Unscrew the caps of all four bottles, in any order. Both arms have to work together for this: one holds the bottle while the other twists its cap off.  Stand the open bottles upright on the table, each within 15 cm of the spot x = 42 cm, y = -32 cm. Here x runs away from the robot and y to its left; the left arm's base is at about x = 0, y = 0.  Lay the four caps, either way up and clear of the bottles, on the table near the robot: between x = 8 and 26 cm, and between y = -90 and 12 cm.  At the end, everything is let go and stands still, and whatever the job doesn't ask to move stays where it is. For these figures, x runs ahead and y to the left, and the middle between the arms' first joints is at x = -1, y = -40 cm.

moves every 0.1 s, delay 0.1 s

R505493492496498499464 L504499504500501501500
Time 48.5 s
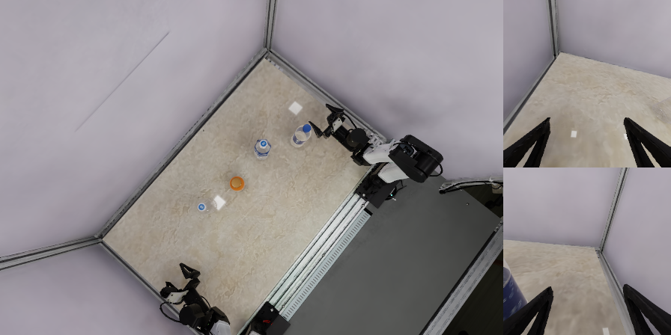C583 R569766344428506569567482572094 L426778179436541564561477576094

R510486484492497499464 L507497509500503502500
R515476474488495499478 L511495514500504503500
R516473468484493499500 L514492518500505504500
R514490468480492495500 L513490517500505505500
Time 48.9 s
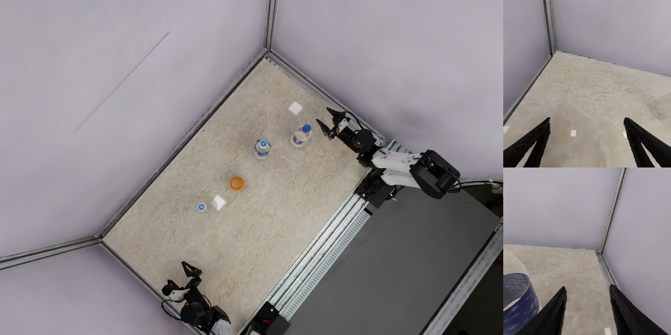C583 R573754339426504567566485574058 L429779183438542567564477573094

R509501467475491490500 L513487517500505506500
R506501466472491489500 L513484518501505507500
R505500469475492490500 L511483516501504507500
R503494465475492492500 L512482517501504508500
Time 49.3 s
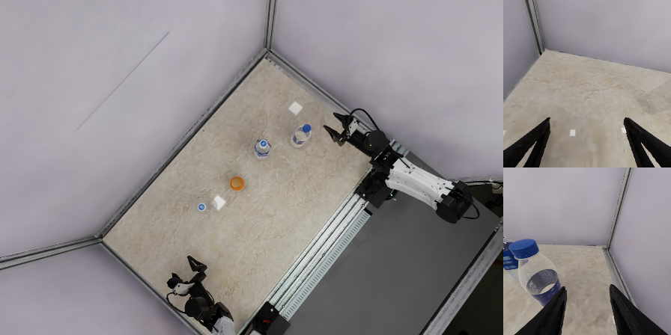C583 R576749331422518560561495579058 L434779189442541570568478570094

R498494460474491491500 L512482518501504508500
R495493463477492493500 L511482516501504508500
R490488463478493494500 L511481517501504509500
R487489464478494494500 L510479517502504509500
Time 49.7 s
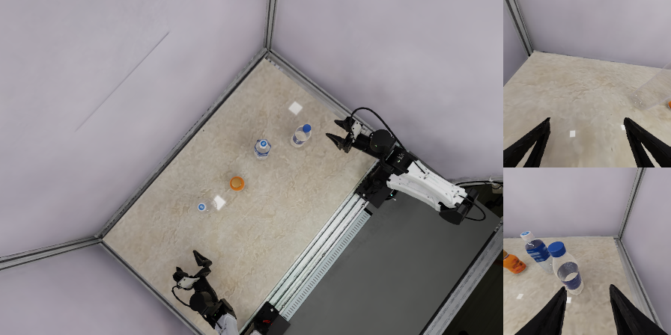C583 R574745321419533549554507584058 L438778193444541572572481566094

R486487468481495495500 L509479516502504509500
R481486473482497496500 L509477517503504509500
R477488476483498496500 L508476517503504510500
R473486476484498496500 L509474519504504510500
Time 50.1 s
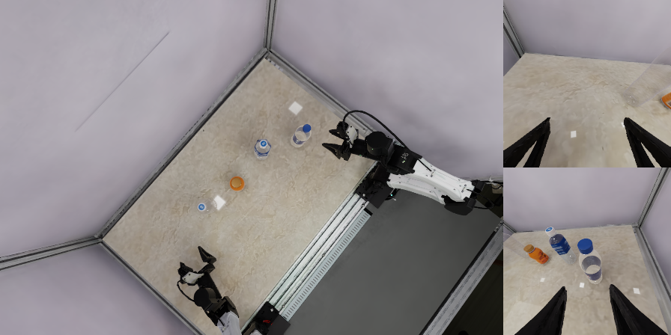C583 R567742310418545534546520586058 L443778198447541575576484563094

R468485476484499497500 L509473520504504510500
R467484477485500498500 L508472521505504510500
R467484478486500499500 L506470521505504510500
R467482476486501500500 L506469522506504510500
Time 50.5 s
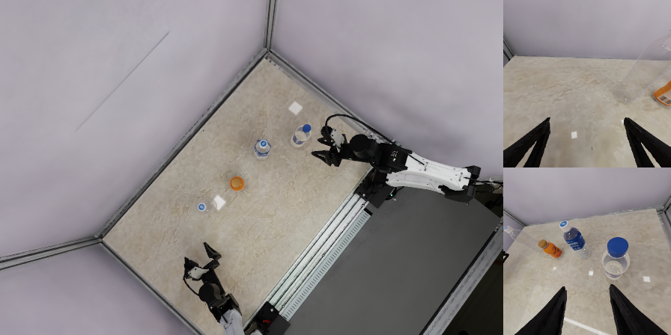C583 R556742302419555522543530585058 L448777202450540577580486558094

R468483473485502499500 L506468523506504511500
R469484470485501499500 L506468524506504511500
R472484468485502498500 L506469524506504510500
R474486467485503497500 L506470524506504510500
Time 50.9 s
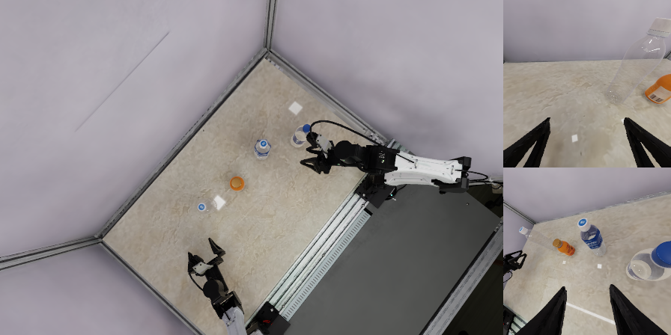C583 R545740292421560512542540581058 L452774207453537580584490554094

R477486465484503496500 L506472524505504509500
R479487463484504495500 L507474524505504509500
R482488462484505494500 L507475525505504509500
R484489461485505494500 L507477524505504508500
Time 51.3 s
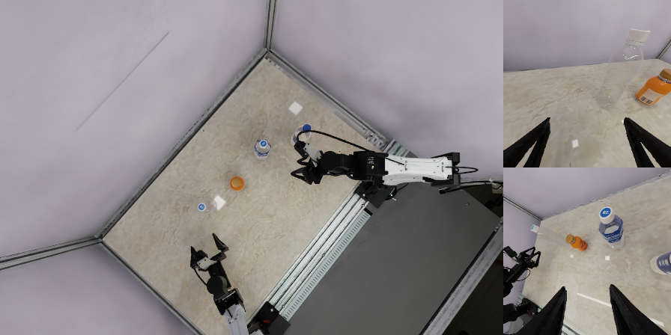C583 R537738280424565502544549575058 L455771213456534583587493549094

R486491459485505493500 L508477524505504508500
R488492459486506492500 L508475524505504508500
R489492460486507492500 L508474524505504508500
R492492461487507492500 L507475523505504508500
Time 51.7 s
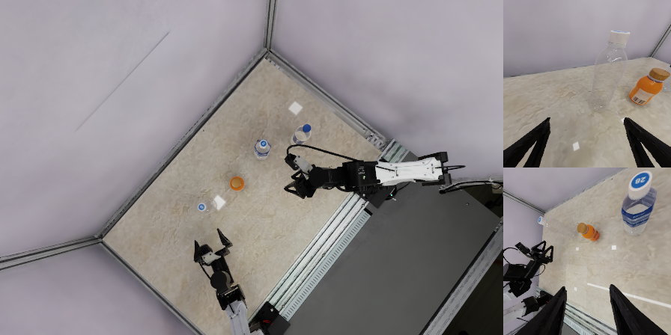C583 R532737266429570494549555567058 L459770218459532585589495545094

R495493466489507492500 L506478521505503508500
R497493472491507493500 L505480519505503507500
R498494478493507494500 L504480517505502506500
R499495483494506495500 L502478516505502506500
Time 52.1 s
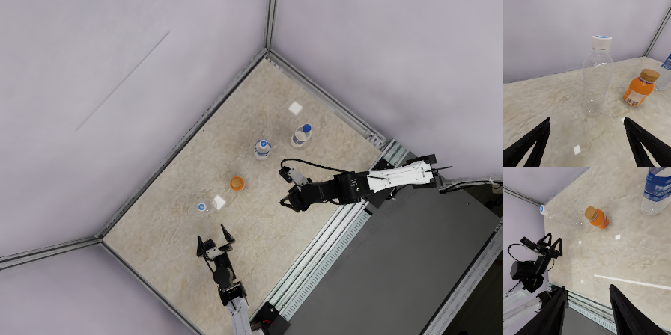C583 R529737255434574489555558560058 L462769222462532587591498541094

R500495488496505496500 L500477514506501506500
R500494490497504497500 L500479513505501506500
R500493490497504498500 L500482511505501505500
R500493490498503498500 L500481512505501505500
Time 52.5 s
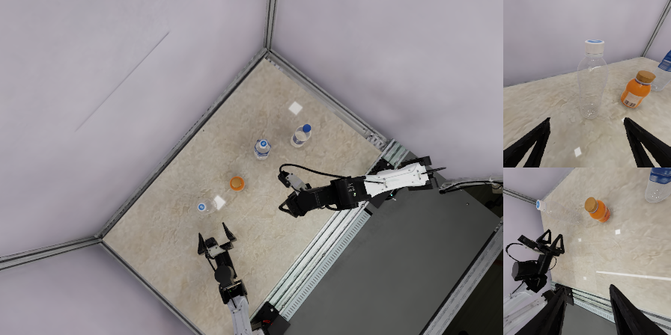C583 R529737252436576488559558556058 L463768224462531587592499540094

R500494490498503498500 L500480512505501505500
R500494490498503498500 L500479513506501505500
R500495491498503499500 L500480512505501505500
R500495494 L499481511505500504500
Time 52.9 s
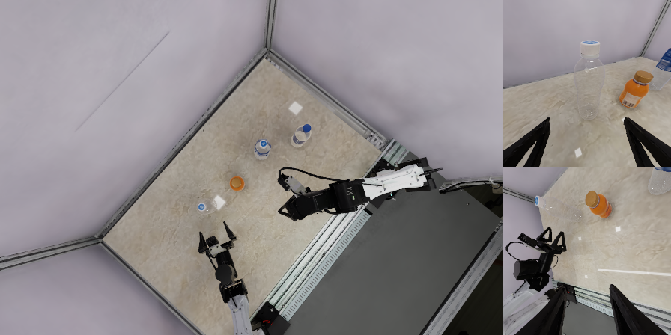C583 R529737248438578487561558554058 L464768225463530588592500539094

R500494497 L498481509505500504500
R500494498 L497481509505500504500
R499494499 L497483508505500504500
R499494499 L497483508505500504500
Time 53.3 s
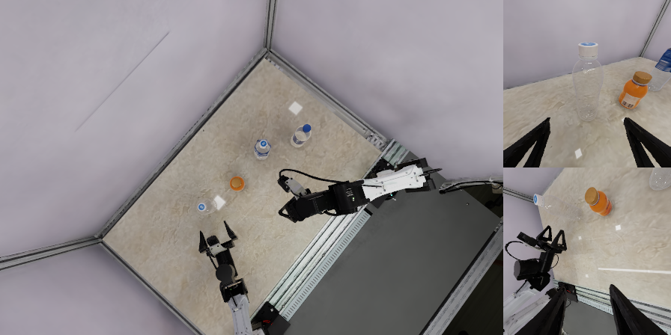C583 R529737248438578486562558553058 L464767226463529588592500538094

R499494499 L498484507505500503500
R500494499 L499488504503500502500
R500497500 L500494502
R500499500 L500498500
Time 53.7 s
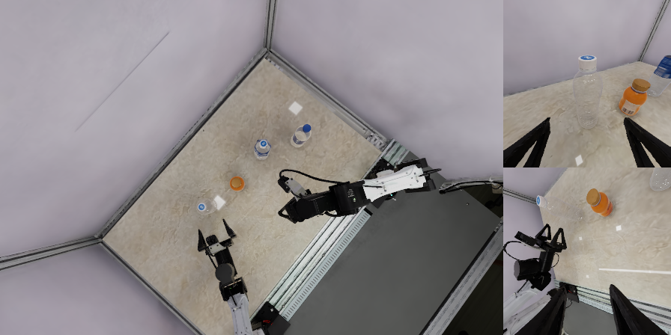C583 R529735247438577487562559552058 L463763228462525589592501538094

hold
hold
hold
hold
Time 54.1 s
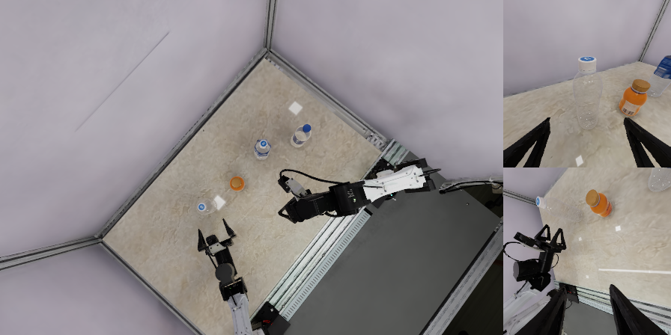C583 R529735248438577488562558552058 L463763228462525589592502538094

hold
R500499500492511498500 L495507512503500501500
R500500500483522495500 L490514524506500502500
R500500500481525495500 L488517528507500503500
R501501500480527494500 L488518528507500503500
R501501500481525495500 L489508525510500504500
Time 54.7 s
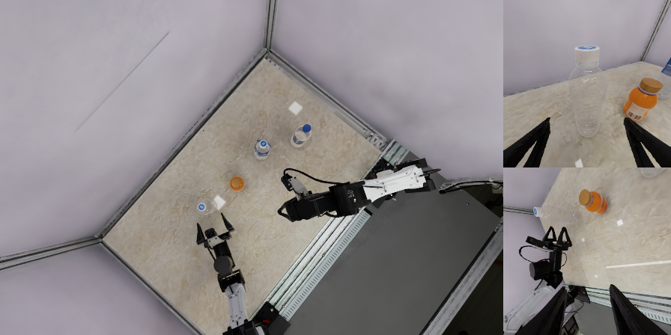C583 R529735247438578489572562531058 L460771234462524590592502538094

R501501500482523495500 L489501526511500505500
R500501500485520496500 L491502522510500504500
R500501500487517496500 L493503516507500503500
R500501500490513497500 L495501511506500502500
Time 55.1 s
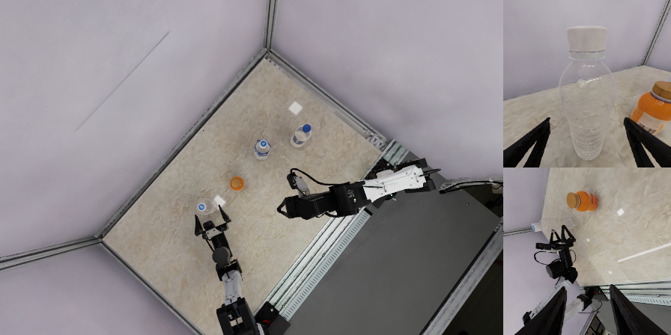C583 R530736247439579490579562506058 L457774242462515591592502539094

R501501500493509498500 L496501509505500502500
R501501500496505499500 L496504508504500502500
R501501500498502499500 L496506508
L497508507
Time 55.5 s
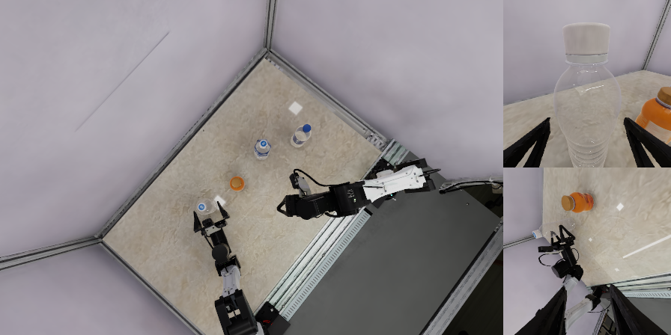C583 R530736247439579490579561497058 L456774245461510592592502539094

L497507507502500501500
L497508507
L498508505
L499507502
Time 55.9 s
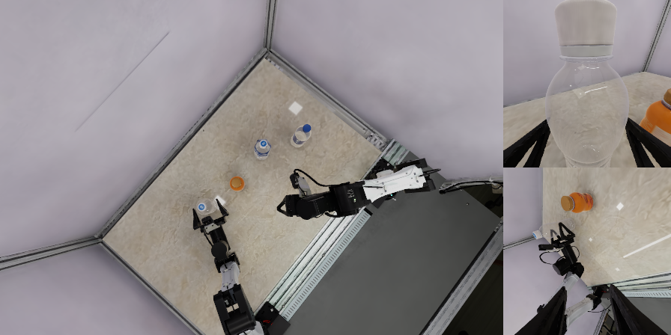C583 R530736247439579490579561496058 L455775248461508592592502539094

L500504500
L500504500
L500504500
L500505500
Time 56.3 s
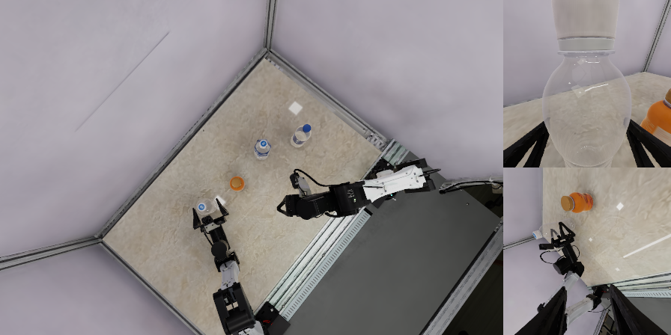C583 R530736247439579490579561496058 L455775248461507592592502539094

L500503500
hold
hold
hold
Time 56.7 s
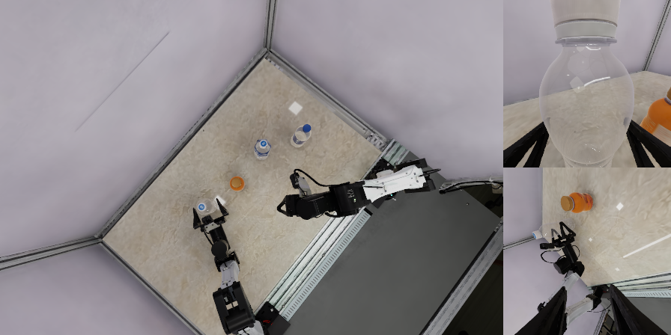C583 R530736247440579490580560496058 L455776248461508592592502539094

L500500500500500500460
L500500500500500500460
L500500500500500500466
L500500500500500500486
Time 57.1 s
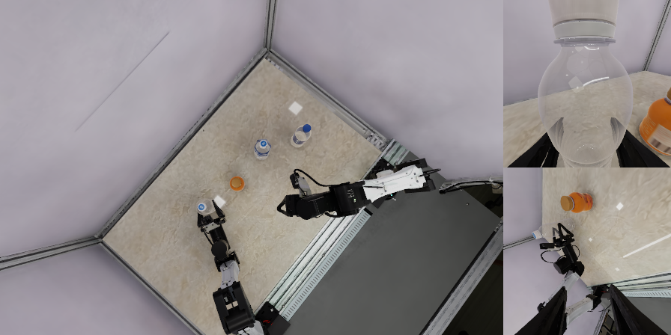C583 R530736247440579490580560496058 L455776248461508592592502539059

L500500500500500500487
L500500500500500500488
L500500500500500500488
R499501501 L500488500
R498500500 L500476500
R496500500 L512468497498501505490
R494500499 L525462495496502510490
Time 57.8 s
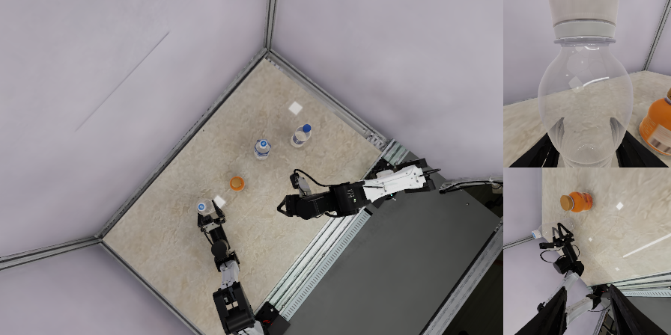C583 R530736247440579490580560496058 L455775248461509592592502539058

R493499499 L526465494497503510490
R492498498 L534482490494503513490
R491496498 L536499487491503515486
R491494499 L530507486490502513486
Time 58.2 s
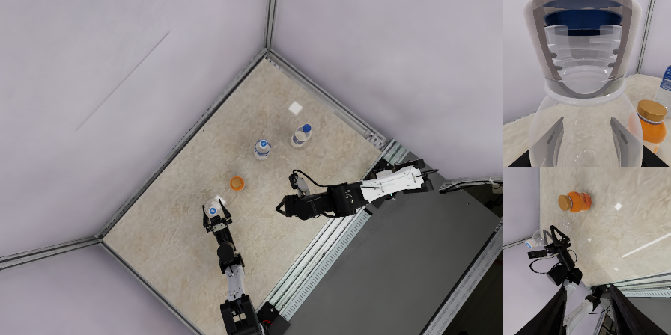C583 R529737246441580490581559497058 L464765248465506593593515534058

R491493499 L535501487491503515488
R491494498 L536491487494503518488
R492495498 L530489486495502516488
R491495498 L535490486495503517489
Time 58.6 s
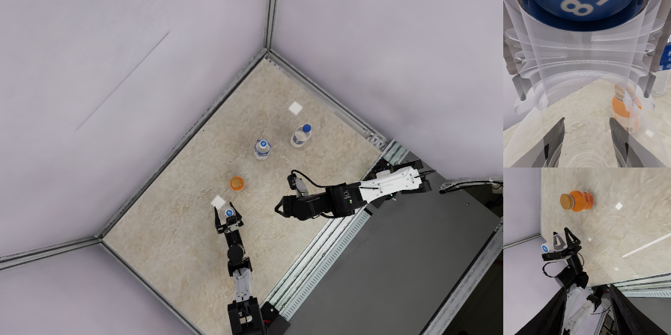C583 R528736246441580490580559497058 L476767246469509595591531527056

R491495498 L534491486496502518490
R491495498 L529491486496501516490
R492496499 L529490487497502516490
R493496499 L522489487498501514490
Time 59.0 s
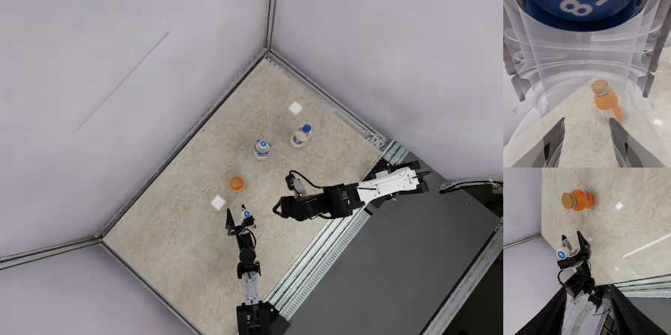C583 R526736245441580490580559497058 L487767244472510596586546520056

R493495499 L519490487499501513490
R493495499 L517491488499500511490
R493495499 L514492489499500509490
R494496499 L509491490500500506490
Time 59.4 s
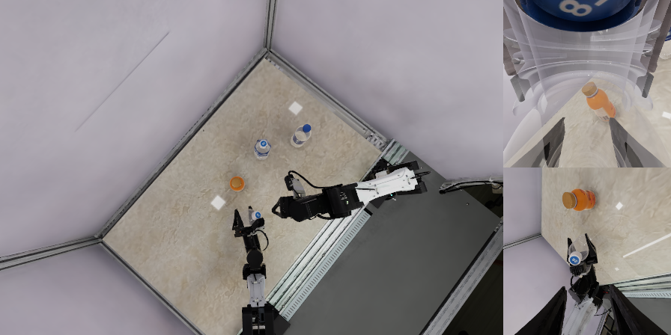C583 R525736245441580490580559497058 L494766243473509596581557517056

R494496499 L506490490500500505490
R494496499 L505492490500500504490
R494495499 L507493490500500504490
R495496499 L509494490500501504490
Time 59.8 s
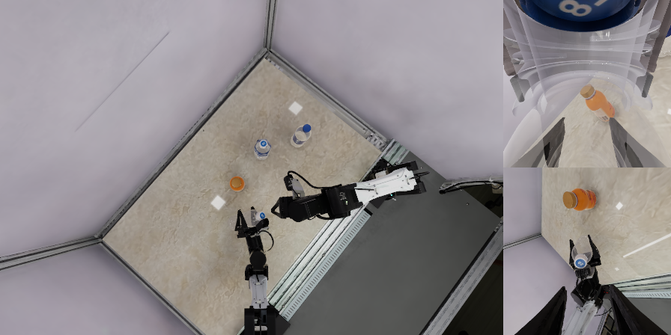C583 R524735245440580490580560497058 L496765242473508596578560516056

R497498499 L509494490500501504490
L505494491
L502492491
L499492492
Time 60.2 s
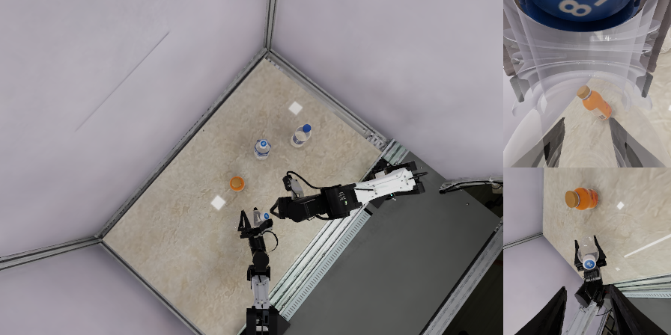C583 R524735245440579490580560497058 L498765242474509596576563514056

L499492492
L499492492
L499492492
L499492493
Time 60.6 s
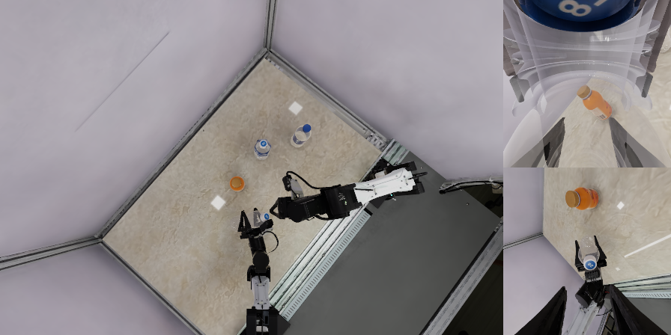C583 R524735245440579490580560496058 L498765241474509596576564514056

L500494496
L500499499
L500502500
L500503500
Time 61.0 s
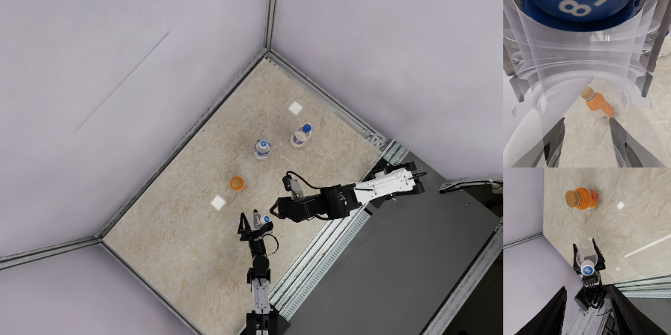C583 R524735245440579490580560496058 L498763240474507596576563516056

L500503500
L500503500
L500503500
L500503500
L500503500
L500503500
L500502500
L500503502500500496490
L499503504502500492490
L498504507504500484490
L498506510506500478490
L498506514508500474490
L498502517509500471490
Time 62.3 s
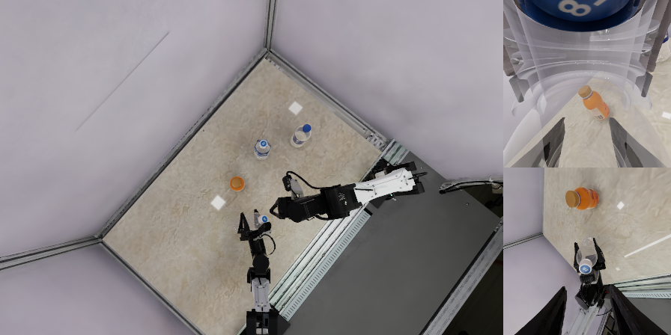C583 R524735245440579490580560496058 L498766241475509596584551517056

L497497518511500470490
L497494518512500470490
L496497517512500470490
L495500517511500470490
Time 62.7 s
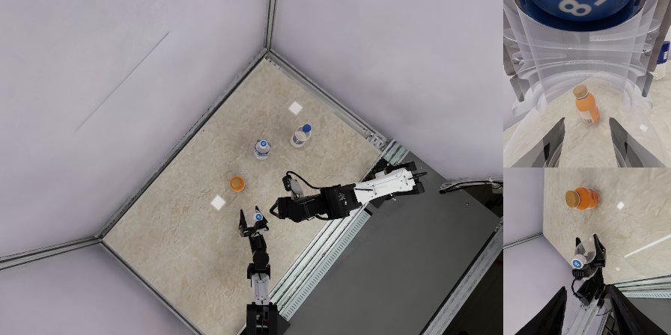C583 R524735245440579490580560496058 L498767244476508597594526521056

L495502514509500476490
L495503511507500484490
L495503508506500490490
L496504508505500493490
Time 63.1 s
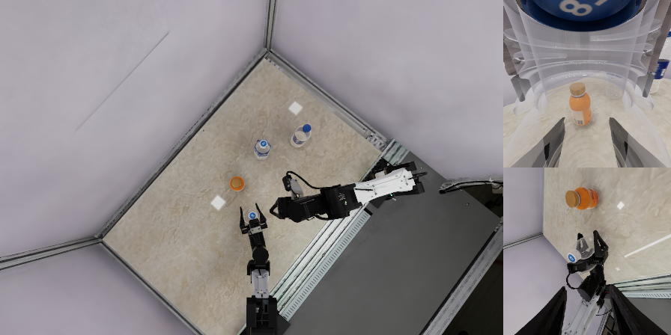C583 R524735245440579490580560496058 L498770246476508597597508523056

L496501508505500495490
L496500507504500496490
L496499507504500497490
L496498507504500498490
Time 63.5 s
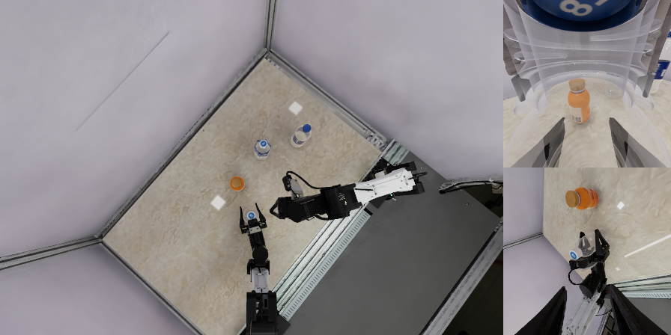C583 R524735245440579490580560496058 L498772246476507597597505523056

L496498507503500499490
L496498507
L496498507
L496498507
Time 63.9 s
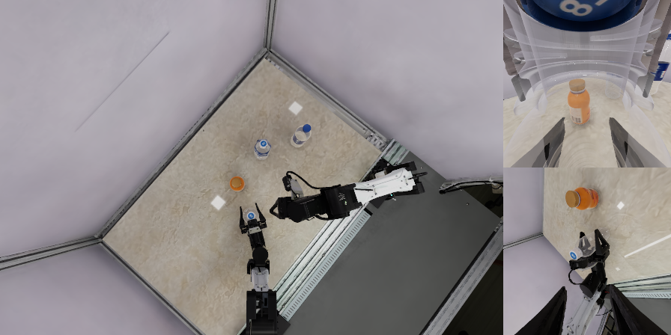C583 R524735245440579490580560497058 L498772246476506597597504523056

L496498507
L497498506
L499499503
L502499502
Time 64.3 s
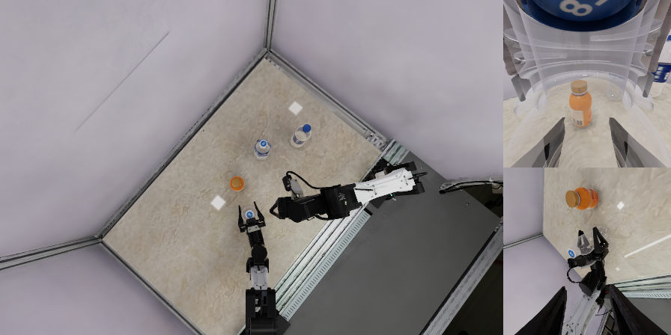C583 R524735245440579490580560497058 L497772248475505597597503525056

L502499501
hold
hold
hold
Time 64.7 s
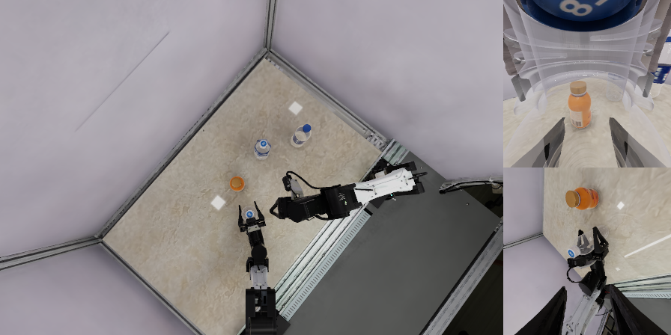C583 R524735245440579490580560497058 L497772248476505597597503524056

hold
L500500500500500500537
L500500500500500500537
L500500500500500500527
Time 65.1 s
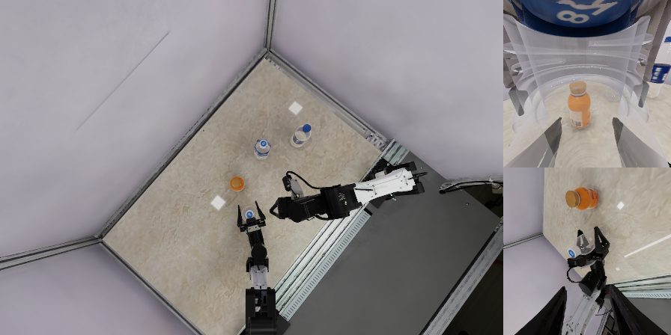C583 R524735245440579490580560497058 L497772248476505597597503523090

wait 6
L501503494
L503505489
L503506485498500499500
L504509484
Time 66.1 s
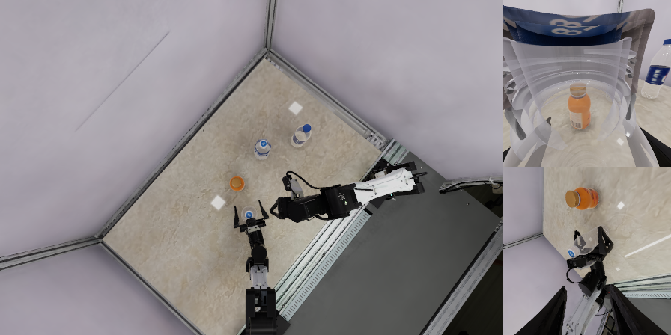C583 R524735245440579490580560497058 L497772247476504597597503523091

L504510486
L503506488
L503505488
L504507487
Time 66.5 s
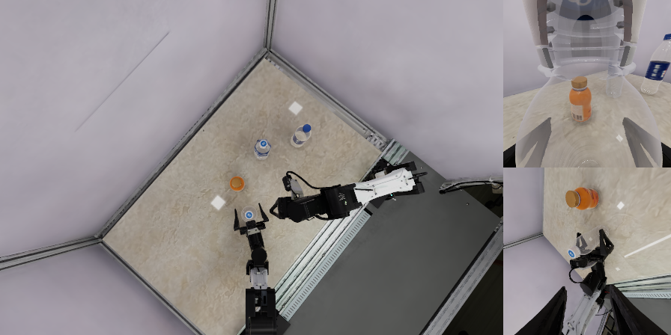C583 R524735245440579490580560497058 L497774245476506597597502523091

L504510487498499500500
L504510489
L504510491497500500500
L503509492
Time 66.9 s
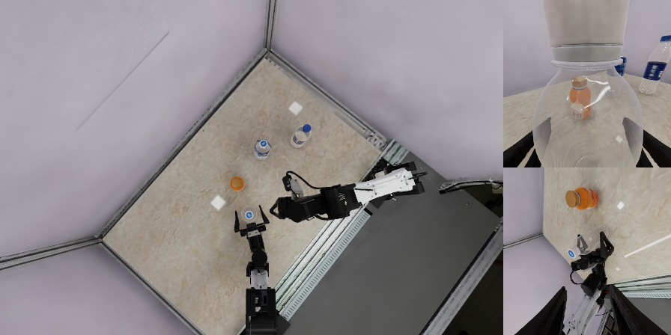C583 R524735245440579490580560497058 L498774243477505597597502523091

L502510492497499500500
L502510493497499500500
L502509493497499500500
L502508494
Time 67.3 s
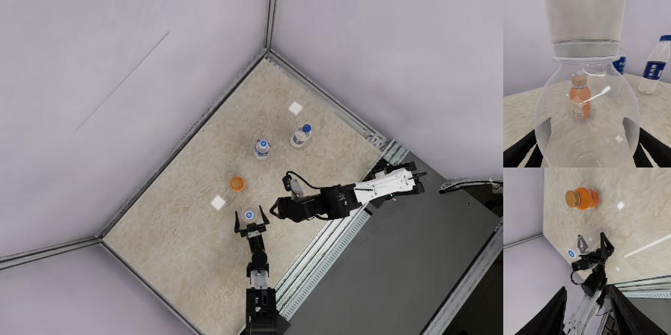C583 R524735245440579490580560497058 L498775242477506597597502523091

L501505496
L499502498
hold
hold
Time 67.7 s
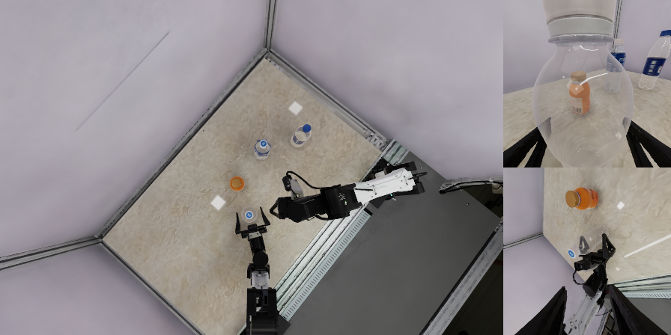C583 R524735245440579490580560497058 L498776241477507597597503523091

hold
hold
hold
L500500500500500500460
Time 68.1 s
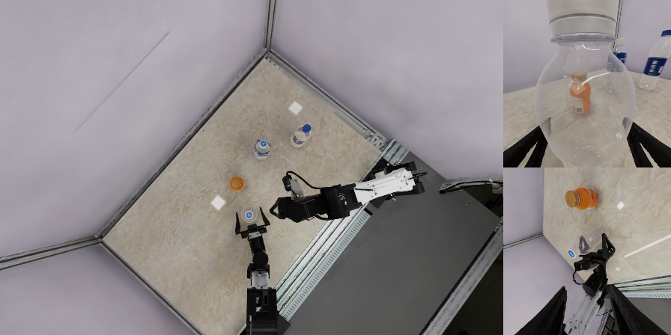C583 R524735245440579490580560497058 L498776241476507597597503523091

L500500500500500500460
L500500500500500500468
L500500500500500500486
L500500500500500500487
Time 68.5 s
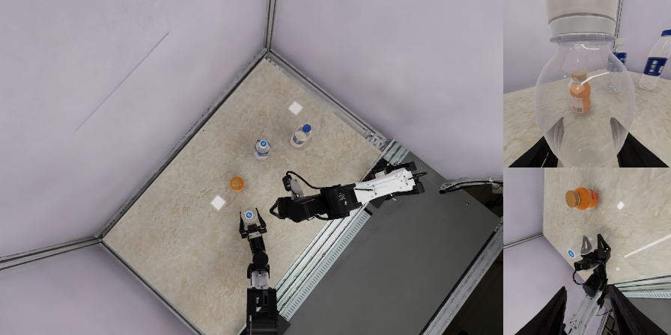C583 R524735245440579490580560497058 L498776241476507597597503524058

L500500500500500500487
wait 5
L500490500
L500480500500500501490
L500477500498500508490
L500474500497500515490
L501478499496500520490
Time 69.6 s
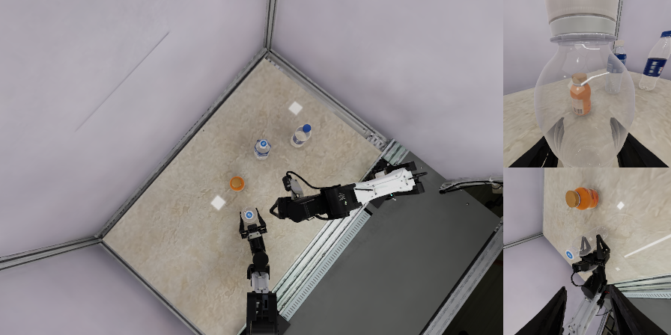C583 R524735245440579490580560497058 L498772241476507597597506523058

L501485499493500524490
L501488499493500525490
L501486498493500526490
L501485498494501526490
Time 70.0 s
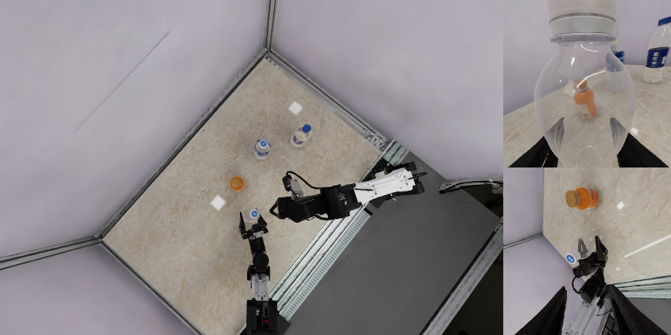C583 R524735245440579490580560497058 L498770241475509596594527522058

L501484498494501527490
L501483498494501527490
L501483498494501527490
L502485498495501523490
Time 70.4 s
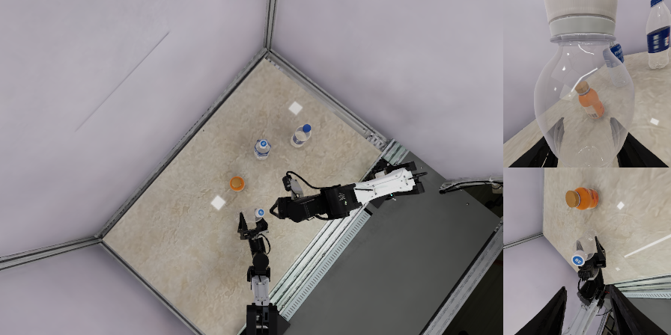C583 R524735245440579490580560497058 L498767240474509596585549518058

L502486498496501519490
L501489499498501513490
L501491499499501508490
L501490499500501505490
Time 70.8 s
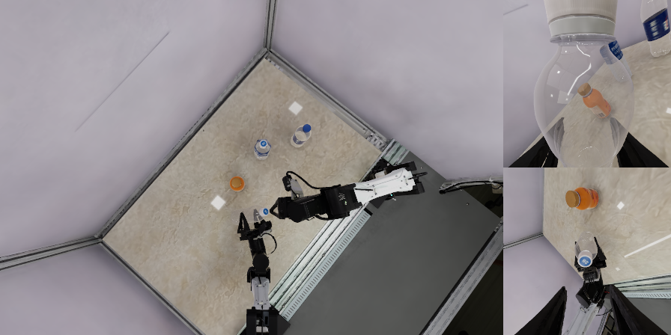C583 R524735245440579490580560497058 L497766240473509596577561516058

L501490499501501503490
L501490499
L501490500
L501493500
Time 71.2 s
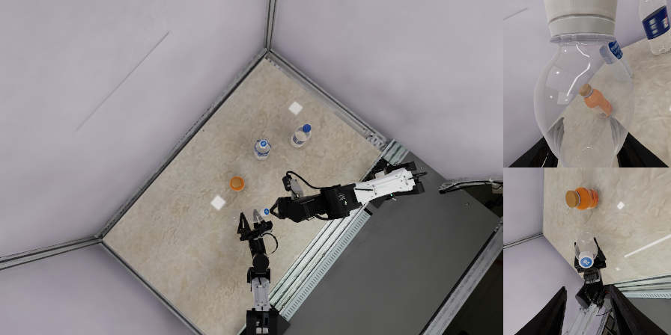C583 R524735245440579490580560497058 L497764240473508596576563516058

L501498500
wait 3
R491510499500501500500
R485518499
R483520499
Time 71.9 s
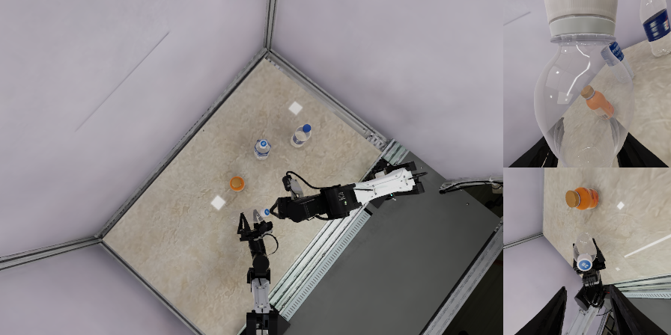C583 R523735245440579490580560497058 L497763240473507596576563516058

R482523498
R484522498
R486521499
R487520500499501499500
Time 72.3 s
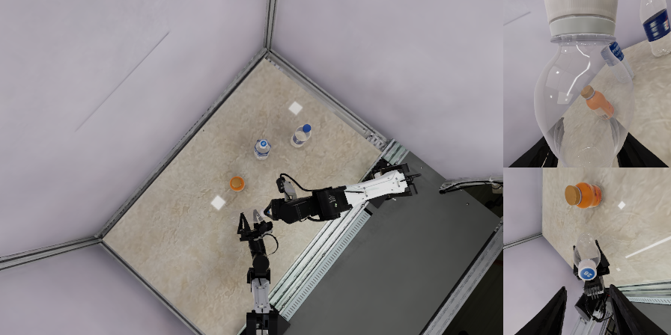C583 R518740243439579489579561496058 L497763240473507596576563516058

R490518501
R492515502
R493514501
R494514501
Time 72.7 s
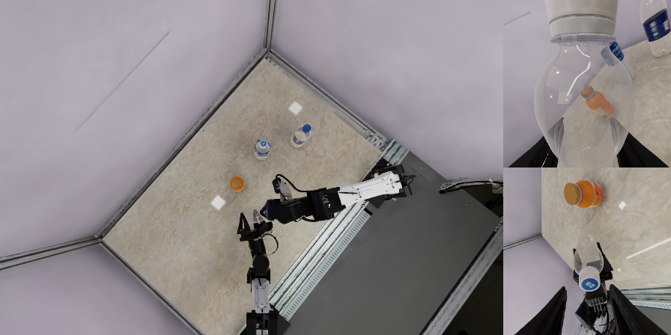C583 R515743243439579490579561496058 L497763240473507596576563516058

R494516500
R493517501
R495516501
R497514501
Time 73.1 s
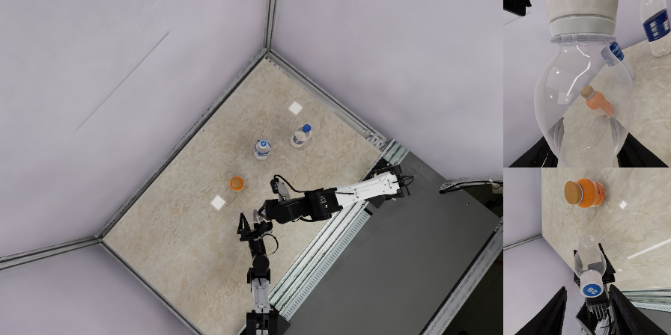C583 R513745243439579490579561496058 L497763240473507596576563516058

R499511501
R500510501
R500510501
R500510501
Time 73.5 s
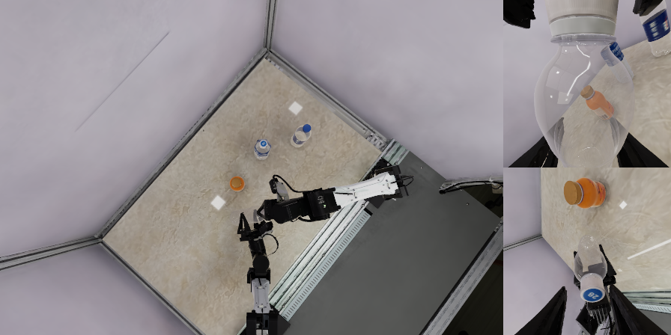C583 R513746243439579490579561496058 L497763240473507596576563516058

R501508501
R500504500
R500502499
hold
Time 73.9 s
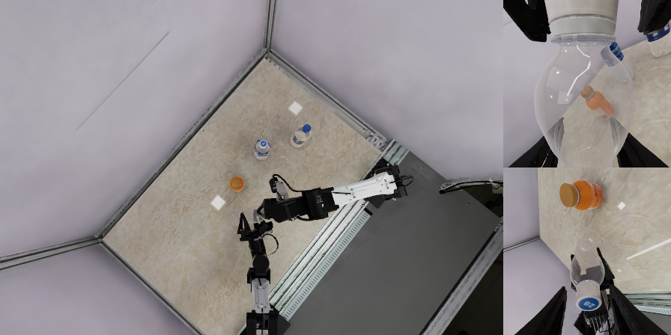C583 R513747244440579490580560495058 L498763240474507596576563516058

hold
hold
hold
R500500500500501500461
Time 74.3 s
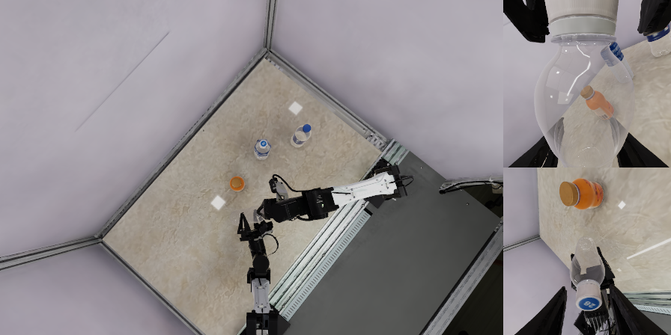C583 R513747243440579490580560495058 L498763240474507596576563516058

R500500500500501500461
R500500500500501500476
R500500499500500500491
R501501499500500500491
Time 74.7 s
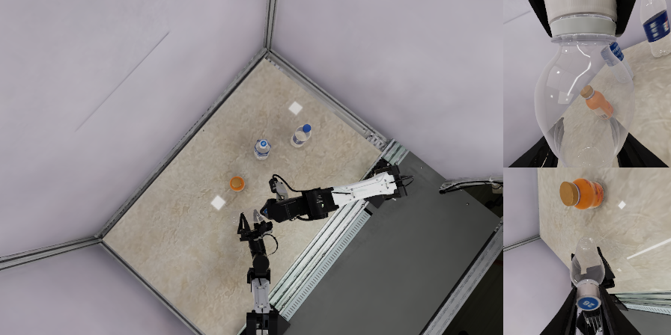C583 R513747243440579490580560495029 L497763240473507596576562516058

R501500499500500500491
R501500499514482503490
R501499499528464507490
R502499500540447510490
R503499501549437512490
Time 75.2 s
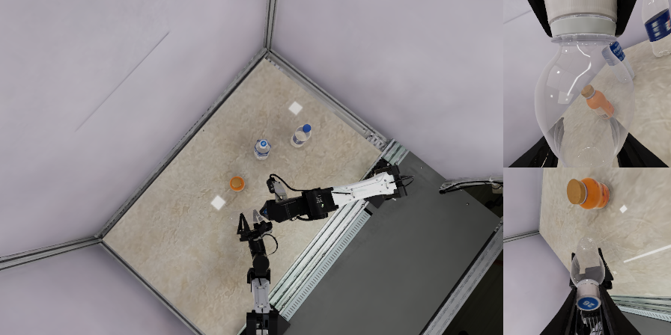C583 R512747244438578489575563520029 L497763240473507596576562517058

R503499501552432512490
R504499501553431513490
R503498502554430513490
R503497501554430513490
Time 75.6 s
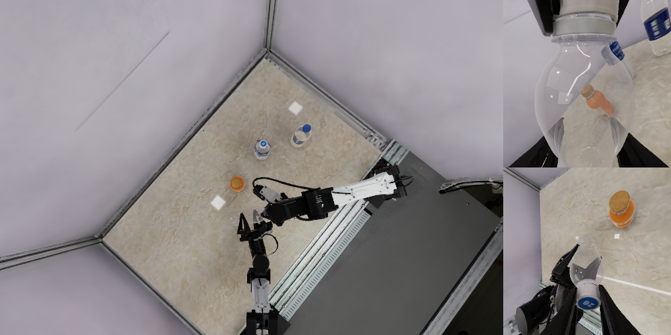C583 R511746244438577485536545582029 L497764240473508596575564516058

R503496501554430514490 L501498501
R503496501554430514490 L500498501
R502495502554430514490 L500496501
R502494502554429515490 L501494501
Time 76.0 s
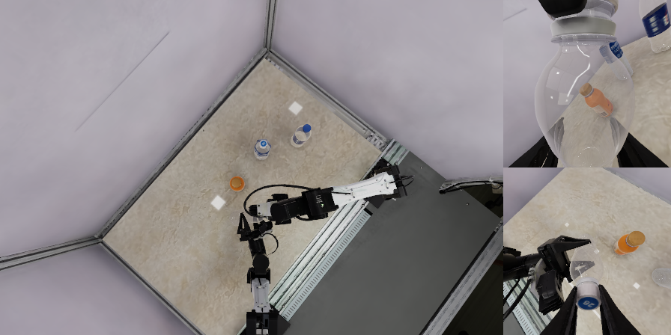C583 R510746243440578482473502596029 L497765240473510596575564515058

R502494501554428515490 L502493501
R502493502554429515490 L501493501
R503491502545441513490 L501493501
R505489502536453511490 L501493501
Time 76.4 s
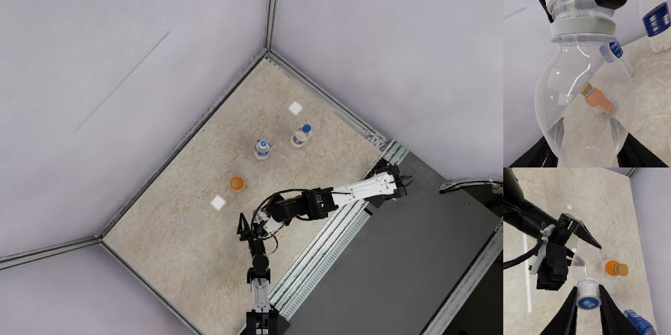C583 R511746242444580479424460552029 L497765240473510596575564515058

R508484503528463509490 L502493501
R512480504524469508490 L502493501
R517473506522472507490 L502493501
R522466507521474507490 L501494501
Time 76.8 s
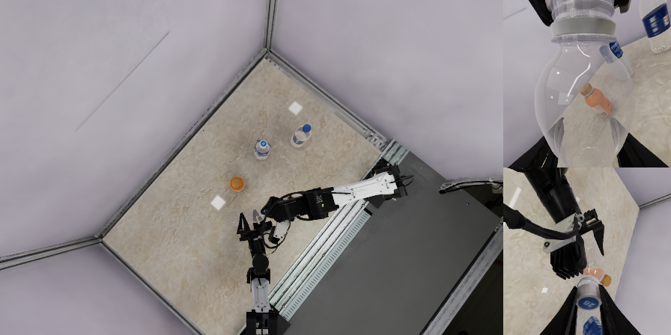C583 R512745241446581479416448515029 L497764240474509596576564515058

R526460509521475507490 L499496500
R529454510520476507490 L496499500
R534459513514484504490 L492501499499495500490
R539466514507491500490 L492503499498495500490
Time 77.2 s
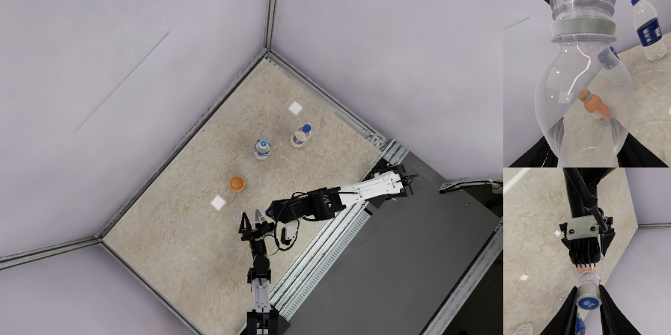C583 R518740241448583481417446487029 L499762240477505597576563515058

R543484514502499494490 L484506501498495496490
R546501514499504489490 L476507502499495493490
R543513512498506486490 L474507503499495491490
R535525506497508484490 L468510504499495487490
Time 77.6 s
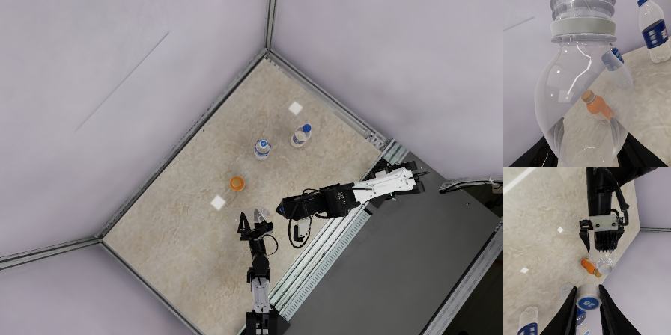C583 R528740244455587482413452485029 L495761241473503596578560520058

R525529500496510485490 L468513506499497485490
R521532496496511486490 L468516507499498483490
R516535491496511486490 L468520508499499483490
R511538488497512486490 L470525508498499482490
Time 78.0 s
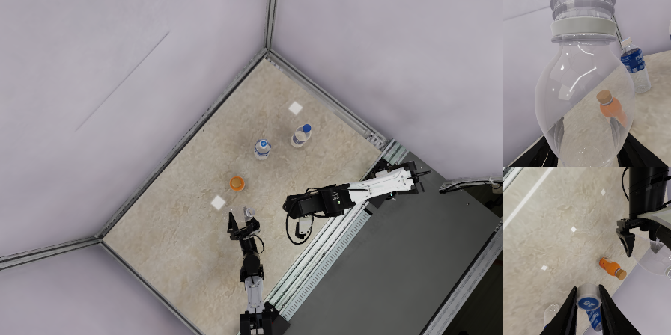C583 R533750245464592485407463493029 L486758242469501595582550527058

R507542483498511485490 L471527509498500482490
R505533485498509488490 L480525506497500486490
R506533486500509488490 L478523506497500485490
R507532486500510488490 L476523507497500484490
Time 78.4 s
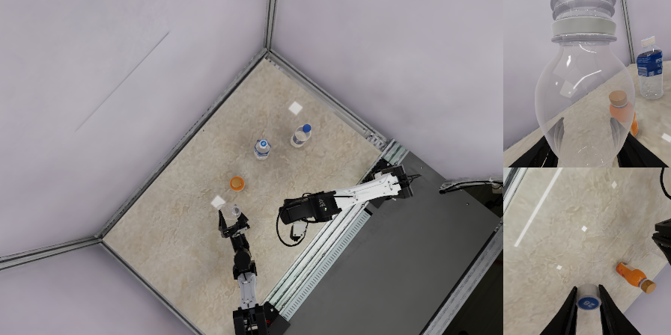C583 R534763242477596487403477503029 L477759244466501594588536531058

R508536483501511487490 L470523508498499483490
R510542481503511485490 L465526508499498482490
R511542481504512484490 L466528508499499481490
R511537483504512485490 L469528508499499481490
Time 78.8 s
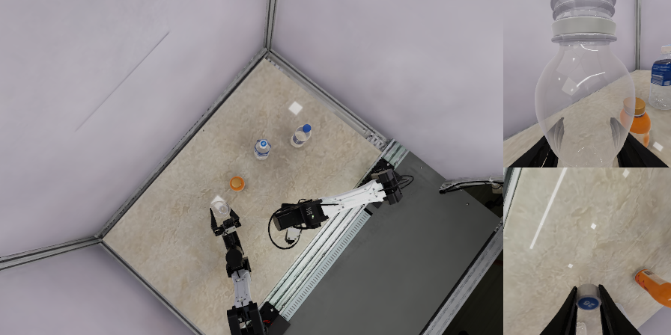C583 R536778237490599490401491512029 L467760246463501593591522536058

R509532486504511488490 L473531507498500482490
R507524490504509492490 L478533505498500484490
R506519492503507494490 L483537504497501486490
R504515493503505496490 L486537503496501488490
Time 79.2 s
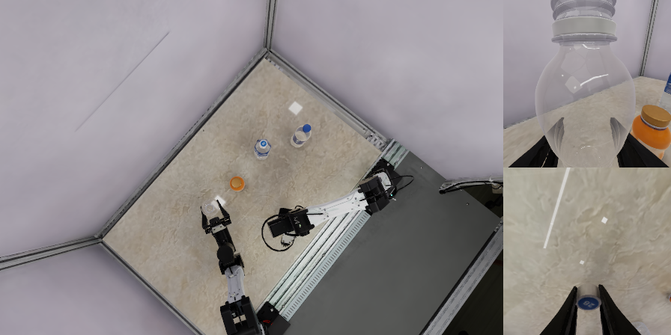C583 R538790234501600494402502520029 L460763248462502592592509538058

R504513494502504497490 L488531503497501491490
R503509495502503498490 L491523502498500493490
R502508496502502499490 L494522501498500495490
R504508498 L496523500498501496490
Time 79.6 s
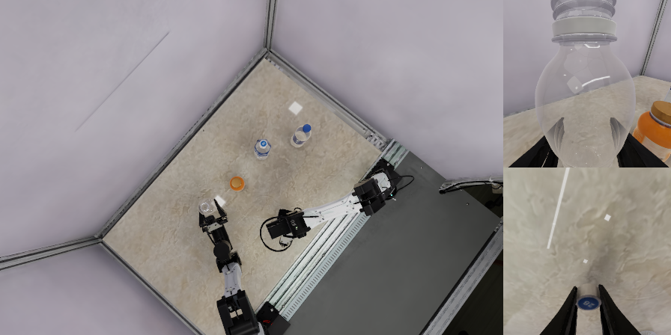C583 R538794232502600494403503523029 L458767249462504592592504538058

R505509498 L497524500497501497490
R506510499502500498490 L497525500497501497490
R506510499 L496523499497500498490
R505511499 L496523499497500498490
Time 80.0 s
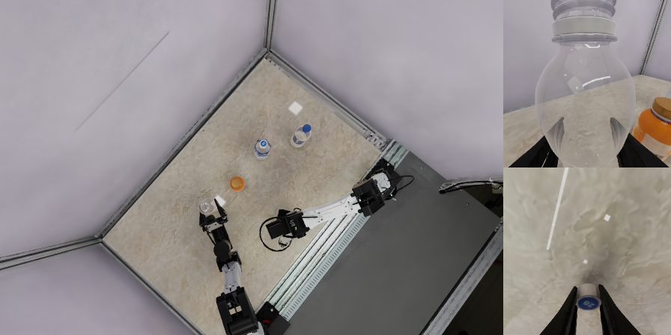C583 R538797232502600494403503523029 L458770249462505593593503538058

R506508500 L497521499497500498490
R505505499 L496519499497500498490
R506502499 L496516499497500498490
R505501500 L496515499497500498490
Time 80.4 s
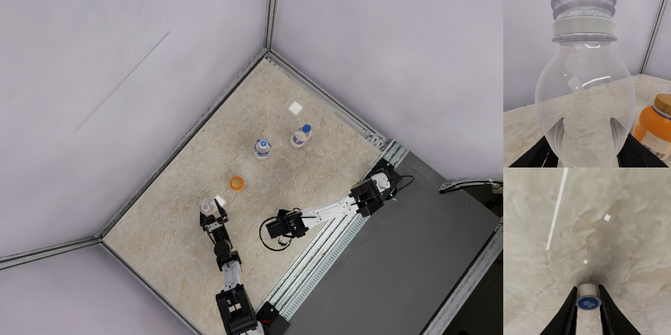C583 R538799232502600494403503523029 L458771249462505593593503538058

R506501500502500498490 L496516499497500498490
R506501500502500497490 L497516499497500498490
R506501500502500497490 L497515499497500498490
R505500500 L498510499
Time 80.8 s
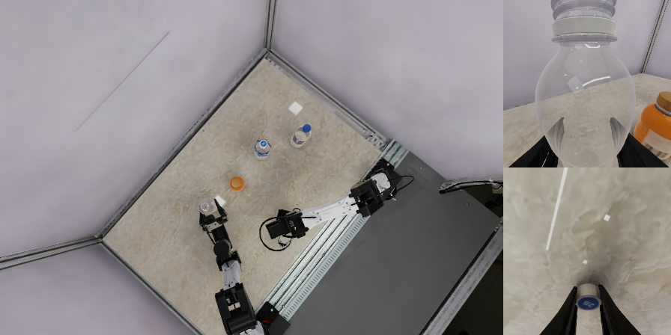C583 R538799232502600495403503523029 L457774249462507592593502538058

R503498501 L500504499
R502496501 L500502500
R500496501 L501502500
R499496500 L501502500
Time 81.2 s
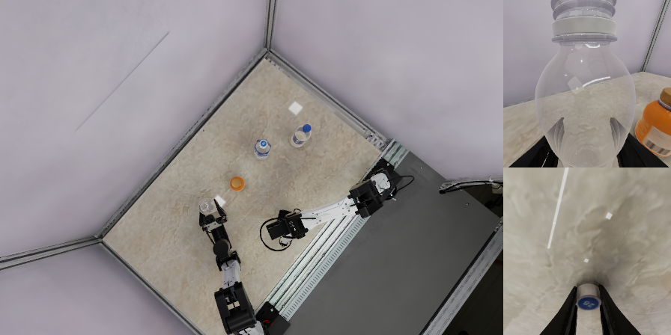C583 R539800232504600496403505524029 L457775249462507592593502538058

R498496499
R497496499
R496496499
R497497499
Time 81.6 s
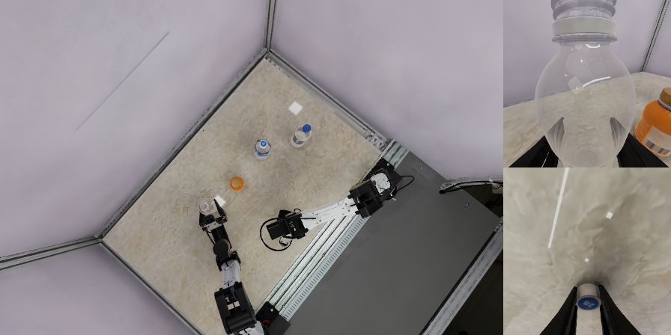C583 R539800232504600496403505524029 L457775249462507592593502538058

R498498499
hold
hold
hold
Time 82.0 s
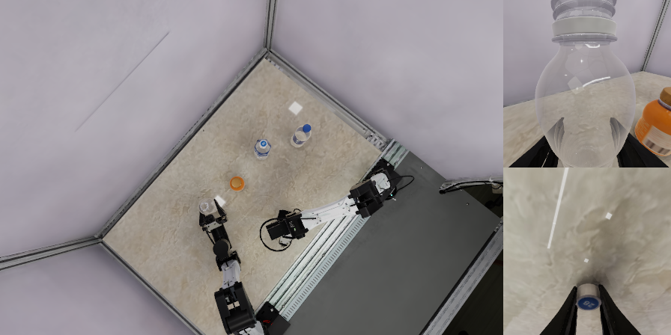C583 R539799232504600496403505524029 L457775249462507592593502538058

hold
hold
R500500500500500501536 L500500500500500500534
R500500500500500501536 L500500500500500500535
R500500500500500501526 L500500500500500500527
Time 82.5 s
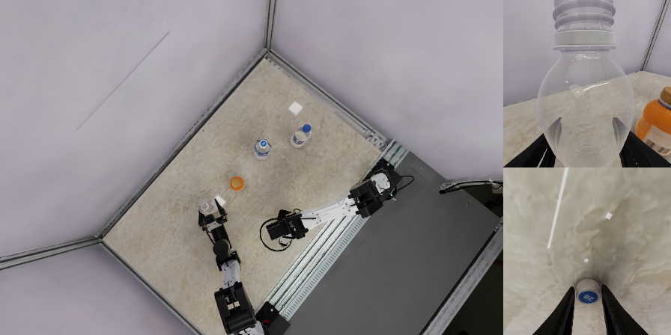C583 R539799232504600496403504524063 L457775249462508592593502538090

hold
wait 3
R501488500 L503496494499500499500
R502476500 L505491488498500499500
R499462504499503502500 L508485480496500498500
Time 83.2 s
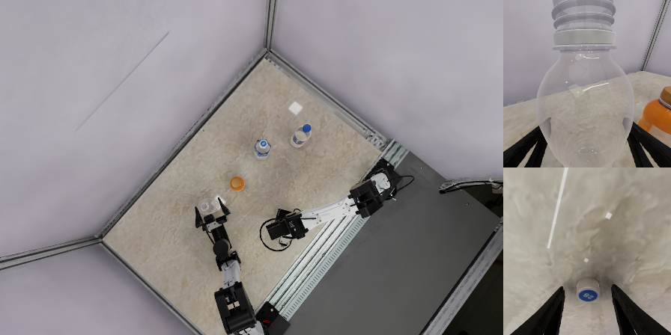C583 R539799232504600496403505524063 L457776248462509592593502538091

R494449507497506505500 L511475474495500498500
R493447508496508507500 L510469476
R491446515495512510500 L511469473496500498500
R489449520494516511500 L512477470493500497500
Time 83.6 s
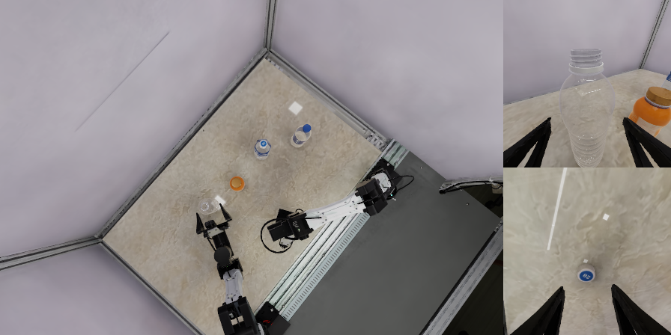C583 R538787232498600494404500527063 L460768242463512592593502538091

R486452526494520512500 L517483465490500496500
R485454528493522513500 L519480465490500496500
R486457527492522513500 L528492476492498496500
R487458526492522513500 L535506487492497495500
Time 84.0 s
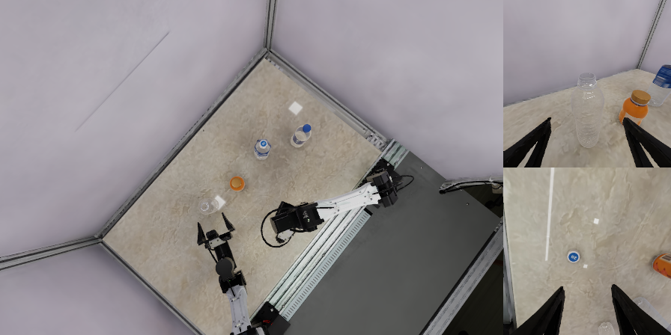C583 R533773239484598490411490545063 L464758232463517591593502537091

R485460526491521514500 L540523501492496495500
R483460525491521515500 L536531506493494496500
R482460525490521516500 L528527510496492498500
R481459524490521516500 L524526513497492499500
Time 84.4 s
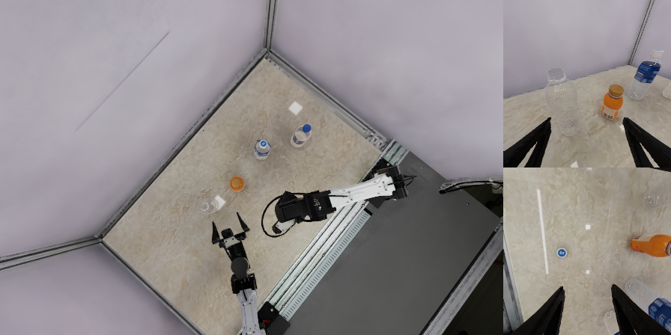C583 R530761247469594487424484563063 L480764235466524591594501535091

R480458524490521517500 L521518518501493500500
R480460523490520516500 L517503522505495501500
R482467518492515513500 L510493520507495501500
R483470516493513513500 L508490518507496501500
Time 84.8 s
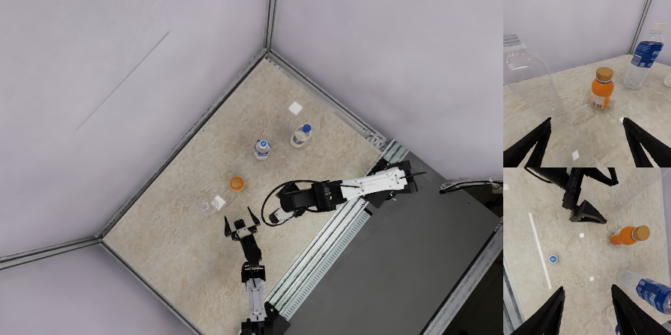C583 R527751254456589487439481577063 L488772241465529589593503536091

R483471514493511512500 L507490515506496501500
R483469513494511513500 L509493515506497502500
R484469513494510512500 L508495512505497502500
R485470511495508512500 L506495510504497501500
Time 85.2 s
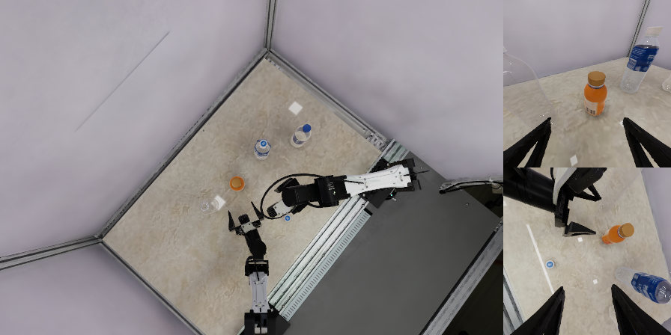C583 R525747257451586488447482583063 L492773245464526590593502537091

R485472510496506511500 L503493507504497501500
R485472509496506511500 L502491508504497501500
R486472509496506512500 L503493507504497501500
R486471509496506512500 L504495508503497502500
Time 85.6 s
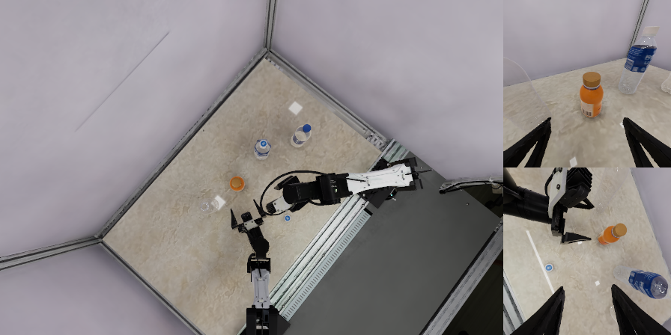C583 R524745258448585488451482585063 L493773247463525590593503537091

R486470510497506512500 L505495508503498502500
R487474509497505510500 L503494506503498501500
R487478508498503509500 L501493504503498501500
R488479507498503509500 L499493502503497501500
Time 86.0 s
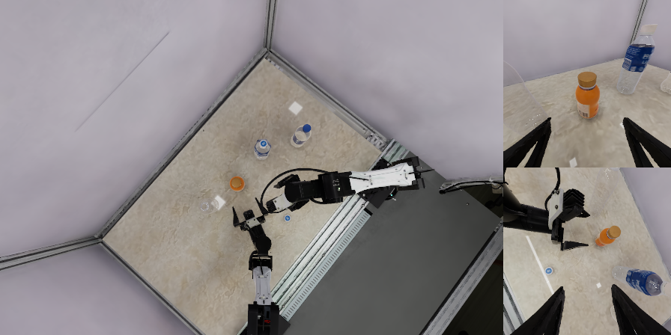C583 R524743259445583488455482587063 L495773248463525590593503537091

R488480506499502509500 L499493502503497501500
R488480505499502509500 L499493503503498501500
R489480505499502508500 L499493503503498501500
R490481505499502507500 L499494502503498501500
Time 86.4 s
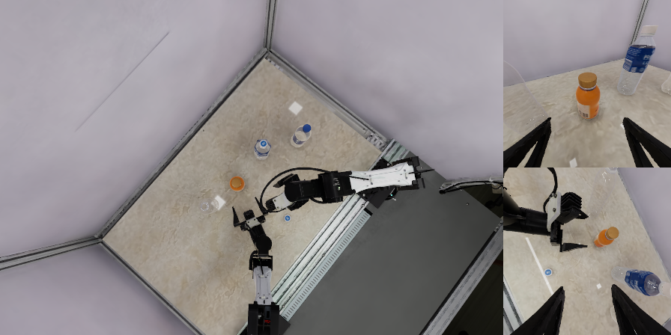C583 R522742260443582488456482588063 L494773249462524589592503538091

R493485504499501506500 L499496501
R496492502500500503500 L500498500
hold
R500504499
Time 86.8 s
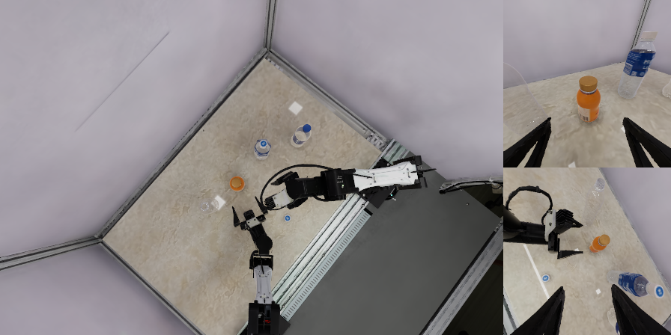C583 R520736261438578488458480589063 L494772249461522589592502540091

R501504499
R500504499
R501504499
R501504499
R500504499
R500504499
R501504500
R500504500
R500504500486518497500 L496508511502501501500
R501504499472536496500 L492516521504501502500
R501504500461549495500 L487524531506501503500
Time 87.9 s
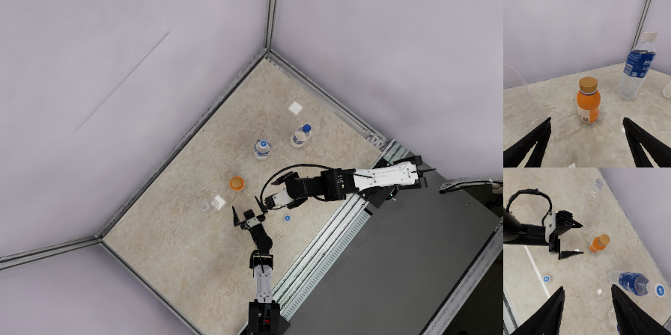C583 R520737261438577489467487593063 L494773252460520590592503540091

R500504500457554494500 L484525532507501503500
R500504500463548495500 L483514526508500503500
R500504500466543495500 L486504523510501502500
R500504500470538496500 L489499520510502502500
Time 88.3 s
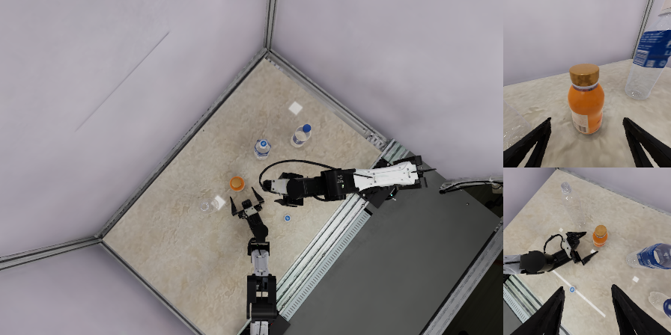C583 R521737262436576491512521597063 L490784261459516590591504541091

R500504500473534496500 L491500519509502502500
R500504500477529496500 L490504515506502502500
R500504500481525497500 L491505512504501502500
R500503500485519497500 L492502508504501501500
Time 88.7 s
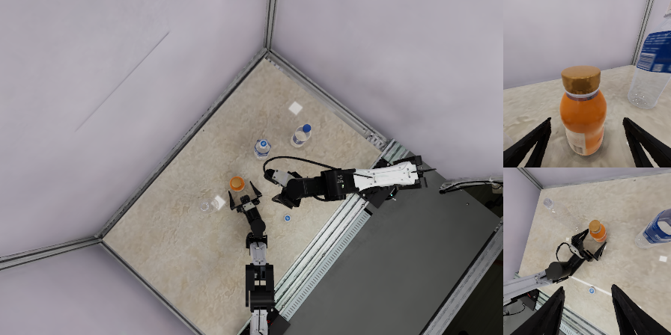C583 R522738262436576493538540583063 L489786266459510591591503541091

R500503500484521497500 L493501507503501501500
R500503500481524497500 L493502506503501501500
R500504500479527497500 L492503507503501501500
R500504500477529496500 L492505507
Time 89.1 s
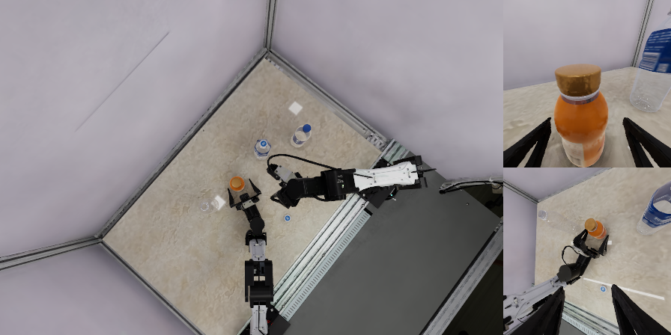C583 R522738262436577495554550568063 L488787269459506591591503541091

R500504500479527497500 L492505506
R500504500471538496500 L494502503
R500504500462548495500 L494500502
R500504500468540495500 L495499500
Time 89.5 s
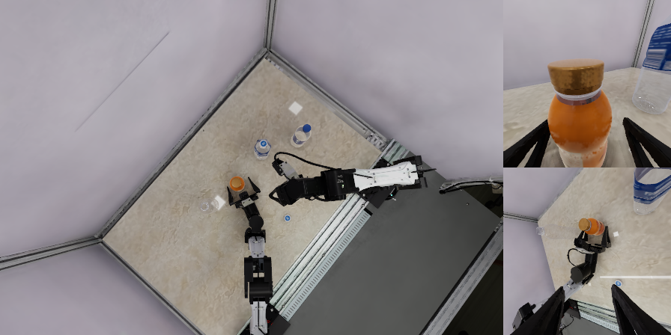C583 R523738262437577496572560534063 L487788270459506591591503541091

R500504501478528496500 L495499500
R500504501488515498500 L495500500
R501504501494508498500 L495500500
R501504501496505499500 L495500500
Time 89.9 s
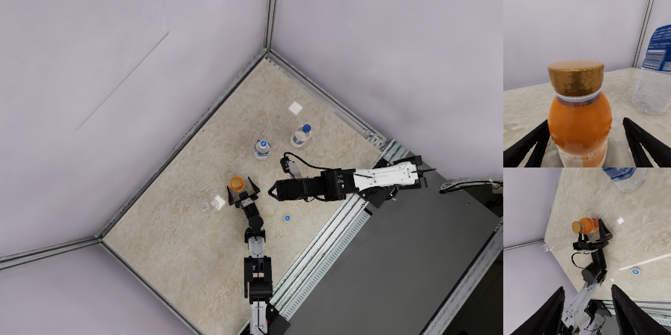C583 R523739262437578497578563508063 L487788270459505591591503541091

R501504501497503499500 L498500500
R501504501
R501504501 L502501500
R501504500
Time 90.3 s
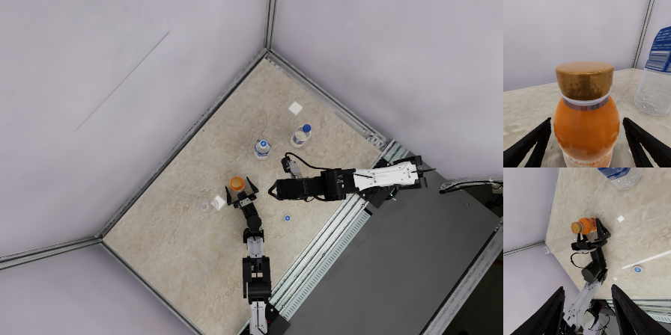C583 R523739262438578498578562504063 L486788270460505591592503540091

R501504499
R501503499
hold
hold
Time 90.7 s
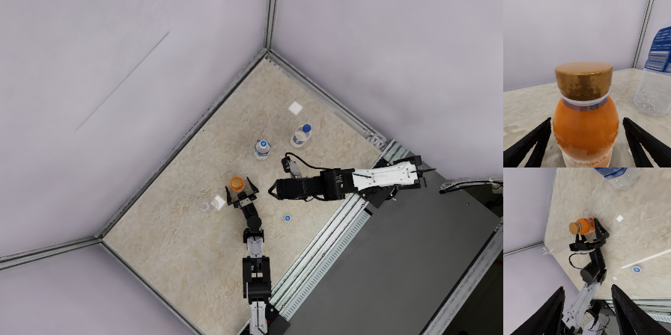C583 R523740262439579497579562504063 L486787270460505591592503540091

R500498500
R500498500
hold
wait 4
L499501500500500500460
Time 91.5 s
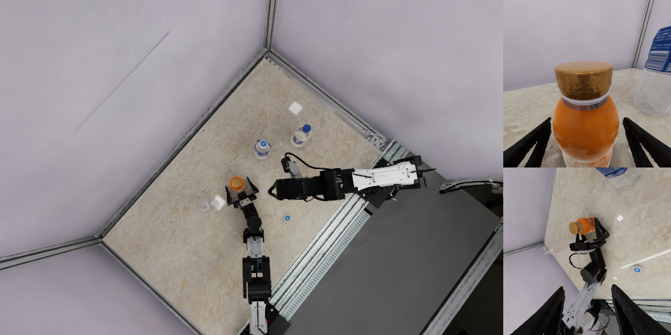C583 R523740262438579497579562504063 L486788270460505591592503540091

L500501500500500500460
L500501500500500500468
L500500500500500500486
L500500500500500500487
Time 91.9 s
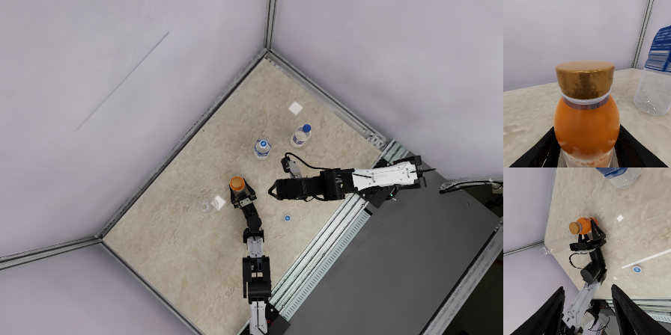C583 R523740262438579497579562504063 L486788270460505591592503540057

L500500500500500500488
L500500500500500500488
R499498500500501500500 L500489500
R498498500 L500477500
R495498499498503500500 L503464496498501505490
R493497499497505500500 L506452493497503511490
R491497499496506499500 L510447489497504517490
R489497499495507499500 L513449488497505522490
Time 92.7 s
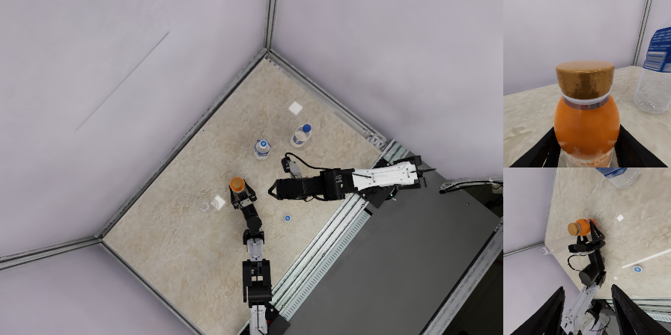C583 R523739262437578497578563502063 L486781269460506592592510539057

R489501499495507498500 L515459486496506524490
R490508499495507496500 L518467485494506526490
R491510499495507495500 L519465485496506526490
R491509499495507495500 L519460486498506525490
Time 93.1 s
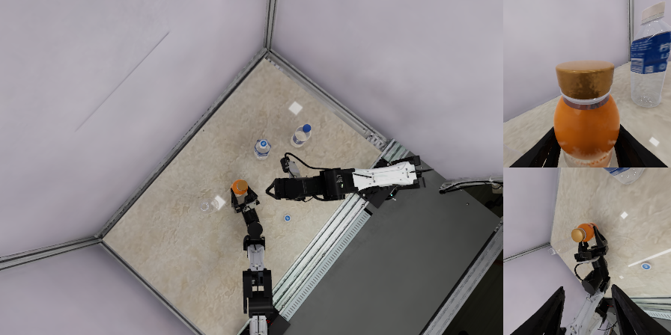C583 R520737261436577497577564496063 L489776264464506593588534532057

R492508499496506496500 L515460489501505520490
R493508499496506496500 L513461490503505517490
R494509499497505496500 L512465491503504514490
R494508499497505496500 L511469491502504513490
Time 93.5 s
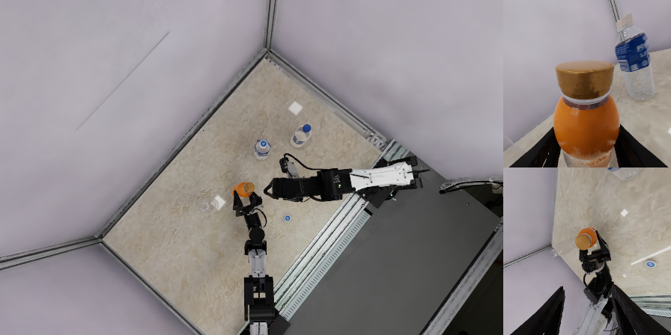C583 R519737261436577497577564491063 L491771262467503594582550527057

R494508499498504496500 L511469492503504512490
R495508499498504496500 L510469492504504510490
R495509500498504496500 L510469492504503509490
R495509499498504495500 L510470491504503509490
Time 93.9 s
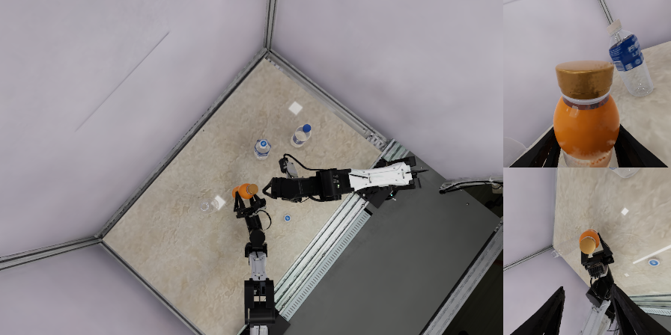C583 R518736261436577497576563488063 L493769261469502595577558524057

R495509499498504495500 L510470492504503508490
R495509500498503496500 L508472494504503505490
R497511500499503496500 L506474495505502503490
R498511500499502496500 L505477496505502502490
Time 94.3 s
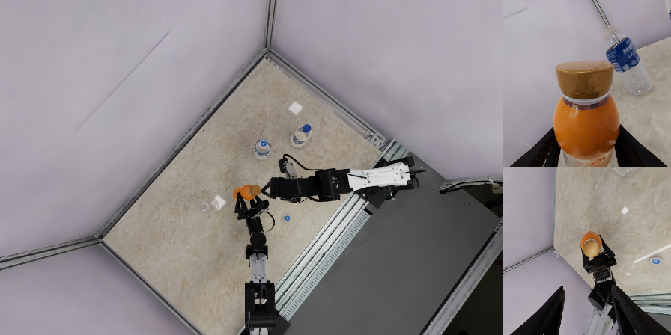C583 R517736261436577497576563487063 L494766260470500595574563523057

R498511500499502496500 L505479496504502501490
R498511500499502496500 L505479496504502500490
R498510500499502496500 L505479496505502500490
R498508500500501497500 L504481497504502500490
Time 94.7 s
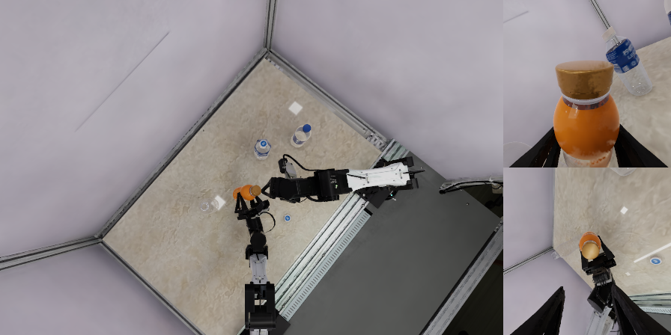C583 R517737261437578497577562486063 L494765260471499596574563523057

R499502500 L503487498503501500490
R500497500 L501495499
R500495500
R500496500 L500503500
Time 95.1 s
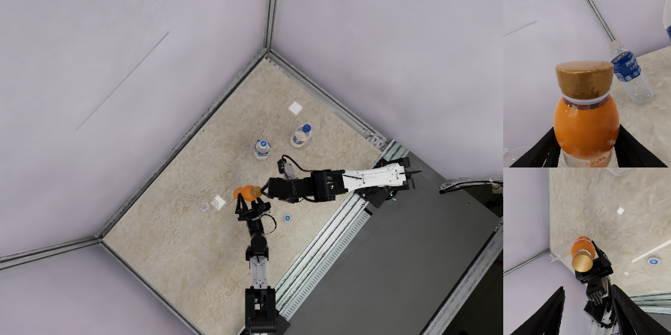C583 R517739261439579498579560485063 L495760259472496596574563524057

L500503500
L500502500
L500502500
L499502500
L499502500
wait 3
R494506502504494501500 L500502500
R488514503507488501500
R482520504510484501500
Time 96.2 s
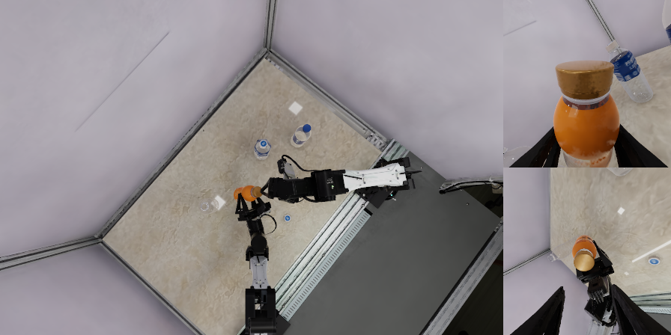C583 R516739261439579498579560488063 L495760259472496596574563524057

R479525504510482501500
R479526502509483501500
R481522500507484501500
R484517499506485502500
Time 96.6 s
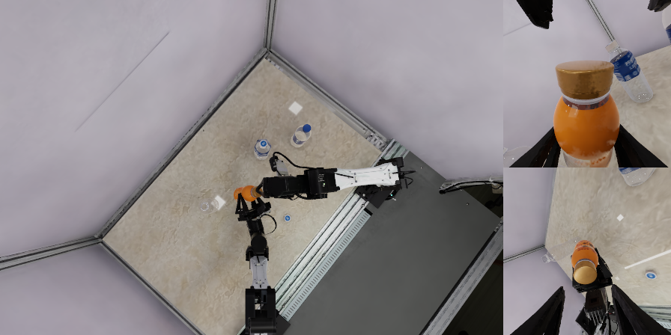C583 R512744263439579497579561504063 L495760259472496596574563524057

R486516499505487502500
R487515499504488502500
R489513499503491501500
R489515499503491501500
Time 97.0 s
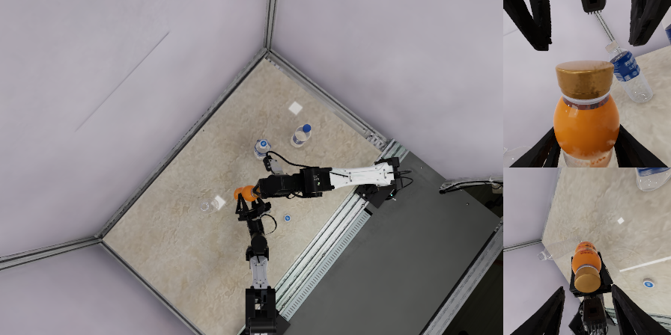C583 R509746264439579495578561514063 L495760259472496596574563524057

R489517499503491500500
R490514499502492501500
R491512499501494501500
R493509499501495501500
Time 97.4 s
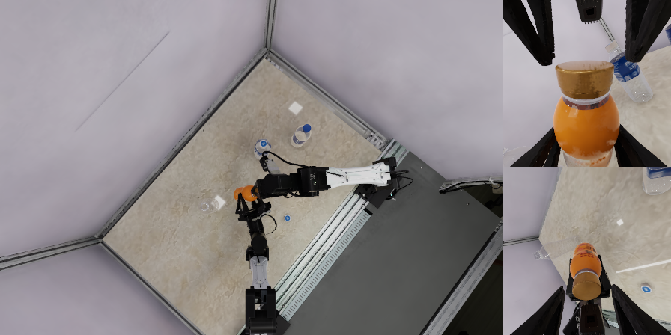C583 R508748264439579494577561519063 L495760259472496596574563524057

R494509498500496501500
R495509498500497500500
R495509498
R496510499
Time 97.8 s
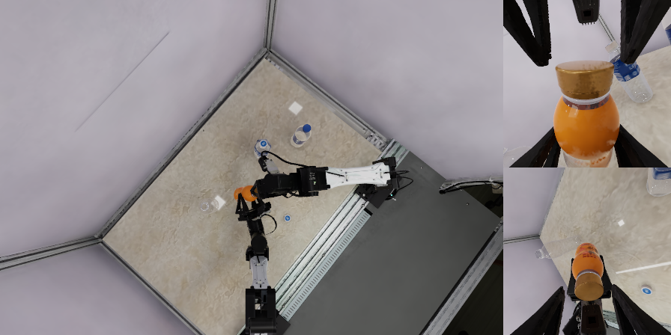C583 R507748264438578494576562521063 L495760259472496596574563524057

R497509499
R499507500
R501504500
R502502500
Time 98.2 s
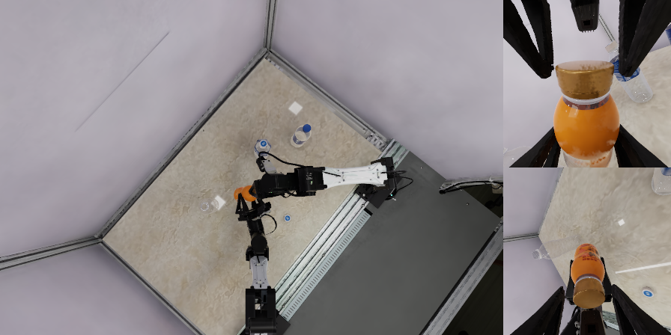C583 R506750263439579492576561522063 L495760259472496596574563524057

hold
hold
hold
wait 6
R500498500500500500465
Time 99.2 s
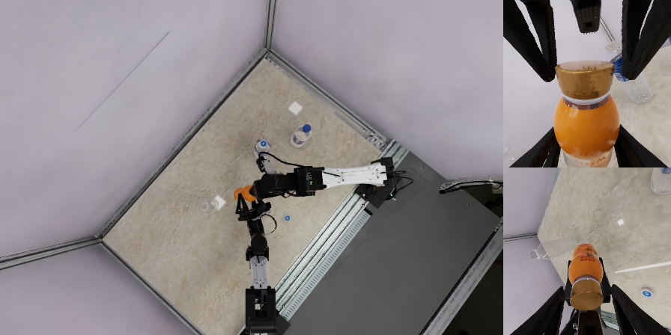C583 R506751263439579492576561522063 L495760259472496596574563524057

R500499500500500500465
R500498500500500500479
R501499500500500500491
R501499500500500500491
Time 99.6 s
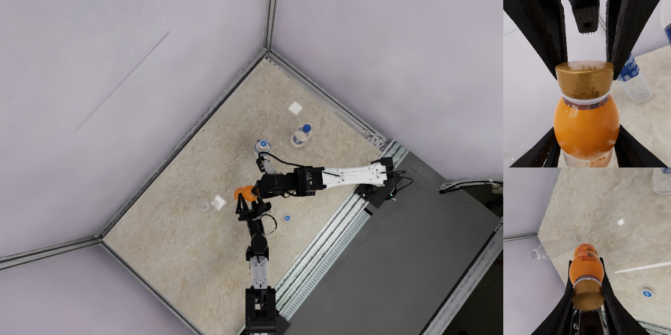C583 R506751263439579492576561522039 L496760259472496596574563524057

R501499500500500500491
R501499500514482503490
R501498500527463506490
R502498500540447508490
R502497500546438509490
R502497501550434510490
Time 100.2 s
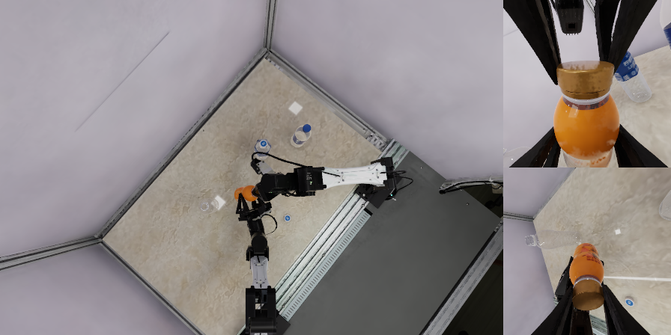C583 R505750264438578490557554562039 L496761259472496596574563524057

R502497500552432510490 L498499500
R502496501553431511490 L498499500
R502496501553430511490
R503495502554430511490 L499498500
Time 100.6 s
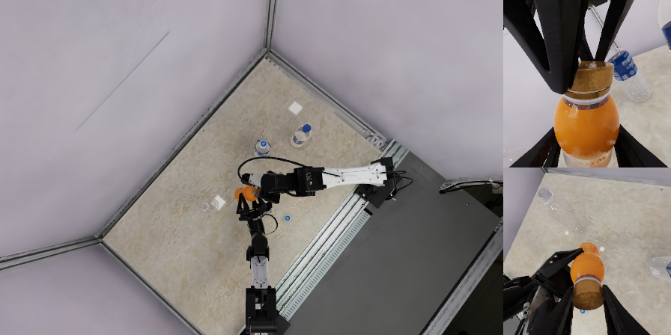C583 R504749262439578484499519598039 L496761259473497596574564523057

R503495503554431511490 L499498500
R503495503554431512490 L499497500
R503494504554432512490 L499496500
R503494504554432512490 L500495500
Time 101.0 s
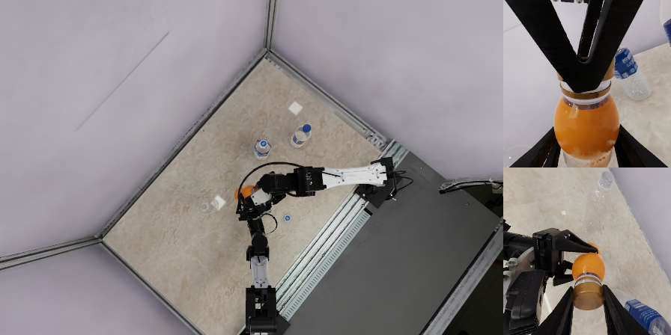C583 R504749260442579481439474574039 L496762259472498596574563523057

R503494505554432512490 L500494500
R504492506545445510490 L501494500
R506490507536457509490 L502494500
R509485508528467507490 L502494500
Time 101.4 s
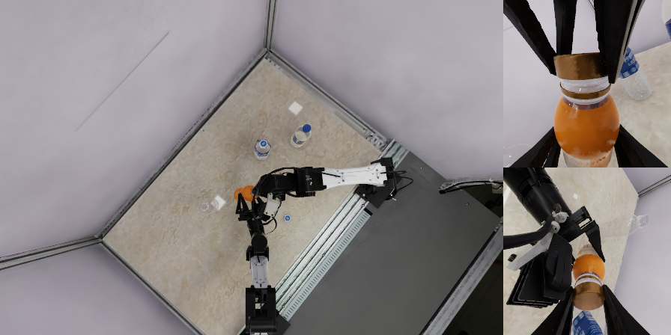C583 R505749258446582480416447513039 L495762259471498596574563524057

R512480509525472506490 L502494500
R517474510523475506490 L502495500
R521469511521477505490 L501497500
R524464510520477505490
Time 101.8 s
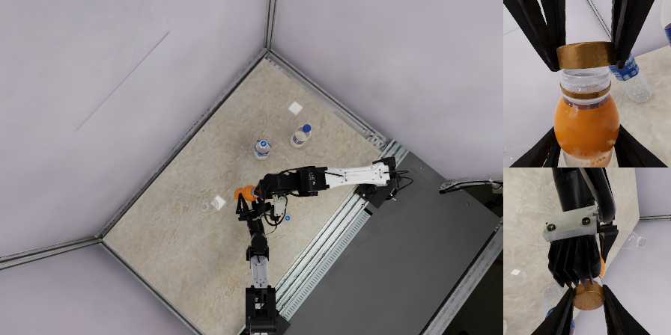C583 R508746260447583483419445480039 L496760259472495596574562525057

R525459507519477506490 L500502500
R529467505513484503490 L500503501
R533479505508492500490 L500503500
R539497505504500495490 L498506504498499497490
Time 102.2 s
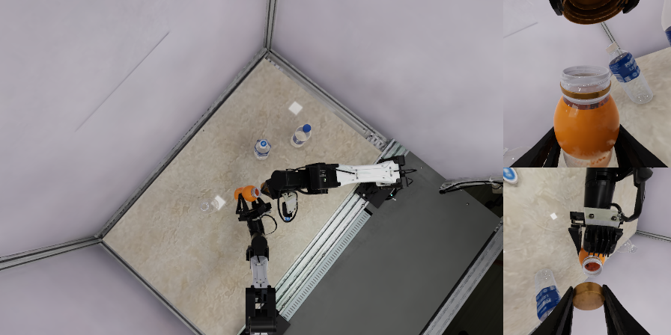C583 R515739261448584485426446459039 L496760259472495596574562525057

R543515505501504491490 L495508507499498494490
R545527504500507487490 L492510510499496491490
R532521502499506490490 L492509510500496492490
R528522502499508490490 L489514513500494490490
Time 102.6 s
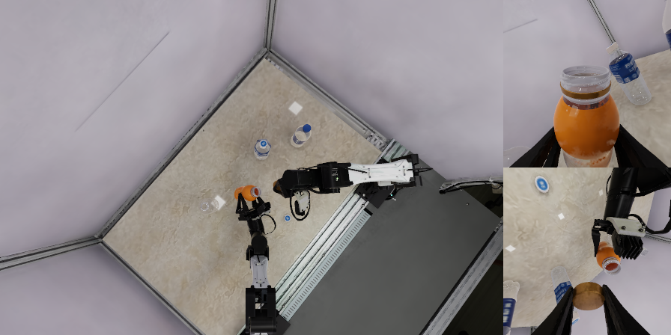C583 R527745263456589488420455460039 L496760260472495596577558526057

R528524502499509490490 L487521514499493488490
R534532502499510488490 L484525516499492485490
R526522501499508491490 L486521513499493488490
R523522499499508491490 L485520512499492487490
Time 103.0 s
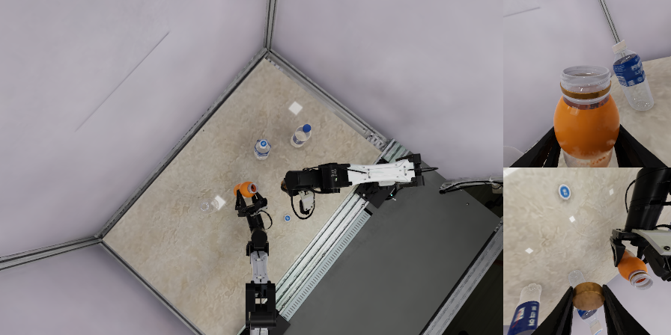C583 R535755264466593490413465465039 L494763264468497595582549529057

R522525497499509490490 L483520513500491487490
R527535496499509487490 L481522515501490485490
R522527496500508489490 L484521512500491488490
R522526495500508490490 L483523511499491487490
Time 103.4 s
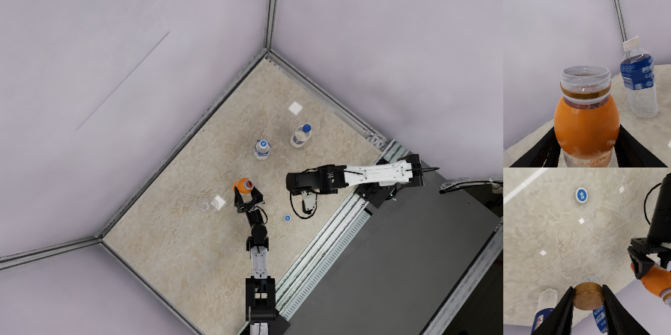C583 R541764265476597492408474471039 L491766267463499593586538535057

R523528494501508489490 L482522512500491487490
R530538493501509485490 L481522515501490485490
R523529494501507489490 L483522511500491489490
R523529494501508489490 L482524510500491488490
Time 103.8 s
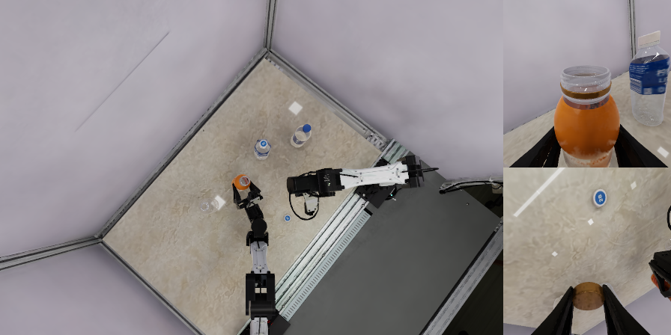C583 R547772263485599493404484476039 L489769271458501591588526540057

R524534493501508488490 L481524510500490487490
R529541492502509485490 L479524513502489486490
R523533492502507488490 L482521510501490489490
R518535494502507489490 L482527508500491490490
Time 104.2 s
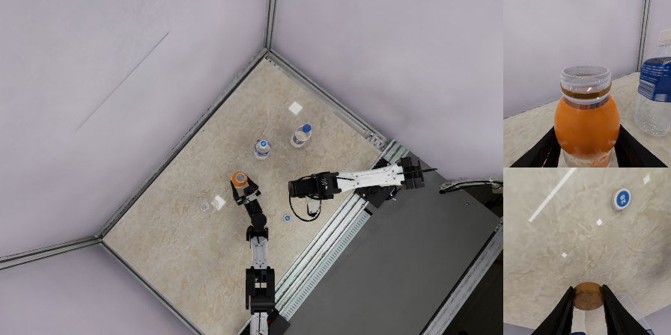C583 R554781262496600494402495482039 L487772274454502589588514546057

R514534495502506492490 L483530506499491491490
R513536496502505492490 L483531506500492492490
R513534496502504493490 L484530505499492493490
R510528496501504494490 L485527504499493494490
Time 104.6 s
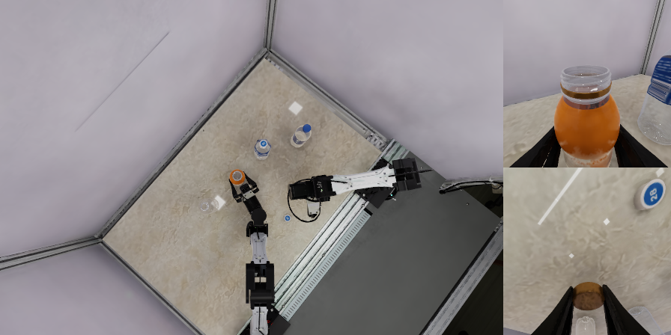C583 R557789261501600495401501486039 L486778276450505587587507549057

R508521496501503495490 L486520503499493495490
R506518497501502496490 L488518502499494497490
R506517497501502496490 L488519500498495498490
R508518498502501496490 L489521500498495499490
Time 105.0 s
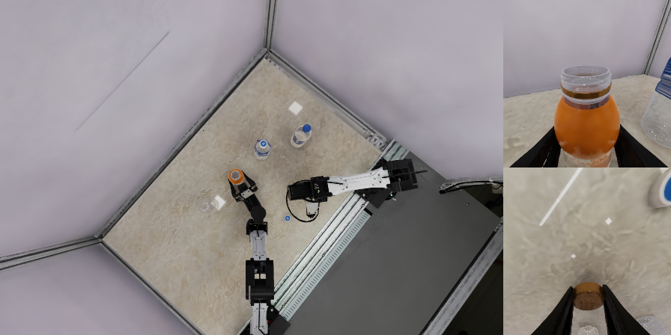C583 R557793261502600495401501487039 L485780277449506586586503551057

R508518498502501496490 L490522500498496500490
R508518498502501496490 L490521500498496500490
R508518498501501496490 L490518500499496500490
R507515498501501496490 L490512500500496500490
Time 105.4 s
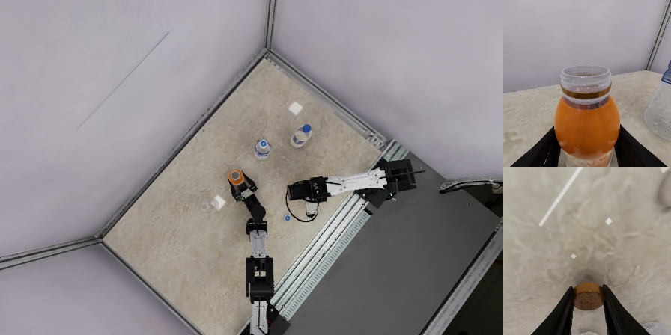C583 R557796261502600495401501487039 L485785277449508585586504551057

R508512498501501496490 L490508500501496500490
R508509498502501496490 L490506500501496500490
R508508498502501496490 L490506500501496500490
R509508499502501496490 L490506500501496501490
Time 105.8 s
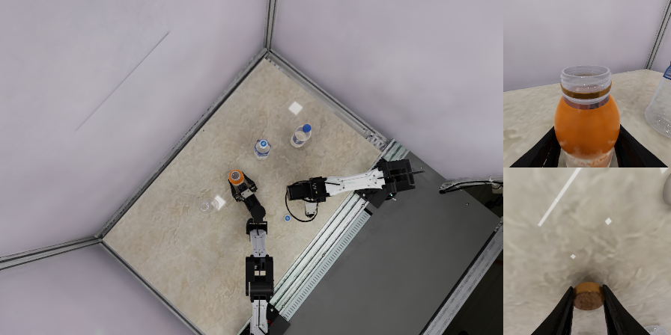C583 R557797261501600495401501487039 L485786277449508585586503551057

R509508498502501495490 L490507500500496501490
R509508499501501496490 L491507499500496501490
R506505499501501497490 L494505499499497501490
R504502500 L498500500
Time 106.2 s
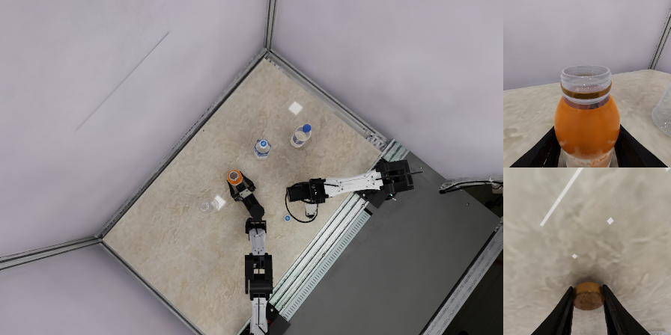C583 R559799260504600496401504488039 L482788277446508584584503554057

hold
hold
hold
hold
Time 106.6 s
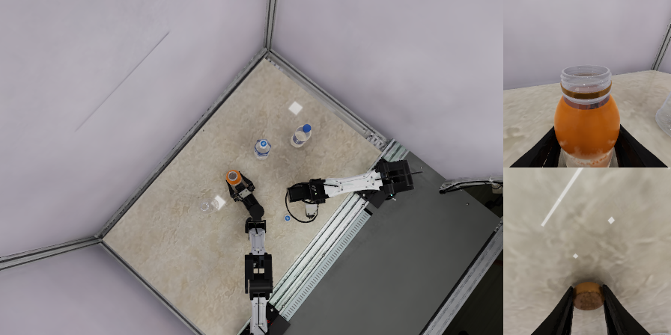C583 R559799260504600496401504489039 L482787277445507583584503555057

hold
R500499500500500500520 L501500500500501500535
R500499500500500500520 L502500500500501500535
R500499500500500500516 L501500500500501500527
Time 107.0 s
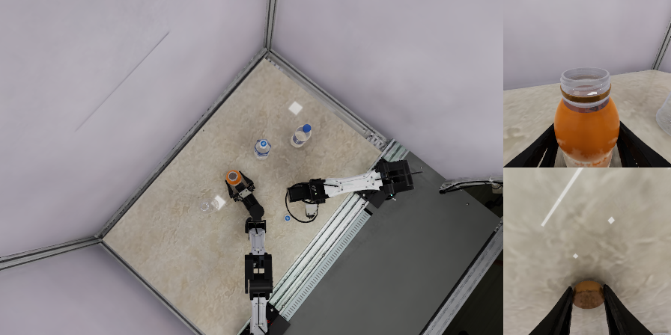C583 R559799260504600496401504489057 L482787277445507583584503555090

hold
hold
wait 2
R500487500 L503497496499500499500
R500475500 L506494492498500499500
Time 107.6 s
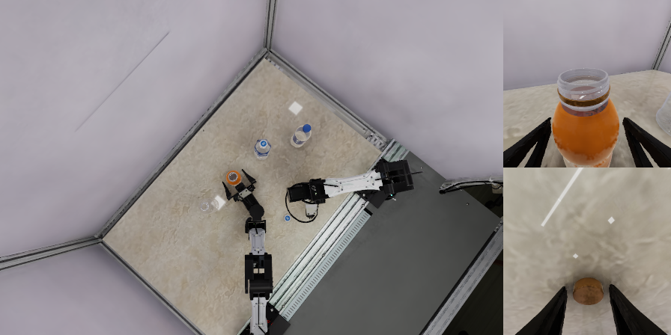C583 R559799260505600496401504489057 L482787277445507583584503555091

R499460500499504502500 L509490487497500498500
R494447500499508506500 L512484482496500497500
R493446500498510508500 L513474484498500497500
R495445501498515510500 L515466483499500496500
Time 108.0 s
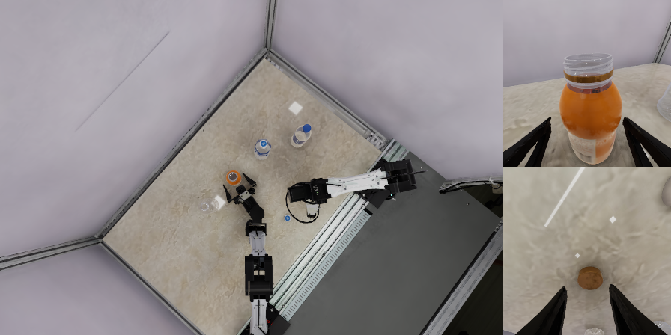C583 R559790260503600496400503493057 L483788272446512583584506554091

R497448502497519510500 L516468481498499495500
R497448503496523511500 L516474476495499495500
R495446503496525513500 L516477474494498494500
R493446503495527513500 L517478474494499495500
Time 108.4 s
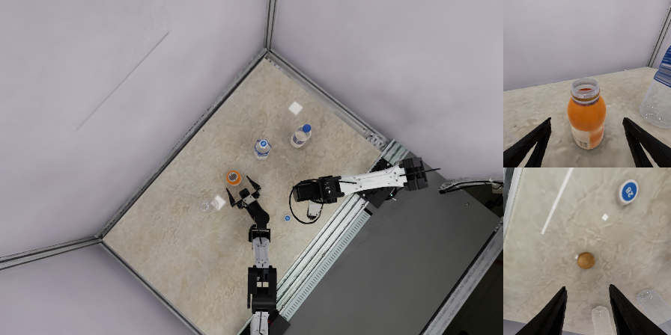C583 R558777261494600494401495511057 L488779267447515583585505553091

R493446504494527513500 L517479474494499495500
R493447504493527513500 L519480480494500496500
R493447504492527514500 L521482486493502498500
R494447504491527514500 L523484497494504500500
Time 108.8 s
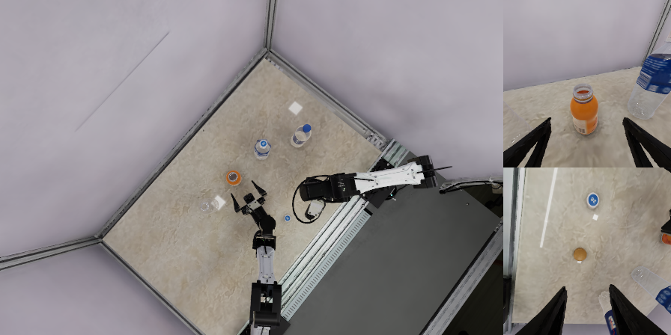C583 R557763261483598492407487534057 L494771263449519584586504551091

R493446504491527514500 L524487504494506501500
R493445504490527514500 L524488512495507503500
R493445505490528514500 L525483519497509503500
R494445505489527514500 L526480523498510504500
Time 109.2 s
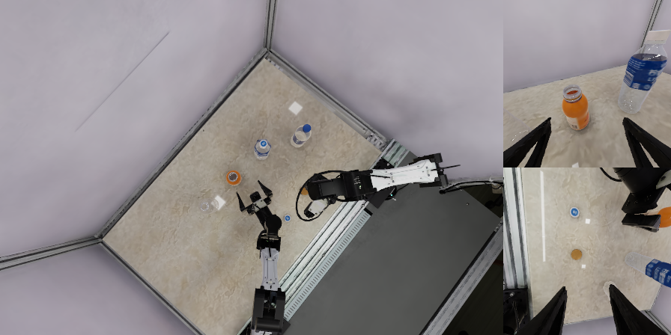C583 R556750261471595490419481556057 L499768265452521585588507547091

R494445506488527515500 L527485524497511504500
R494445506487527515500 L527491523495512503500
R494444507487527515500 L527497524493513503500
R494444507486526515500 L527502524492512501500
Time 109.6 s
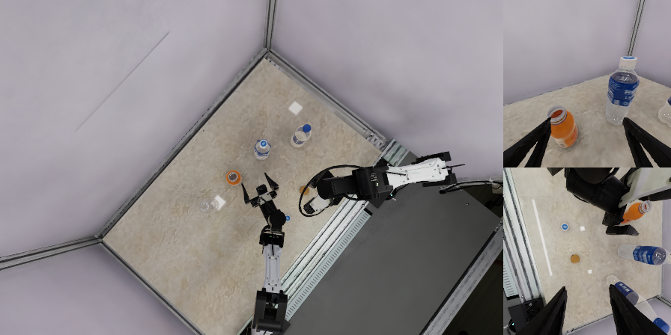C583 R554738262461591489434480573057 L504760272459518589591508541091

R494447507487524514500 L526504523493512499500
R496458507489520512500 L523507517494510498500
R496463507491517511500 L522509513494509497500
R496468507492515510500 L520510511495507497500
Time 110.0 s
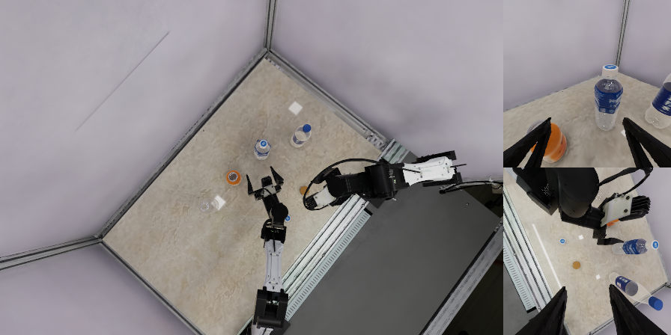C583 R553726263450586489453484587057 L509758279467520592594509532091

R495467507492513510500 L519508512496506496500
R494468506493512510500 L517507510497506496500
R494472506494510509500 L515507509497505495500
R494478505496508508500 L513507506497504496500
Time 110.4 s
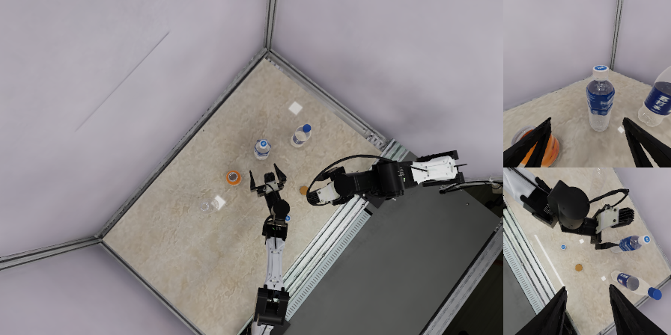C583 R554719264445583489463488592057 L512758282472522593596508527091

R493480505496507507500 L512507506498503496500
R493480505496507508500 L512507506498503496500
R492478505496507508500 L513507506498504496500
R491479505496507508500 L513506506498504496500
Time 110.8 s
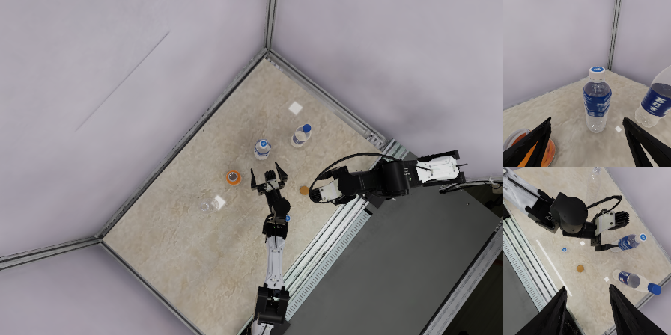C583 R554717264443582489467490594057 L513758284473522594596506526091

R492481505497506508500 L512505504498503496500
R491485505498504507500 L511505503498503497500
R491488505499504506500 L510506502498502497500
R491488505499503506500 L509507502498502498500
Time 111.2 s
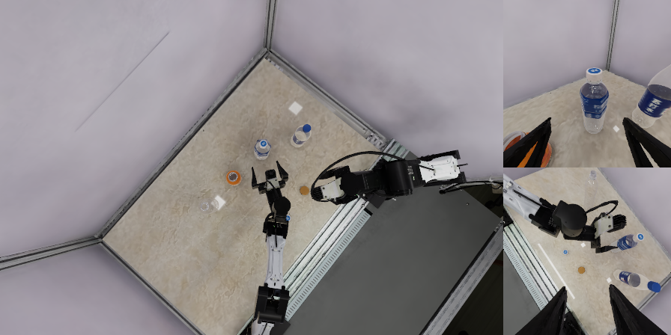C583 R554715264442581489470491595057 L514757284475523594597504525091

R491488505500503506500 L508507502498502498500
R491488505500502506500 L508506502498502498500
R492489504500502506500 L507506501498502498500
R492492503500501505500 L505504500
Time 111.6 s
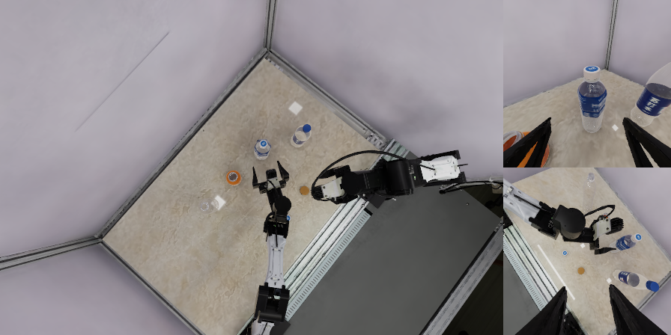C583 R554714265440580490472491595057 L516759285476524594597504524091

R493494501500501504500 L502502500
R495495500
R497497499
R498499499
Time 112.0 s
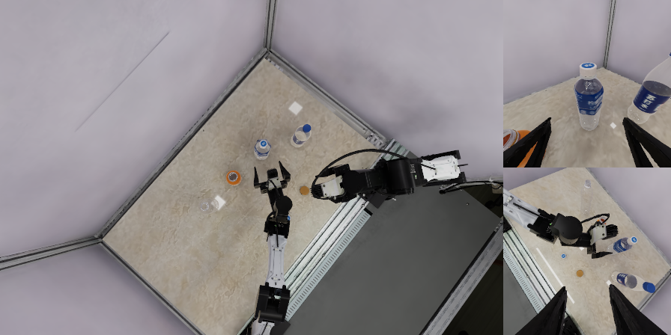C583 R552712265438578491473490596057 L517759285477525594597503523091

hold
hold
hold
R501501499
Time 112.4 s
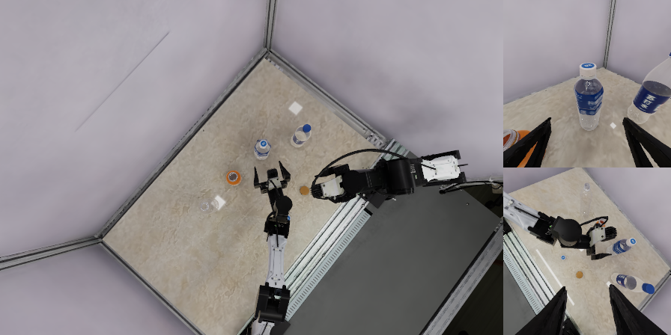C583 R552712265437577491473490596057 L517759285477525594597503523091

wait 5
R501501500486518498500 L498507511503500501500
R501501500472536496500 L496515521505500502500
R501501500461549495500 L494523531508500502500
R501501500458553495500 L491527532508500503500
R503501500464545496500 L488517526508499503500
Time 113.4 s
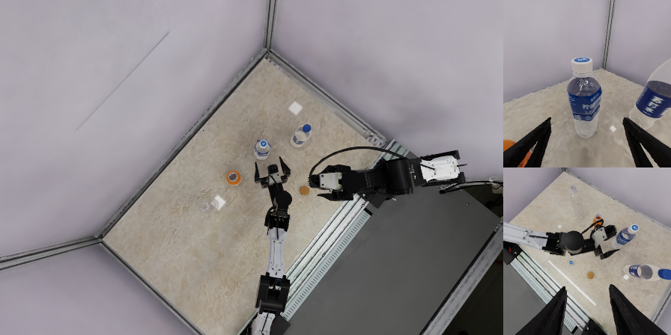C583 R551713266436577492503512599057 L518766291478522595597502523091

R503500500467541496500 L487506522509499503500
R503500500471536497500 L489496519510500502500
R503500500474532497500 L492493519510500502500
R503500500478527497500 L492497516508500502500
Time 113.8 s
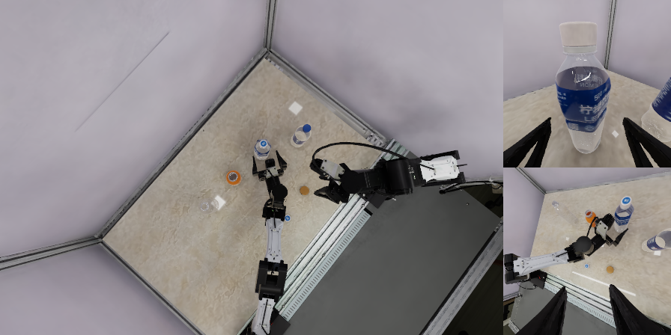C583 R552713266436576495544542580057 L515773300477515596597502523091

R503500500482522498500 L492502512506500502500
R503500500486517498500 L493502508504500502500
R503500500484519498500 L492500507504500502500
R503500500482522498500 L493497507504500502500
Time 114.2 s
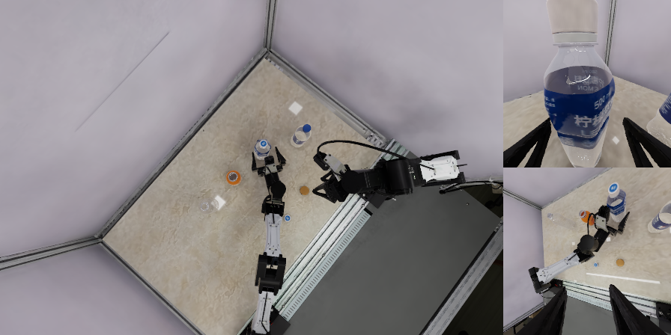C583 R553714266436577497559552562057 L515776303477513596597502523091

R503500500479526497500 L493497508504500502500
R503500500477528497500 L493499507504500502500
R503500500480525498500 L492501506503499502500
R504500500472535497500 L493500503
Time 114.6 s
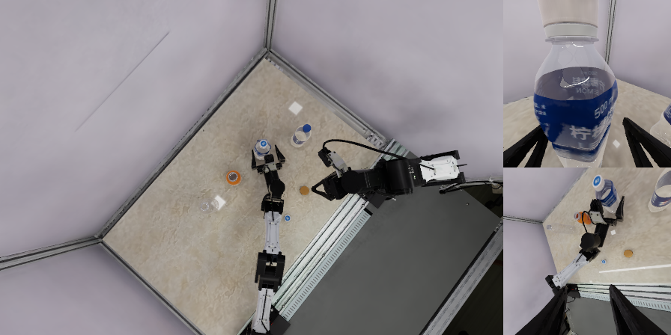C583 R553714266436577498572560535057 L514776305477510597597502523091

R504500500463546496500 L493498502
R504500500470538497500 L493495501
R504500501479525497500 L493494501
R504500501489513498500 L494495500
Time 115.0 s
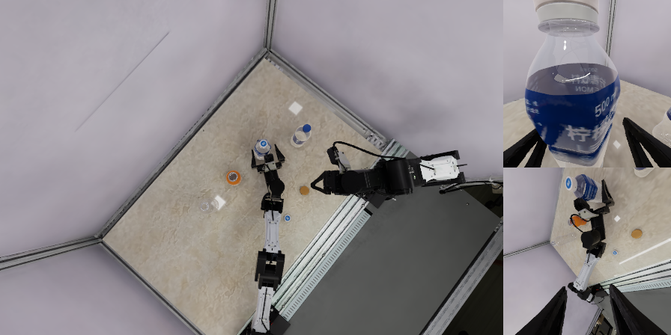C583 R554714265438578500578562492057 L514777306477509597597502523091

R504500500495506499500 L493497500
R504500500497502499500 L494497500
R504501500 L495498500
R504501500 L498499500
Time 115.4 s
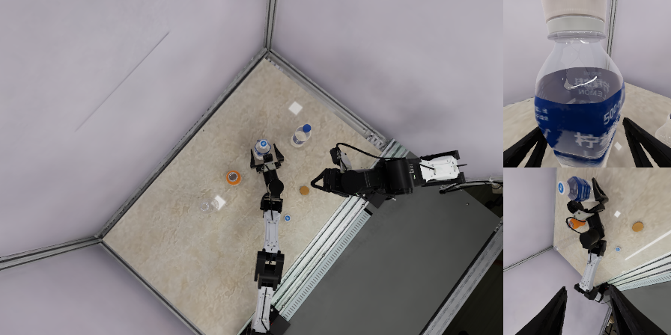C583 R554714266438579500578561485057 L512776306476508597597503524091

R504500500
R504501500
R504501500 L502501500
R503500500 L502501500
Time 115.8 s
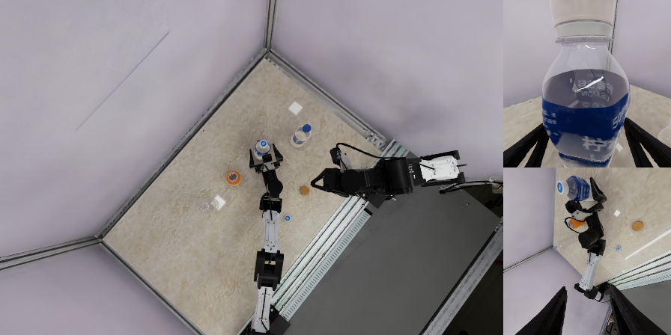C583 R554715266438579499578561485057 L512775306476508597597503524091

R503500500 L502501500
R502500500 L502501500
L502501500
L502501500
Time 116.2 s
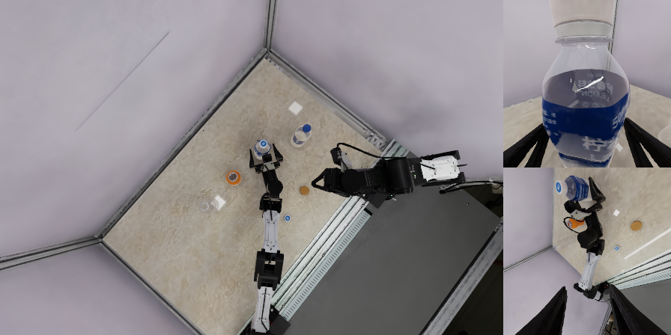C583 R555715265439579499578560485057 L512775306476508597597503524091

hold
L502501500500501500460
L501501500500501500460
L501501500500501500472
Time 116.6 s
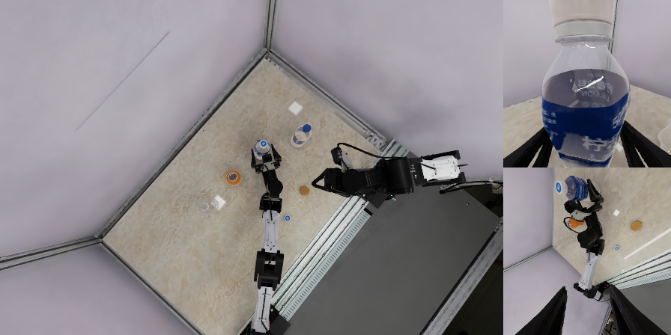C583 R555714266439579499578560485057 L512775306476508597597503524065

L501501500500501500485
L501501499500500500485
L501501499500500500485
R499503500 L500489499
R498507500 L499477499
R495512499 L502469488499501505490
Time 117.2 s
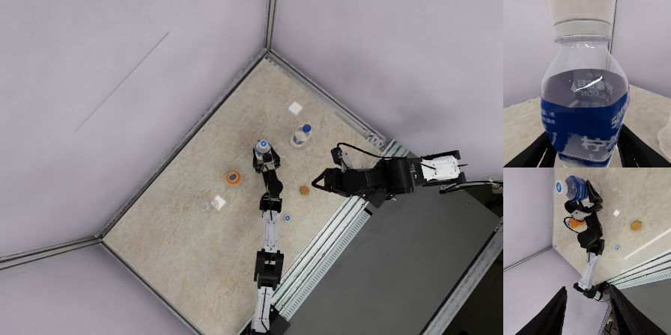C583 R555715266439579499579560485057 L512775306476508597597503524065

R492515499 L506461476497502510490
R490510499 L506461475497502510490
R488509499500501503500 L508461469499503514490
R488509499499501504500 L512463464501504517490
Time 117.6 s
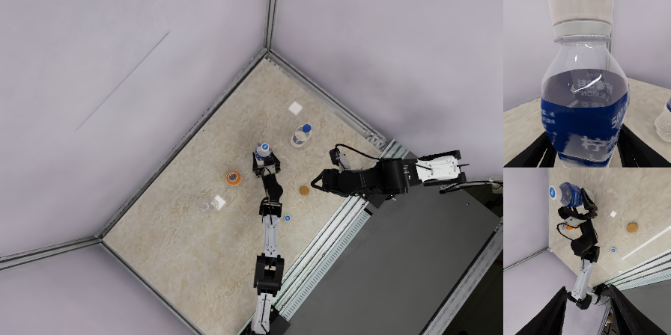C583 R555720265441581499580558486057 L512773300477511597597513522065

R490508499499501503500 L513470467501504515490
R489508499499501503500 L514465465503504517490
R488508499499501504500 L514458463505505518490
R489509499499501503500 L510461466504504516490
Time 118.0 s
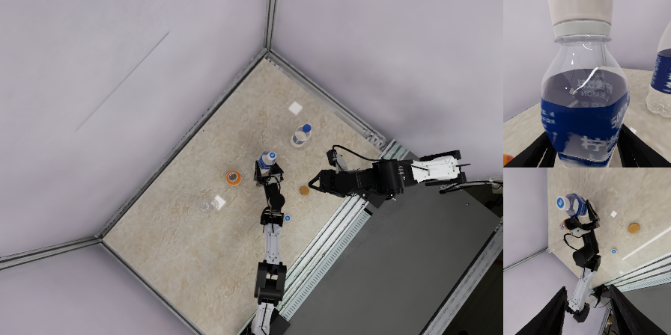C583 R553723265441581499580558486057 L515774289480515597594530515065

R489510499 L511458464505504517490
R488508499499501504500 L511457465506504517490
R489508499499501503500 L510464466505504516490
R490508500499501503500 L511465469505504515490
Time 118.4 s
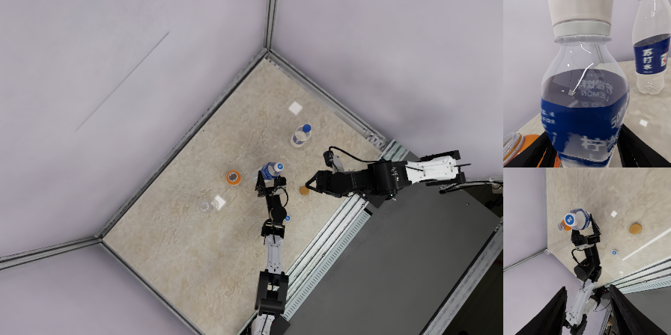C583 R552727265441581499580558486057 L518771278482514597589545510065

R490506500499501503500 L509465473506503513490
R490506500499501503500 L508469474505503512490
R491505499 L507469477506502510490
R492504499499500503500 L506470480506502508490
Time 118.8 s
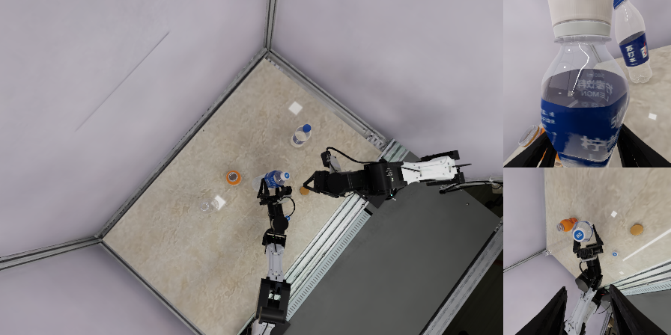C583 R551729265441581499580558485057 L520769271484512598583556506065

R493503499 L504471484506501506490
R494503499 L503472486505501504490
R494502499 L503472487505501504490
R494502499 L504474486505501504490
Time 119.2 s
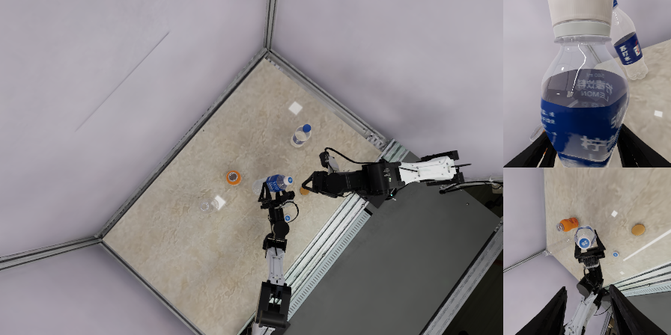C583 R550730265440580499580559485057 L520768268485511598579561505065

R494502499 L504475485505501504490
R495503499 L504476486504501503490
R495502499 L503476489504501502490
R496501500 L502475492505501501490
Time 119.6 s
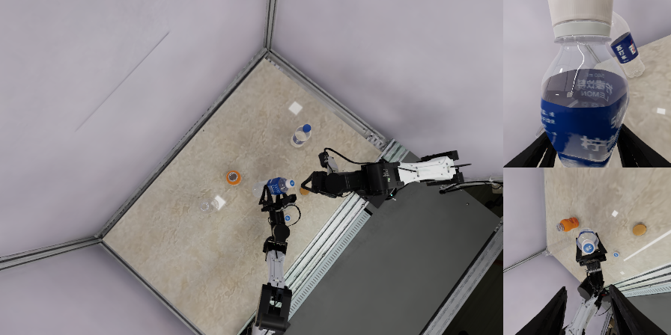C583 R550731265440580499580559485057 L521767266486511598577564504065

R496500500 L501476494505500500490
R496500500 L501478494504500500490
R496500499 L501479494504500499490
R496500499 L501479494504500499490
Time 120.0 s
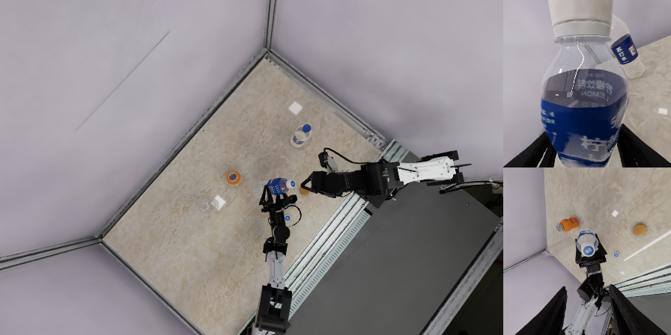C583 R549731265440580499579559485057 L521766266486510599576564504065

R497500499 L501481495504500499490
L501487497
L500496498
L499503499
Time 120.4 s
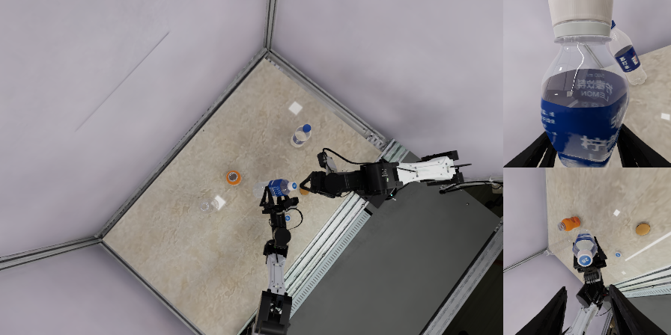C583 R548731265439579499578560485057 L522760265487505599577563507065

L499505500
L499503500
L499502501
L499502501
L499502501
L499503501
L500502501
L500502501
L500502501
L500502501
L500502501
L500502501
R492511502500501500500 L500502501
R485520504499502500500 L500502501
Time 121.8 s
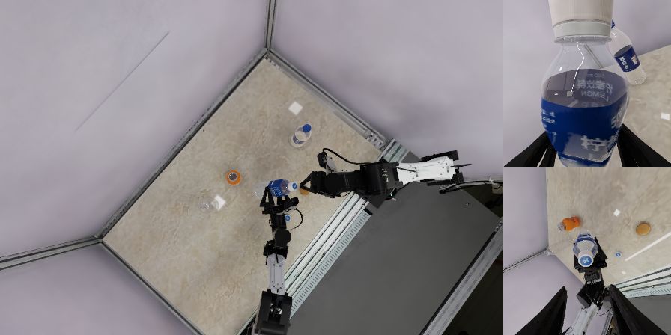C583 R548732265439579499578560485057 L522761264487506599577564507065

R484521504 L500502500
R480518504
R479514503 L500502500
R478516502499501501500
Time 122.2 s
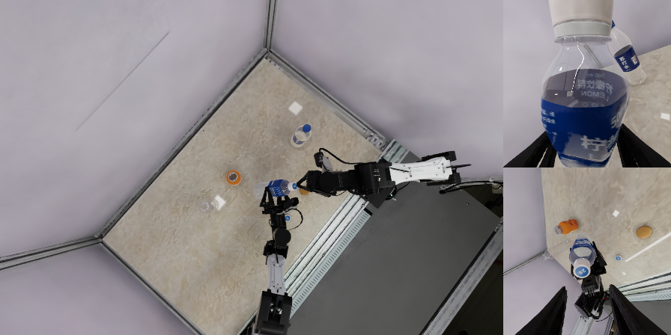C583 R546737266439579499578560483057 L522761264487506599577564507065

R480517502
R482515502
R486511501
R488510502499501500500
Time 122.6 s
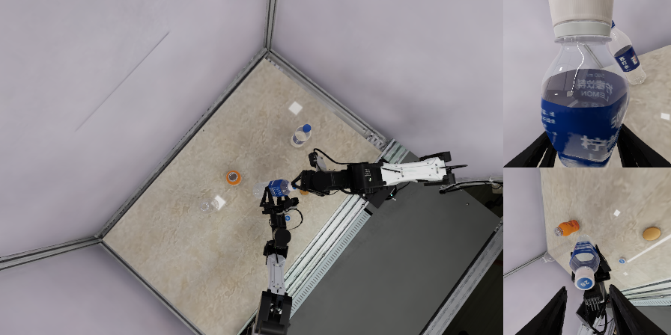C583 R542741267439579500578560482057 L522761264487506599577564507065

R488511501
R488513502
R488515502
R489513502
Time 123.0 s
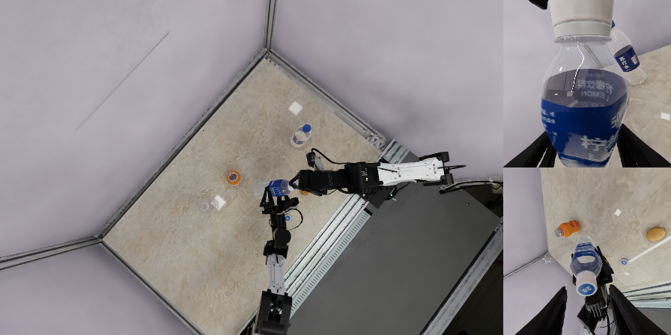C583 R541743267439579499578560481057 L522761264487506599577564507065

R491509501
R492506500
R493506500
R494506500
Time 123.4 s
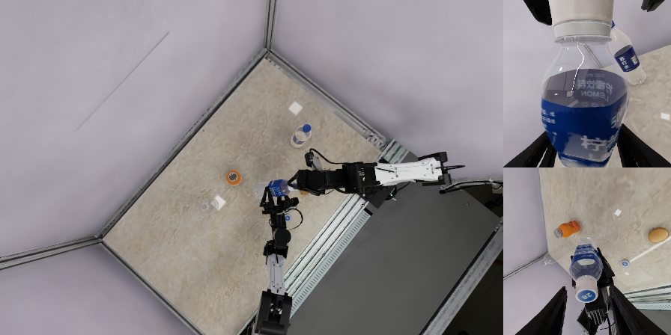C583 R540743267438579499577560481057 L522761264487506599577564507065

R494506500
R495506500
R497503501
hold
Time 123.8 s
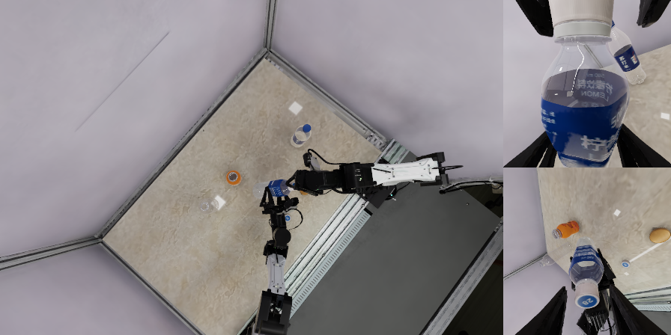C583 R538745267439580499578559481057 L522761264487506599577564506065

hold
hold
hold
hold
R500499500500500500461
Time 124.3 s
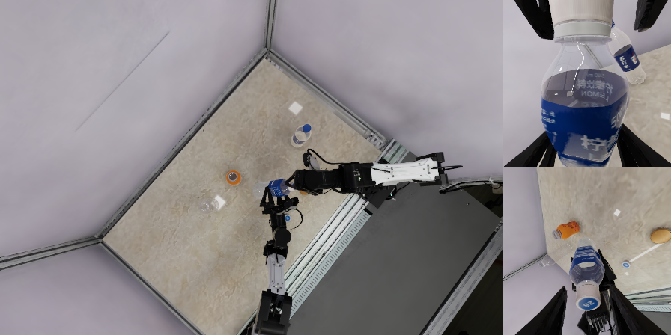C583 R538745268439579499578560481057 L522761264487506599577564506065

R500499500500500500461
R500499500500500500476
R500499500500500500491
R500499500500500500491
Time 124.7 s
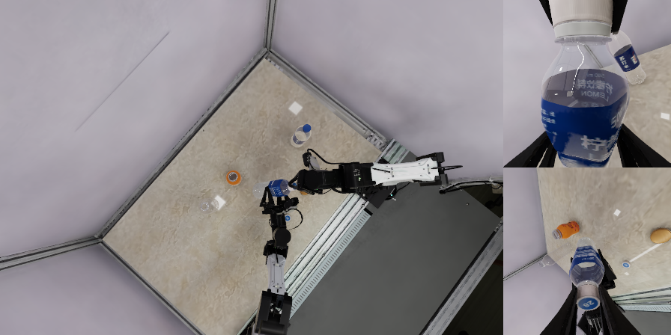C583 R538745268439579499578560481029 L522761264487506599577564507065

R500499500500500500491
R500499500514482502490
R501498500528464503490
R501498500541447504490
R501498499548439505490
R502497499551434505490
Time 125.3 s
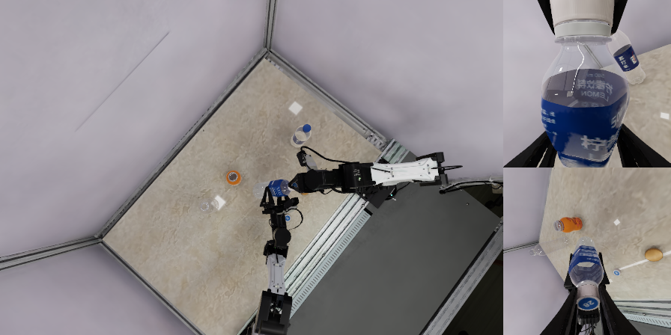C583 R537745268437578498575561527029 L522761264487506599577564506065

R502497499552432505490
R502497500553432505490 L498499501
R502497499554431505490 L498498500
R503496500554431505490 L499498500
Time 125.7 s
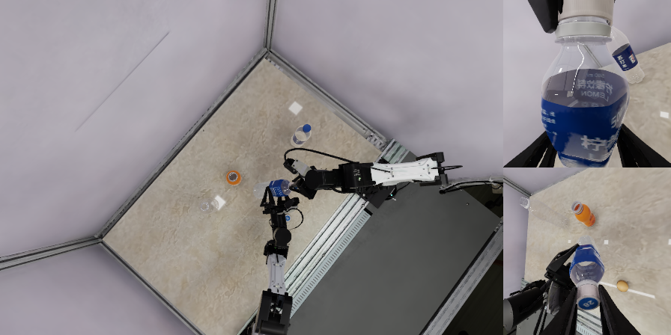C583 R536744268436577493534536587029 L522762264487507599576564505065

R503496501554431506490 L500497500
R503495502555432506490 L500496500
R503495501555432506490 L500495500
R504495501555432506490 L501494500
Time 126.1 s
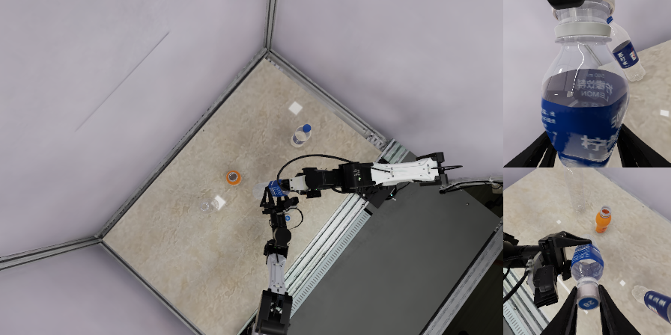C583 R535743266438578488470491595029 L522763264486508599576564506065

R504495503555432506490 L501494500
R505493503546444505490 L502494500
R507491504537456504490 L502494500
R510486505529467504490 L502494500
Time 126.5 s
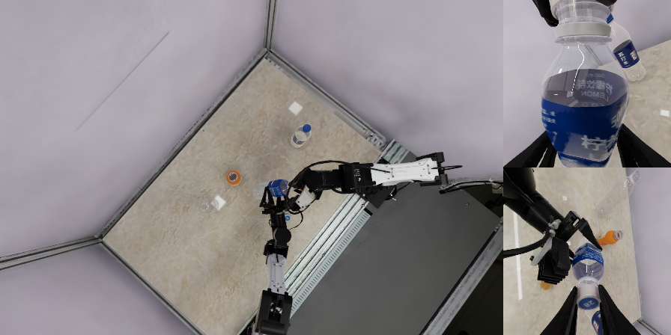C583 R535743264442580486427456551029 L522763264485508599576564506065

R514481505525473503490 L501494500
R519474506523476503490 L501494500
R524468508522477503490 L501496500
R527465509522478503490 L501498500
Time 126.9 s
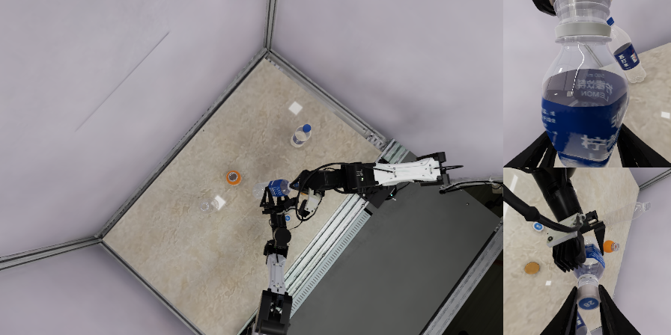C583 R538739264443581487418446520029 L522761264487505599577564507065

R529464507521478503490 L500502500
R533475504514485500490 L499505500
R538487501507493496490 L499505500497500501490
R542505496501501491490 L492506496497498497490
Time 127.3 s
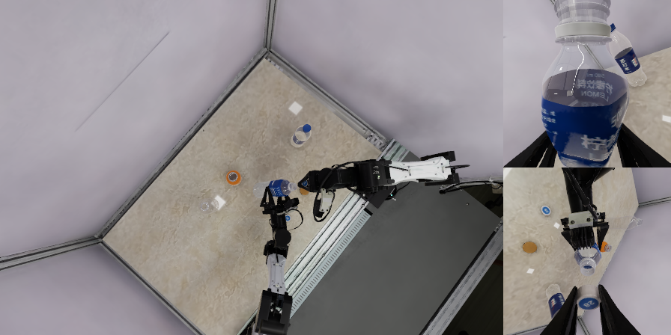C583 R545732265444582489418443498029 L522760264487504599577563508065

R542519493497506487490 L486507491498497494490
R542531491495508485490 L480507487499496491490
R533542490495509482490 L472505483500494489490
R524546491495510482490 L466498481503492486490
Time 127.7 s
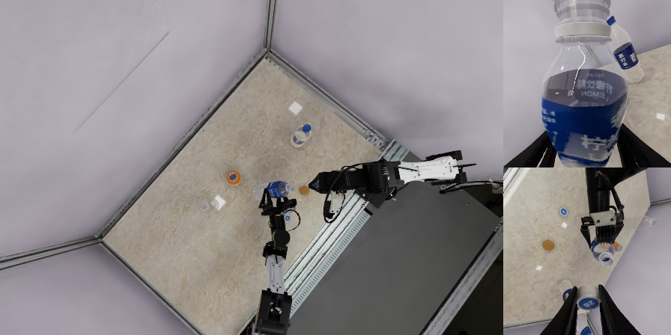C583 R555739263453588488412453502029 L519765262485509599581559506065

R515547490495510483490 L464492480505491484490
R510537493497508486490 L473489485506493488490
R504539492498508486490 L473490485506493488490
R499539491498508487490 L472492484506492487490
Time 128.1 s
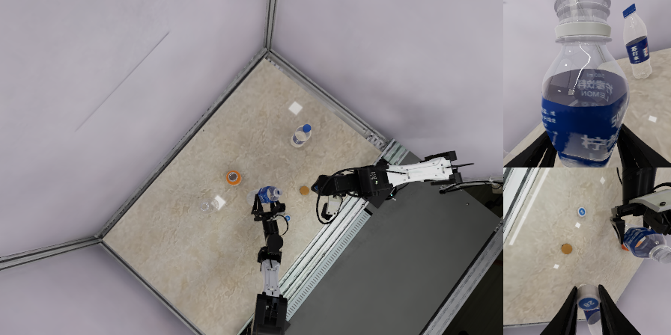C583 R558750262465593489406466509029 L512765257481509598587548512065

R498546489498509486490 L467495480506491485490
R499538491499507489490 L471493484505492488490
R496537489499508489490 L470492483506492488490
R494535487499509489490 L470493482507491487490
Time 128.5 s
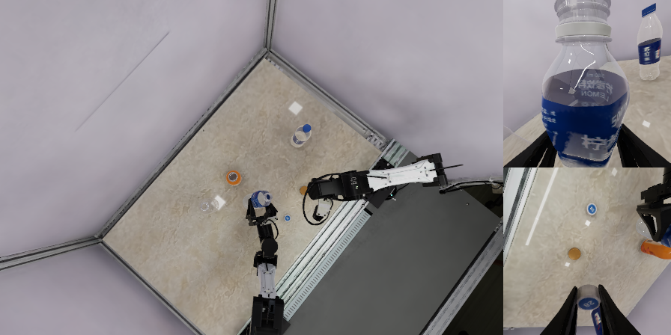C583 R557762260477597490403478514029 L506766253477510597591537518065

R491542484500511487490 L466495479507490486490
R494534487500509489490 L472495483506492489490
R492531486501511490490 L470494483506491488490
R489527485502512491490 L469493481507491487490
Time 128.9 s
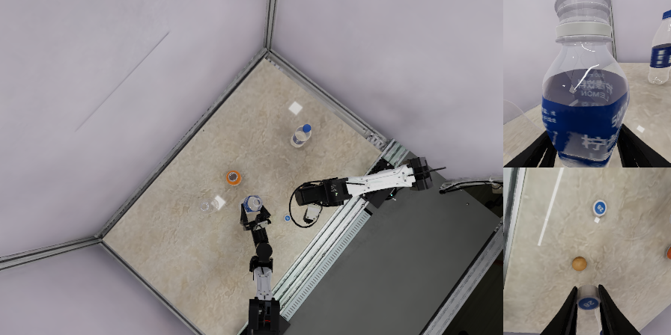C583 R555775256489599491403491521029 L499768248472510596593526524065

R486532482502513489490 L465495478507490486490
R486535483503512490490 L466500479507490486490
R490533487502511492490 L471504482507492488490
R493526490502509495490 L477506485507493490490
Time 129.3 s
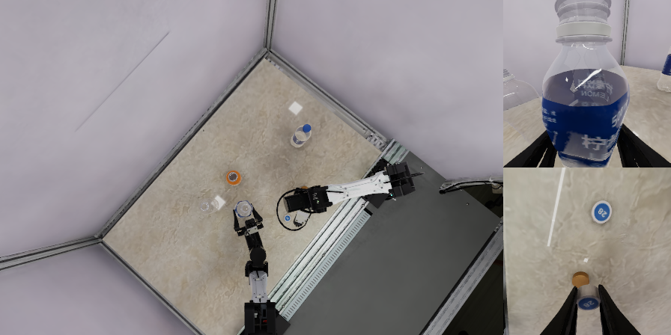C583 R551788252500600494404502530029 L491768243467509594594512532065

R493519491502508497490 L481508487505494492490
R493515492502506498490 L483511489503495494490
R495509493502505499490 L486515491501495496490
R498507495501504500490 L489519493499496497490
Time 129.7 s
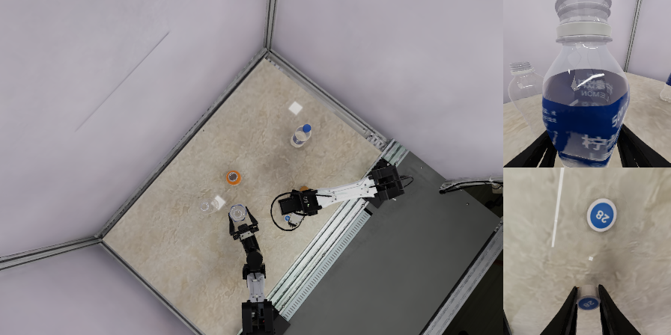C583 R550795251503600494406505534029 L487768241464506593593504536065

R499506496501503500490 L492520495499497499490
R500507496 L493520495498497499490
R503510497 L493520495498497500490
R506513498502502498490 L493519494498497500490
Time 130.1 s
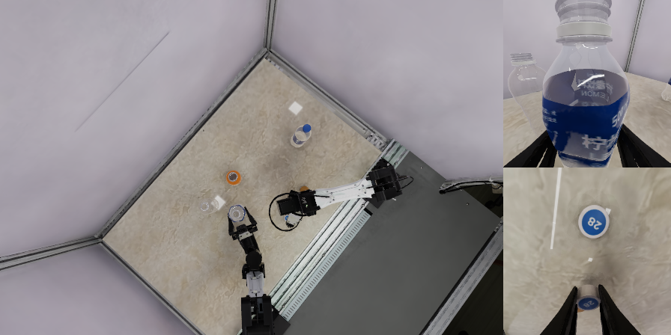C583 R547796250501600494407503535029 L487771241464506593593502536065

R508514498502501497490 L493519494498497500490
R509513499502501496490 L493518494498497500490
R509510499502501496490 L493514495498497500490
R510508499502501496490 L493512495498497500490
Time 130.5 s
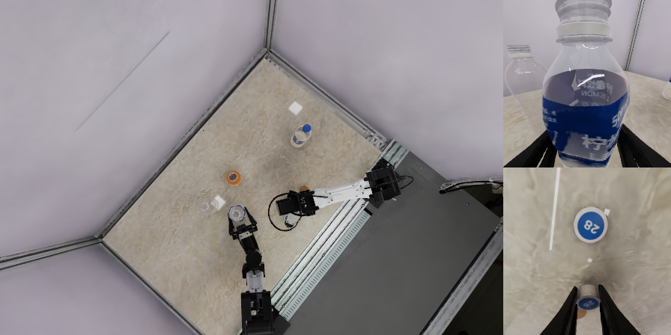C583 R547798250500600494407502536029 L487773241464506593593502536065

R510506499502501497490 L493511495498497501490
R511505499502501496490 L493511495497497501490
R511505499502501496490 L493512495497497501490
R509503499502501497490 L494511495497497501490
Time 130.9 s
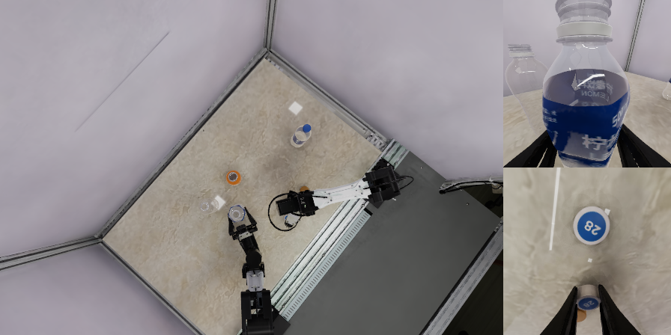C583 R547798250500600494407503536029 L486774240464506593593502536065

R508503500502501497490 L495508496498498501490
R506502501502501498490 L497503498
R503501502 L498500499
R503501502
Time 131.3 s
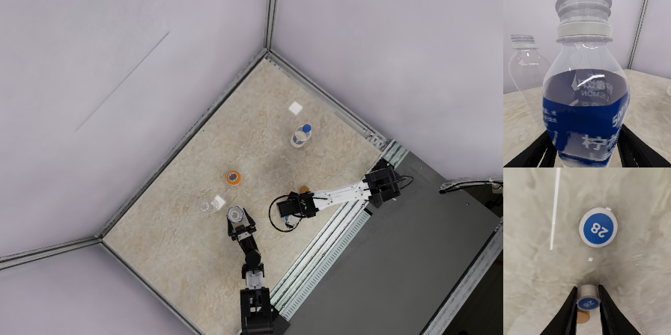C583 R548799249501600495407503536029 L485776239462507592592502538065

R503501502
R502500501
hold
hold
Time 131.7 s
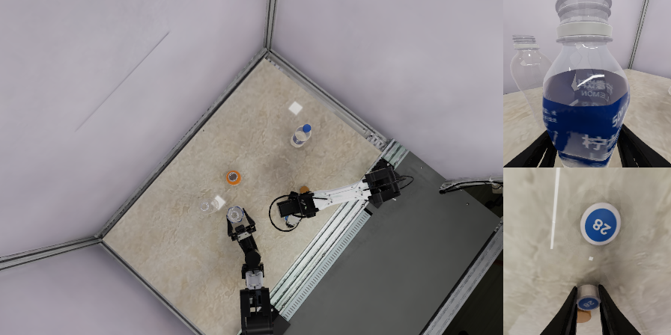C583 R549799250502600496407504537029 L485776239462507592592503538065

hold
hold
hold
R499500500499500500540 L501500500500500499528
R499500500499500500540 L501500500500500499528
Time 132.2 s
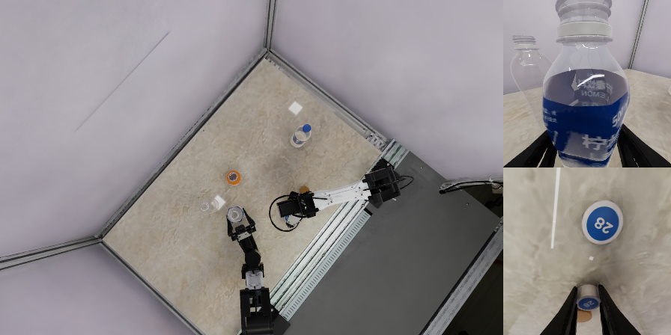C583 R549799250502600496407504537038 L485776239462507592592503538069

R499500500500500500540 L501500500500500500523
R499500500500500500524
R499499500500500500519
R499499500500500500508
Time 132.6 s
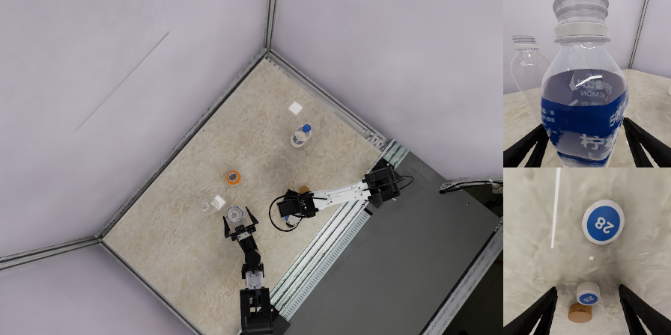C583 R549800250503600496407504537090 L485776239462507592592503538091

R498498500
R498498500
R498498500
R497485499 L504493491498500499500
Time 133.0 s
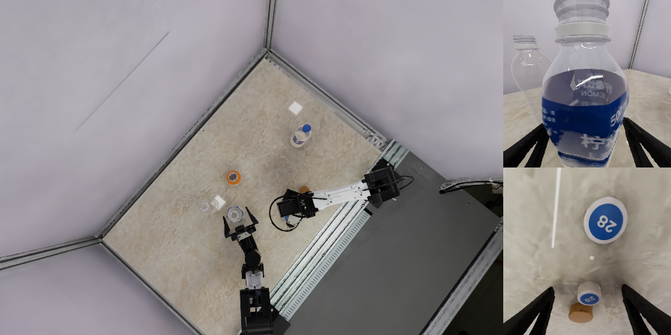C583 R550800250504600496407505537090 L485776239461507592592503538091

R497473499 L508486482496500498500
R501461512498504506500 L514472467492500496500
R508454524496508511500 L520456459492500495500
R516457536495511515500 L523455460490501496500
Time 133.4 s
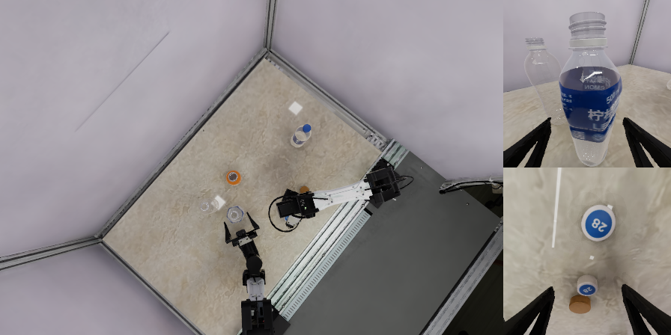C583 R549794251502600495407503538090 L488768231462512592592504538091

R518462542494513518500 L521470464485502498500
R512475534495512517500 L515495472480502499500
R508484530494511517500 L514512481474504503500
R505486530492511519500 L514515490472506506500
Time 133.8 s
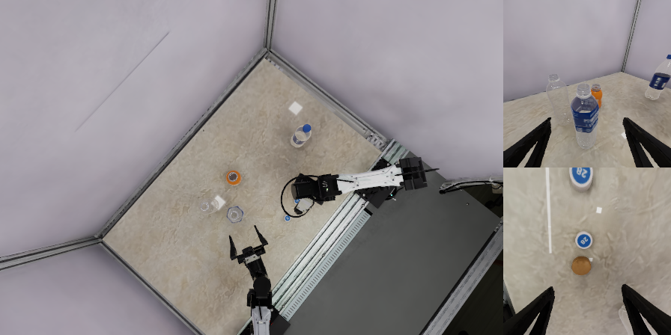C583 R557784265488599494414493551090 L494753221464516592593505535091

R504488525492509517500 L513511496476507506500
R503483527492510521500 L515497502479510509500
R501481525491510523500 L517491504481512511500
R504484525490511524500 L521487506480516513500
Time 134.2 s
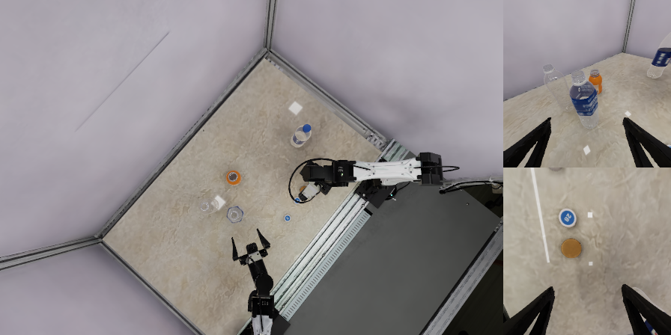C583 R561781276474596491424485563090 L496755220467533588594518529091

R504482526490513525500 L523484506480518514500
R500482520490513526500 L523484505480519514500
R499483515489512527500 L524484503480520515500
R497484512489513527500 L524485502481521515500
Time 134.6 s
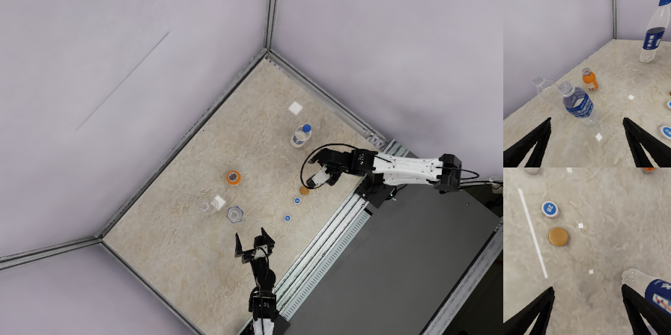C583 R566777285455589490439478576090 L500749223474544586593534511091

R496484510488514527500 L524487502481522515500
R494483507488514527500 L523490502480522515500
R494482507487514527500 L524493502480522515500
R493480509488514527500 L524493501480523514500
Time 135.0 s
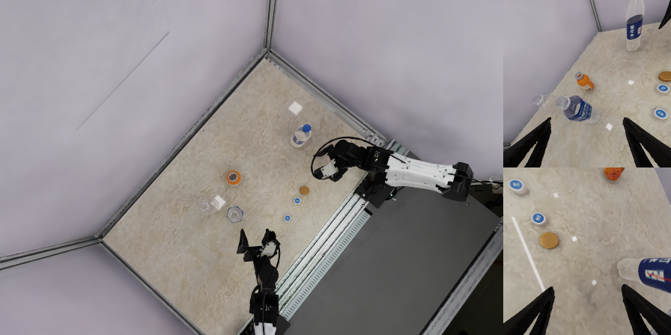C583 R569776289439579491455476586090 L504743225480552583589546492091

R493477512488515528500 L524493500481523514500
R492474516488514528500 L523491500482523514500
R492471518488513529500 L524491499482524514500
R492468522489512529500 L524491499482524514500
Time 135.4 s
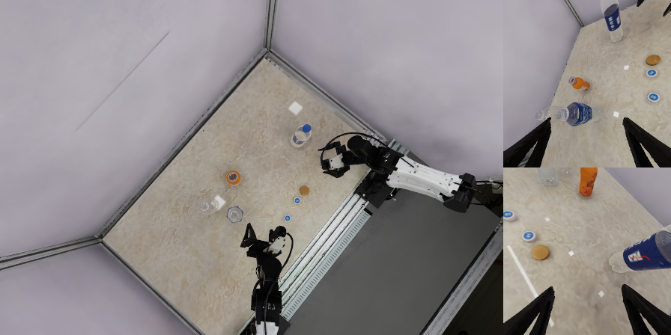C583 R571772296422563497480479596090 L509738228488563577576555466091

R492467522490511530500 L523490498483525513500
R493464524491510530500 L523491497483525513500
R493463524492509530500 L521492495484524512500
R492466517495505524500 L518496493487519509500
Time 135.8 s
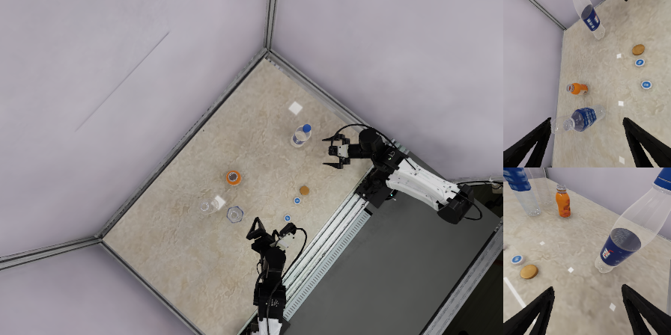C583 R571767304412547505499487599090 L513733231493570571562559448091

R492468514497503522500 L516498491488517507500
R493470512498501520500 L515498491489515505500
R495474513498502518500 L514495494491514504500
R496477512499502516500 L514494495492513503500
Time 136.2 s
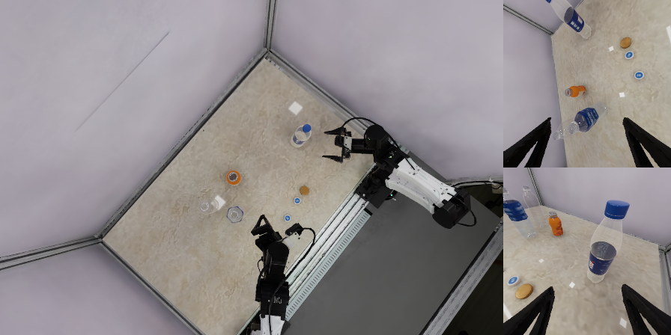C583 R571759311406531511510494599090 L516731232496576564547558434091

R496479508500500514500 L513496493493511503500
R497482505501499512500 L511497493494509501500
R498484505502499511500 L511498493495508501500
R498484504502499511500 L510497494495508500500
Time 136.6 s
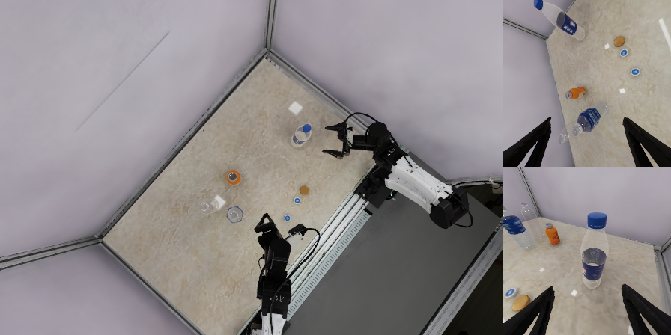C583 R571757314404525513513499599090 L517731231497579561540557428091

R498485504502500510500 L510495496496508500500
R499484505502500510500 L511494497496508500500
R499486503503500509500 L510496496496507500500
R499488502503499508500 L510497495496506499500
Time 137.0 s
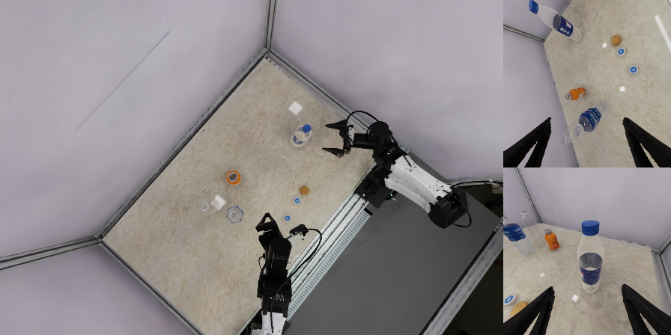C583 R571755316403520515515501599090 L518730232498580560536557426091

R499491499503498506500 L509498494497504498500
R499492498503498505500 L509497494497504498500
R500492498504498505500 L508497495498503498500
R500492498504498505500 L508496495498503497500
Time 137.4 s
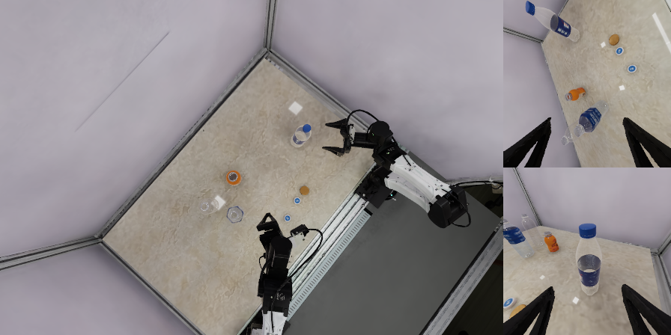C583 R570754316403519514515502599090 L518730232498581559534556424091

R500492498504498505500 L507497496499503498500
R499492499504499504500 L505499497499502498500
R499493499503499503500 L502500499
R499495500
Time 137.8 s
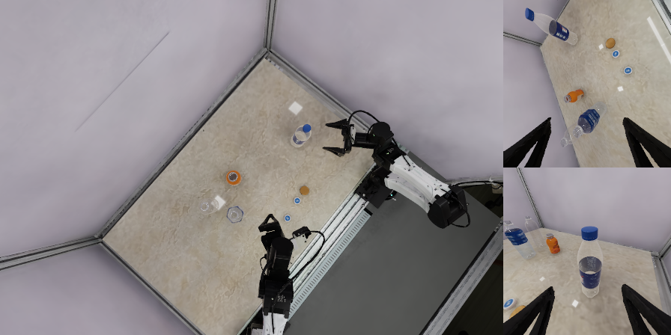C583 R570753316402515514514500599090 L520729231501582558534554423091

R500498500
hold
hold
hold
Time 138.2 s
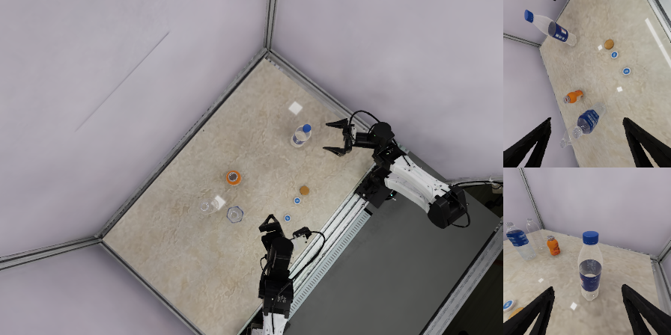C583 R570752316402514513513499599090 L520729231502582558534554423091

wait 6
R489509503500501501500 L500500500502517513467
R478517505500501504500 L500500500503534526467
R467523509501501507500 L500500500504546536479
R462522511502502509500 L500500500505550539500
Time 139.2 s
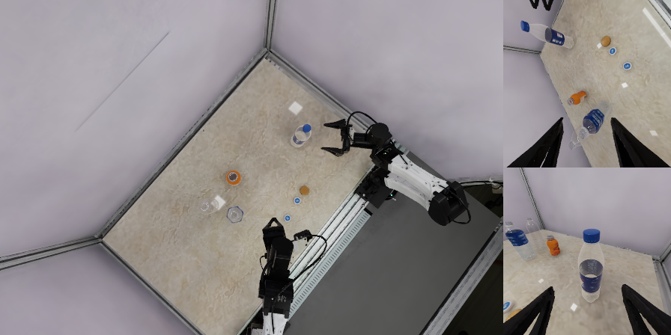C583 R567756316402514512512501599090 L521729231502581558514557419060

R468504514507503512500 L500500500504543533500
R472486514511504516500 L500500500503529523500
R474475514513504517500 L500500500502517513500
R476481511511503515500 L500500500501509507500
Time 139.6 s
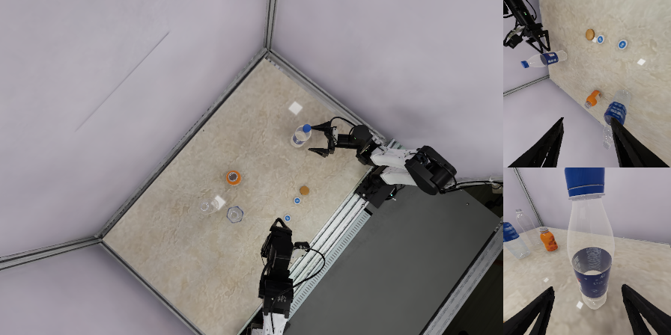C583 R558769318401513511512505599090 L521728232502580560465557425059

R478484509509503513500 L500500500501504504500
R481481510509503512500
R483478510508503512500
R484477510508502511500
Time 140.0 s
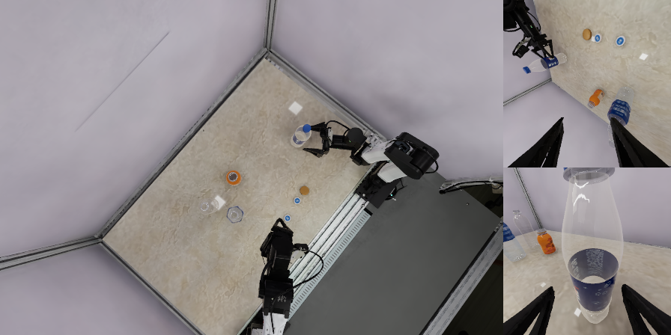C583 R554771319401508512513503599090 L521728232502580560461556427059

R484481509507502510500
R484485507506501508500
R484488506505501508500
R485488506505501507500 L498501499
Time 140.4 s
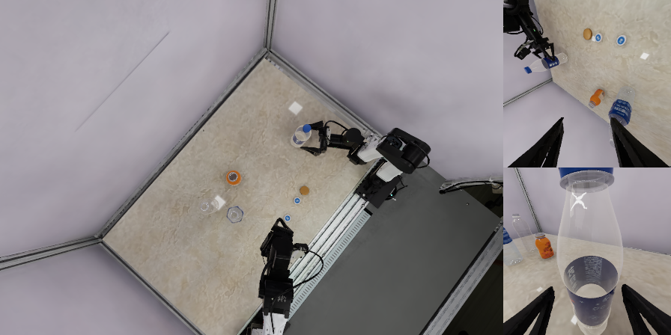C583 R551770320401504513513501599090 L522728232502579561460557428059

R488487506504502507500 L498501499
R490485505504502506500 L499501499
R492484505504502506500
R492486504504501505500
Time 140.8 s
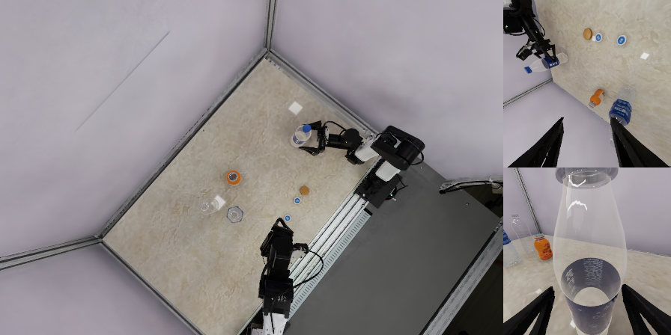C583 R550771320401502513513501599090 L521728232502579561460557428059

R492487504504501505500
R492487504503501505500
R494490504503501504500
R497494503
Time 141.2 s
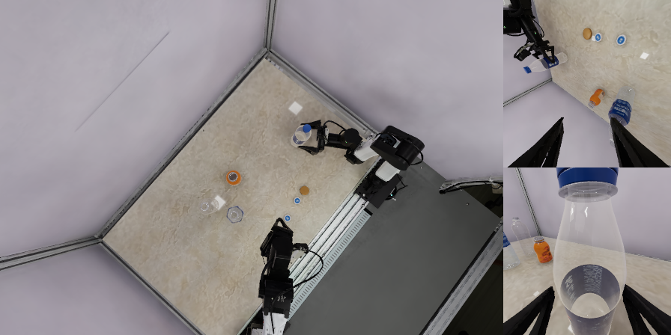C583 R549768321401499513513499599090 L521728232502579561460556427059

R499498501
hold
hold
R500498500
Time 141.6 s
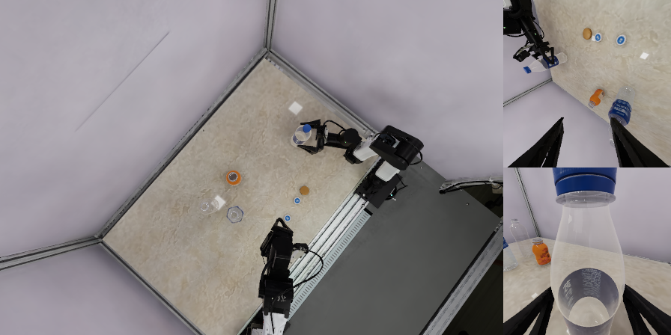C583 R549768321401498514514499599090 L521728232502579561460556427059

R500497500
R500497500
R500497500
R500497500
R500498500
R500498500
R500498500501500501460
R500498500500500501460
R500498500501500501467
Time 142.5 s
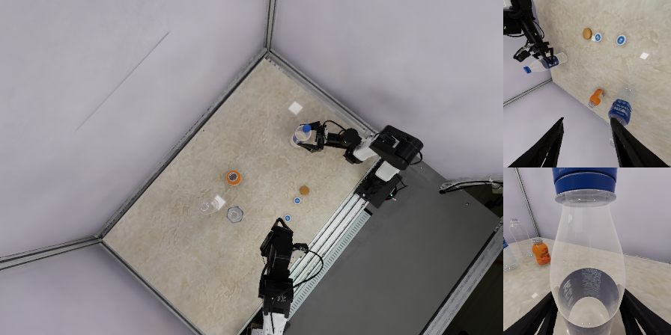C583 R548768321401498514514499599058 L521728232502579561460556427059

R500498500500500501485
R500498500501500501486
R500498500501500501486
R500498500501500501486
R500486500 L500500500
R500475500 L500500501
R494469488504499499490 L500500503
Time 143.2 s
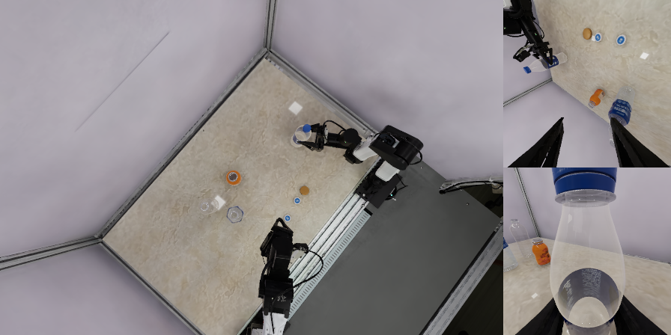C583 R548765321401496514514497599057 L521728232502579561460556427059

R489473476506498495490 L500499505
R487494473503498490490 L501499505
R486517471504499485490 L501499506
R484529473505501483490 L501498508
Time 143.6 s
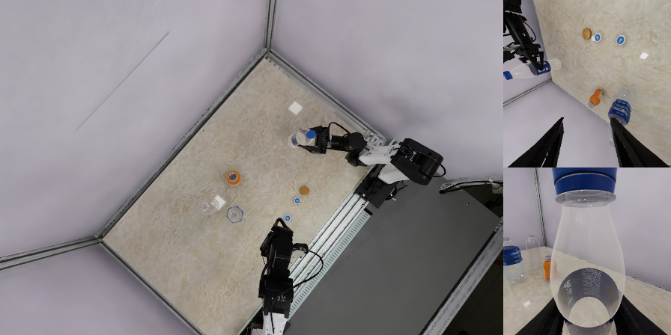C583 R545750312401487508510488599057 L521728232502580561460556427059

R483530471507501483490 L501498509
R483525468510501485490 L501498511
R484519469513502487490 L502499511
R484516471514502489490 L501500511
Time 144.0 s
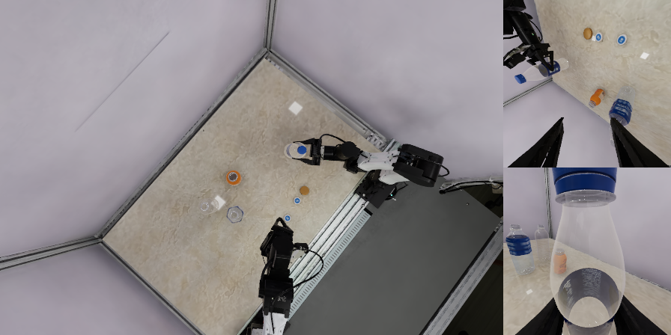C583 R538754299400495503504479598057 L521728233502579561460556427059

R484515470515502489490 L501499511
R483515471516502489490 L501499511
R483518471516501488490 L502499511
R483521470516501487490 L502500511
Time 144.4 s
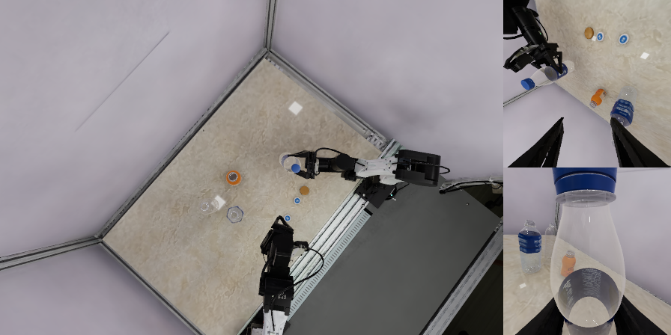C583 R533751286400494499501466594057 L522728234502579561460556428059

R482525470517501486490 L501500511
R483527470516501485490 L501500511
R484526472516501486490 L501499510
R486525477516501486490 L502499509
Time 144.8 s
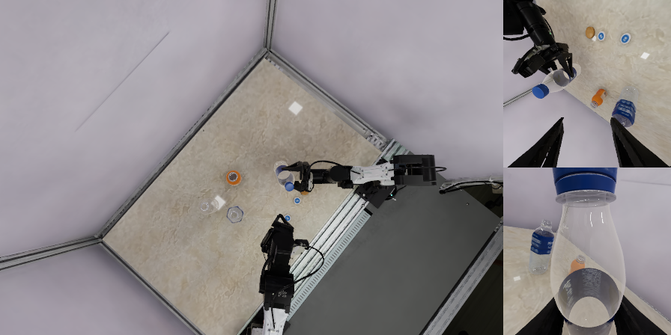C583 R527751273400497495497454589057 L522727236502579561460556427059

R488525481515501487490 L501499509
R490525484513501487490 L501500509
R492525487512501488490 L501501509
R495525491510502488490 L501501508
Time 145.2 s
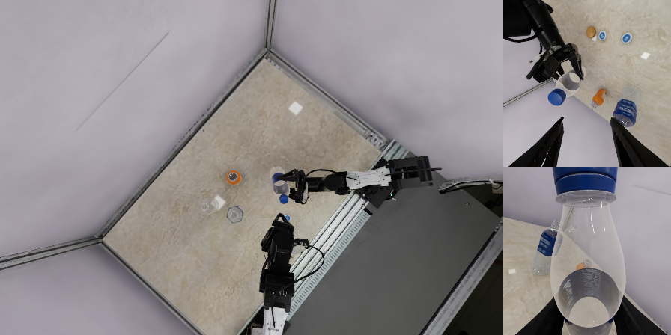C583 R523752266400500493495446584057 L522727236502579561460556427059

R496524494509501489490 L501500508
R496523495508501489490 L501500508
R496522494508501489490 L501500508
R496522492507500489490 L501501507
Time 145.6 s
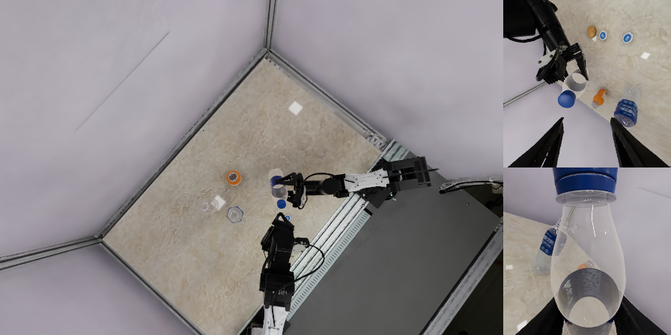C583 R522752264400501494495442581057 L522727237502579561460556428059

R497522492507500489490 L501501504
R497523494507500489490 L501499502
R498523497507501489490
R499522498506501489490
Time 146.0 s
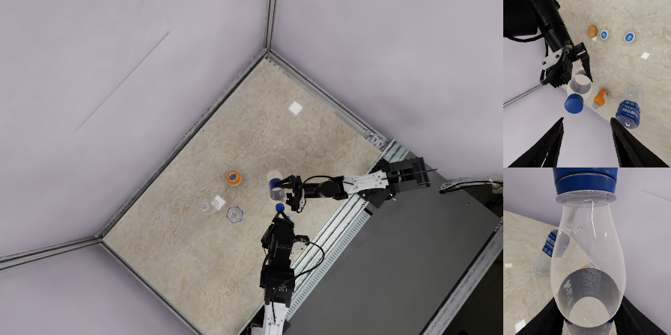C583 R521752261400501493494440580057 L522727238502580561460556427059

R500522500505501490490
R500522500505501490490
R500521500505500490490
R500520500505500490490
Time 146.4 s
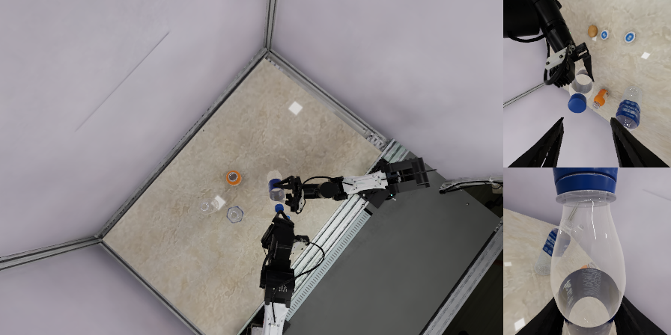C583 R520753261400503494493439579057 L522727238502580561460556427059

R501519500504500491490
R501517500503500492490
R502513500502500494490
R501510500501500495490
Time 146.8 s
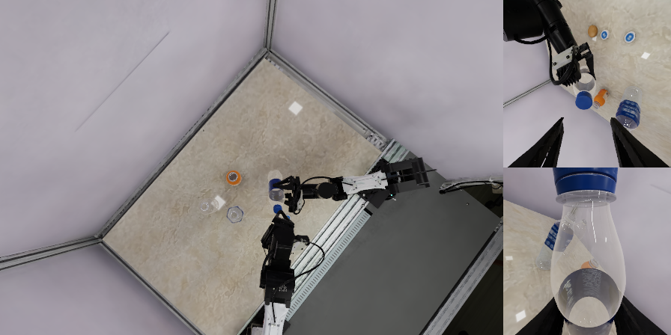C583 R520757261401508494490437577057 L522727238502579561460556427059

R501505500
hold
R500498500
R500495500
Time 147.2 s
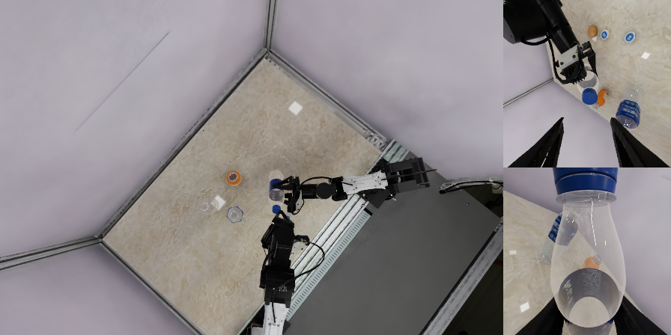C583 R521759261401513494487437577057 L522727238502579561460556427059

R500495500
R500495500
R500495500
R500495500
R500495500
R500495500
R500495500 L501509507
R500495500 L502516512
R500495500 L502518513
R500496500 L503522515
R500497500 L503524513
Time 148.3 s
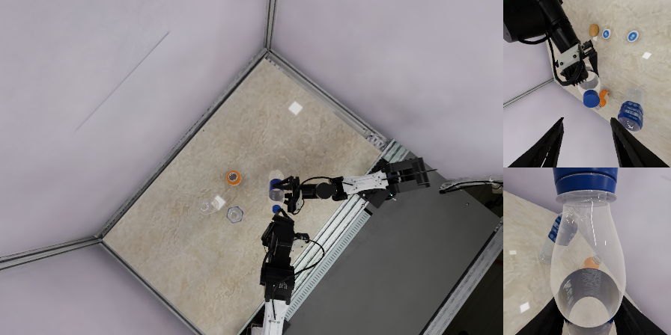C583 R521759261401512494488437577057 L523730241502579561460557428059

L503522513
L503521511
L503518510
L502515507
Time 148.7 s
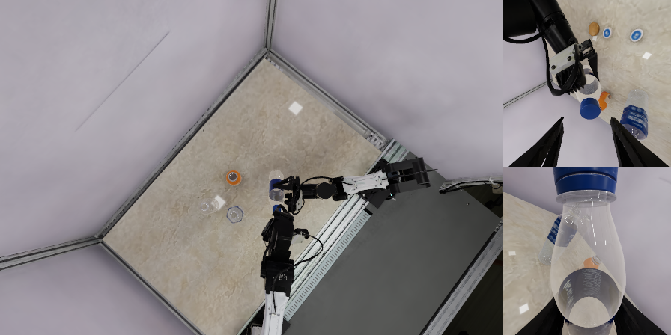C583 R521758261401511494488437577057 L523733244502579561460556428059

L503515507
L503516507
L503518507
L503518506
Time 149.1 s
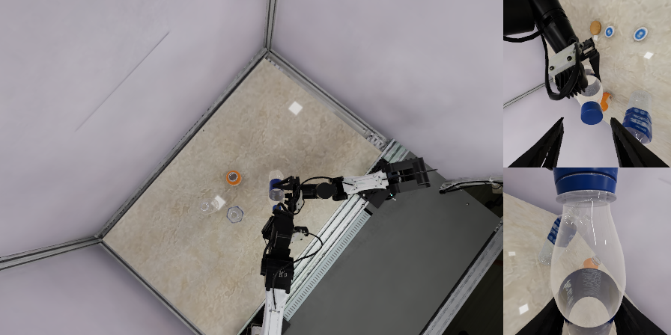C583 R521758261401511494488437577057 L523735245502579562461557428059

L503515504
L502512503
L502511502
L502511501
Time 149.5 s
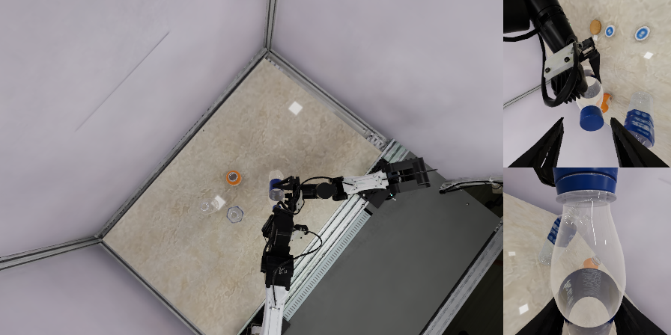C583 R521758261401511494488437577057 L523736246502579562461557428059

L502511501
L502510501
L502505501
L501502501
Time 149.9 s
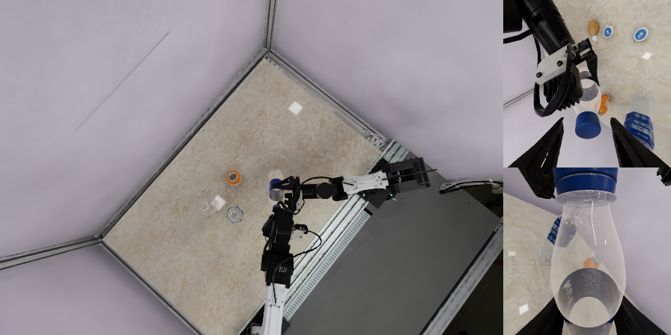C583 R521758261401511494488437577057 L524739246502580561461556427059

hold
hold
hold
hold
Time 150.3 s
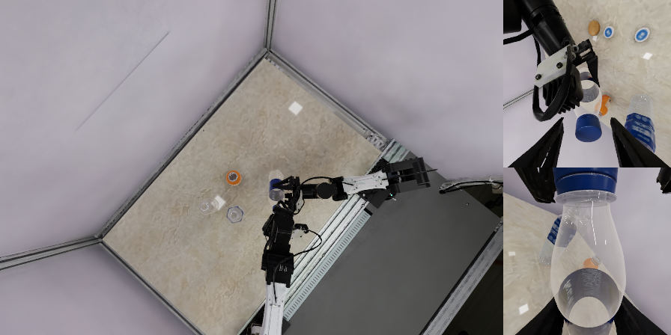C583 R521758261401511494488437577057 L524739246502579561461556427059

hold
L500500499499500500461
L500500499499501500461
L500500499499501500475
L500500499499500500491
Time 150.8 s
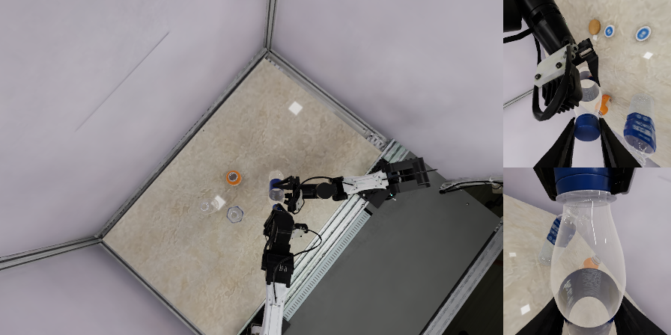C583 R521758261401511494489439578057 L524738247501579561461557428029

L500501498499501500491
L500501498498501500491
L500501498497482486490
L500500497496464471490
L500500497494447458490
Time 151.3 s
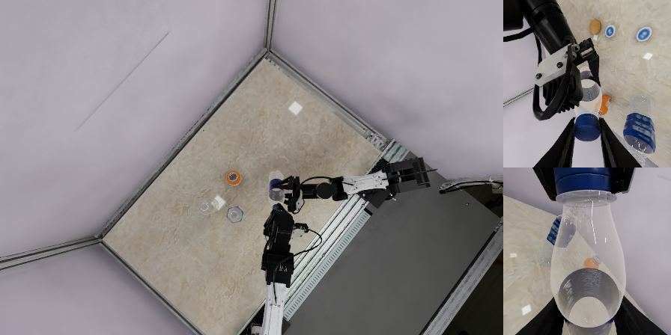C583 R521758261401511494488439579057 L523738247501579561469558425029

L499500497494436450490
L499499498493431446490
L499498498493430445490
L499498498494429445490
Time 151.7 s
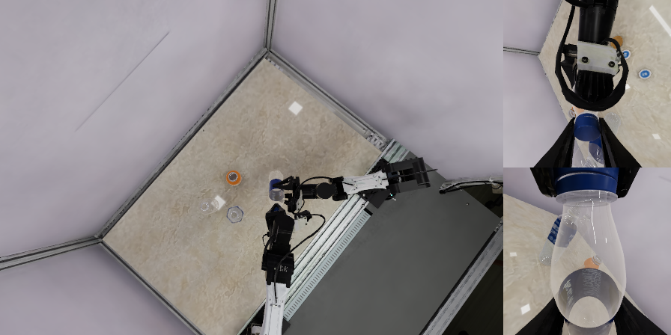C583 R521758261401511494488438577057 L523740245502582557540552425029

L499497498494429445490
L500496499494428444490
L499495500495429445490
R500499500496500501490 L499494500495429446490
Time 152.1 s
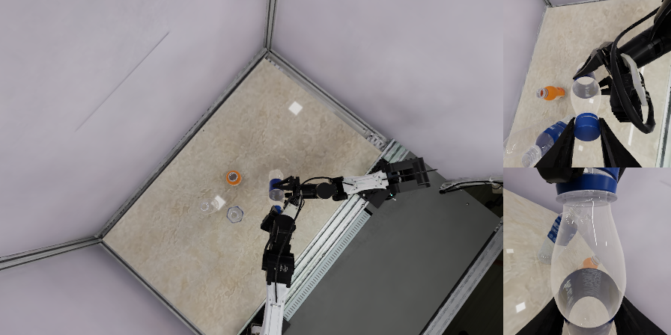C583 R521758261401512494488434575057 L523741243505584554595514471029

R500499500496500501490 L499495501495430446490
R499498500496500501490 L500495501496430446490
R499499500496500501490 L500495501496430446490
R500499500496500501490 L501493500497443456490
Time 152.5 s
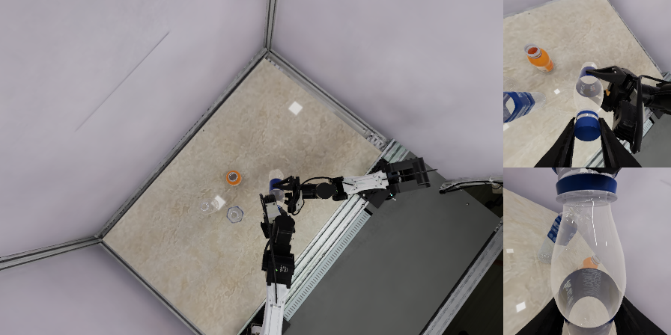C583 R521759261401512494488435575057 L525741242508583555588469535029

R500499500497500501490 L500491498498455465490
L500487494498465472490
L499484491499470476490
L498478485499473479490
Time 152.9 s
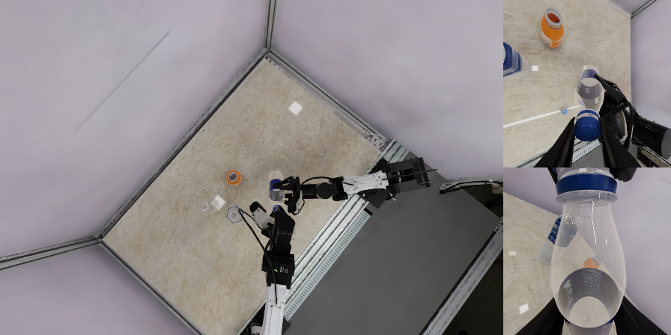C583 R521758261401511493488437577057 L526740242510582557555448566029

R500502501 L498473480499475480490
R500502502 L496465474499476481490
R500503502 L496460469499476481490
R500505503 L496466465498484488490
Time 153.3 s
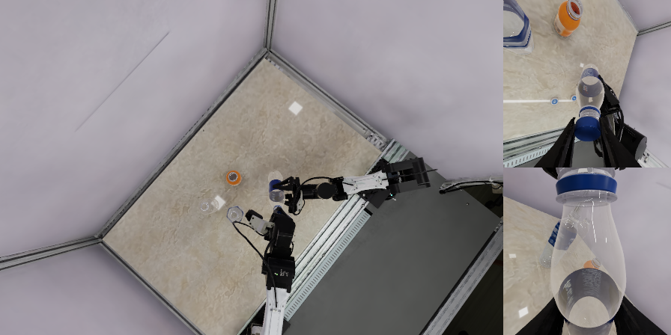C583 R520756260401508492489438578057 L526736238511583555528444578029

R500507503502502497490 L497475463498492494490
R498509502499501497490 L498491461496501500490
R495508501497500497490 L499504459494507503490
R492508500495500497490 L500515460492509505490
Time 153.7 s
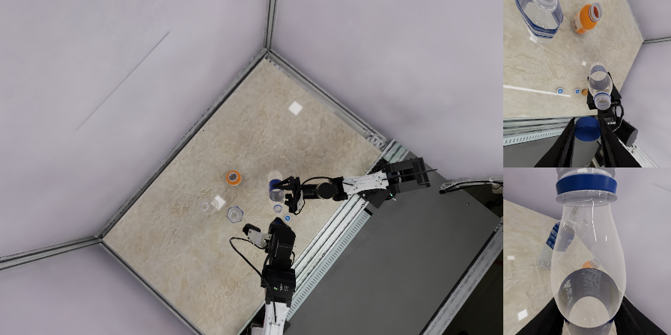C583 R520756261401508493490439579057 L525734228510586550521449583029

R488506497492499498490 L501521462492512506490
R483503496488498500490 L502524465492514507490
R483501497487498500490 L502522468493514506490
R482500497486498501490 L501523472494515506490
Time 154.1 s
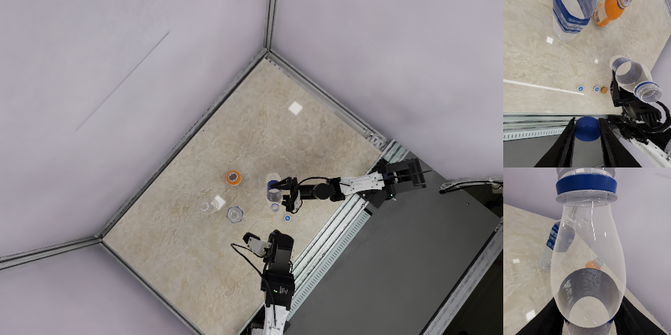C583 R518758261401509494490445583057 L525743219509592539531461587029

R482498497486497501490 L501526475494515506490
R482497495486496502490 L501528478495515506490
R482498495485496502490 L501529482495516506490
R483498495485496502490 L500530486496516505490
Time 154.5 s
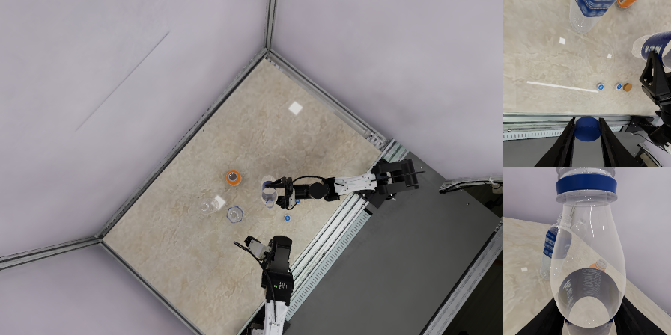C583 R513758261400506493491458590057 L524756209507597523544476586029

R483498494485496502490 L500529488496515505490
R482497495485496502490 L499531488495516504490
R481497495484495502490 L499533488494516504490
R482497495485495501490 L498533488494516503490
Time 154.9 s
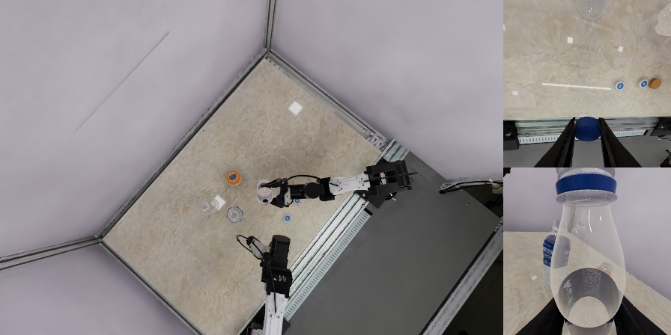C583 R508758260400503491491471595057 L523766203506599513556486582029

R482498495485495501490 L497537487492516503490
R483498494485495501490 L497540486491516503490
R483500494486495501490 L497538487491515503490
R486506495488496500490 L497538489493513502490
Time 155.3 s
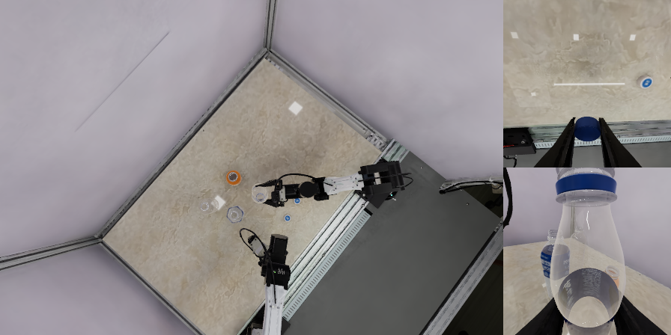C583 R503758260401500489489485598057 L522777198504600501566497575029

R488510496490496500490 L498535493495511501490
R491512497492496500490 L498531496497508500490
R492511497494496501490 L499527498499507500490
R493507497496497501490 L499522499500506500490
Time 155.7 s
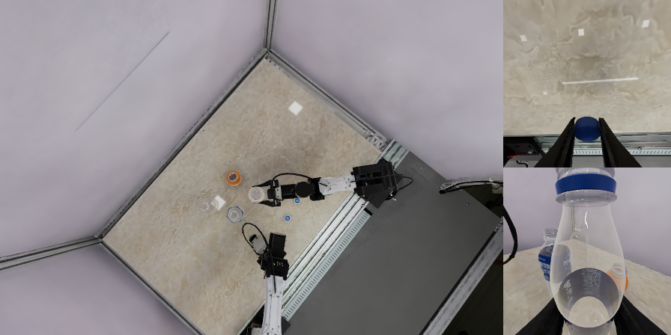C583 R501763260401500488488495599057 L522787196502600494572502569029

R493502497497497502490 L499516499500505500490
R494501497498497502490 L499513500501503500490
R495502497499497502490 L499512500
R496506497 L499513499
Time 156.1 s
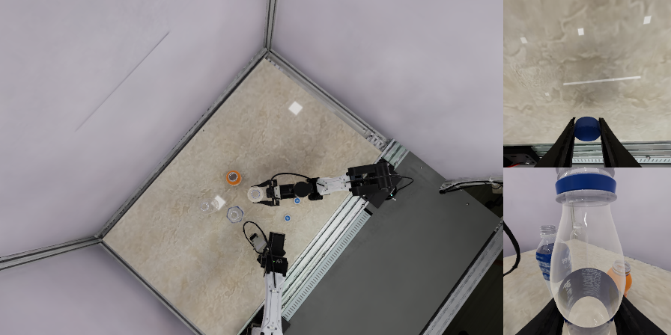C583 R500764260401499488488498599057 L521791195502600494574502568029

R497507498 L499513499
R497507498 L499513499
R497507498 L499512499
R497506498 L499509499
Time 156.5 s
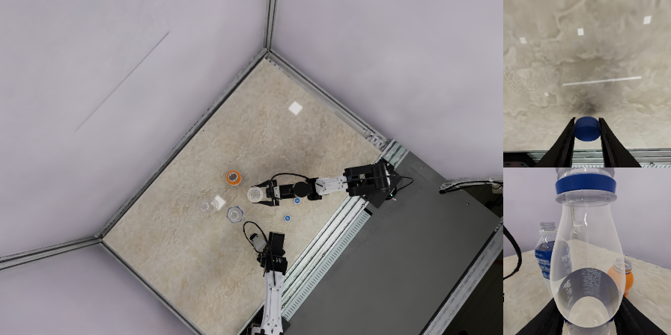C583 R500765259401498488488498599057 L521794195502600494574502568029

R497505498 L499506499
R498503498 L499504498
R498501498 L499504497
R498502498 L499503497
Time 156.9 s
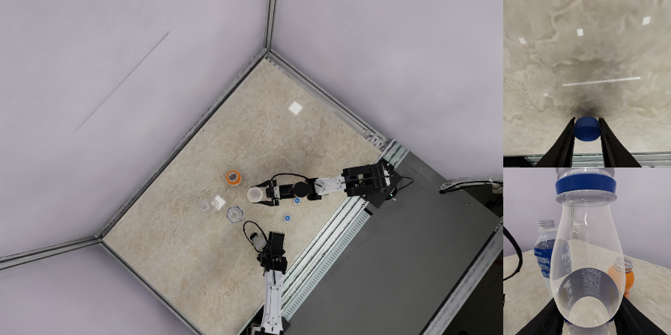C583 R500766259401498487487498599057 L522795196502600495574502568029

R498502498 L499503497
R498502499
R498500499
hold
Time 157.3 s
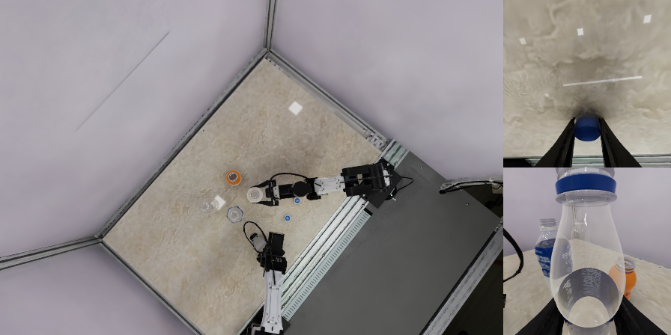C583 R500767259401498486486498599057 L521796195502600494575502567029

hold
hold
hold
hold
R500502501501500499535 L499499500500500500524
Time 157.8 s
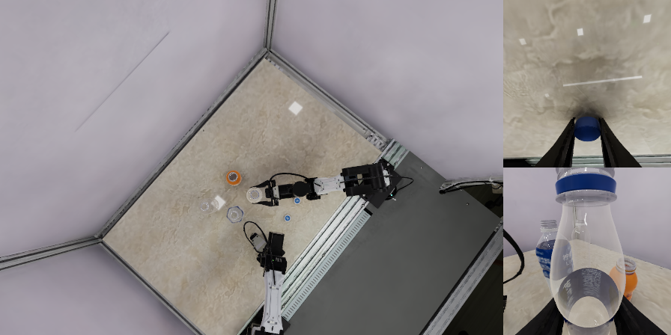C583 R499766259401497485485498599057 L521796195502600495575502566029

R500502501501500499535 L499499500500500500524
R500502500501500499527 L500499500500500500519
R500501500
hold
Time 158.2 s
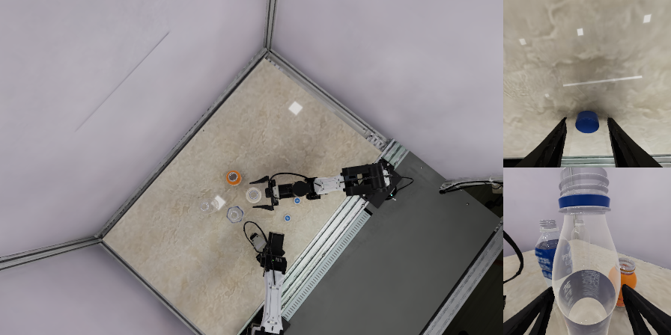C583 R499766259401497485485498599090 L521796195502600495575502566052

hold
hold
R509495500500500498500 L500492500
R517488502500500496500 L500484500
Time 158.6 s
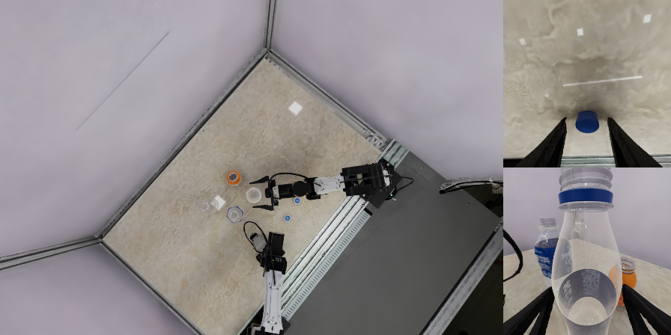C583 R499767259401499485485497599090 L521796195502600495575502566052

R532476503501500493500 L500471501
R545465505501500492500 L500458503
R551459505501500491500 L501447506503500499500
R553465506501500489500 L500444504
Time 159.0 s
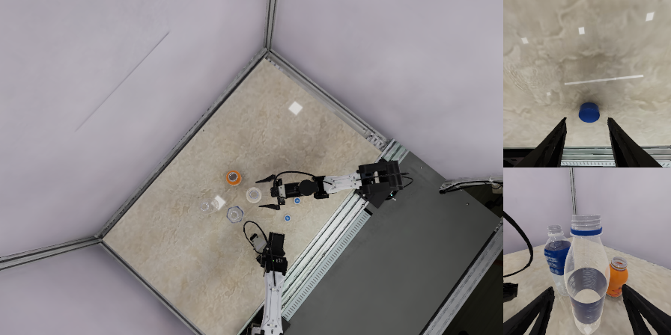C583 R509755260401502485485497599090 L521789196502600494575502566052

R544486505501500486500 L499454500
R536504503502500484500 L499465497
R523521502501500485500 L499478495
R515530501501500487500 L499485497
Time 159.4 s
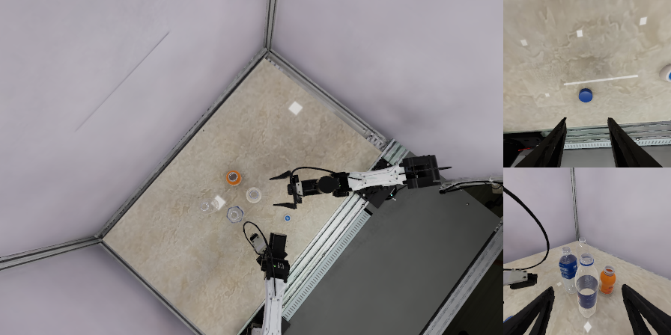C583 R519743262401507485485497599090 L521779196502600494575502566052

R510528500501500490500 L500488500
R508521500500500493500 L500488503
R507515500500500496500 L500488504
R507512500500500497500 L501488505503500499500
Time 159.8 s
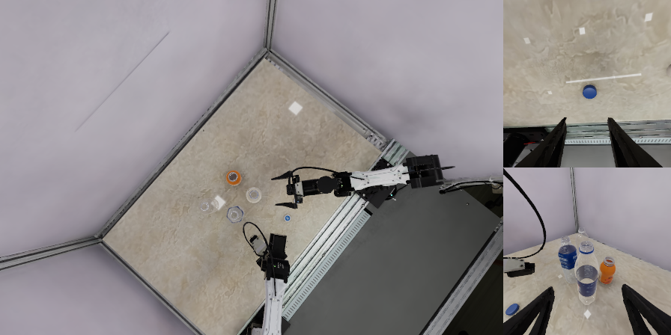C583 R520748262402513485485497599090 L521778195502600492575504566052

R506510500 L501490505503500499500
R504504499 L501493503
R502498499 L500498501
R501496500
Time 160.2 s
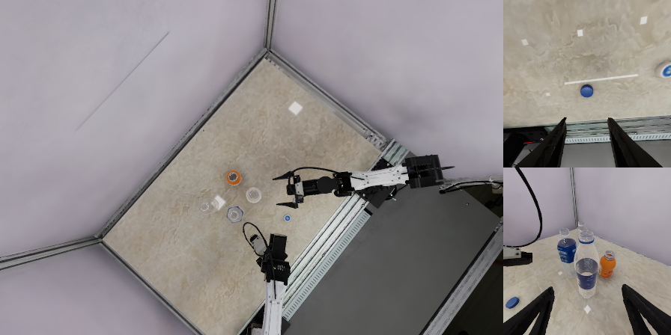C583 R521752262402517485485498599090 L521776196503600495575501566052

R500495501
R500496501
R500498500
hold
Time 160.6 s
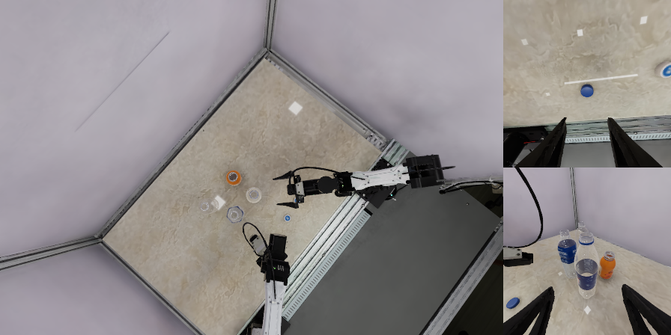C583 R521751262402516485485498599090 L521776196503600495575501566052

hold
hold
hold
hold
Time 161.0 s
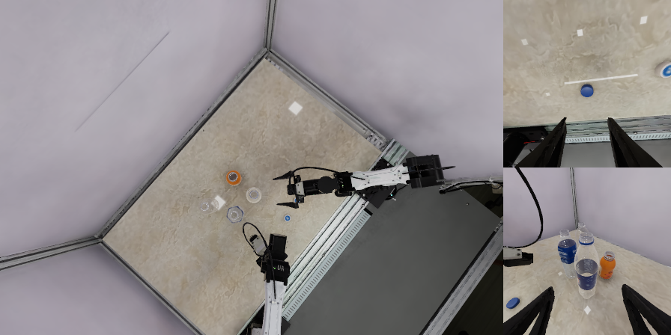C583 R521751262402516485485498599090 L521776196503600495575501566052

hold
hold
hold
hold
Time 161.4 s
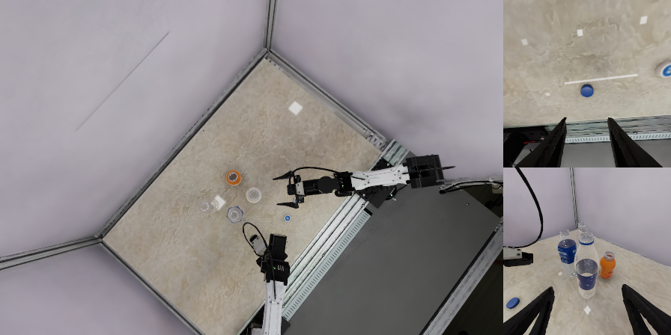C583 R521751262402516485485498599090 L521776196503600495575501566052

hold
hold
hold
hold
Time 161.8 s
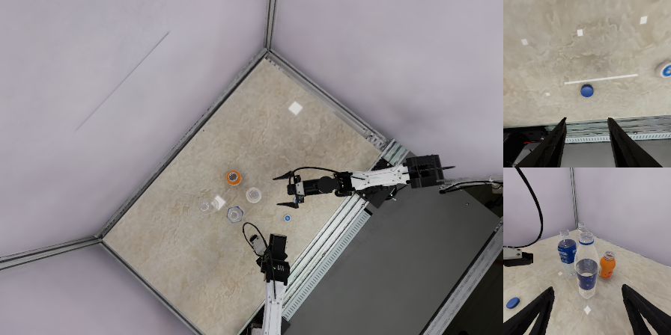C583 R521751262402516485485498599090 L521776196503600495575501566052

done
